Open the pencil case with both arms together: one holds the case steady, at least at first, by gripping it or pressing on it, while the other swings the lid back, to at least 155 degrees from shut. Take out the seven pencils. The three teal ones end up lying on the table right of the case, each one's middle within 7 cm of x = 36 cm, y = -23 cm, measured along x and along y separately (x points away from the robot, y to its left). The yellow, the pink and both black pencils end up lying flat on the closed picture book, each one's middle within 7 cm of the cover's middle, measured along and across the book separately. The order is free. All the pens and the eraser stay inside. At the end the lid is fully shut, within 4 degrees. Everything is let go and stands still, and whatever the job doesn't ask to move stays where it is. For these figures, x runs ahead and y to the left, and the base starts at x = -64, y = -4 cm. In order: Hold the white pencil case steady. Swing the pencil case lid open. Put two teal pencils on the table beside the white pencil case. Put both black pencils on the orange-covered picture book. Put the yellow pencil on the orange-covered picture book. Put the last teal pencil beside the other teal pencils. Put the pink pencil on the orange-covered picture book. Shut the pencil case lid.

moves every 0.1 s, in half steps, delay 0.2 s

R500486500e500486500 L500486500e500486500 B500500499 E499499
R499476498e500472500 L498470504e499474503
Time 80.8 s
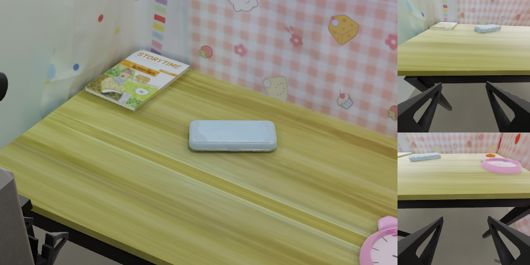C538 R528743421545538581587501451089e445730285 L427741483548535581587498450089e351731343 E500538

R499464498e502460499 L498458504e499462503
R500458500e502456499 L499454503e501456502
R500456500e500454500 L499452503e501454502
R499456498e500454500 L499454503e501454502
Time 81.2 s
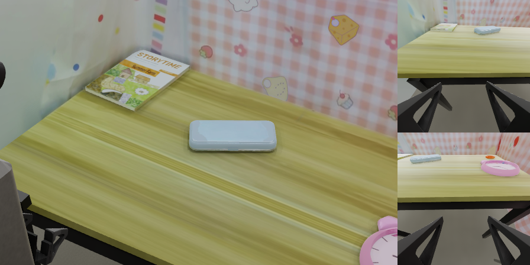C538 R528741421545538581587501451089e445727285 L427738483548535581587498450090e351729343 E500538

R499458498e499454498 L500454500e500454500
R499458498e500454500 L500454500e500454500
R498456501e500454500 L500454500e500454500
R498456501e502454499 L498454501e500454500
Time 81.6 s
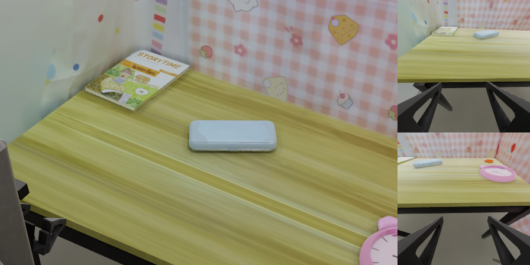C538 R528733421545538581587501451089e445719285 L427730483548535581587498450090e351721343 E500538

R500456500e502454499 L498454501e500454500
R499458498e499454498 L501454502e501454502
R499458498e499454498 L501454502e501454502
R499458498e500454500 L498454501e500454500
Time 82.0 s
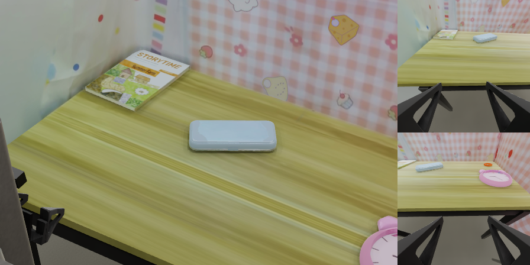C538 R528726421545538581587501451089e445712285 L427723483548535581587498450090e351714343 E500538

R499456498e502454499 L500454500e500454500
R500456500e502454499 L500454500e500454500
R500458500e500454500 L500454500e500454500
R500456500e500454500 L500454500e500454500
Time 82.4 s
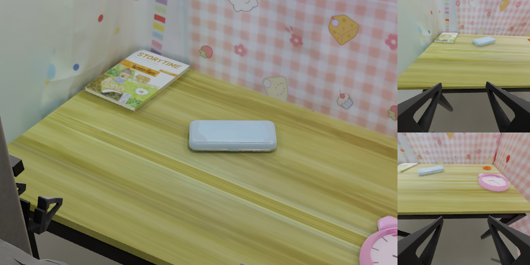C538 R528720421545538581587501451089e445706285 L427717483548535581587498450090e351708343 E500538

R499458498e499454498 L500454500e500454500
R499458498e501454497 L498454501e500454500
R499458498e499454498 L498454501e500454500
R500456500e500454500 L500454500e500454500
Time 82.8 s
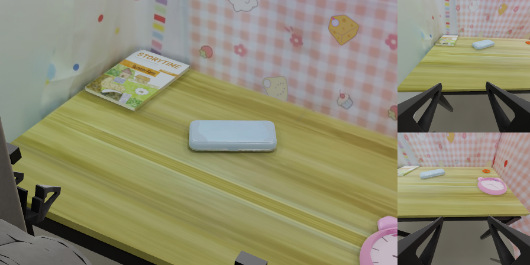C538 R528712421545538581587501451089e445698285 L427709483548535581587498450090e351700343 E500538

R500456500e500454500 L500454500e500454500
R499456498e502454499 L500454500e500454500
R499456498e501454497 L500454500e500454500
R499458498e500454500 L500454500e500454500
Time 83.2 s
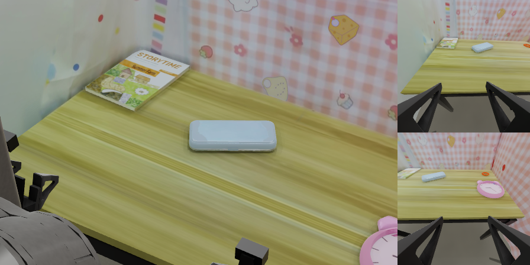C538 R528705421545538581587501451089e445691285 L427702483548535581587498450090e351693343 E500538

R500458500e500454500 L500454500e500454500
R498458501e500454500 L500454500e500454500
R497456499e502454499 L501454502e501454502
R499456498e501454497 L500454500e501454502
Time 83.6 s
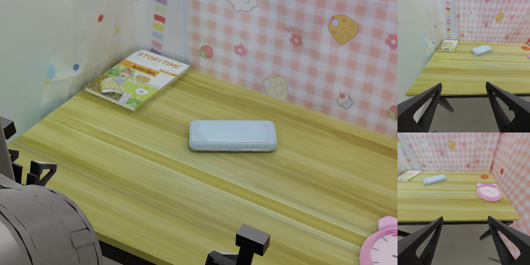C538 R528698421545538581587501451089e445684285 L427695483548535581587498450090e351686343 E500538

R499456498e500454500 L500454500e500454500
R500458500e500454500 L500456500e500454500
R500458500e500454500 L500454500e500454500
R499456498e502454499 L500454500e500454500
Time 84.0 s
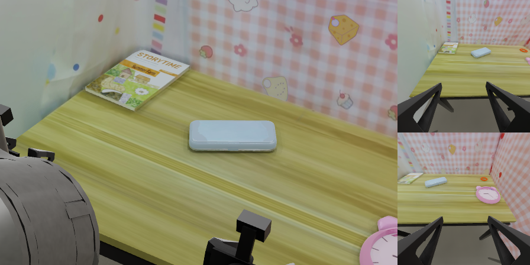C538 R528691421545538581587501451089e445677285 L427688483548535581587498450090e351679343 E500538

R499456498e499454498 L500456500e500454500
R499458498e500454500 L500454500e500454500
R500458500e500454500 L500454500e500454500
R500456500e502454499 L500454500e500454500
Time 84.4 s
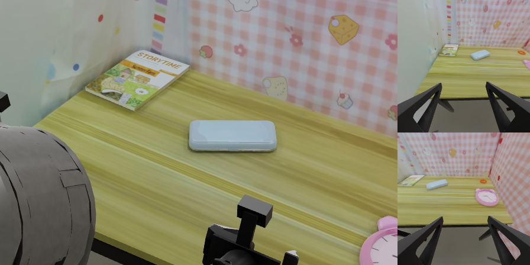C538 R528684421545538581587501451089e445670285 L427681483548535581587498450090e351672343 E500538

R497456499e502454499 L500454500e500454500
R499456498e499454498 L500454500e500454500
R499460498e500456500 L500456500e500456500
R500472500e500470500 L500470500e500470500
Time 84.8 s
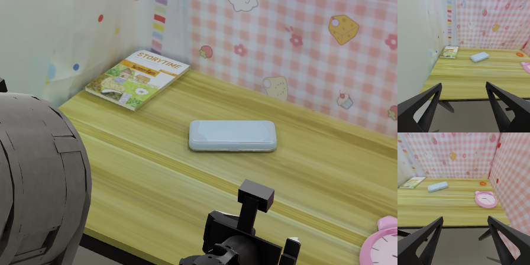C538 R528677421545538581587501451089e445664285 L427674483548535581587498450090e351665343 E500538

R500486500e502484499 L500484500e500484500
Re500492500 L500496500e500492500
Re499496498 Le500496500
Re499496498 Le500496500
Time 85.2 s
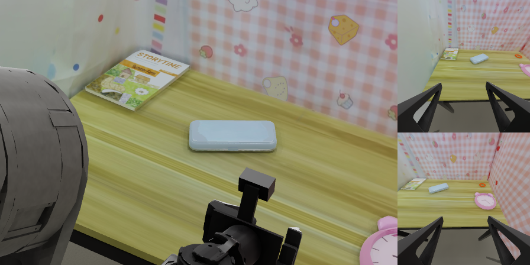C538 R528672421545538581587501451089e445659285 L427670483548535581587498450090e351661343 E500538

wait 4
B505499500
B510498500
B514497500
B518496500
B519495501
B519495501
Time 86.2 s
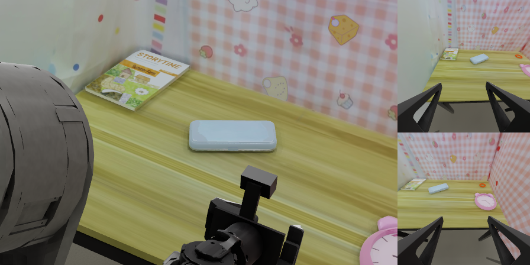C538 R529672422545538581587501451089e446659287 L428670485548535581587498450090e352661344 E500538

B519494501
B519494501
B519495501
B520495500
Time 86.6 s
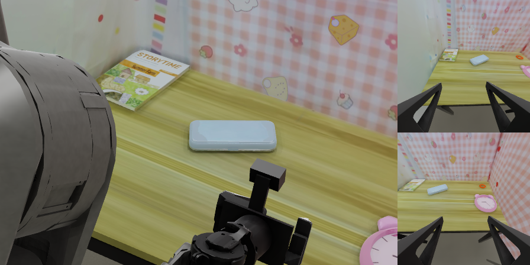C538 R531672426545538581587501451089e449659290 L430670488548535581587498450090e355661348 E500538

B520495500
B520495501
B520495501
B519495500
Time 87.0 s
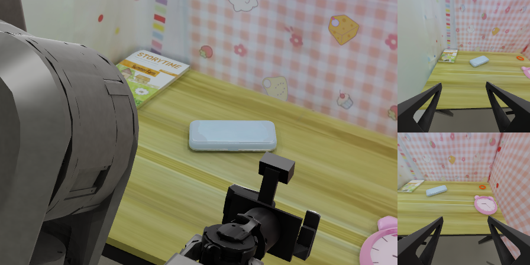C538 R535672430545538581587501451089e453659294 L434670492548535581587498450090e359661352 E500538

B519495501
B519495501
B519495501
B519494501
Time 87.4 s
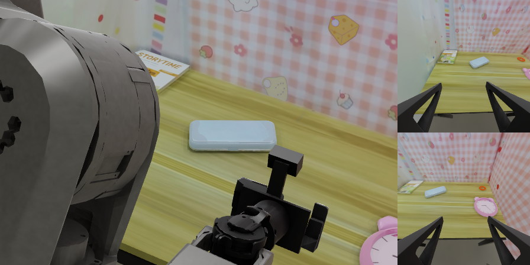C538 R538672433544538581587501451089e456659298 L437670495548535581587498450090e362661355 E500538

B520494501
B520494501
B520495501
B519495501
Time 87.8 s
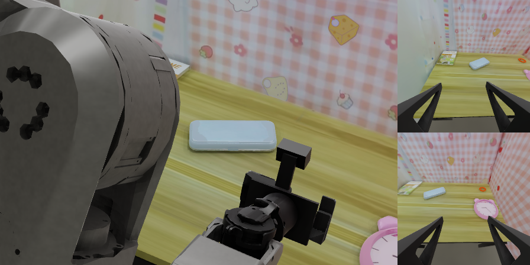C538 R542672437544538581587501452089e460659301 L441670499547535581587498450090e365661359 E500538

B519495501
B519495501
B519495501
B520495501
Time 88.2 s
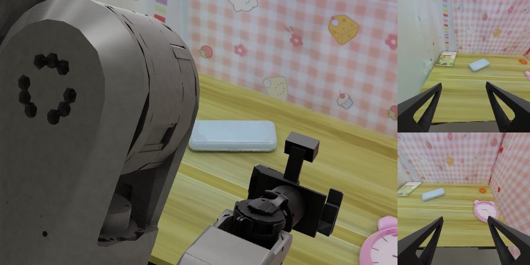C538 R545672441544538581588501452089e463659305 L444670502547535581587498450090e369661362 E500538

B520495501
B520495501
B519495501
B519495501
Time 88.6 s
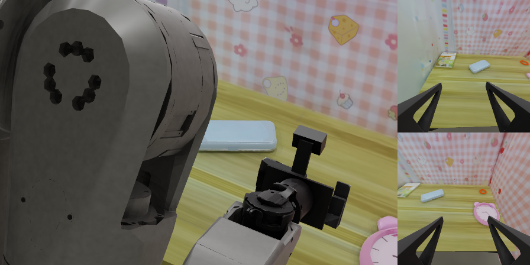C538 R548672445544538581588501452089e466659308 L447670506547535581587498450090e372661366 E500538

B519495501
B519495501
B519495501
B519495501
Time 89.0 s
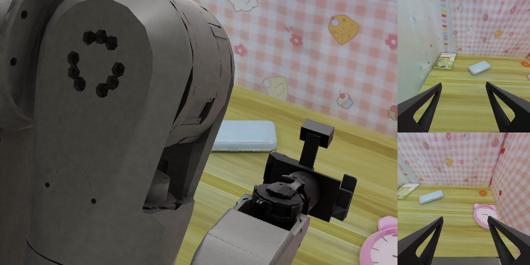C538 R551672448544538581588501452089e470659312 L450670510547535581587498451090e375661369 E500538

B519494501
B520494501
B520494501
B520495501
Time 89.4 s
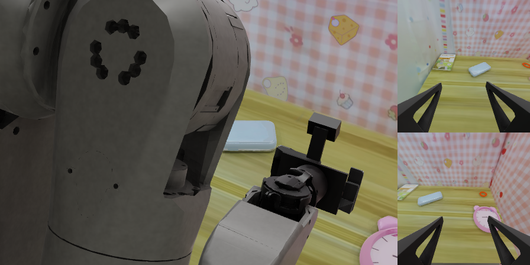C538 R554672452544538582588501452089e473659316 L453670513547535581587498451090e379661373 E500538

B520495501
B519495501
B519495501
B519495501
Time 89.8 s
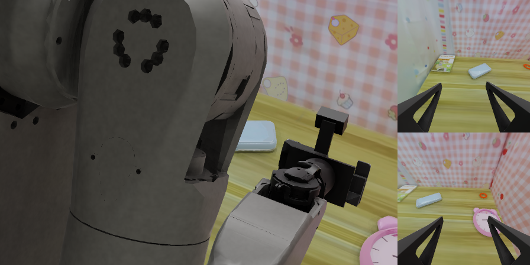C538 R558672456544538582588501452089e477659319 L456670517547535581587498451090e382661376 E500538

B519495501
B519495501
B519495501
B519495500
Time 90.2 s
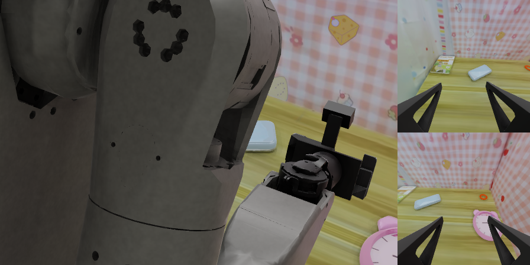C538 R561672460543538582588501453089e480659323 L459670521547535581587498451090e385661380 E500538

B519495500
B520495501
B520495501
B520495501
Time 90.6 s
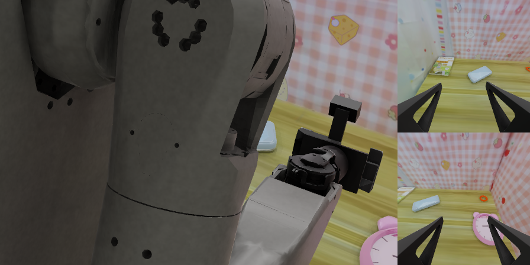C538 R564672464543538582588501453089e483659327 L462670524546535581587498451090e388661383 E500538

B520495501
B519494501
B519494501
B519494501
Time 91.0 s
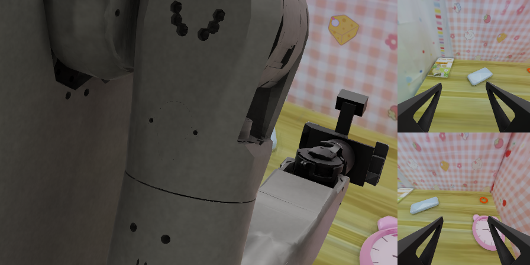C538 R567672467543538582588501453089e486659330 L465670528546535581587498451090e391661386 E500538

B519495501
B519495501
B519495501
B519495501
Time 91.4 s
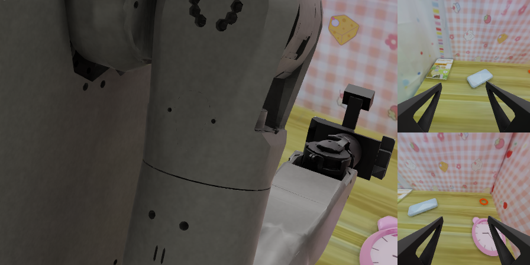C538 R570672471543538582588501453089e490659334 L468670532546535581587498451090e395661390 E500538

B520495501
B520495501
B520495501
B520495501
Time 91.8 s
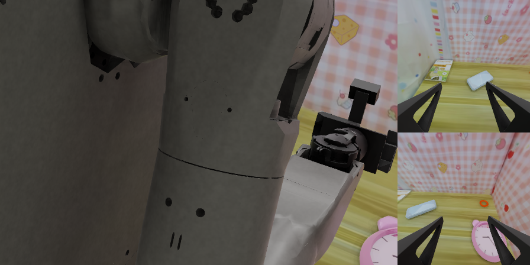C538 R573672475543538582588501453089e493659338 L471670535546535582587498452090e398661394 E500538

B519495501
B519495501
B519495501
B519495501
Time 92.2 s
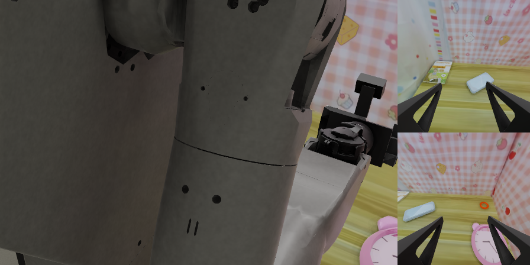C538 R576672479543538582588501453089e497659342 L474670539546535582588498452090e402661397 E500538

B519495501
B519495501
B519494501
B519494501
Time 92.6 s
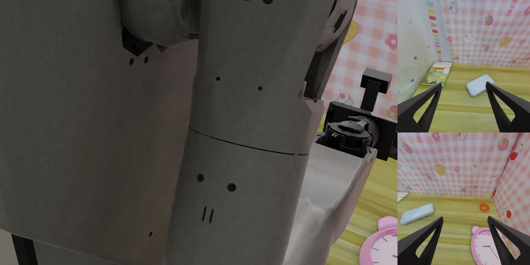C538 R579672483543538582588501453089e500659345 L477670543546535582588498452090e405661401 E500538

B520494501
B515496500
B510497500
B505498500
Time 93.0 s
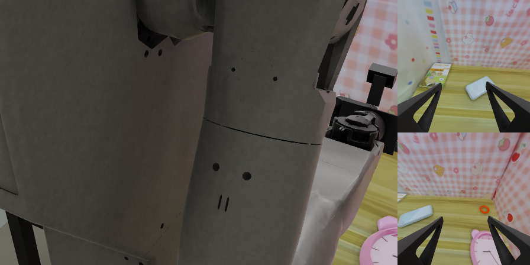C538 R583672487543538582589501454089e503659349 L480670546546535582588498452090e408661404 E500538

hold
hold
hold
R493504513502494495460 L503514494508504502460
R489512526504488486460 L506530485515508506460
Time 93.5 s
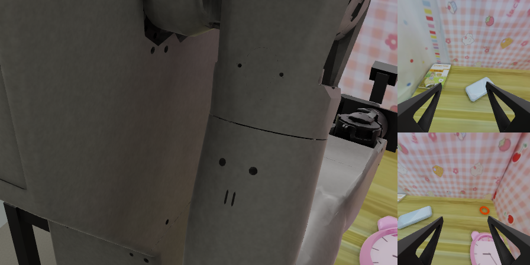C538 R584672488543538582589501454089e505659350 L481670547546535582588498452090e409660405 E500538

R482522542505478479460 L508556477523514513460
R483528548506474474460 L512574468528518514479
R492518532504484482462 L507552480519514510495
R492518532504484482478 L504552482517512511500
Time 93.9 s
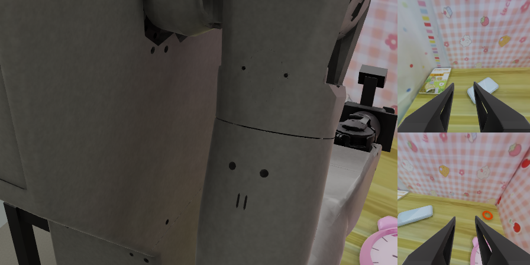C538 R580676493537532587593494463031e510660349 L483675546549526583585508448036e404659405 E500538

R483518544508478477500 L511548478526516511500
R485518535505482484500 L508540485520512507500
R495520532504484482500 L508550485519512510500
R489518542507478476500 L515544485529514512500
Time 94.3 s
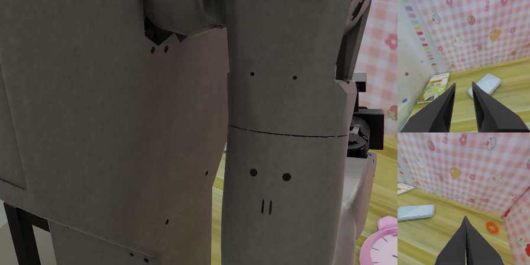C538 R576681501528524593595483475000e519661350 L485686541556516581578522442033e398658406 E500538

R480532552507472471500 L521564480533520514500
R484530554507472471500 L521570480531520515500
R487526555509472470500 L523558488527514520500
R484528554509472470500 L523548492518508524500
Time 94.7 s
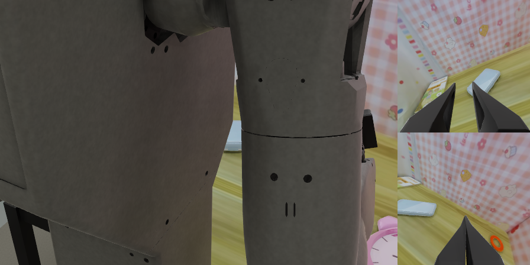C538 R573686509517516597594469489000e528663354 L488697537564506577569539440033e395658410 E500538

R484528554507472471500 L523534497506500531500
R484528554508472473500 L521528497499494537500
R485526556510472472500 L525518496498492538500
R487526555509472470500 L533514494497494536500
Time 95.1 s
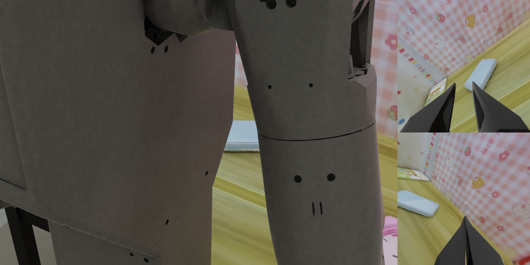C538 R568692519500509600587451505000e539665362 L491708535565512575557558441033e396659414 E500538

R488526557509472470500 L534514495495494537500
R489524556510474472500 L530514500496492539500
R490522558510474472500 L528514501498492538500
R486524558510474472500 L530514500498492538500
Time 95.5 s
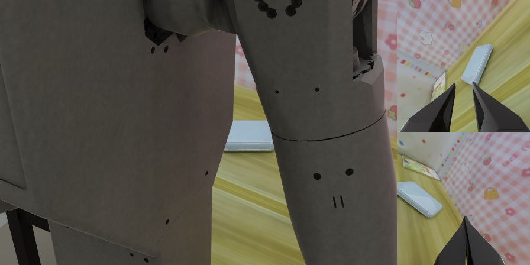C538 R563699528482505598575436517000e548666372 L496713533557529577543569442033e398660413 E500538

R482524560510474472500 L530520500496492539500
R482520562509474475500 L529522503498492538500
R481520561509472475500 L526522506497492536500
R481518561511472474500 L524522507496492539500
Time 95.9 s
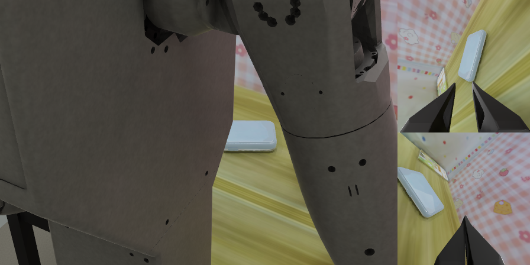C538 R559707539463506593554420526000e556665389 L501719532540547579523578442033e405663416 E500538

R486518553510474472500e548472588 L522518511496492539500
R491518546510474472500e553466585 L522514515498492538500
R498520535506472469500 L521524530501494522500e566510517
R518518529502476470500 L521538543502498508500e576508502
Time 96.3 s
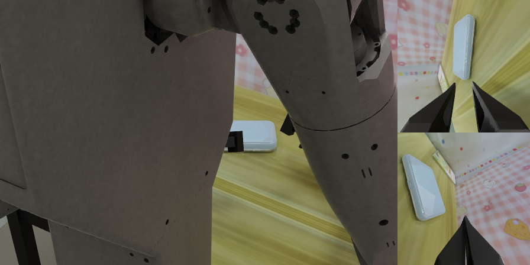C538 R552713548447508584533410530000e561663405 L505725532520559578504579439033e412666423 E500538

R524516519494482469500 L515538535
R518518508489484467500e553466526 L510532519
R513520500486484466500e554466516 L504510512
R522518495487484464500 L503500505e521496489
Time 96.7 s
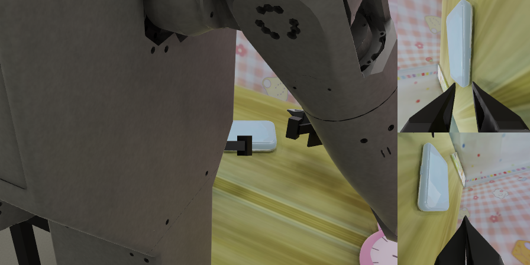C538 R553718553437522575508406534000e569657416 L507731539514560579500580440033e423668426 E500538

R532502501491486466500 L503496501e520496482
R523502497488484465500 L504496500
R515506494486484466500e542468514 L504498495
R511510494486484466500e541466517 L503498496
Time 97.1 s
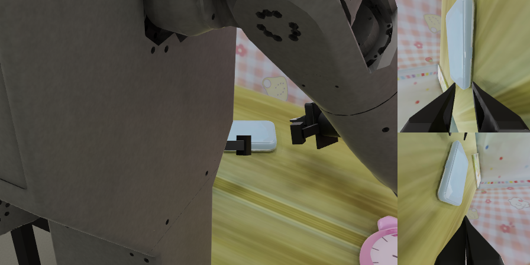C538 R555723551437544564481412543000e577653418 L507732541514559579500580440033e426668425 E500538

R517510498488484465500
R522506504491486466500
R509510509493490479500 Le512496489
R498518508496494488500 Le512496489
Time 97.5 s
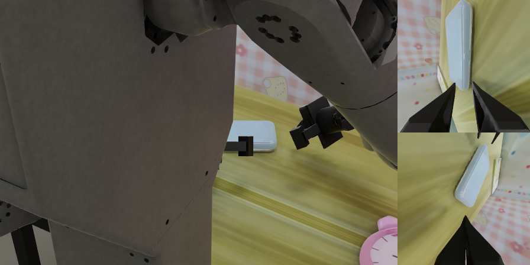C538 R557728549444565551456424548000e582648421 L508732540515559579500580440033e426668425 E500538

R494522506497498495500e502486524
R487520505498498496500e505486522
R495506507
R505494518
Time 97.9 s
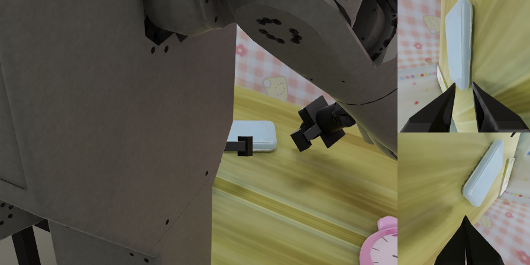C538 R557733549448572546447430549000e583646425 L508732540514560579500580440033e427668424 E500538

R500496516
R495506512
R489506513
R490504510e502488520
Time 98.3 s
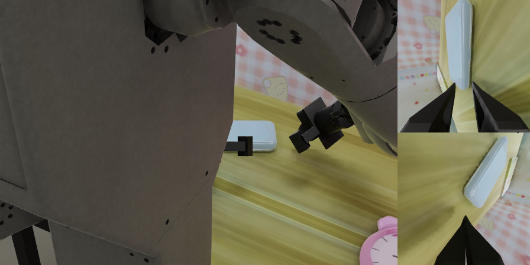C538 R558734551449572547447431549000e583645428 L508732541515560579500580440033e427668424 E500538

R492498507e507486512
R504490507
R507488508
R505492504
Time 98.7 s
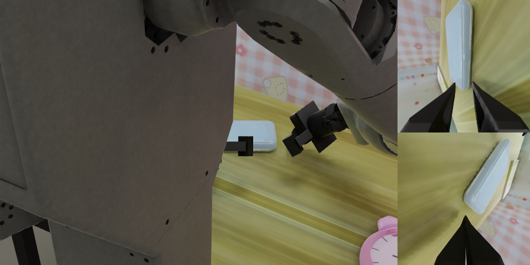C538 R554736551448572546447431549000e582645430 L508732540515560579500580440033e427668424 E500538

R503496501
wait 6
R493506499 L500504509
R488514499 L501508515
R488514499 L502508512
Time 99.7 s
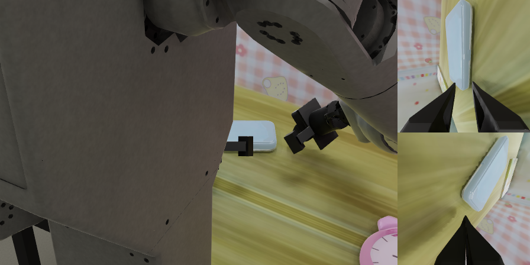C538 R555735552448572547447430548000e582645430 L508732540515560579500580440033e427668423 E500538

R483510502 L501504515
R477510503 L502502517
R477512503 L502506517
R483510502 L500506513
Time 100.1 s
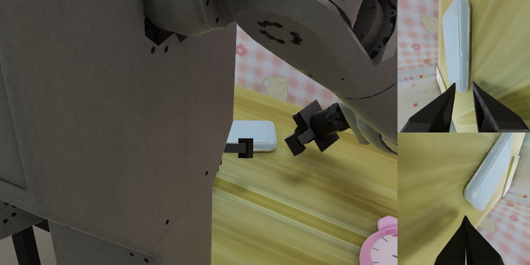C538 R556737552449572547447430549000e582645431 L508734541515560579499580440033e428668425 E500538

R485510501499502498500e499494510 L499504512
R486510503e499492512 L502504512
R488508502 L502506512
R495498507 L500502509
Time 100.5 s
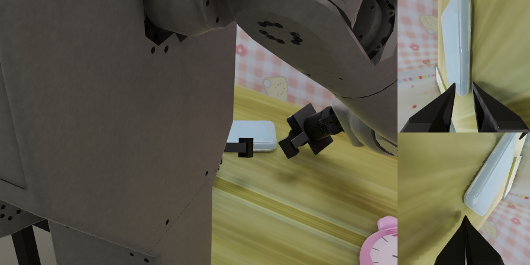C538 R552740552449572547447431549000e580645433 L509736544515560579499580440033e429668427 E500538

R495494507 L500498504
R494494506
R495496503
R496496502
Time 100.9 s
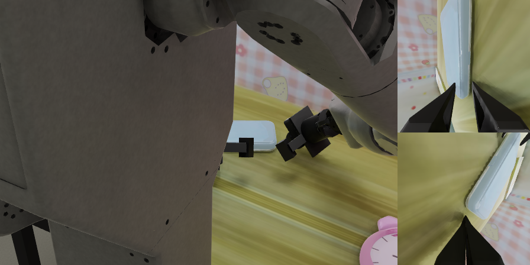C538 R552741553450572547447431550000e580645433 L509737545515560579499580440033e430669428 E500538

R498496501
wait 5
R496500505 L500500504
R491502509 L499502507
R486502512 L499504510
R483502514 L501504511
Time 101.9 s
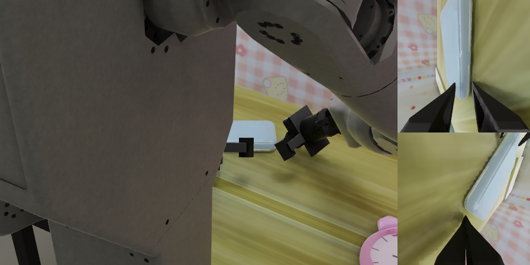C538 R551741553450572547447431550000e579645434 L509737545515560579499580440033e430669428 E500538

R483500511 L501502506
R486500508
R490498503 L500496504
R496500500 L498496513e491500516
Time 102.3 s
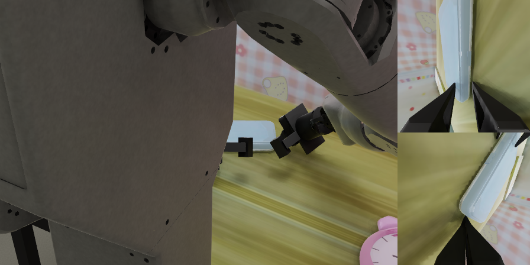C538 R549741556450572548448431550000e577645436 L509738547515560579499580440033e431669429 E500538

R496500500 L497488515e487500518
R496500500e505490509 L493478517
R497498499e507490508 L495476512
R500496500 L501476506
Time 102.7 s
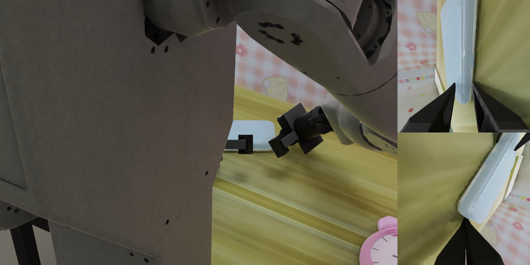C538 R548741556450572548448431549000e576645437 L508738549515560579500579439033e430669431 E500538

L503476505
R495502496 L503472505
R497502495 L499470507
L500468509
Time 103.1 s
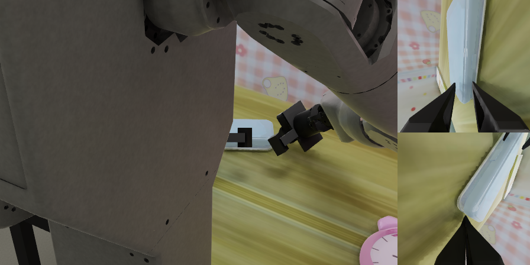C538 R548741557450572548448430549000e577644438 L508734550515560578500579439033e429669432 E500538

L499472510503502501500
R498496501 L499476510e504498495
R496496502 L499478510504502503500e508498493
R498496501 L502486504
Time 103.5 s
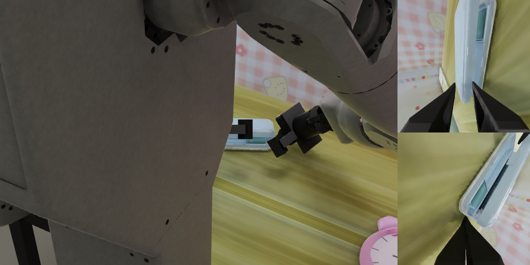C538 R547741557450572548447431549000e577645438 L508730552515560579500580440033e428669433 E500538

L504486503
Re505490509 L503486505
R498498501e505490509 L502484508
R504496503 L501486506
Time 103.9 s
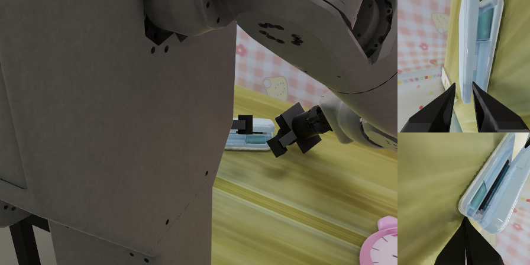C538 R547741556449572548448431549000e577644438 L509727553515559579499580440033e429669432 E500538

R504498503 L500490504
L499494503
L498496501
L498494501
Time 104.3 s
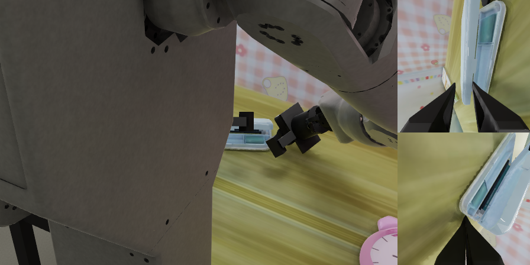C538 R547741557449572548447431549000e577644438 L509726554515559579500580440033e429669433 E500538

L498496501
L501496502e506498494
hold
hold
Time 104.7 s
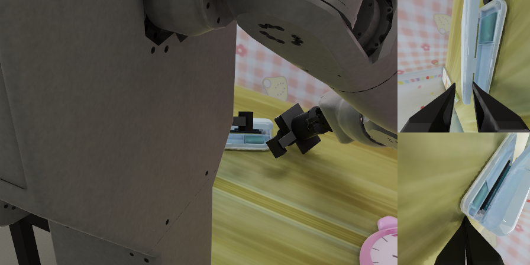C538 R547742556450572547447431549000e577644439 L509726554515559579499580441033e429669433 E500538

hold
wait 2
Re481516490
Re459534479
R493504492e455534479
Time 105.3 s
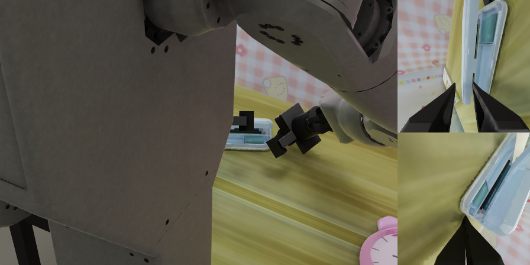C538 R547742556450572547447431549000e577644439 L509725554515559580499581441033e429669433 E500538

R480518479496496502500
R486514483496496500500
R504500498
R513496502
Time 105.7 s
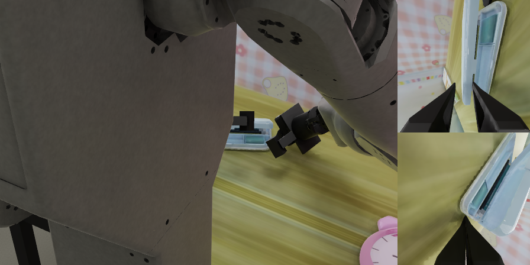C538 R546742556449571548448430549000e572648436 L509725554515559579499580441033e430669432 E500538

R506498499
hold
R497502495
hold
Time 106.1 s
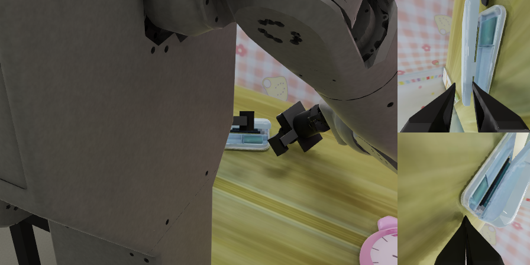C538 R548741557450572548447431549000e572649436 L509725554515559579499580441033e430669432 E500538

R501496502
R502494504
R502494504
R501496502
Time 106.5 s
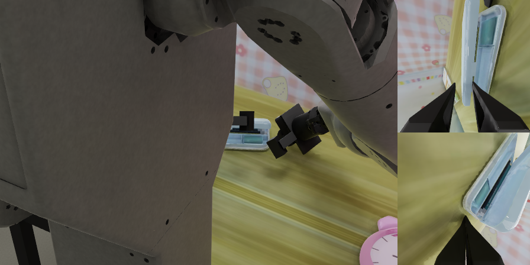C538 R547742556449572547447431549000e571649435 L509725554515559579499580441033e430669432 E500538

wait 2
R506488494505504504500
R510476490509508509500
R507468480515508515500
R512470468516506516500
R502484470511504512500
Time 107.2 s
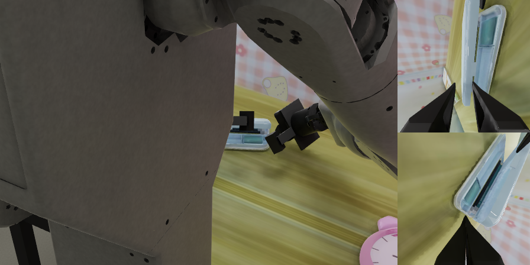C538 R546737557447567552452426546000e573650432 L509725554515559579499581441033e430669432 E500538

R490492478507502508500
R485502490e507496492
R481510494e502496504
R493518495
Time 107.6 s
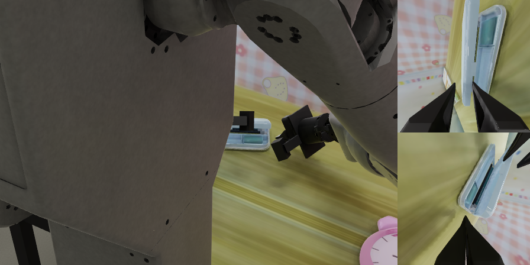C538 R547735551444560557458420543000e576651424 L509725554515559579499581441033e430669432 E500538

R502520495
R499512498 L494494510493504499500
R502508499 L489488522487508500500
R502506499 L490472540478506501500
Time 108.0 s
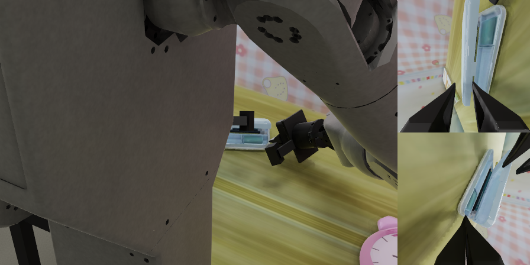C538 R544737551442557558460418541000e576651425 L509726554516560579498580440033e429669433 E500538

R501504497 L490456558473502501500
R503504496 L500450566470500500500
R503504496 L507450567468500499500
R503504496 L506466565464500501500e532492592
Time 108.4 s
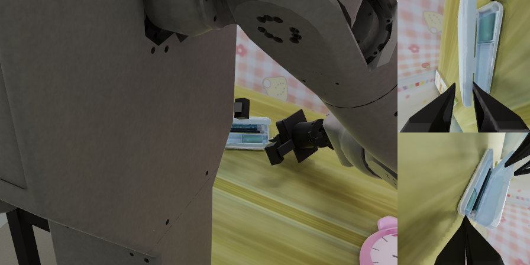C538 R544737552442557558460418541000e575651425 L507725557518573567495568427033e427670440 E500538

R503502496 L503476564464500501500e537486594
R503502496 L504486562464500501500
R501502497 L506490558464500501500
L506504553462500502500
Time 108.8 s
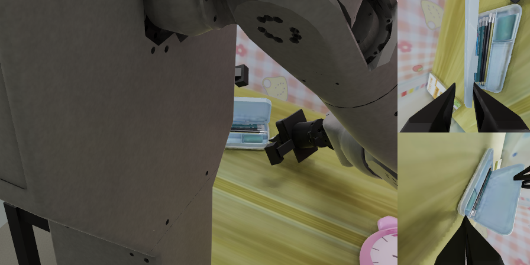C538 R544737552443557559460418541000e575651426 L507719570516589543495544411033e433668460 E500538

Re508492502 L504514550462500502500
Re509490504 L502522549462498502500
L501526547464498501500
R501500497 L508526544469500501500
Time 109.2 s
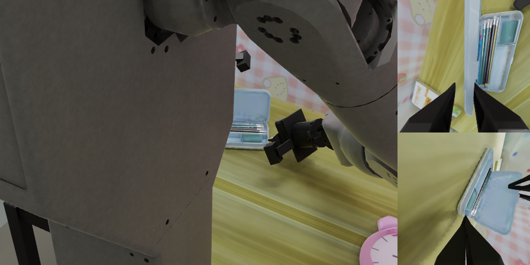C538 R544737552443557559460418541000e576651426 L509722577515597521494522403033e440664476 E500538

L515524540473500501500
L514526531479500500500
L515528524484500500500
L510528518490500499500
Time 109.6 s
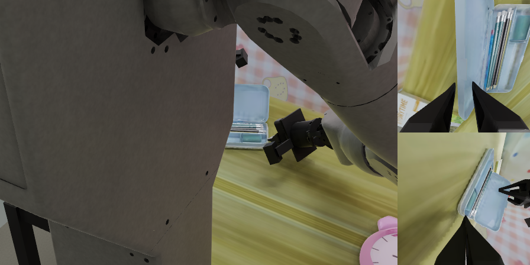C538 R543737552443558559460418541000e576650426 L508729585513599497494498400033e450655493 E500538

L505532513493498499500
R510482497 L505530504
R518466495 L504528498
R516460500492508498516 L506516499499500498515
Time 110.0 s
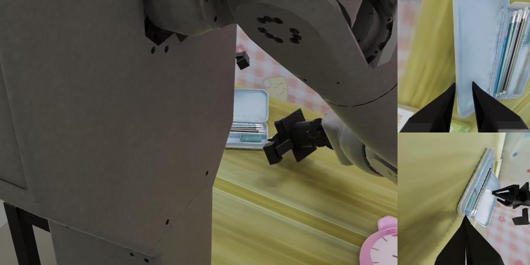C538 R543737552443558558460418541000e577650426 L509735589513599491494492401033e457648501 E500538

R507456512486516496516 L505508502499500498515
R481452528484522495514 L499484503500500500509
R460452535482522496500 L491462505
R456458533480524497500 L478446505502500499469
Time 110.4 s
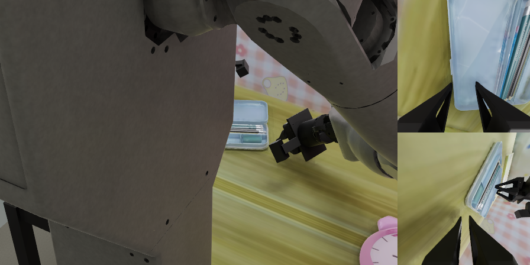C538 R549736548452569554457427554015e580650422 L509740588513599490494490401047e458647503 E500538

R462462530479524495500 L458446507502500499469
R470460532479524495500 L434462504503500501481
R474456537479524495500 L421482497
R474456539479524495500 L433494493
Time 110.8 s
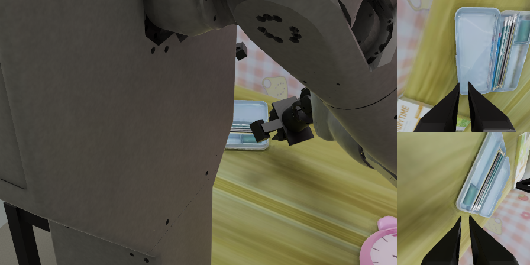C538 R544734551466582547463443573016e576651424 L507728590516598491493492401015e453650500 E500538

R472456540481524494500 L450496495
R474458539481524494500 L477496499e471500502
R473464535481524494500 L496494500e483496507
R477466533478526494500 L501492502
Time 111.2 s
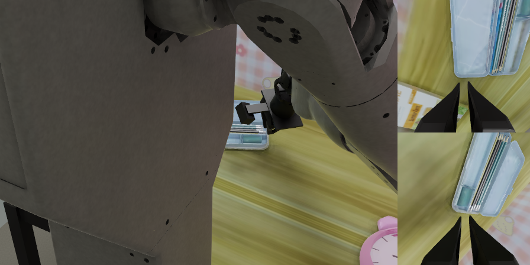C538 R542731553480592534473461588016e570652431 L495728589513599490494491401016e443654498 E500538

R476466536478526494500 L500492504
R474464539480524493500 L499496503
R471464539480524493500 L501498502
R473468535480524493500
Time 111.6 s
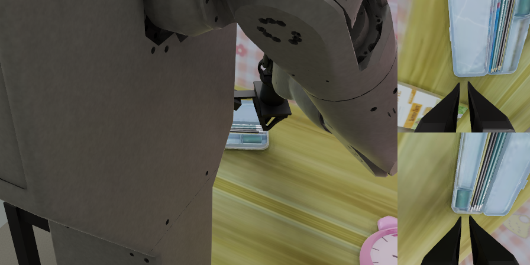C538 R540729554492598517488482598016e563650441 L495728588513599490493491401016e442654498 E500538

R475472534480524493500 L501496502
R465488537488516495500
R457498542499508498500
R461498537
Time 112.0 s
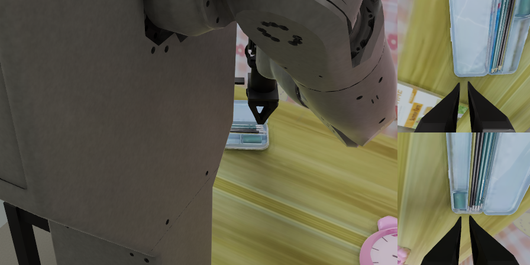C538 R537728556500600500504500600016e555646452 L495728589514599490493491401016e442654498 E500538

R472504529
R484504529
R490506528
R489496531
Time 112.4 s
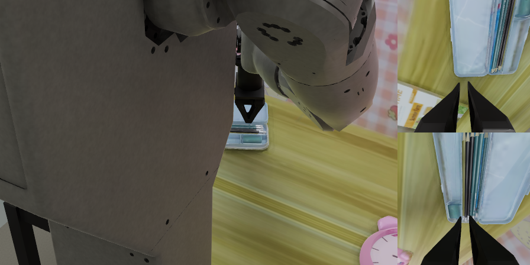C538 R531731560500600498506502600016e547643458 L495727589514599490493491401016e442654498 E500538

R488490529e494480522
R484490529506500503500e494480522
R491490530
R497492531 Le489494506
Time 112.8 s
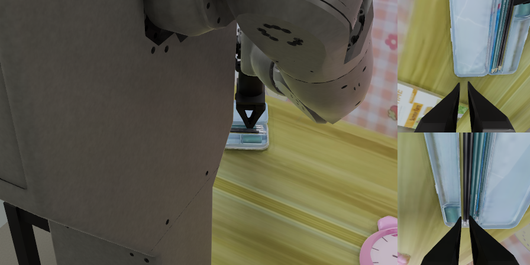C538 R531734560501600498506502600016e544642461 L495727589514599490493491401016e442654498 E500538

R492494527 Le489494506
R488488525 L495496503
R487484523506498503500
R489482522505500502500 L503498496
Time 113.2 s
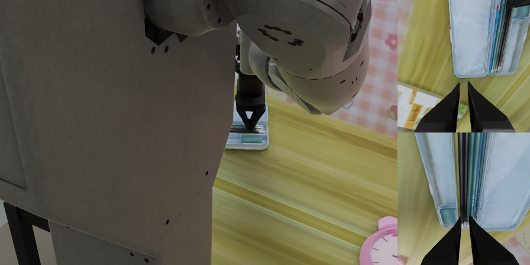C538 R532736562502600498507502600016e542640464 L495727589514599490493491401016e440654499 E500538

R494482522
R491482521506500503500
R491484521506500503500
R494488515
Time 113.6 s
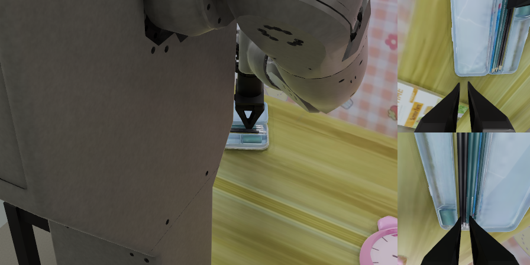C538 R531736562501600498506502600016e542640464 L495727589514599490494491401016e440654499 E500538

R498490508
R497494506
R499496503
hold
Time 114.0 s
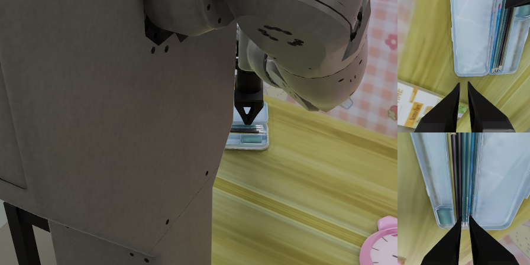C538 R531734564501600500506500600016e542639465 L495727589514599490494491401016e440654499 E500538

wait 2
R496504500
R489510501
R485512501
R483512502
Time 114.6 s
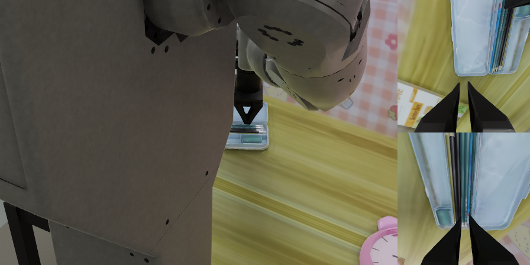C538 R530735565501600500506500600016e541639465 L495727589514599491494491401016e440654499 E500538

R488512504
R495512503
R496508502
R496506502
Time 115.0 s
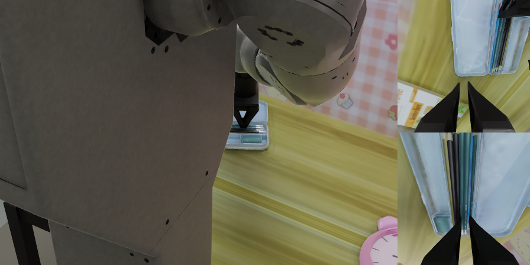C538 R528738565500600500506500600016e537638467 L495727589514599491494491401016e440654499 E500538

R498502501500498500495
R500500500500498500495
R499500498500500500494
R500498500500500500495
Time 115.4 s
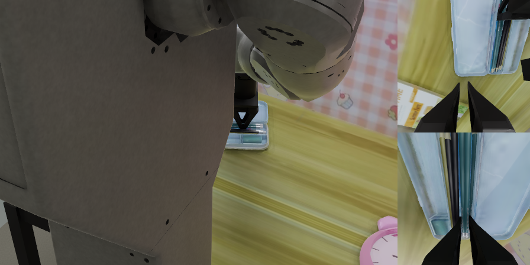C538 R528739566500600500506500600014e535636468 L495727589514599490494491401016e440654499 E500538

R499500498500500500495
R500498500500500500495
R505490497500500500506
R508478498
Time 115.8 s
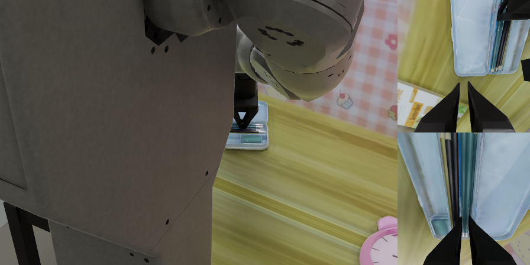C538 R528739566500600500506500600012e535637468 L495727589514599490494491401016e440654499 E500538

R507468496
R513466495
R511470494e543498491
R506476494e536494494
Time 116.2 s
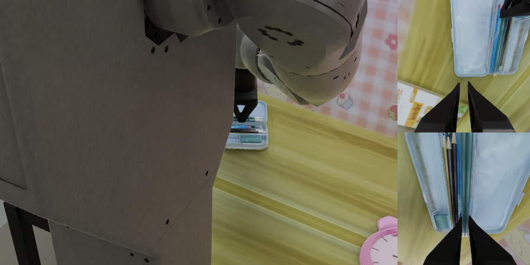C538 R528734566499600501505499600013e539638466 L495727589514599490494491401016e440654499 E500538

R508484498
R509488504
R505494502
R504496498
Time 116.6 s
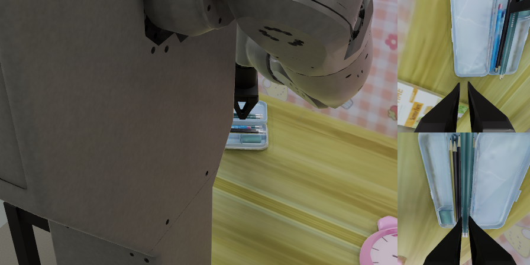C538 R528731565499600501505499600012e544638465 L495727589514599490494491401016e440654499 E500538

R504496498
R504498498
hold
hold
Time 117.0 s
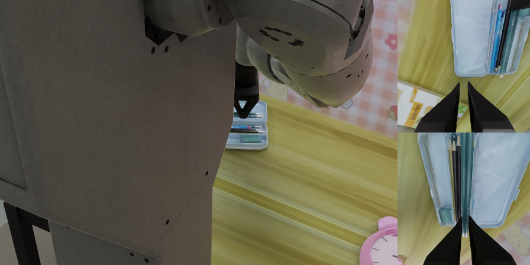C538 R528731565499600501505499600012e545638464 L495727589514599490494491401016e440654499 E500538

hold
R516496491
R530494484
R557494478499504498500
R576498472499508498500
R576498472500508500500
R574498473498510501500
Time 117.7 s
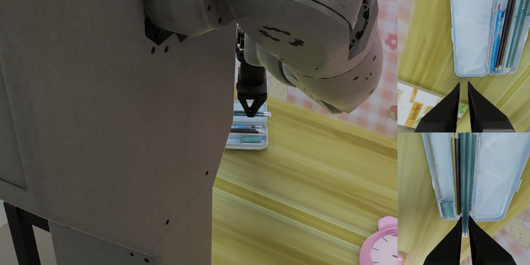C538 R534729563500600501506499600012e551639462 L495727589514599490494491401016e440654499 E500538

R572500473498512501500
R573500474500514500500
R543500483500508500500
R547502481500508500500 L511498492
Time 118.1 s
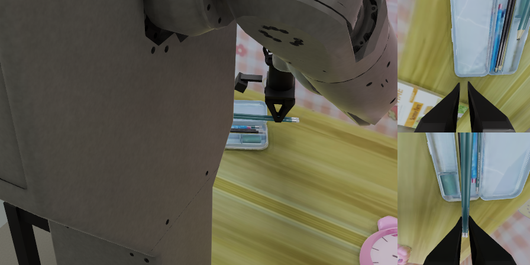C538 R549729559500600500514500599012e560641456 L495727589514599490494491401016e440654499 E500538

R555500479500510500500 L522498481
R566498475501512502500 L530498475
R551500481500508500500 L524500478
R557502478499508498500 L532502467500500500500
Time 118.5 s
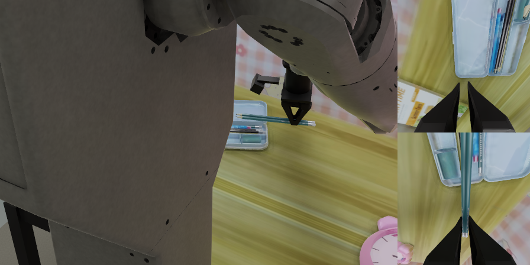C538 R559729556500600501520499598012e566641452 L497726589514599491495492400016e441654498 E500538

R558502477498510501500 L542498459e499510478
R565500476499512503500 L551496452503500501500e499512473
R546500484500508500500 L537498464
R554500482500508500500 L536498465503500501500
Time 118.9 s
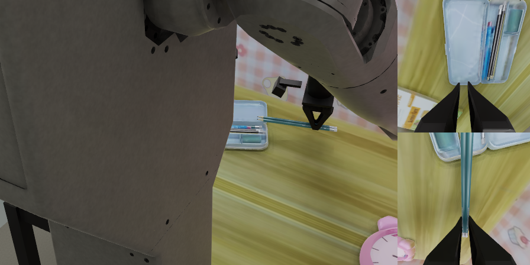C538 R570729552500600500526500596012e571641448 L504726582514599492495493400016e441656495 E500538

R558500480500510500500 L543498461504500500500
R567500477500512500500 L552494453
R549500485500508500500 L543498461
R542512486500508500500 L545498457503502501500
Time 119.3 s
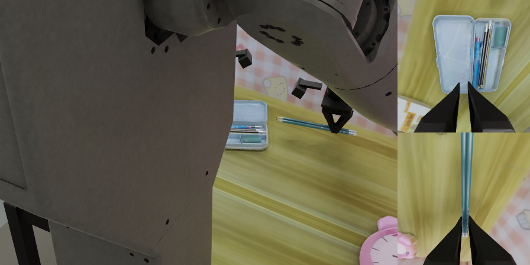C538 R581729548500600500532500595012e575641446 L511725576514599494495495400016e443658491 E500538

R538524486500506500500 L547496456
R540530485501506502500 L555494450505500502500
R522518490 L538498466
R508520498 L543498461
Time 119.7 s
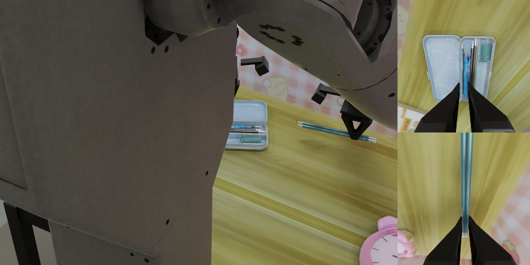C538 R591731545501600500538500593012e578640444 L519725569513599495495496400016e445659487 E500538

R498524505 L546496459
R496530509 L552494453504500500500e537506459
R493518508 L537496468e533504464
R496512509 L543514470501502506500
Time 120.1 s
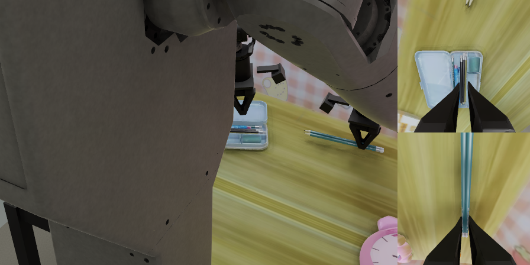C538 R595737543501600499540500592012e576640445 L528724560513599497495498400016e449661482 E500538

R499516507 L542532482500500513500
R498512505502498499514 L523540505502498517500
R495504503500498500510 L521530518502500512500
R499486498501500502506 L515520524502500508500
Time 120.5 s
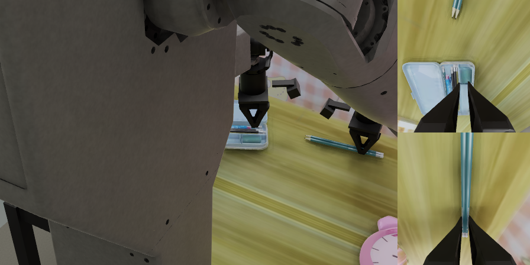C538 R596741544500600499540500592014e573640448 L535730554506600498494498400016e456660479 E500538

R504472495 L508518523502500508500
R504466495 L504510512
R514470492 L500502504e516494496
R512478493 L503496501e510498490
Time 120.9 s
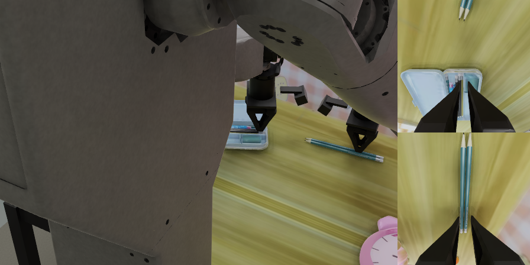C538 R594739544500600500538500592022e574640447 L537734557501600499495499400016e463657482 E500538

R504482495 L505496497
R500484500 L503500494
R496488502 L502500495
R497488499
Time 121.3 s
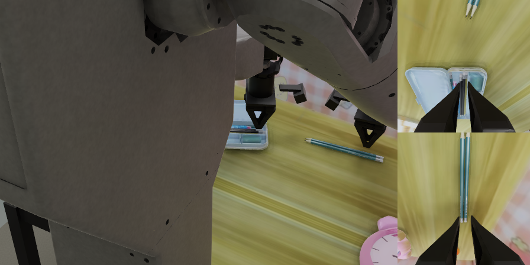C538 R598733543500600500539500592022e579639444 L537734560500600500496500400016e465656482 E500538

R502486499
R504484498
R502488499
R500492500
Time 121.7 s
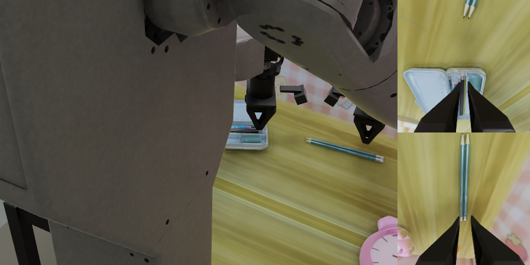C538 R598731543500600500539500592022e580639443 L537735559500600500495500400016e465656482 E500538

hold
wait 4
L502504504
L505512509
L505516509
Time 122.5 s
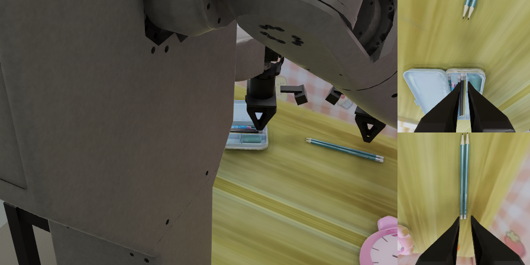C538 R598730543500600500539500592022e580639443 L537735559500600500495500400016e466656482 E500538

L504516507
L505510509
L501514506
L500508504502500499495
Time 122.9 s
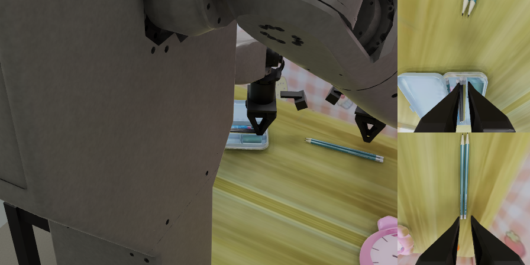C538 R598730543500600500539500592022e580639443 L538738559500600499495499400016e468655482 E500538

L498506501500500500495
L496506500500498500494
L493506499501498502495
L493506499501500502495
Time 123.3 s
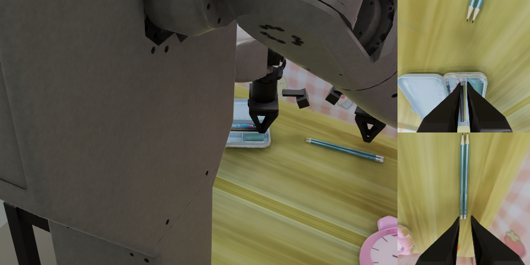C538 R598730543500600500539500592022e580639443 L539738560501600500495500400012e469654483 E500538

L493506499501500502495
L495506498500500500506
L495506498
L491496500
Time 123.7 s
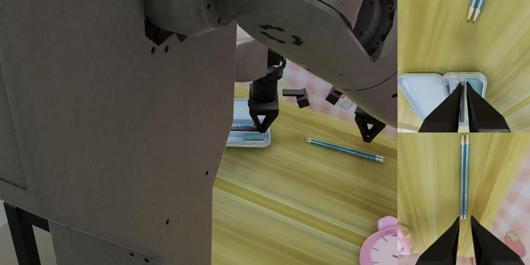C538 R598730543500600500539500592022e580639443 L539738561501600500495500400011e469654483 E500538

L488484502
L488472502
L489462506501498502506
L498462508503498501506
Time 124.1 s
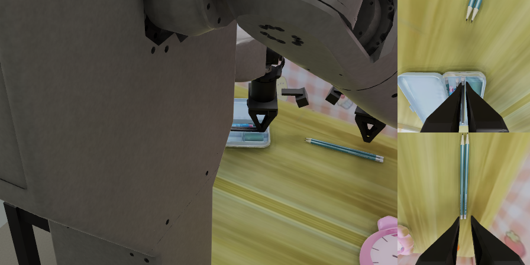C538 R598730543500600500539500592022e580639443 L539738560501600499495499400008e468655483 E500538

L501466506
L500478504500500500506
L497490504
L496496505501500502506
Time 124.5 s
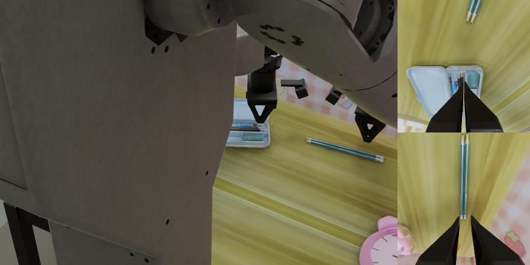C538 R598730543500600500539500592022e580639443 L538731560502600499495499400001e465656483 E500538

L496496505
L497494504
L500494504
L499494503
L499496503
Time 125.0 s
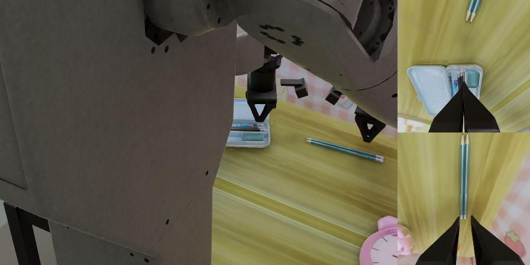C538 R598730543500600500539500592022e580639443 L538731560501600499495499400000e465656483 E500538

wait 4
L508504502500500500516
L515510506500498500516
L515512506500498500512
L519504501
L515504503
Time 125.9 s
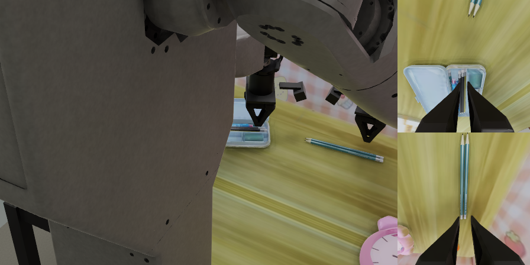C538 R598730543500600500539500592022e580639443 L537734561499600500495500400015e466655484 E500538

L510508506
L505512502
L506512499
L507508496
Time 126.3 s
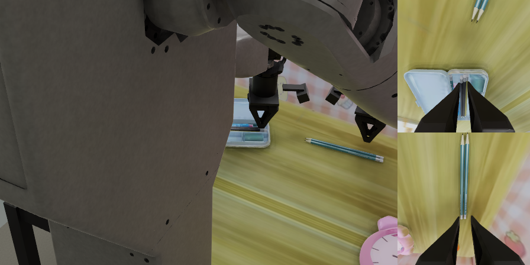C538 R598730543500600500539500592022e580639443 L539736562499600500496500400015e469654485 E500538

L508502498
L506496499
L506496499
L506496499
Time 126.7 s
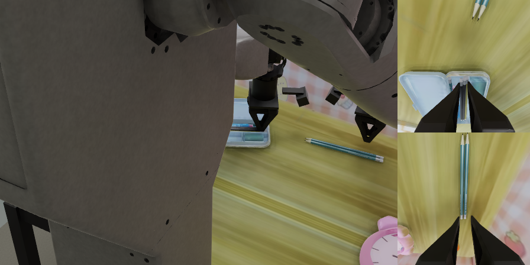C538 R598730543500600500539500592022e580639443 L539738562499600500496500400015e470653485 E500538

L504496500
L504496500
L502496499
L502498499
hold
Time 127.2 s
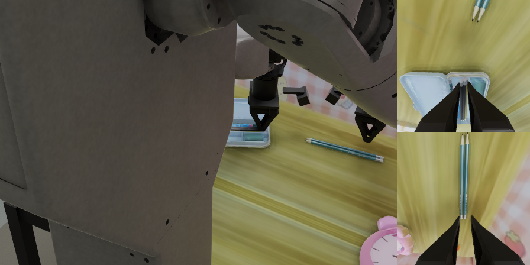C538 R598730543500600500539500592022e580639443 L539738562499600500496500400015e470653485 E500538

L501500502
L501502506500498500500
L498506505
L499510503
L499508498500500500495
L499502498500500500495
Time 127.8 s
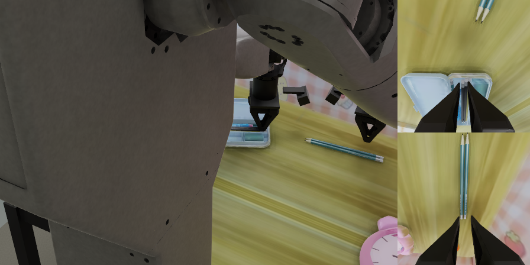C538 R598730543500600500539500592022e580639443 L539738563500600500497500400016e471652485 E500538

L501500497500500500495
L500498500500500500495
L500498500500500500495
L499500498500500500495
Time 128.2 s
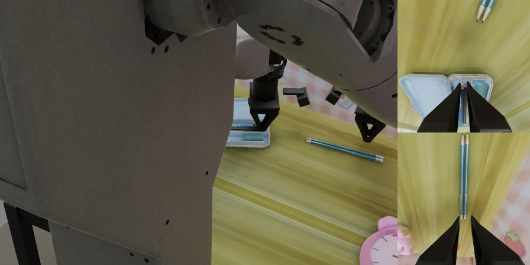C538 R598730543500600500539500592022e580639443 L540739563500600500497500400012e472652485 E500538

L495488503500500500506
L492476507
L493462508
L490460507
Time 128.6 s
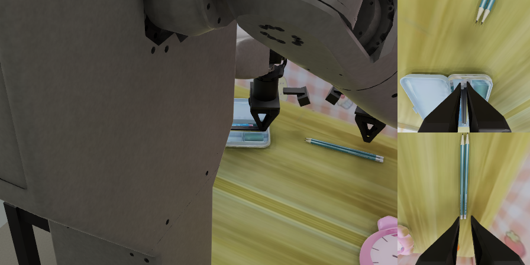C538 R598730543500600500539500592022e580639443 L540739563500600500497500400011e472652485 E500538

L493466504
L496474500
L495488498
L493496499
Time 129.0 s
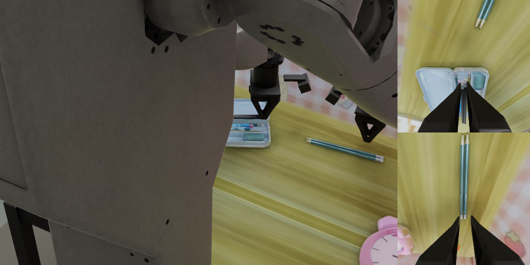C538 R598730543500600500539500592022e580639443 L540731564502600500497500400011e469653486 E500538

L494500501
L494500501
L496498500
L496498502
L496498500
hold
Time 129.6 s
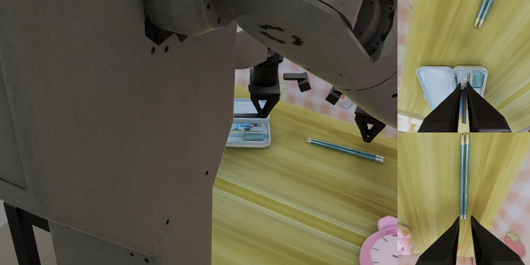C538 R598730543500600500539500592022e580639443 L540730564501600500497500400011e468654486 E500538

hold
hold
hold
hold
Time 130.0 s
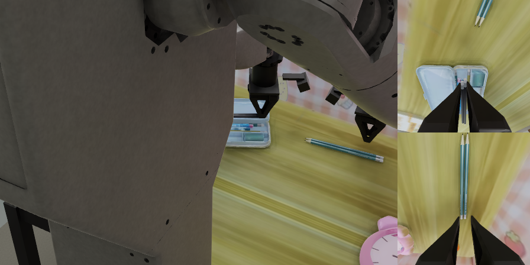C538 R598730543500600500539500592022e580639443 L539730564501600500497500400011e467654486 E500538

L490492515
L477486529
L456486544500504500500
L443488554502508499500
L438488558504508498500
L437490557504510498500
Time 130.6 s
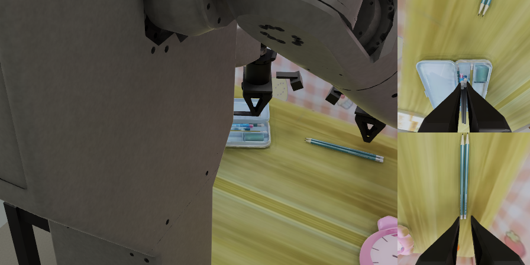C538 R598730543500600500539500592022e580639443 L534730568500600499494499400011e465654488 E500538

L440494553502512499500
L440496553502514499500
L461494537502508499500
L457496539504508498500
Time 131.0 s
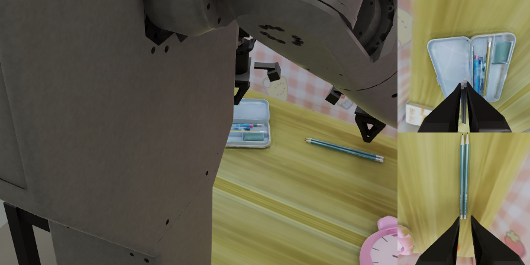C538 R598730543500600500539500592022e580639443 L522729578501600501486501401011e458654492 E500538

L452498542504512498500
L444500548504514498500
L453500539503508501500
L450496543502508499500
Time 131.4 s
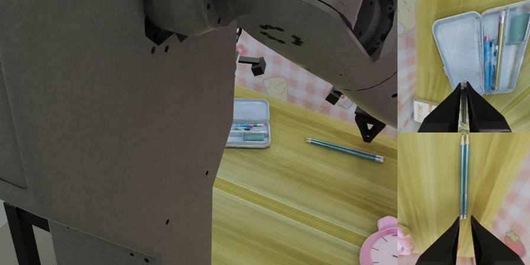C538 R598730543500600500539500592022e580639443 L514729585502600503478503403011e453653496 E500538

L451494547504512498500
L446494552504514498500
L456494540502508499500
L454494541502506499500
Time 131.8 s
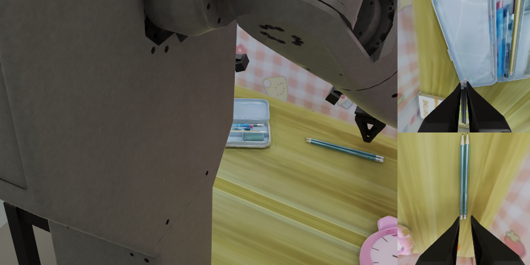C538 R598730543500600500539500592022e580639443 L505730592502600504470504405011e448652500 E500538

L452494546504510498500
L446494552504514498500
L459494538502508499500
L456500540504508498500
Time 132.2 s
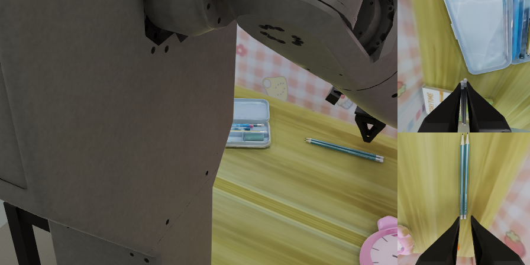C538 R598730543500600500539500592022e580639443 L496730600503600505463506407011e444649504 E500538

L453508544504512498500
L456510540502512499500
L460522535
L471534530
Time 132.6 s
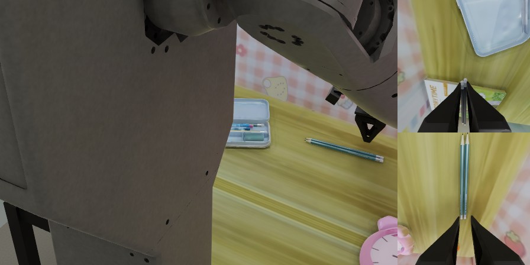C538 R598730543500600500539500592022e580639443 L488731607504600507457508410011e442647508 E500538

L483534518
L498528508
L506512503501502497514
L512498505501500497511
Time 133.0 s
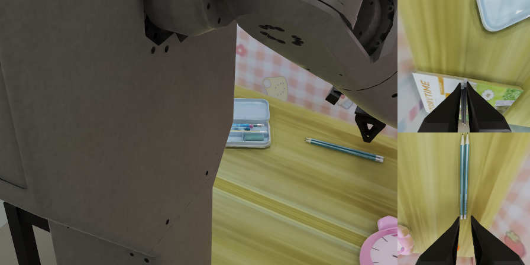C538 R598730543500600500539500592022e580639443 L479738612503600507455507411011e444642514 E500538

L506498499499500498507
L503502496
L504500498
L504498498
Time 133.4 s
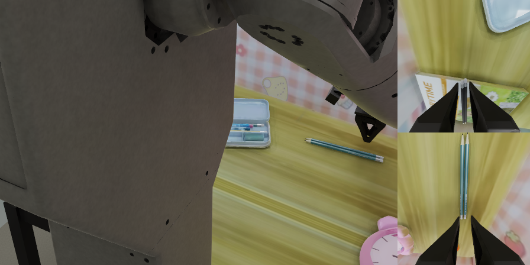C538 R598730543500600500539500592022e580639443 L480738614504600507455508411022e446640515 E500538

L504480498
L502464495
L513446482497498499495
L520436471496492500495
L536458458495490498492
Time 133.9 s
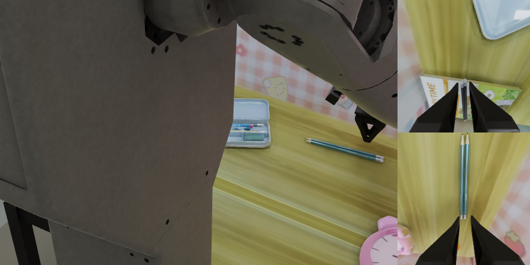C538 R598730543500600500539500592022e580639443 L482734612504600506454508412021e444642513 E500538

L550484450494490497493e494518476
L558502439490490499494e505514477
L540502453491494500495
L542498457492492498495
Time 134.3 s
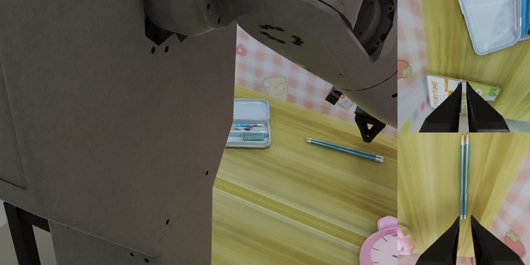C538 R598730543500600500539500592022e580639443 L488726607505600504460506408010e440646509 E500538

L546494455492490498500
L553494446492488498500
L545496457493492499500
L545500453493494499500
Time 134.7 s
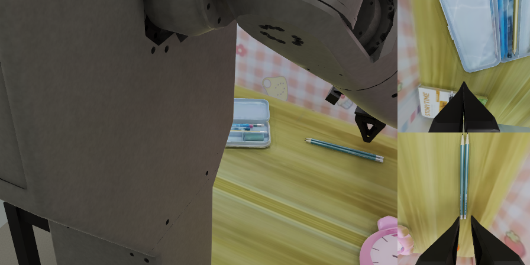C538 R598730543500600500539500592022e580639443 L497726596504600498467499406000e443649505 E500538

L546498450490490499500
L553496442490488499500
L537498459493492499500
L542498459492494498500
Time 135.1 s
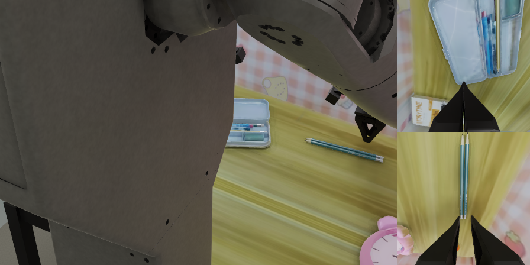C538 R598730543500600500539500592022e580639443 L506726587506600492473494404000e446651501 E500538

L545496453490492499500
L550496446490488499500
L539496458495492498500
L541498455493494499500e506502490
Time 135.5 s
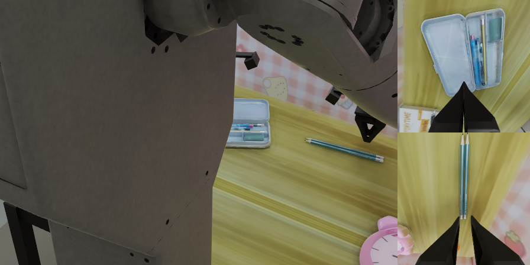C538 R598730543500600500539500592022e580639443 L513726579507599487478489403000e449652498 E500538

L544498451491492500500e509500491
L548494449490488499500
L535492468495492498500
L541492462493492499500
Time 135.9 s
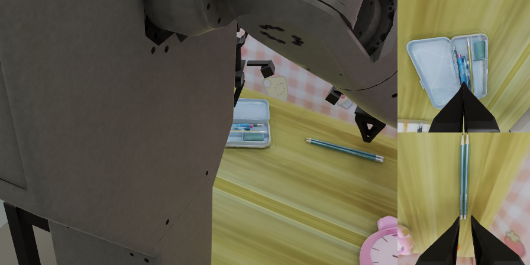C538 R598730543500600500539500592022e580639443 L522727568508598482484483403000e452654495 E500538

L545494453491490500500
L552496445490488499500
L539498458492494498500
L535510472493496504500
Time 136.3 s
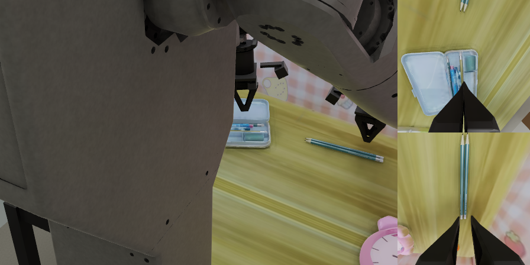C538 R598730543500600500539500592022e580639443 L530725561510597478492479403000e456654492 E500538

L533520485496496509500
L527522492497498511500
L524514503499500507500
L519512510501502506500
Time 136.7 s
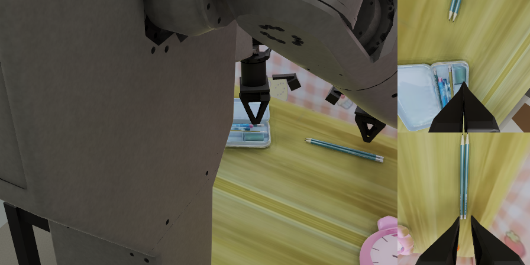C538 R598730543500600500539500592022e580639443 L536730555507596473496473404000e462653490 E500538

L508512514501502506500
L502510512
L500506509
L500506509502500504500
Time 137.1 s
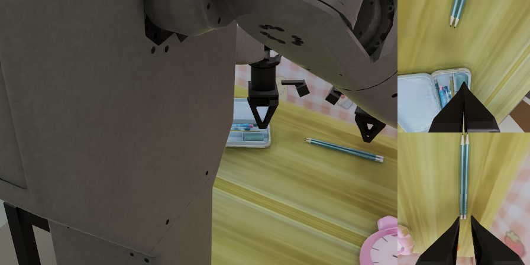C538 R598730543500600500539500592022e580639443 L539733555503596473496473404000e469650493 E500538

L503506510
L506506511500502504500
L506504511
L505500509e506486515
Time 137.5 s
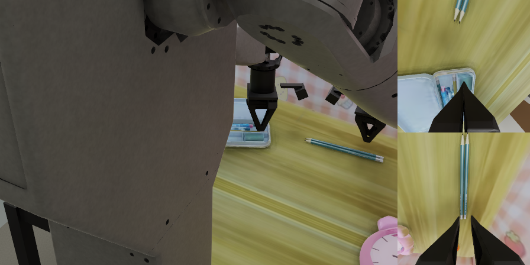C538 R598730543500600500539500592022e580639443 L538735557500596473497473404000e471648494 E500538

L505496504
L500496504
L495498507
L494498506
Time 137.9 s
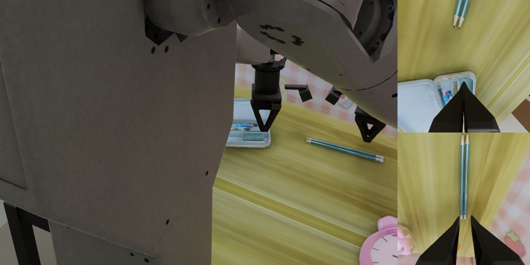C538 R598730543500600500539500592022e580639443 L541736557499596473494473404000e473645496 E500538

L496496505
L497496504
L499496503
hold
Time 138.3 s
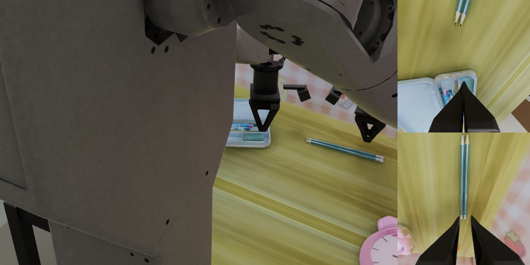C538 R598730543500600500539500592022e580639443 L540736557499596473495473404000e473645496 E500538

hold
L499502507500498500500
L498506513500494500500
L499510512
L502510504
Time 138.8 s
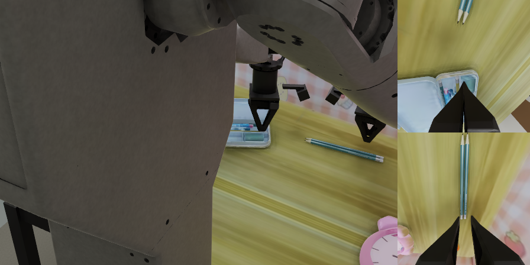C538 R598730543500600500539500592022e580639443 L539737559499596474496474404000e473645497 E500538

L506510494
L510510493
L507508496499502498508
L504506498500502500508
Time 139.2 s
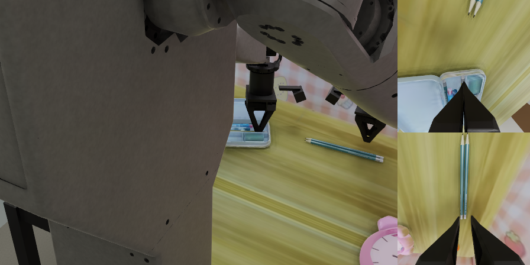C538 R598730543500600500539500592022e580639443 L538739560499597474499474403000e475643498 E500538

L504504498500500500512
L502504499499500498507
L504502498
L504502498
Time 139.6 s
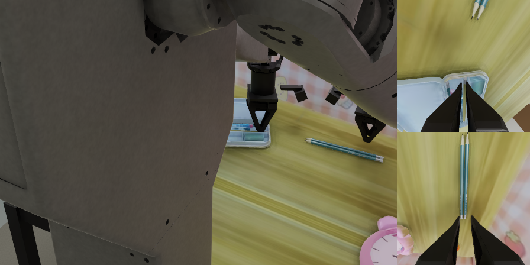C538 R598730543500600500539500592022e580639443 L539739562499597475498475403010e477641499 E500538

hold
hold
L503502496500500500495
L501502497500500500495
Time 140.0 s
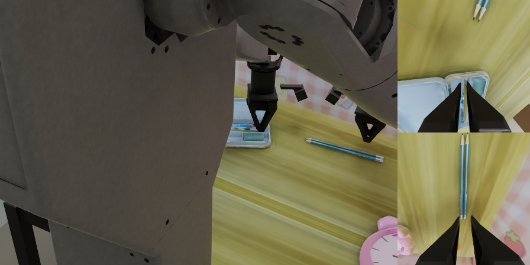C538 R598730543500600500539500592022e580639443 L539739562500597475498475403011e478639500 E500538

L501502497500500500495
L498500496
hold
hold
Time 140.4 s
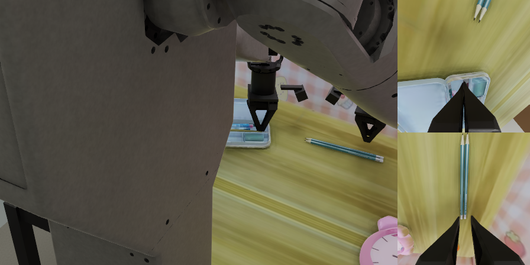C538 R598730543500600500539500592022e580639443 L539740562500597475498475403000e479639500 E500538

hold
L495488503
L489476508
L487466509
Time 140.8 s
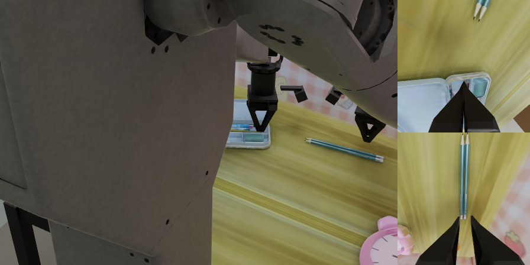C538 R598730543500600500539500592022e580639443 L539740562500597474498474403000e478640500 E500538

L486462512
L491466509e465510507
L497472506e473506508
L498482505
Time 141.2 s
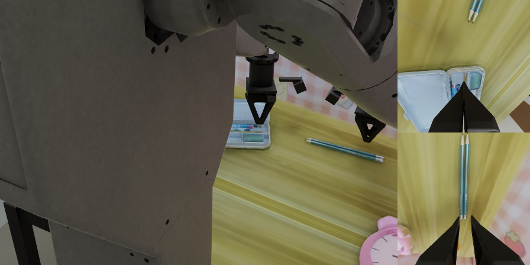C538 R598730543500600500539500592022e580639443 L538734562500596474498474404000e473643499 E500538

L496490509
L497494506
L497494506
L498494505
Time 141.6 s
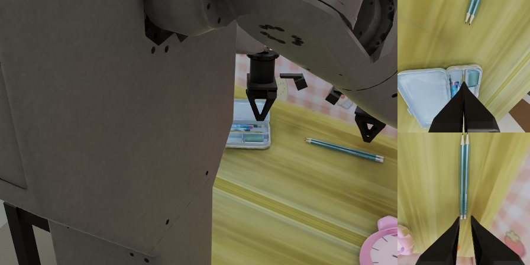C538 R598730543500600500539500592022e580639443 L538732562500596474497474404000e470644500 E500538

L497494504
L499496503
L499496503
hold
hold
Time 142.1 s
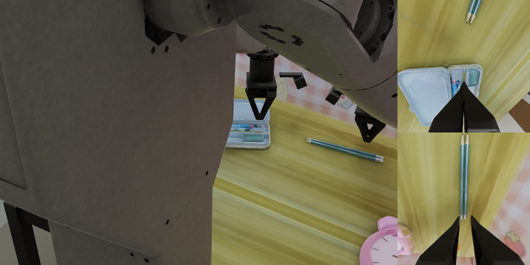C538 R598730543500600500539500592022e580639443 L538731563500597474497474403000e470644500 E500538

L504504491
L509508484
L509508484
L508510482
L506510485
L503512489
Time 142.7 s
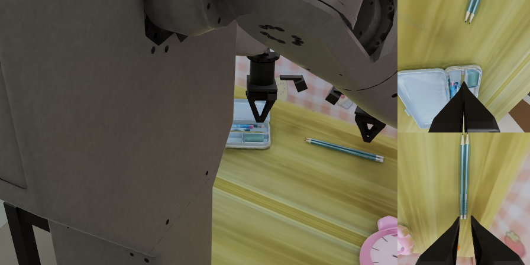C538 R598730543500600500539500592022e580639443 L538733561500597474498474403000e470645499 E500538

L501510490500502500500
L505508497
L506508503
L508504502
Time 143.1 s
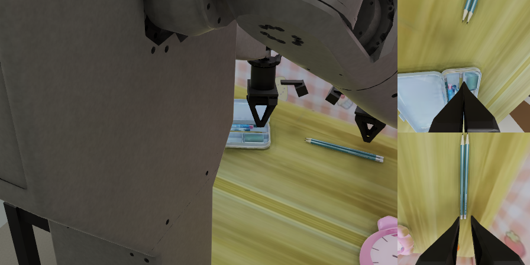C538 R598730543500600500539500592022e580639443 L538735560499597474498474403000e471645498 E500538

L508494502
L508492502
L506496499
L504498498
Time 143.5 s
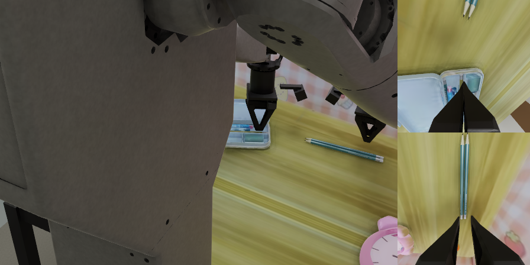C538 R598730543500600500539500592022e580639443 L538737560498597474498474403000e472644498 E500538

L504496500
L504496498
L504496498
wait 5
L500504500
L503508501500504500500
L503510496
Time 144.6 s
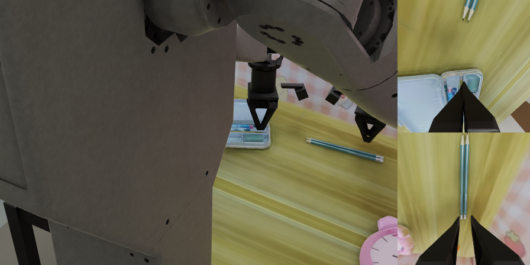C538 R598730543500600500539500592022e580639443 L539737560499597474497474403000e473644498 E500538

L503508496
L502508495
L499508494
L498506496498500501508
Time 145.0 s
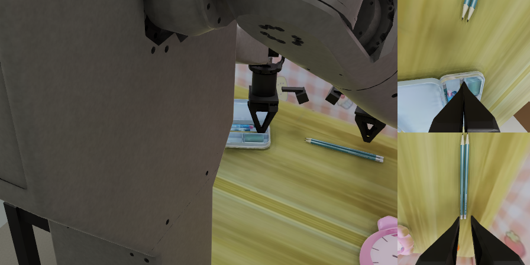C538 R598730543500600500539500592022e580639443 L539739559499597474496474403000e474643499 E500538

L500504500498500501508
L499504503500500500512
L501502502500500500507
L500500504
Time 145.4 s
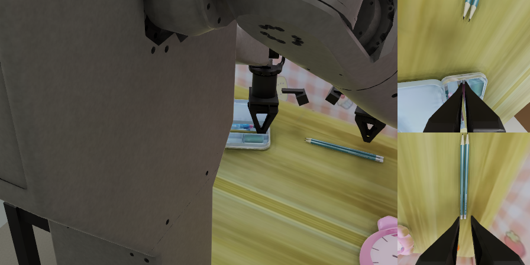C538 R598730543500600500539500592022e580639443 L539740559498597474496474403006e476642499 E500538

L499502503
hold
hold
hold
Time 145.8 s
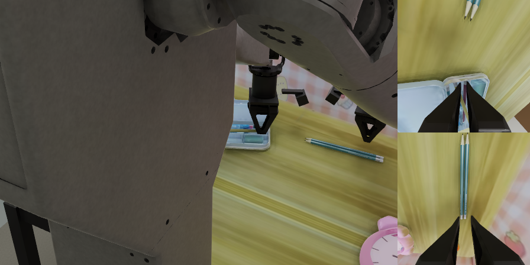C538 R598730543500600500539500592022e580639443 L539741560498597474496474404011e477641500 E500538

hold
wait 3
L493490504
L488480507
L491472509506500499500
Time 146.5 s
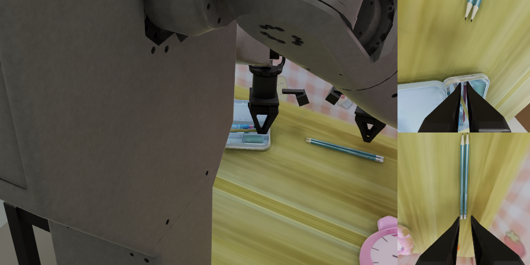C538 R598730543500600500539500592022e580639443 L539741560498597474496474404011e478640500 E500538

L485478510516500500500
L488486502522500499500
L488492495525502500500
L490496494521502500500
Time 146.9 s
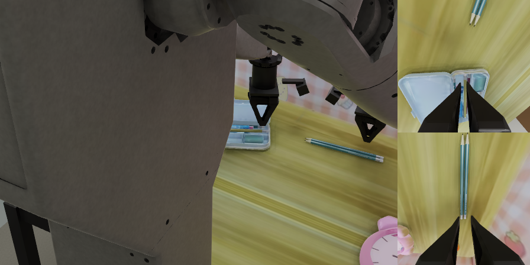C538 R598730543500600500539500592022e580639443 L539735563501598482495482402011e470646498 E500538

L493494495513502500500
L495496498
L495496503
L499494503
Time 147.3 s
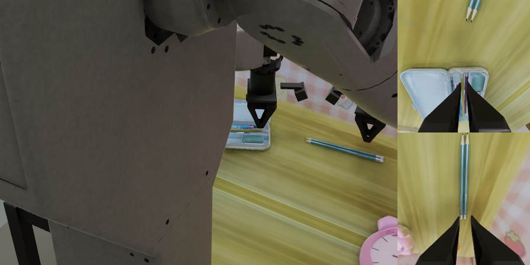C538 R598730543500600500539500592022e580639443 L538735561501600493494493400011e463652492 E500538

L501494502
L501494502
L500496500
hold
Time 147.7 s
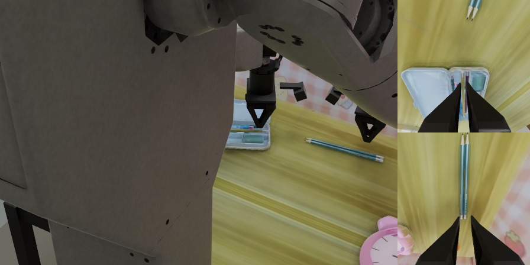C538 R598730543500600500539500592022e580639443 L538735561501600494494494400011e463652492 E500538

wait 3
L507504496500500500507
L517512493500502500507
L518516495
L519514492
L513512495
L507514496
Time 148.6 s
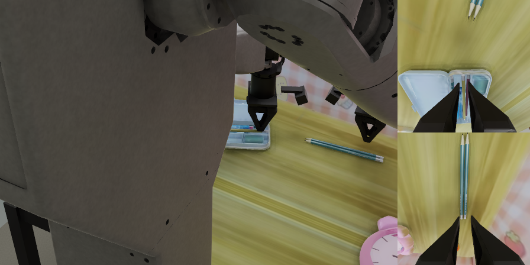C538 R598730543500600500539500592022e580639443 L538737561499600495494495400017e465652492 E500538

L503510496499502498495
L504502498499502498495
L504498498499500498494
L504498498500500500495
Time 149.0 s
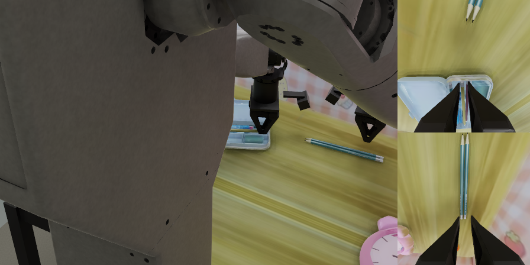C538 R598730543500600500539500592022e580639443 L540740561499600495492495400014e467651491 E500538

L504498498500500500495
L502498499499500498495
L502498499499500498495
L502498499500500500495
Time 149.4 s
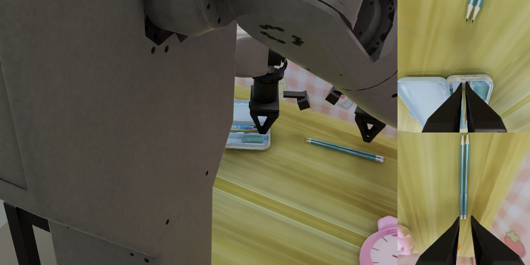C538 R598730543500600500539500592022e580639443 L540740561499600495492495400006e467651491 E500538

L498488501500500500506
L493478504
L494464506
L492460507
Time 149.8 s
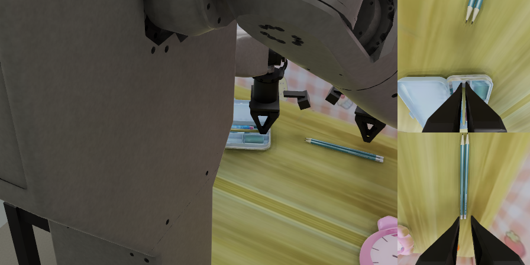C538 R598730543500600500539500592022e580639443 L540739561500600494492494400006e467651492 E500538

L493466504
L496472502e498504492
L496486497e503502489
L501498493
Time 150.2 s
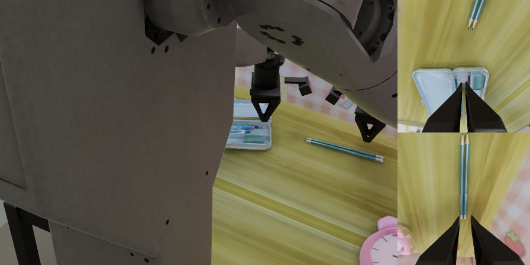C538 R598730543500600500539500592022e580639443 L540731563501600495492495400006e464652493 E500538

L504500491
L501500493
L500500496
L500500496
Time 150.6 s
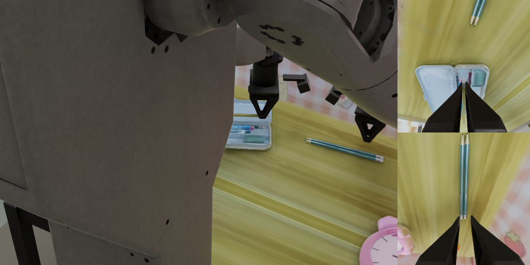C538 R598730543500600500539500592022e580639443 L539730563500600496493496400006e464652492 E500538

hold
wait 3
R500498500500500500495 L487494509
R500498500500500500495 L470488521
R500498500500500500492 L449488537500502500500
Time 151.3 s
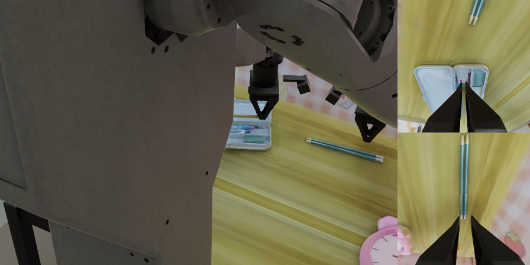C538 R598730543500600500539500592021e580639443 L539730563500600495493495400006e463652492 E500538

R500498500500500500494 L432490551503506501500
L428492555505508502500
R490498503502498499500 L428496553505508502500
R481498506504496498500 L433496548504510500500e464500513
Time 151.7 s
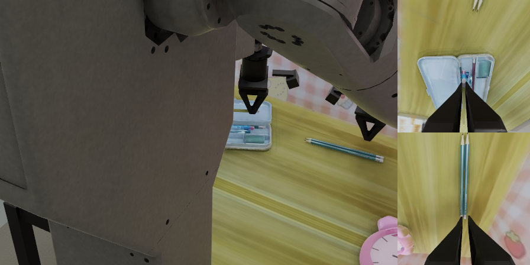C538 R598730543500600500539500592011e580639443 L531729568500600495488495401006e458653494 E500538

R473498508504496498500 L433496548502512499500
R481498506 L455498534502508499500
R465498510506494499500 L453496539503508501500
R443494517508492498500 L448492546504510500500
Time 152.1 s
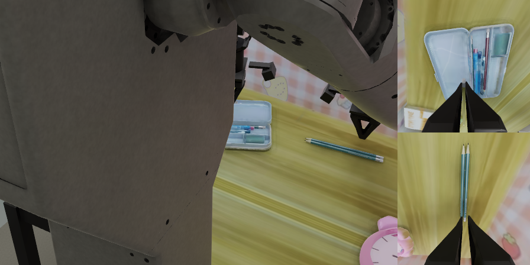C538 R595730544500600502538498593011e580640442 L519729576501600497481497402006e451653497 E500538

R426494519510490497500 L439490556504512500500
R443498513506492499500 L450492546505508502500
R444496514509492500500 L446492547505506502500
R441494516510492497500 L443496547504510500500
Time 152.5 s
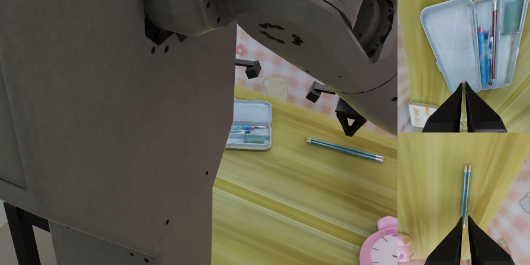C538 R586729547501600507533493594011e579642440 L511729582501600498473498404006e446652500 E500538

R431492519512490496500 L435498549504512498500
R448498510506492499500 L448498538504508500500
R445496512506492499500 L441496543504506500500
R439492517510490497500 L443494547504510500500
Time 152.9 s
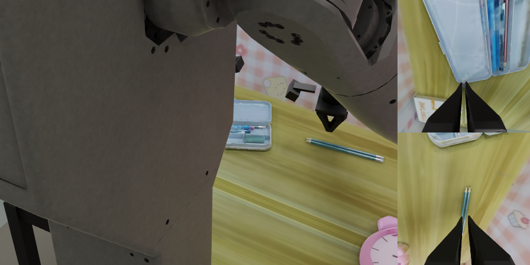C538 R575728549503599513528487595011e577644439 L501729589501600499465500406006e441651503 E500538

R427490521512488498500 L436494550504512500500
R440494515507492501500 L451492540504508500500
R440496512506492499500 L451498540504506500500
R437494518510490497500 L451506540504508498500
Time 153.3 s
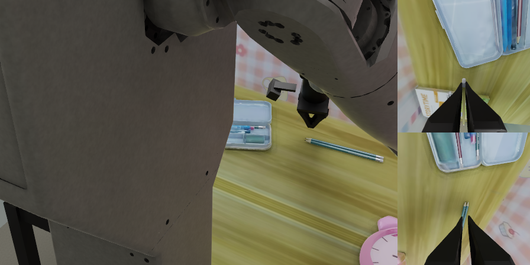C538 R564728552503598519522481596011e574646438 L491730597502600501458502409006e436649506 E500538

R426490522512490498500 L449510544504510498500
R417492520512490498500 L457516535504506500500
R411492521512488498500 L465522528
R417492520511488499500 L478526519
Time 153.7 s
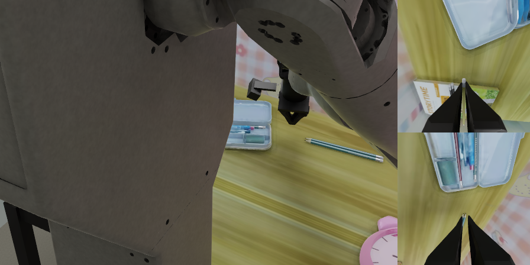C538 R556727555504597524517476596011e571647438 L484732602503600502453504412006e433647509 E500538

R439512522508490498500 L492528511
R456534524508494498500 L506526506
R477542521 L509512504500500500514
R488540516 L507498505500500500511
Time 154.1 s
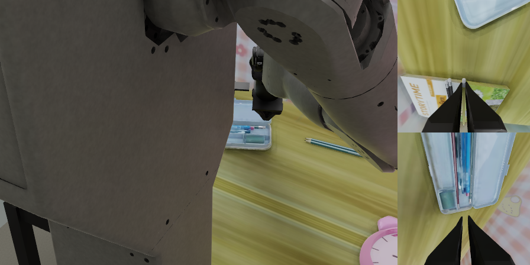C538 R540728560503595532510468594011e565649440 L477738606503600504454505411006e435645511 E500538

R497526520 L497482504502500499507
R499516523 L489468501
R499500519 L489460506
R496492514 L487468505
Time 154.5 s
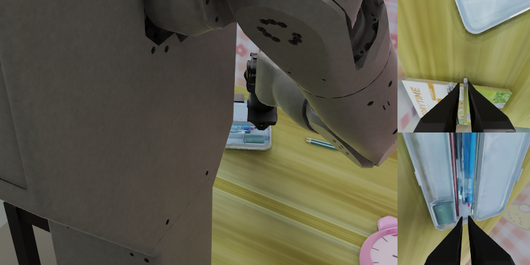C538 R539736561503595532509468594011e559650443 L479738606503600503453504412017e437644512 E500538

R497492506 L488474504
R497496504 L497476504
R497496504 L497478504
R497494504 L497486504
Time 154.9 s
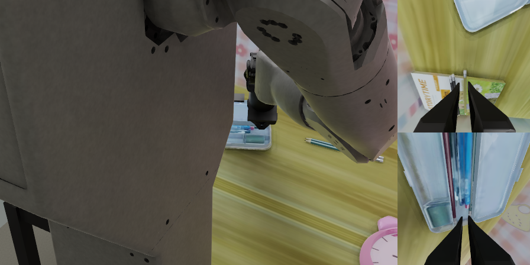C538 R539737563504595532509468594011e558649445 L478732606503600504452505412017e432646511 E500538

R497494504 L496486505
R497496504 L493484504
R497496504 L493480504
R499496503 L496484505
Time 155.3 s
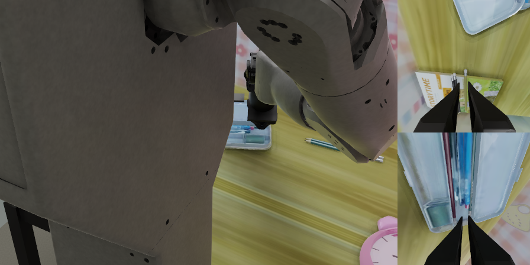C538 R539737563504595532508467594011e558649445 L479730606503600504452505412017e431646510 E500538

L496490505
L496496502
L496496502
L496496502
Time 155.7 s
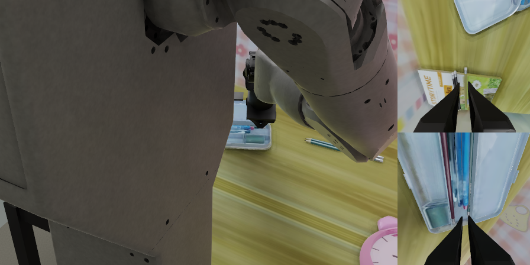C538 R538736564503594533508467594011e557649446 L478728607503600504452505412017e430646510 E500538

L497496504
L497496504
L497496504
L499496503
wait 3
R498504505
R497510511
R494512515
R491508516
R492502514
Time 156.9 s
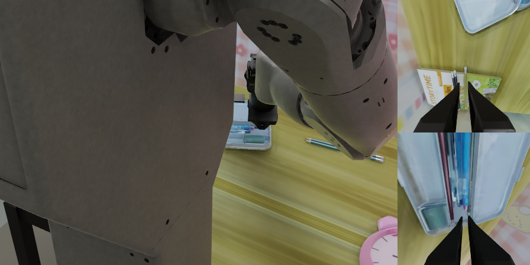C538 R539738565504594532508467594011e556649447 L478728607503600504452505412017e430646510 E500538

R496504509
R497506506
R497510504
R496510502
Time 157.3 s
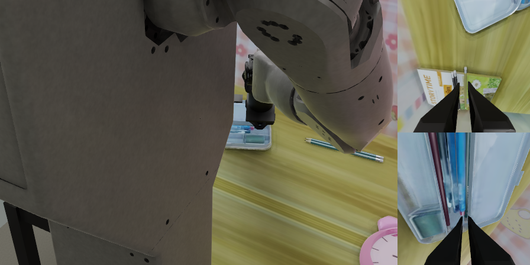C538 R538740567504594533508467594011e553648450 L478728607503600504452505412017e430646510 E500538

R496506500
R496502497
R498502496
R498502496
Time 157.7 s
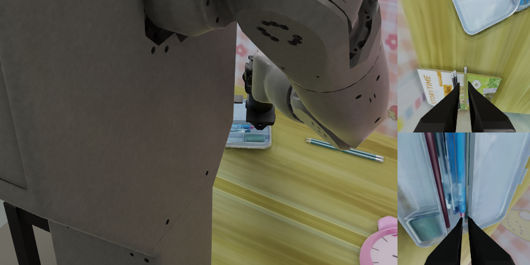C538 R539741568504594533508467594011e552648451 L478728607503600504452505412017e430646510 E500538

R498502496
R496502497
R498502496
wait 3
R499498498498498501495
R499498498498498501495
R501498497500500500495
R500498500500500500495
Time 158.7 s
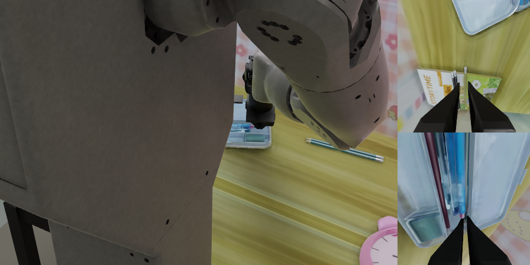C538 R538741568503594533508466594006e552648451 L478728607503600504452505412017e430646510 E500538

hold
hold
R504488498500500500506
R507480496
R504466498
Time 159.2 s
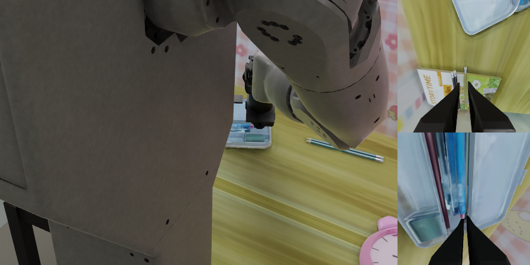C538 R538741568503594534508466594006e552648451 L478728607503600504452505412017e430646510 E500538

R508456502
R507458505
R507464508
R507476508
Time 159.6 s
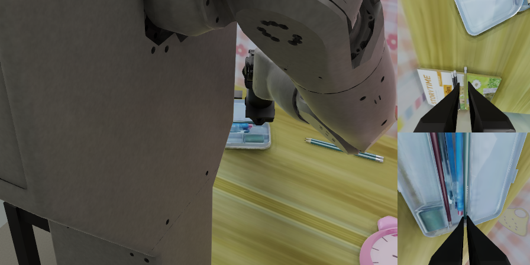C538 R538736567502595532508468594006e555648449 L478728607503600504452505412017e430646510 E500538

R507484508
R507488508
R507488508
R506490506
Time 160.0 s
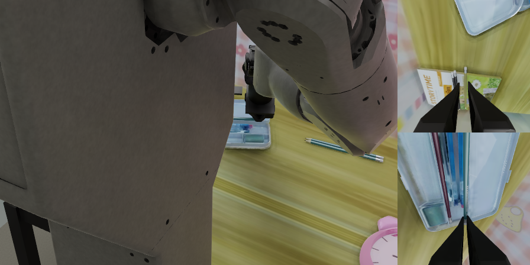C538 R537734567502595532508468594006e557648448 L478728607503600504452505412017e430646510 E500538

R505494504
R501496502
hold
hold
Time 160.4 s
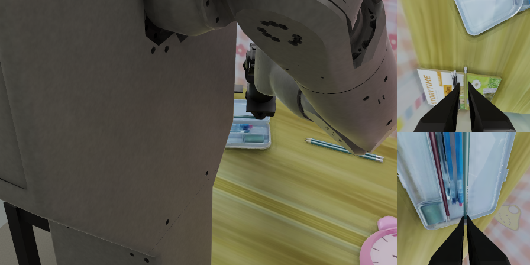C538 R538733567502594533508467594006e558648448 L478728607503600504452505412017e430646510 E500538

R513490491 L518498483498498501495
R528482480 L537498471496494500495
R553484467496504500500 L554496457493492499494
R572490461491508500500 L564498447490492499495
R577490458489510501500 L565498444490490499495
R549492473494506501500 L543498466495494498500
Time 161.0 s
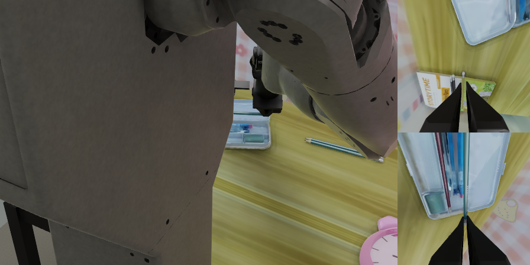C538 R543730564502595532508468594006e563648445 L483727602502600501458502409006e432647509 E500538

R546496475494508501500 L541498466495494498500
R551500468490510503500 L545496457492492498500
R559500461487512505500 L556496447490490499500
R550500471490510503500 L550498457494494497500
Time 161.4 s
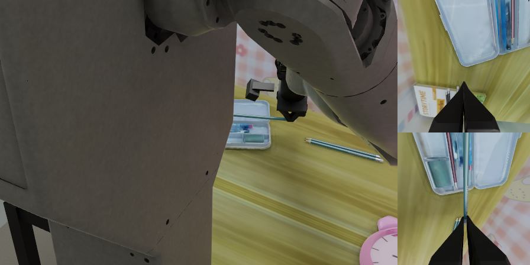C538 R556729558504596526514474595006e570647441 L492727594503600497463498407000e436649506 E500538

R560498472491510500500 L551496459494492497500
R561496469489512501500 L550496455493490499500
R569494467488514504500 L555496450490490499500
R556494477492510502500 L545496462493494499500
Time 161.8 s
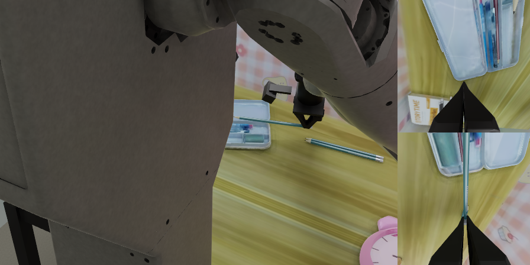C538 R565729552503598519521481596006e574646438 L501727586504600492470494405000e439651502 E500538

R559496475491510500500 L547496461495494498500
R560498468488510502500 L549496455493490499500e511502492
R566500462487512505500 L556496447490490499500e513502491
R552496474492510502500 L542496459492494498500
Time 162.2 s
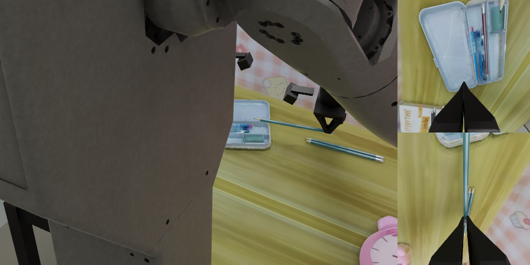C538 R576729546503599512529488595006e578644436 L510726579506599488477489403000e444652500 E500538

R555506475494508501500 L546492464495492498500
R549518473492508502500 L553492455492490498500
R552524470490510503500 L560494447490490499500
R531514481494506501500 L546496459495494498500
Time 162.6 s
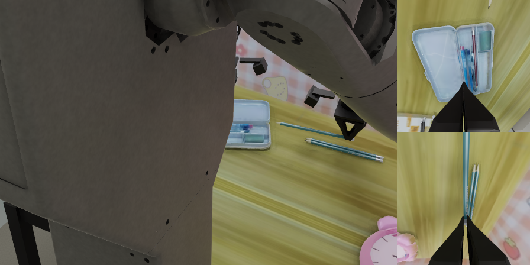C538 R587730541502600506536494593006e582643435 L518726571507598483483484403000e446653498 E500538

R514518492 L546496459495494498500
R504526500 L550496455492490498500
R504536500 L557496446490488499500
R496524502 L543496458493494499500
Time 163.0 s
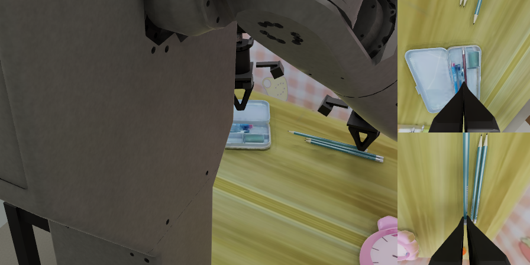C538 R594734537502600502539498592006e582643435 L527725563509597479489480403000e451654495 E500538

R494520501 L542512473494498506500
R498524501 L541530487495498512500
R497518499501498502514 L529540503497498515500
R496506500499500503512 L530528513501502511500
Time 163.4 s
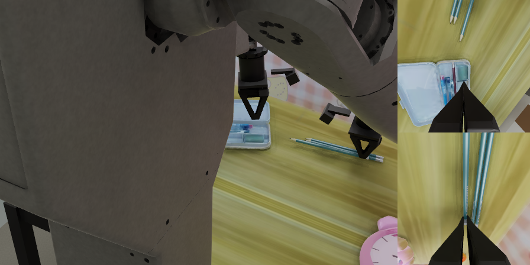C538 R595739537502600502539498592006e580643437 L535728556509596473495474404000e458653493 E500538

R496486497501500502508 L522518520502504508500
R498474492 L510516519501504506500
R497466495 L504508512
R508470493 L503498505
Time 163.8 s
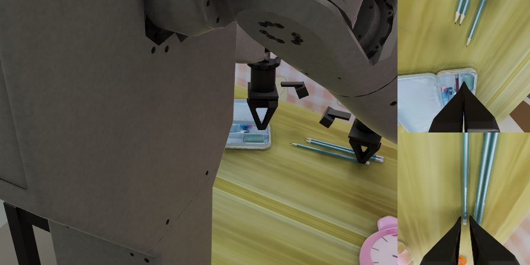C538 R594740537501600502539498592016e579644437 L539735557501596473497473404000e469647496 E500538

R505476493 L504494503
R500480496
R497482499
R497490499
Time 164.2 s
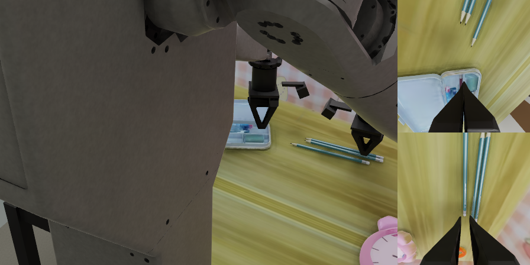C538 R595734536501600502539497592016e583643434 L539735559500596473497473404000e472645498 E500538

R499490498
R499486498
R499482498
R499486498
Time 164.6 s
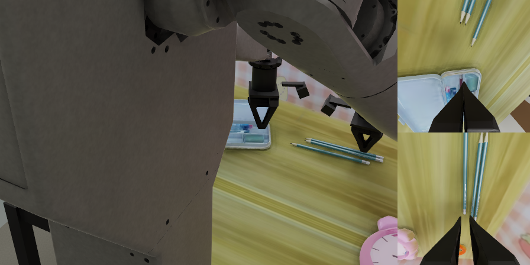C538 R595732536501600502539497592016e584643433 L539735559500596473497473404000e472645498 E500538

R502494499
hold
hold
hold
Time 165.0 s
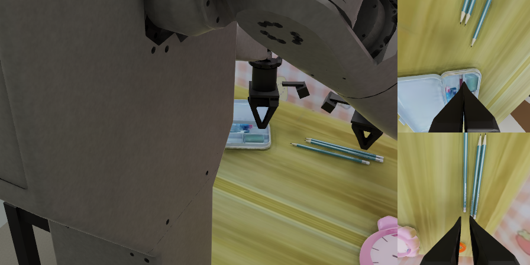C538 R595730536501600503539497592016e584642432 L539735559500596473497473404000e472645498 E500538

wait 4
L502502504
L501506506
L502510504
L504510500
L507502501
L506496499
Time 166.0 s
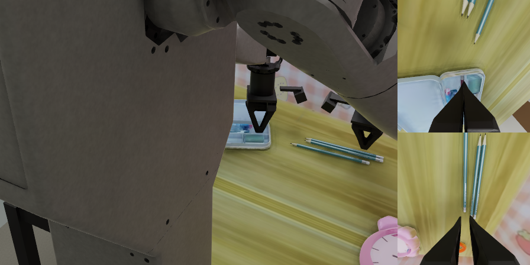C538 R595730536501600503539497592016e584642432 L538739559498597474496474404000e473644498 E500538

L504494500
L503496501
L502496499
L504494500
L502496499
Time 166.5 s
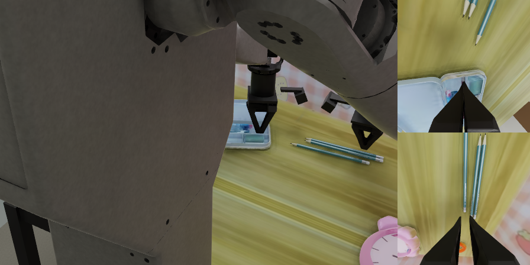C538 R595730536501600503539497592016e584642432 L538739559498597474496474404000e475643498 E500538

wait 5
L502502495
L502506492
L502506492
L501506493
L499510494
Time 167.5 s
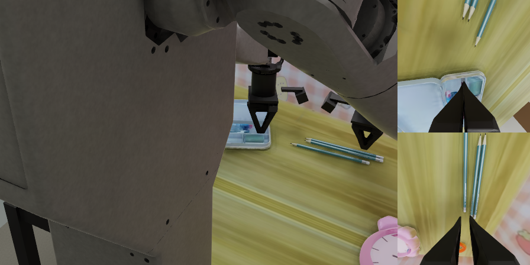C538 R595730536501600502539497592016e584642432 L539739559499597474496474404000e475643498 E500538

L499508498500498500507
L498506501500498500507
L499504503500500500509
L499504503501500502507
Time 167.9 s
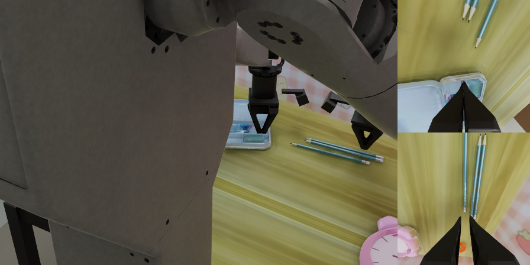C538 R595730536501600502539497592016e584642432 L539740559500597474497474403001e476642498 E500538

L498504501501500502505
L497504499
L496504497
L496504497
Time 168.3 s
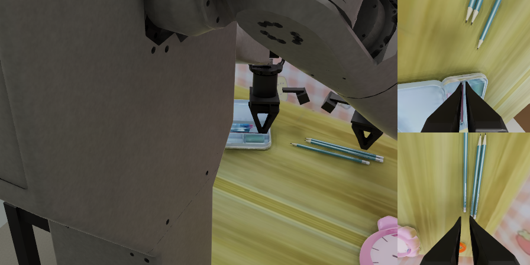C538 R595730536501600502539497592016e584642432 L540740560500597474497474403008e477641499 E500538

L496504497
L496504497
L497502499
L497502499
hold
L497502499
L497502499
L497502499
L497502499
L497502499
hold
L496502497
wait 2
L495502498
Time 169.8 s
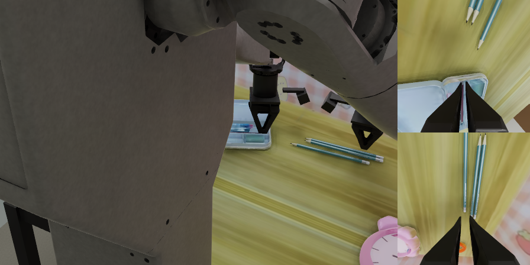C538 R595730536501600502539497592016e584642432 L540740560500597474497474403008e477641499 E500538

L496502500
L492492502500500500507
L488482507500500500507
L489486508509500500505
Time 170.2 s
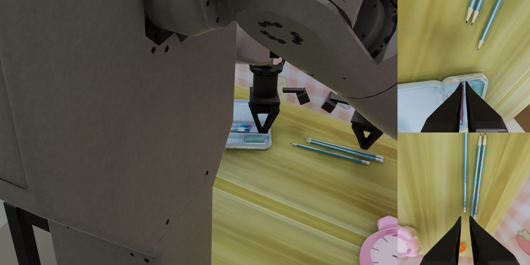C538 R595730536501600502539497592016e584642432 L540740560500597475497475403008e477641499 E500538

L492492515521500500500
L499500510516500500500
L500506500506500499500
L505508497
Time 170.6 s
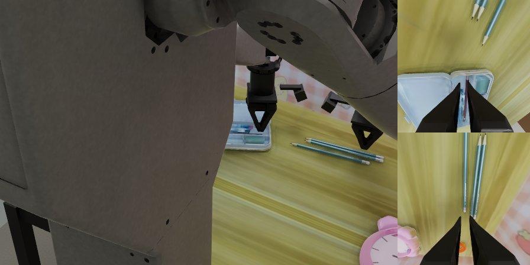C538 R595730536501600502539497592016e584642432 L538739562500598482497482402014e472646496 E500538

L509508495
L508502498501502502495
L504502495500502500495
L501500497500500500495
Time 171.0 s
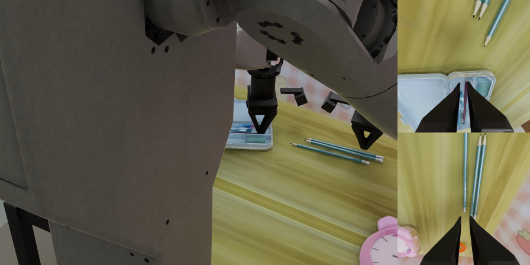C538 R595730536501600502539497592016e584642432 L539741562500599484498484401013e472646495 E500538

L497502499500500500495
L497502499500500500495
L496502500
L497500495
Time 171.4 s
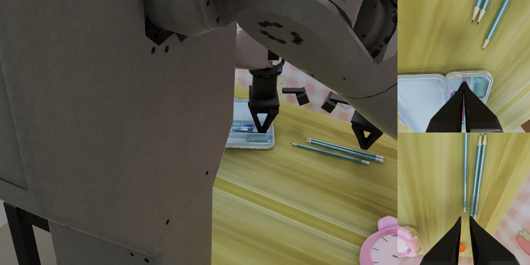C538 R595730536501600502539497592016e584642432 L540741562501599485497485401001e473646495 E500538

L501494502
L497482504
L491472509
L491464512
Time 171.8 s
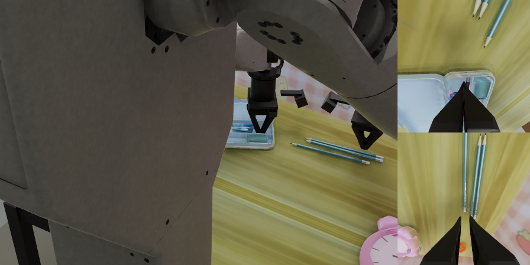C538 R595730536501600502539497592016e584642432 L539741561500599484497484401000e472647495 E500538

L490460515
L494462510
L499468507
L500482504
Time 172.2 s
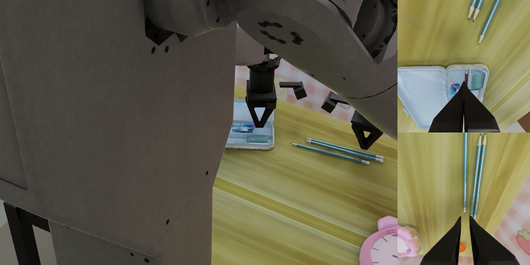C538 R595730536501600502539497592016e584642432 L538735562501599483497483402000e468648495 E500538

L500490504
L497494504
L497496504
L500494504
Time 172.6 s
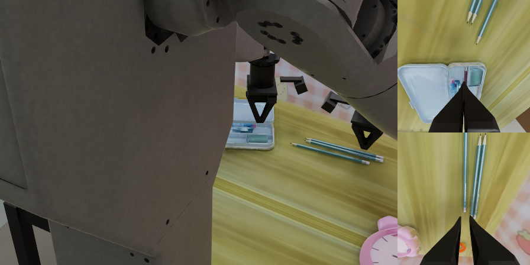C538 R595730536501600502539497592016e584642432 L538733562501599483497483401000e466649495 E500538

L500494504
L500494504
L501496502
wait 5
L509500495496502500500
L518502490491504500500
L520508487485504501500
L525504487486504499500
L524500489487504498500
L515504494493502499500
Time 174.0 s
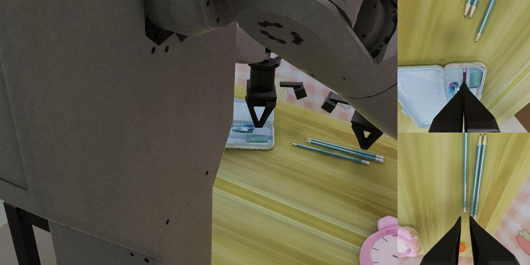C538 R595730536501600502539497592016e584642432 L538736560498598478495478403000e470646497 E500538

L505510497
L506506499
L505506497
L506508494
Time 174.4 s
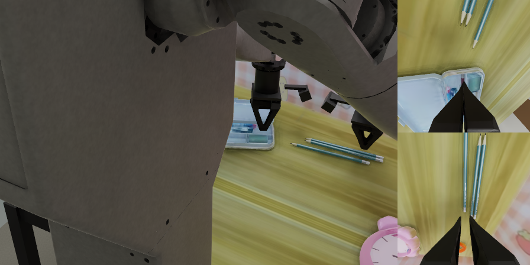C538 R595730536501600502539497592016e584642432 L540737559497597474494474404000e476642499 E500538

L507504496
L507500496
L505496497
L506494499
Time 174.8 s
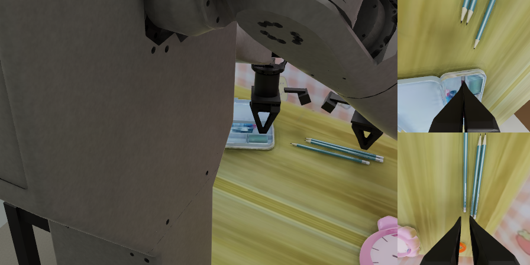C538 R595730536501600502539497592016e584642432 L540739559497596474494474404000e477641499 E500538

L504496498
hold
hold
hold
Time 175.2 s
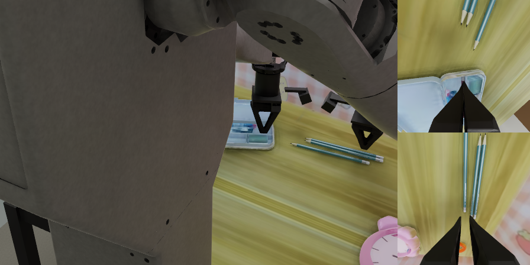C538 R595730536501600502539497592016e584642432 L541739559498596474494474404000e478641499 E500538

hold
L501500497
L501502497
L500504496500498500500
L501506493
L500510491
L497514490
L498508496502500499511
L499500503504500500511
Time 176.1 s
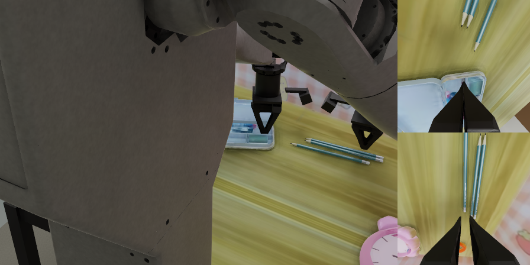C538 R595730536501600502539497592016e584642432 L541739559499597474495474404000e478641499 E500538

L495502507509500500511
L489504508512500501500
L484506509510500501500
L484508509513500502507
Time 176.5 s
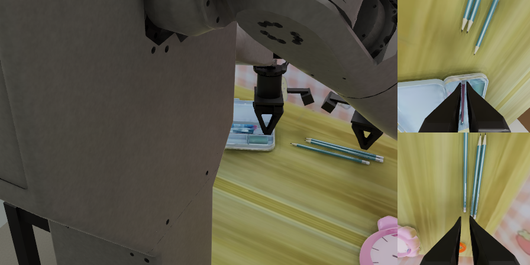C538 R595730536501600502539497592016e584642432 L542739559501597477494477403011e477643497 E500538

L491506509515500503507
L497502506516500500500
L496502505513500500500e475516491
L496504500507500501500e480508497
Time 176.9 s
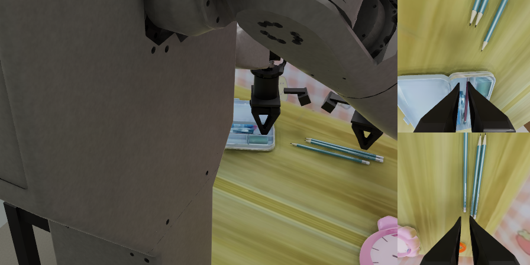C538 R595730536501600502539497592016e584642432 L541740562501599486495486401017e473646495 E500538

L489504501
L489500506
L488502504
L493500504
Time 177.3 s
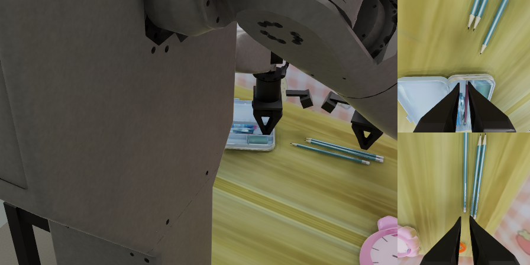C538 R595730536501600502539497592016e584642432 L542740561501600491494491401017e470648494 E500538

L494500501
hold
hold
hold
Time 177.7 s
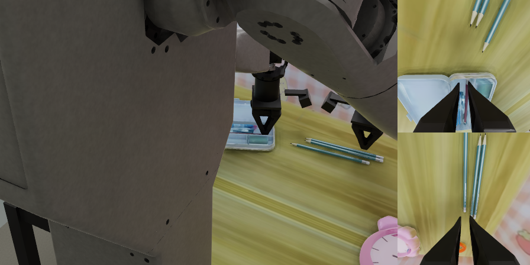C538 R595730536501600502539497592016e584642432 L541740562501600491494491401017e470648494 E500538

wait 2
L501490497500502500500
L504482495500504500500
L502486492
L505490488
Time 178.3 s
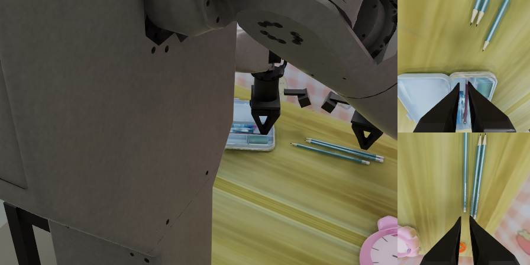C538 R595730536501600502539497592016e584642432 L540740561501600491494491401017e469649494 E500538

L505494488
L504502491
L506506494
L511506494
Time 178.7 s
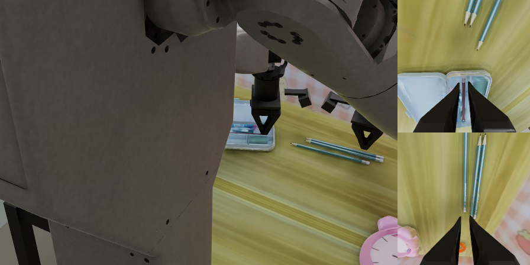C538 R595730536501600502539497592016e584642432 L540739560501600491493491401017e467650493 E500538

L515502499
L519500501
L515498499
L511496499
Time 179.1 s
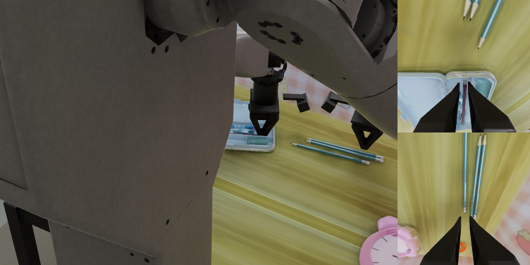C538 R595730536501600502539497592016e584642432 L540742560499600491494491401017e468650493 E500538

L508496498
L508494498
L506494499
L506494499
L506496499
L506496499
L506496499
L504496498
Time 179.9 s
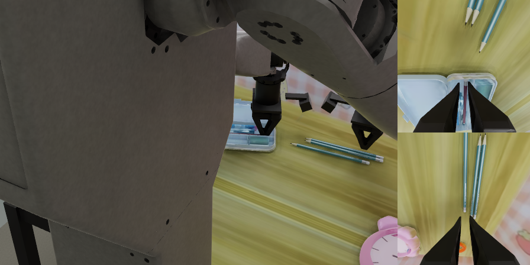C538 R595730536501600502539497592016e584642432 L541742560499600491493491401017e470649493 E500538

hold
hold
hold
hold
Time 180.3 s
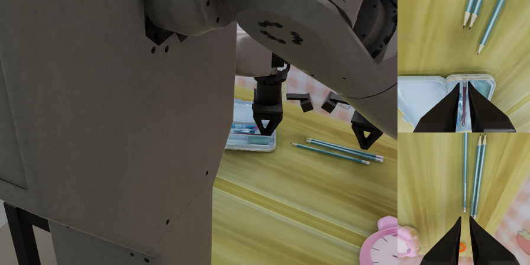C538 R595730536501600502539497592016e584642432 L542741559500600491493491401017e470649493 E500538

hold
L500498500500500500495
L500498500500500500495
L498498501500500500494
L498498501500500500495
L500498500500500500495
L502498499500500500495
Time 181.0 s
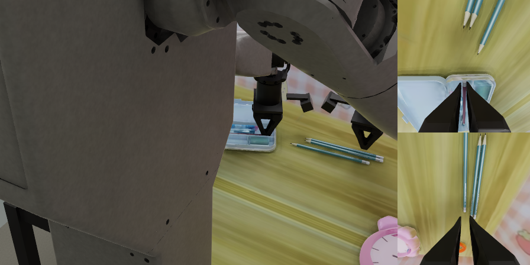C538 R595730536501600502539497592016e584642432 L542741559500600491493491401009e470649493 E500538

L500498500500500500495
L500498500500500500495
L494486506500500500506
L489476508
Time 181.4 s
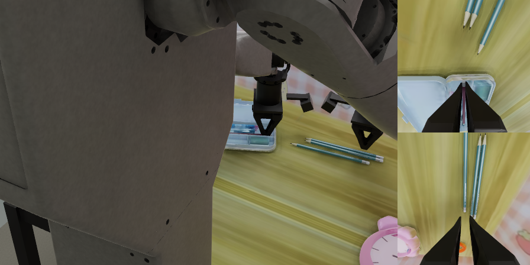C538 R595730536501600502539497592016e584642432 L542741559500600491493491401006e470649493 E500538

L489464508
L486464508
L490470503
L496476500
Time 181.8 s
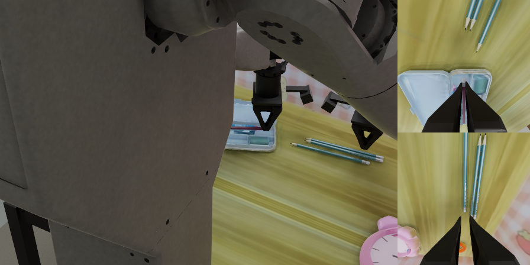C538 R595730536501600502539497592016e584642432 L541736561501600490493490401006e467650494 E500538

L497486499
L497494499
L496500500
L495500498
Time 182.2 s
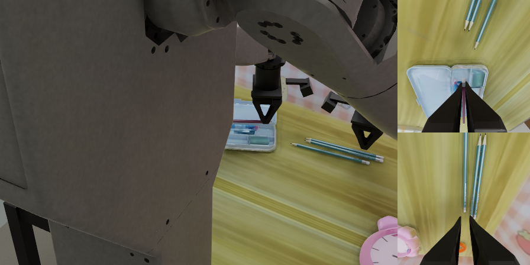C538 R595730536501600502539497592016e584642432 L541732561501600491493491401006e464650494 E500538

L496500500
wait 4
L484490509
L471482518
L447480533503504501500
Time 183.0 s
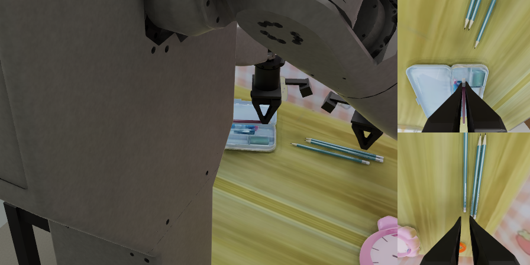C538 R595730536501600502539497592016e584642432 L540732561501600490493491401006e463651494 E500538

L432484543504508500500
L429486545504508500500
L428494543504510500500e455506506
L432498539504512498500e459504504
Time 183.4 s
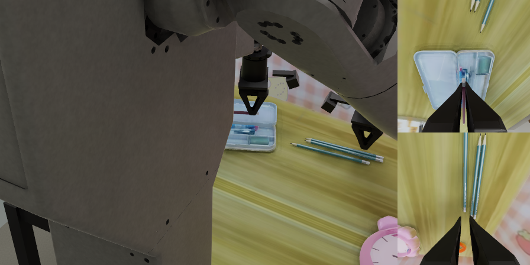C538 R595730536501600502539497592016e584642432 L531729566500600492489492401006e456652497 E500538

L436500537504512498500
L456498524502508499500
L452498528503508501500
L448496535504512498500
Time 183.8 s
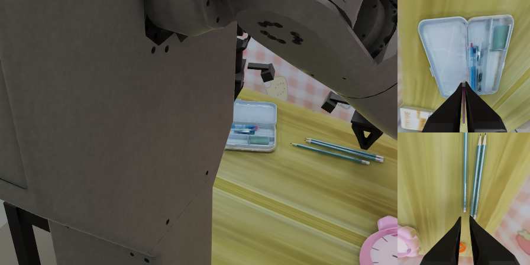C538 R595730536501600502539497592016e584642432 L518729575500600495482495402006e447653498 E500538

L440496541504514498500
L451498531504508498500
L447498533504508498500
L446500534504510498500
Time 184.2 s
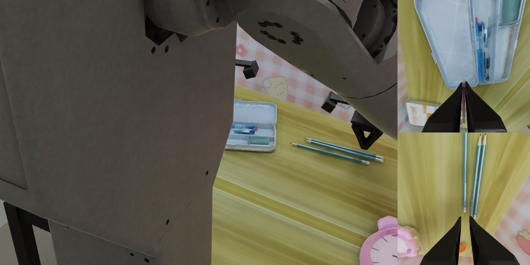C538 R595730536501600502539497592016e584642432 L509729580500600497474497404006e441652501 E500538

L439498538504512498500
L453496530504508498500
L449496532504508498500
L447498536505512497500
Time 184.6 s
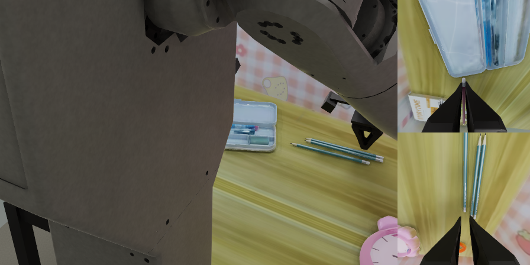C538 R595730536501600502539497592016e584642432 L498729586500600499467499406006e434651503 E500538

L441498539505512497500
L452498528502508499500
L446504531502508499500
L446510534504510498500
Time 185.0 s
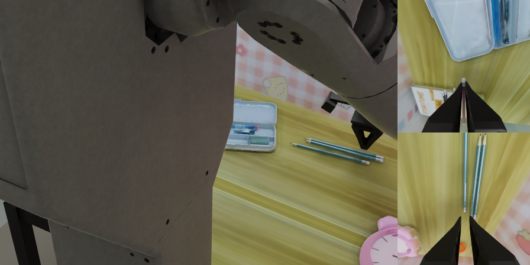C538 R595730536501600502539497592016e584642432 L489729593502600502459503409006e428650505 E500538

L442514536505510497500
L452524533502506499500
L462534530
L484534518
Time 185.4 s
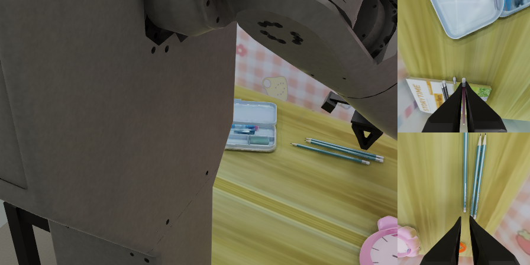C538 R595730536501600502539497592016e585642432 L478732598502600504453505412006e425649506 E500538

L510526506
L521512500501500497514
L517504498501500497511
L507498501501500497507
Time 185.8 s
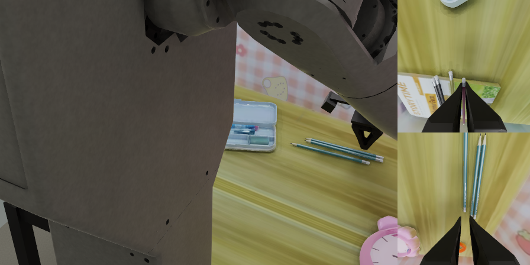C538 R595730536501600502539497592016e584642432 L473739602502600504454504411008e427647508 E500538

L504496503
L501496502
hold
L496478500
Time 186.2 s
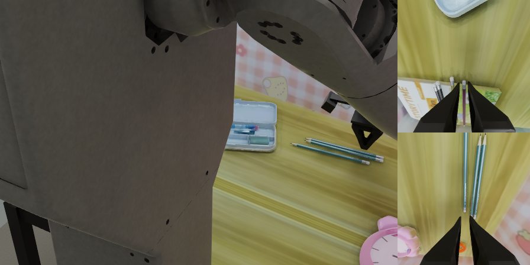C538 R595730536501600502539497592016e584642432 L475739601503600504453504412017e428647508 E500538

L491458500
L512440493499494498500
L531434486498488496500
L559456475497484495500
L579478469497482490500
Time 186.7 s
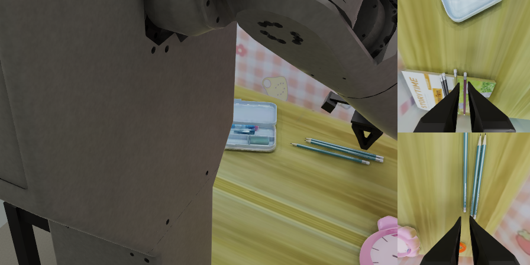C538 R595730536501600502539497592016e584642432 L475731602503600504456505411017e424648508 E500538

L585496463495480491500
L566500467494486494500
L563498470496486493500
L567494473496482493500
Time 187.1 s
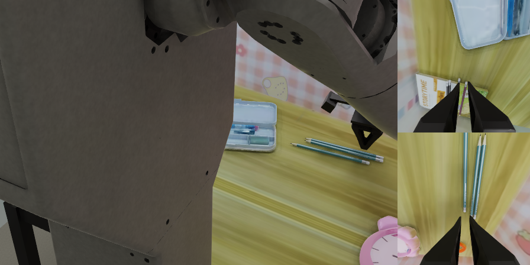C538 R595730536501600502539497592016e584642432 L488726597507600504468506405017e428650505 E500538

L574492469495480491500
L563494473496486493500
L566496478498486492500
L560502486498484492500
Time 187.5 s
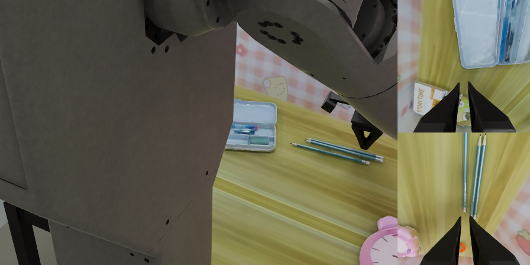C538 R595730536501600502539497592017e584642432 L499726593510600502480504402017e434651503 E500538

L556502490496486493500
L542502489495490496500e526494502
L530506500498494496500
L514510513
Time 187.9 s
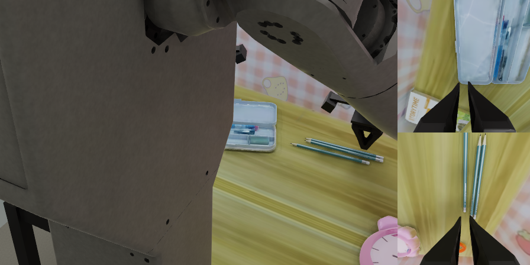C538 R595730536501600502539497592017e584642432 L507727589513599502488503401017e440652501 E500538

L505516513
L507512508
L508510507
L511508508
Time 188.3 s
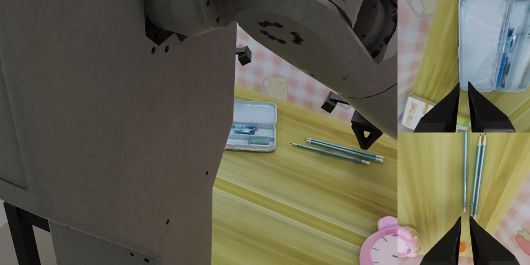C538 R595730536501600502539497592017e584642432 L511730590514599502491503400017e444651502 E500538

L509506509
L507508508
L506504503
L506498499
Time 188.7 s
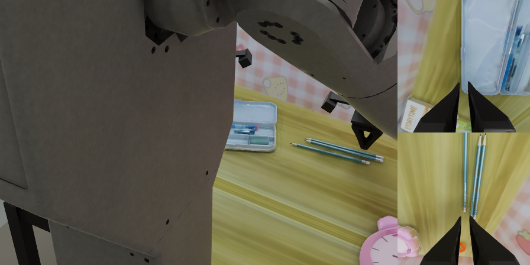C538 R595730536501600502539497592017e584642432 L511733592513599502491503400017e447649504 E500538

L506496499
L506496499
L505496497
L506496499
L504498498
L504496498
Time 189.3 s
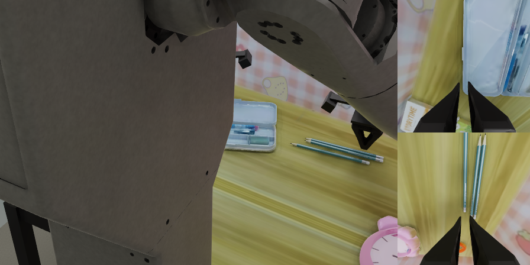C538 R595730536501600502539497592017e584642432 L511733593514599502491503400017e448649504 E500538

L502496499
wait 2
L502506504
L502514508500502500500
L502518508
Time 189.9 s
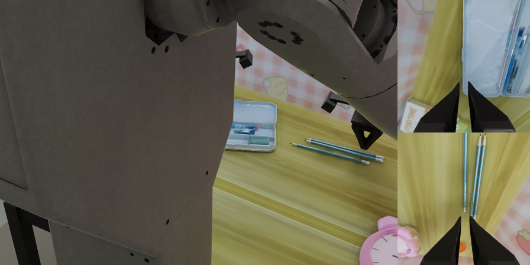C538 R595730536501600502539497592017e584642432 L512734593514599502491503400017e449649504 E500538

L504514503
L503512501
L502510499
L500510500
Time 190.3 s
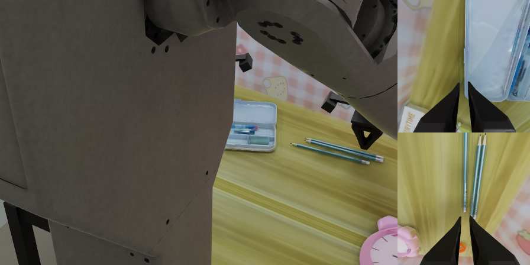C538 R595730536501600502539497592017e584642432 L512737594514599501490503400017e451647505 E500538

L501510502
L501510502
L503504501500502500495
L502500499500502500495
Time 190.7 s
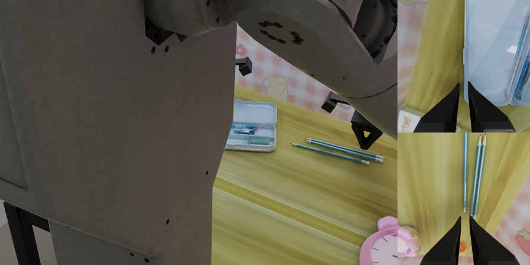C538 R595730536501600502539497592017e584642432 L512739594514599501490503400017e453647506 E500538

L501496502500500500493
L500498500500500500495
L500498500500500500495
hold
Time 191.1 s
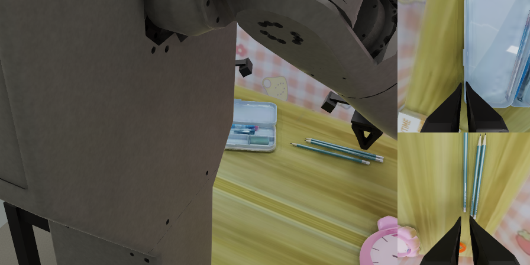C538 R595730536501600502539497592017e584642432 L512740594514599501490503401006e453646506 E500538

hold
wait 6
L494492501507500501500
L487486500513500500500
L488476499521500498500
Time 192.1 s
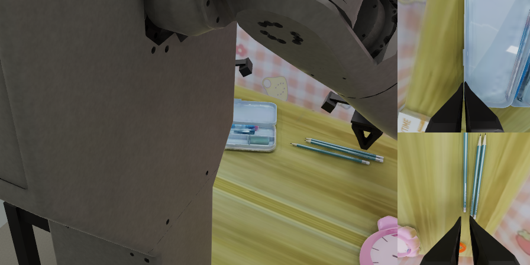C538 R595730536501600502539497592017e584642432 L512740594514599501490503401002e453646506 E500538

L481482490524498498500
L482480487531498499500
L487476484536498499500
L490472482538498498500
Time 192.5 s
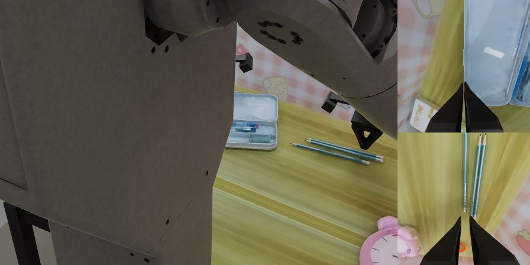C538 R595730536501600502539497592017e584642432 L512735595517598514491516402002e445652500 E500538

L491474480538498498500
L490474478538500498500
L489474476538500498500
L494476472538498498500
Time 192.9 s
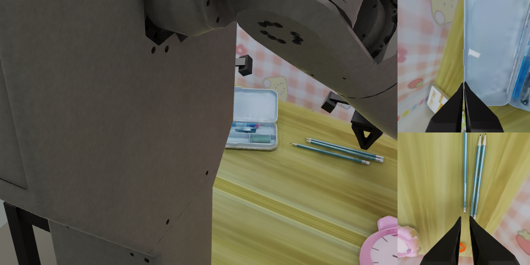C538 R595730536501600502539497592017e584642432 L512729592518588543493545411002e434660487 E500538

L500478466538498498500
L499480464536498499500
L501480463536498499500
L497480465538498498500
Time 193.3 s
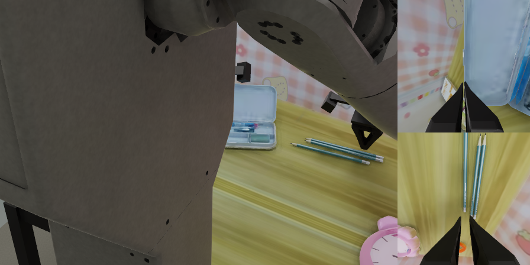C538 R595730536501600502539497592017e584642432 L510723589519573566495567426002e428665474 E500538

L496482463538500498500
L497486461536500499500
L495486462536498499500e508510430
L495490462538498498500e517508430
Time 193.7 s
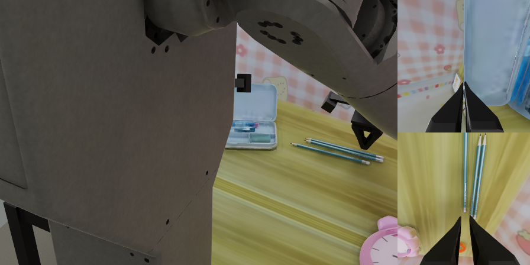C538 R595730536501600502539497592017e584642432 L510719584519555582497583445002e425668464 E500538

L498496458538498498500
L500504457534500500500
L499502460534500500500
L500500462536500499500
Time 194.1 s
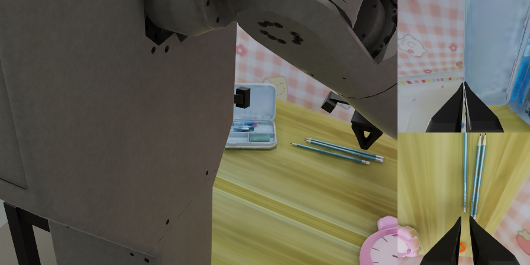C538 R595730536501600502539497592017e584642432 L509716577517527595499596473002e428669451 E500538

L500502462536500499500
L502506465532500501500
L502506470530500500500
L502506478521500500500
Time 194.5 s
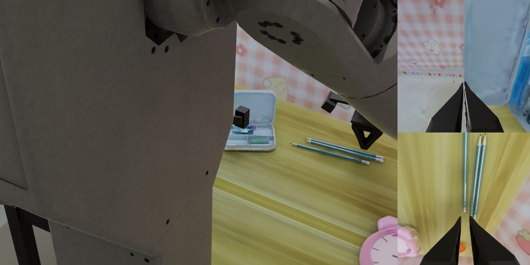C538 R595730536501600502539497592017e584642432 L508716571517504598500600496002e431670445 E500538

L504506486513500500500
L503502489500500500540
L503498489489500501540
L500492491480500502534
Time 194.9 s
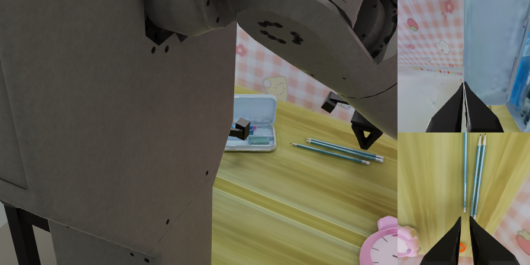C538 R595730536501600502539497592017e584642432 L508716566517487598500599513007e435670443 E500538

L492494493478500501514
L488498495470502503500
L490496499465502503500
L495488503464500501500
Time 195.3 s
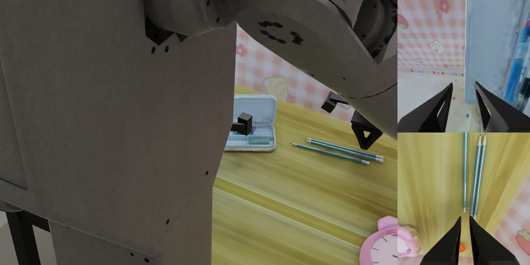C538 R595730536501600502539497592017e584642432 L509716566517503599501600497045e431670441 E500538

L496490505464500501500
L500488509464500501500
L501486515464500501500e494498515
L499488519464500501500e505498518
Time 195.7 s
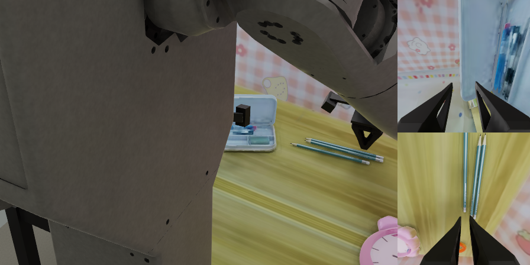C538 R595730536501600502539497592017e584642432 L508718565517530594499595470045e425670441 E500538

L502492517466500500500
L509502516464500501500
L508510519464500501500
L503510514469500501500e521496530
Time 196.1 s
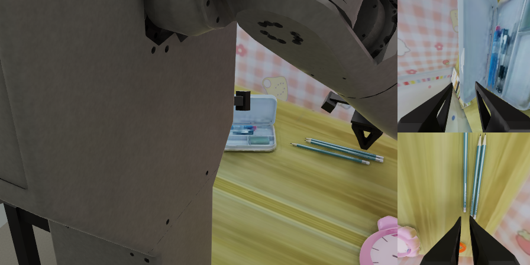C538 R595730536501600502539497592017e584642432 L508718567516552584499585448045e425670445 E500538

L501508506471500502500e524498519
L501500486482500501495
L503494467493500499495
L498498451500502500491
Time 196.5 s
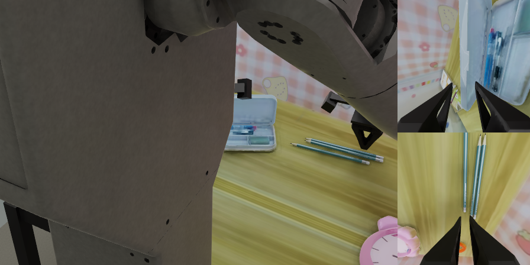C538 R595730536501600502539497592017e584642432 L509720569516571568499569428045e428669451 E500538

L492508443500502500494
L495516444504500503500e507500433
L498520446508500502500e517498427
L512534446511500499500
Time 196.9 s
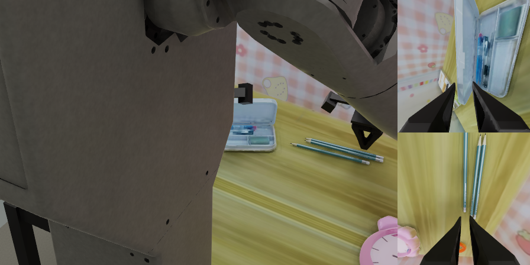C538 R595730536501600502539497592017e584642432 L509720561517571568498569428034e426670446 E500538

L505548454512500498500
L494550464509500500500
L494546467
L493526474
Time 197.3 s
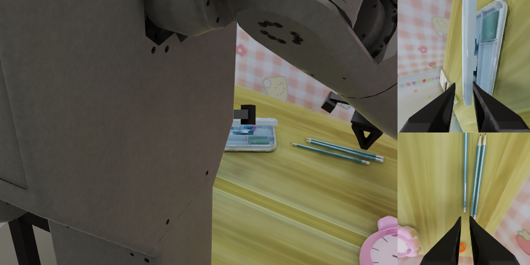C538 R595730536501600502539497592017e584642432 L510726553517564575498576435034e429669435 E500538

L494512476
L501488477
L504474473
L520464473
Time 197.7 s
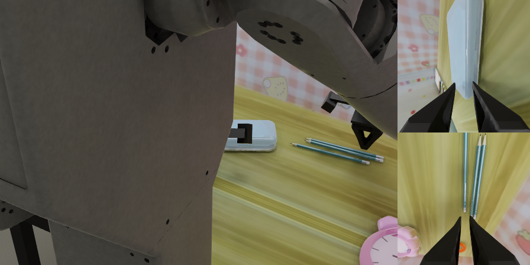C538 R595730536501600502539497592017e584642432 L509732548517565575498576435034e428669430 E500538

L535464468
L538468477
Re501496502 L522476490e504498503
L515480499
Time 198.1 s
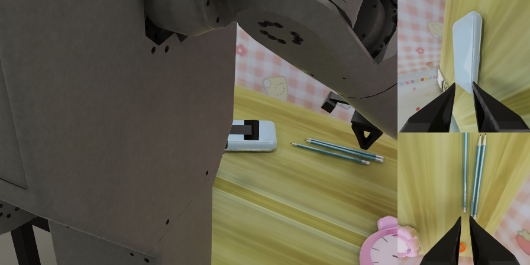C538 R595730536501600502539497592017e584642432 L513726544517564575498576435034e428669428 E500538

L503490501
L500492504
L497494504
L496496502
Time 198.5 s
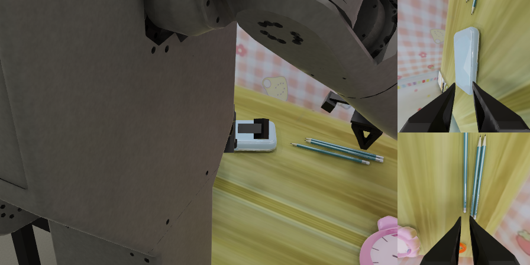C538 R594730536500600503539498592017e584642432 L517724541518565574498575434034e429669428 E500538

L496496502
L498496501
hold
hold
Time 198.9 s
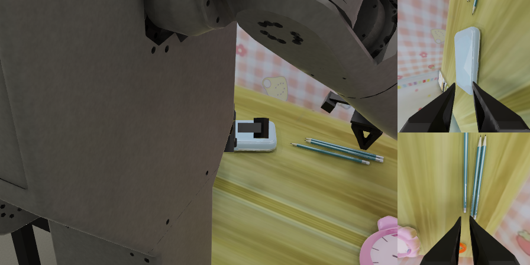C538 R594730536500600502539498592017e584642432 L516723542517565574498576434034e429669428 E500538

hold
hold
hold
hold
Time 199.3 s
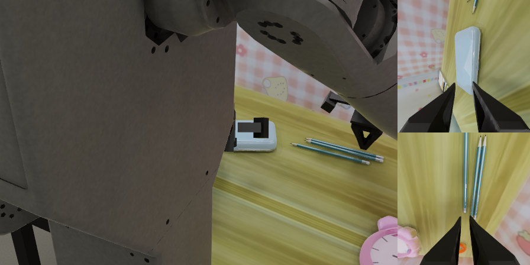C538 R594730536500600502539498592017e584642432 L516723542517565574498576435034e429669428 E500538

hold
hold
hold
hold
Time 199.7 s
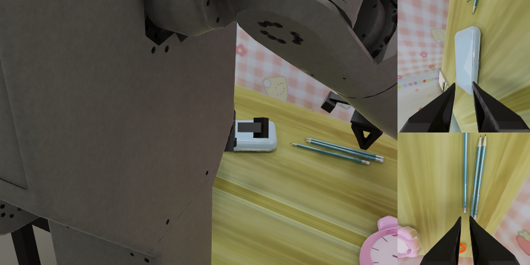C538 R594730536500600502539498592017e585642432 L516723542517565574498576435034e429669428 E500538

hold
hold
hold
hold
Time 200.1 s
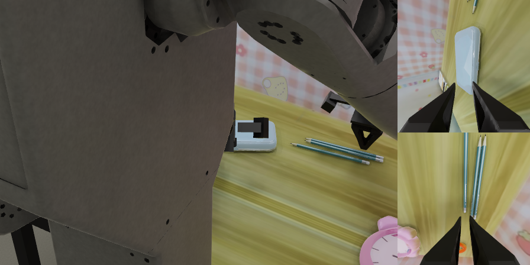C538 R594730536500600502539498592017e585642432 L516723542517565574498576435034e429669428 E500538

done
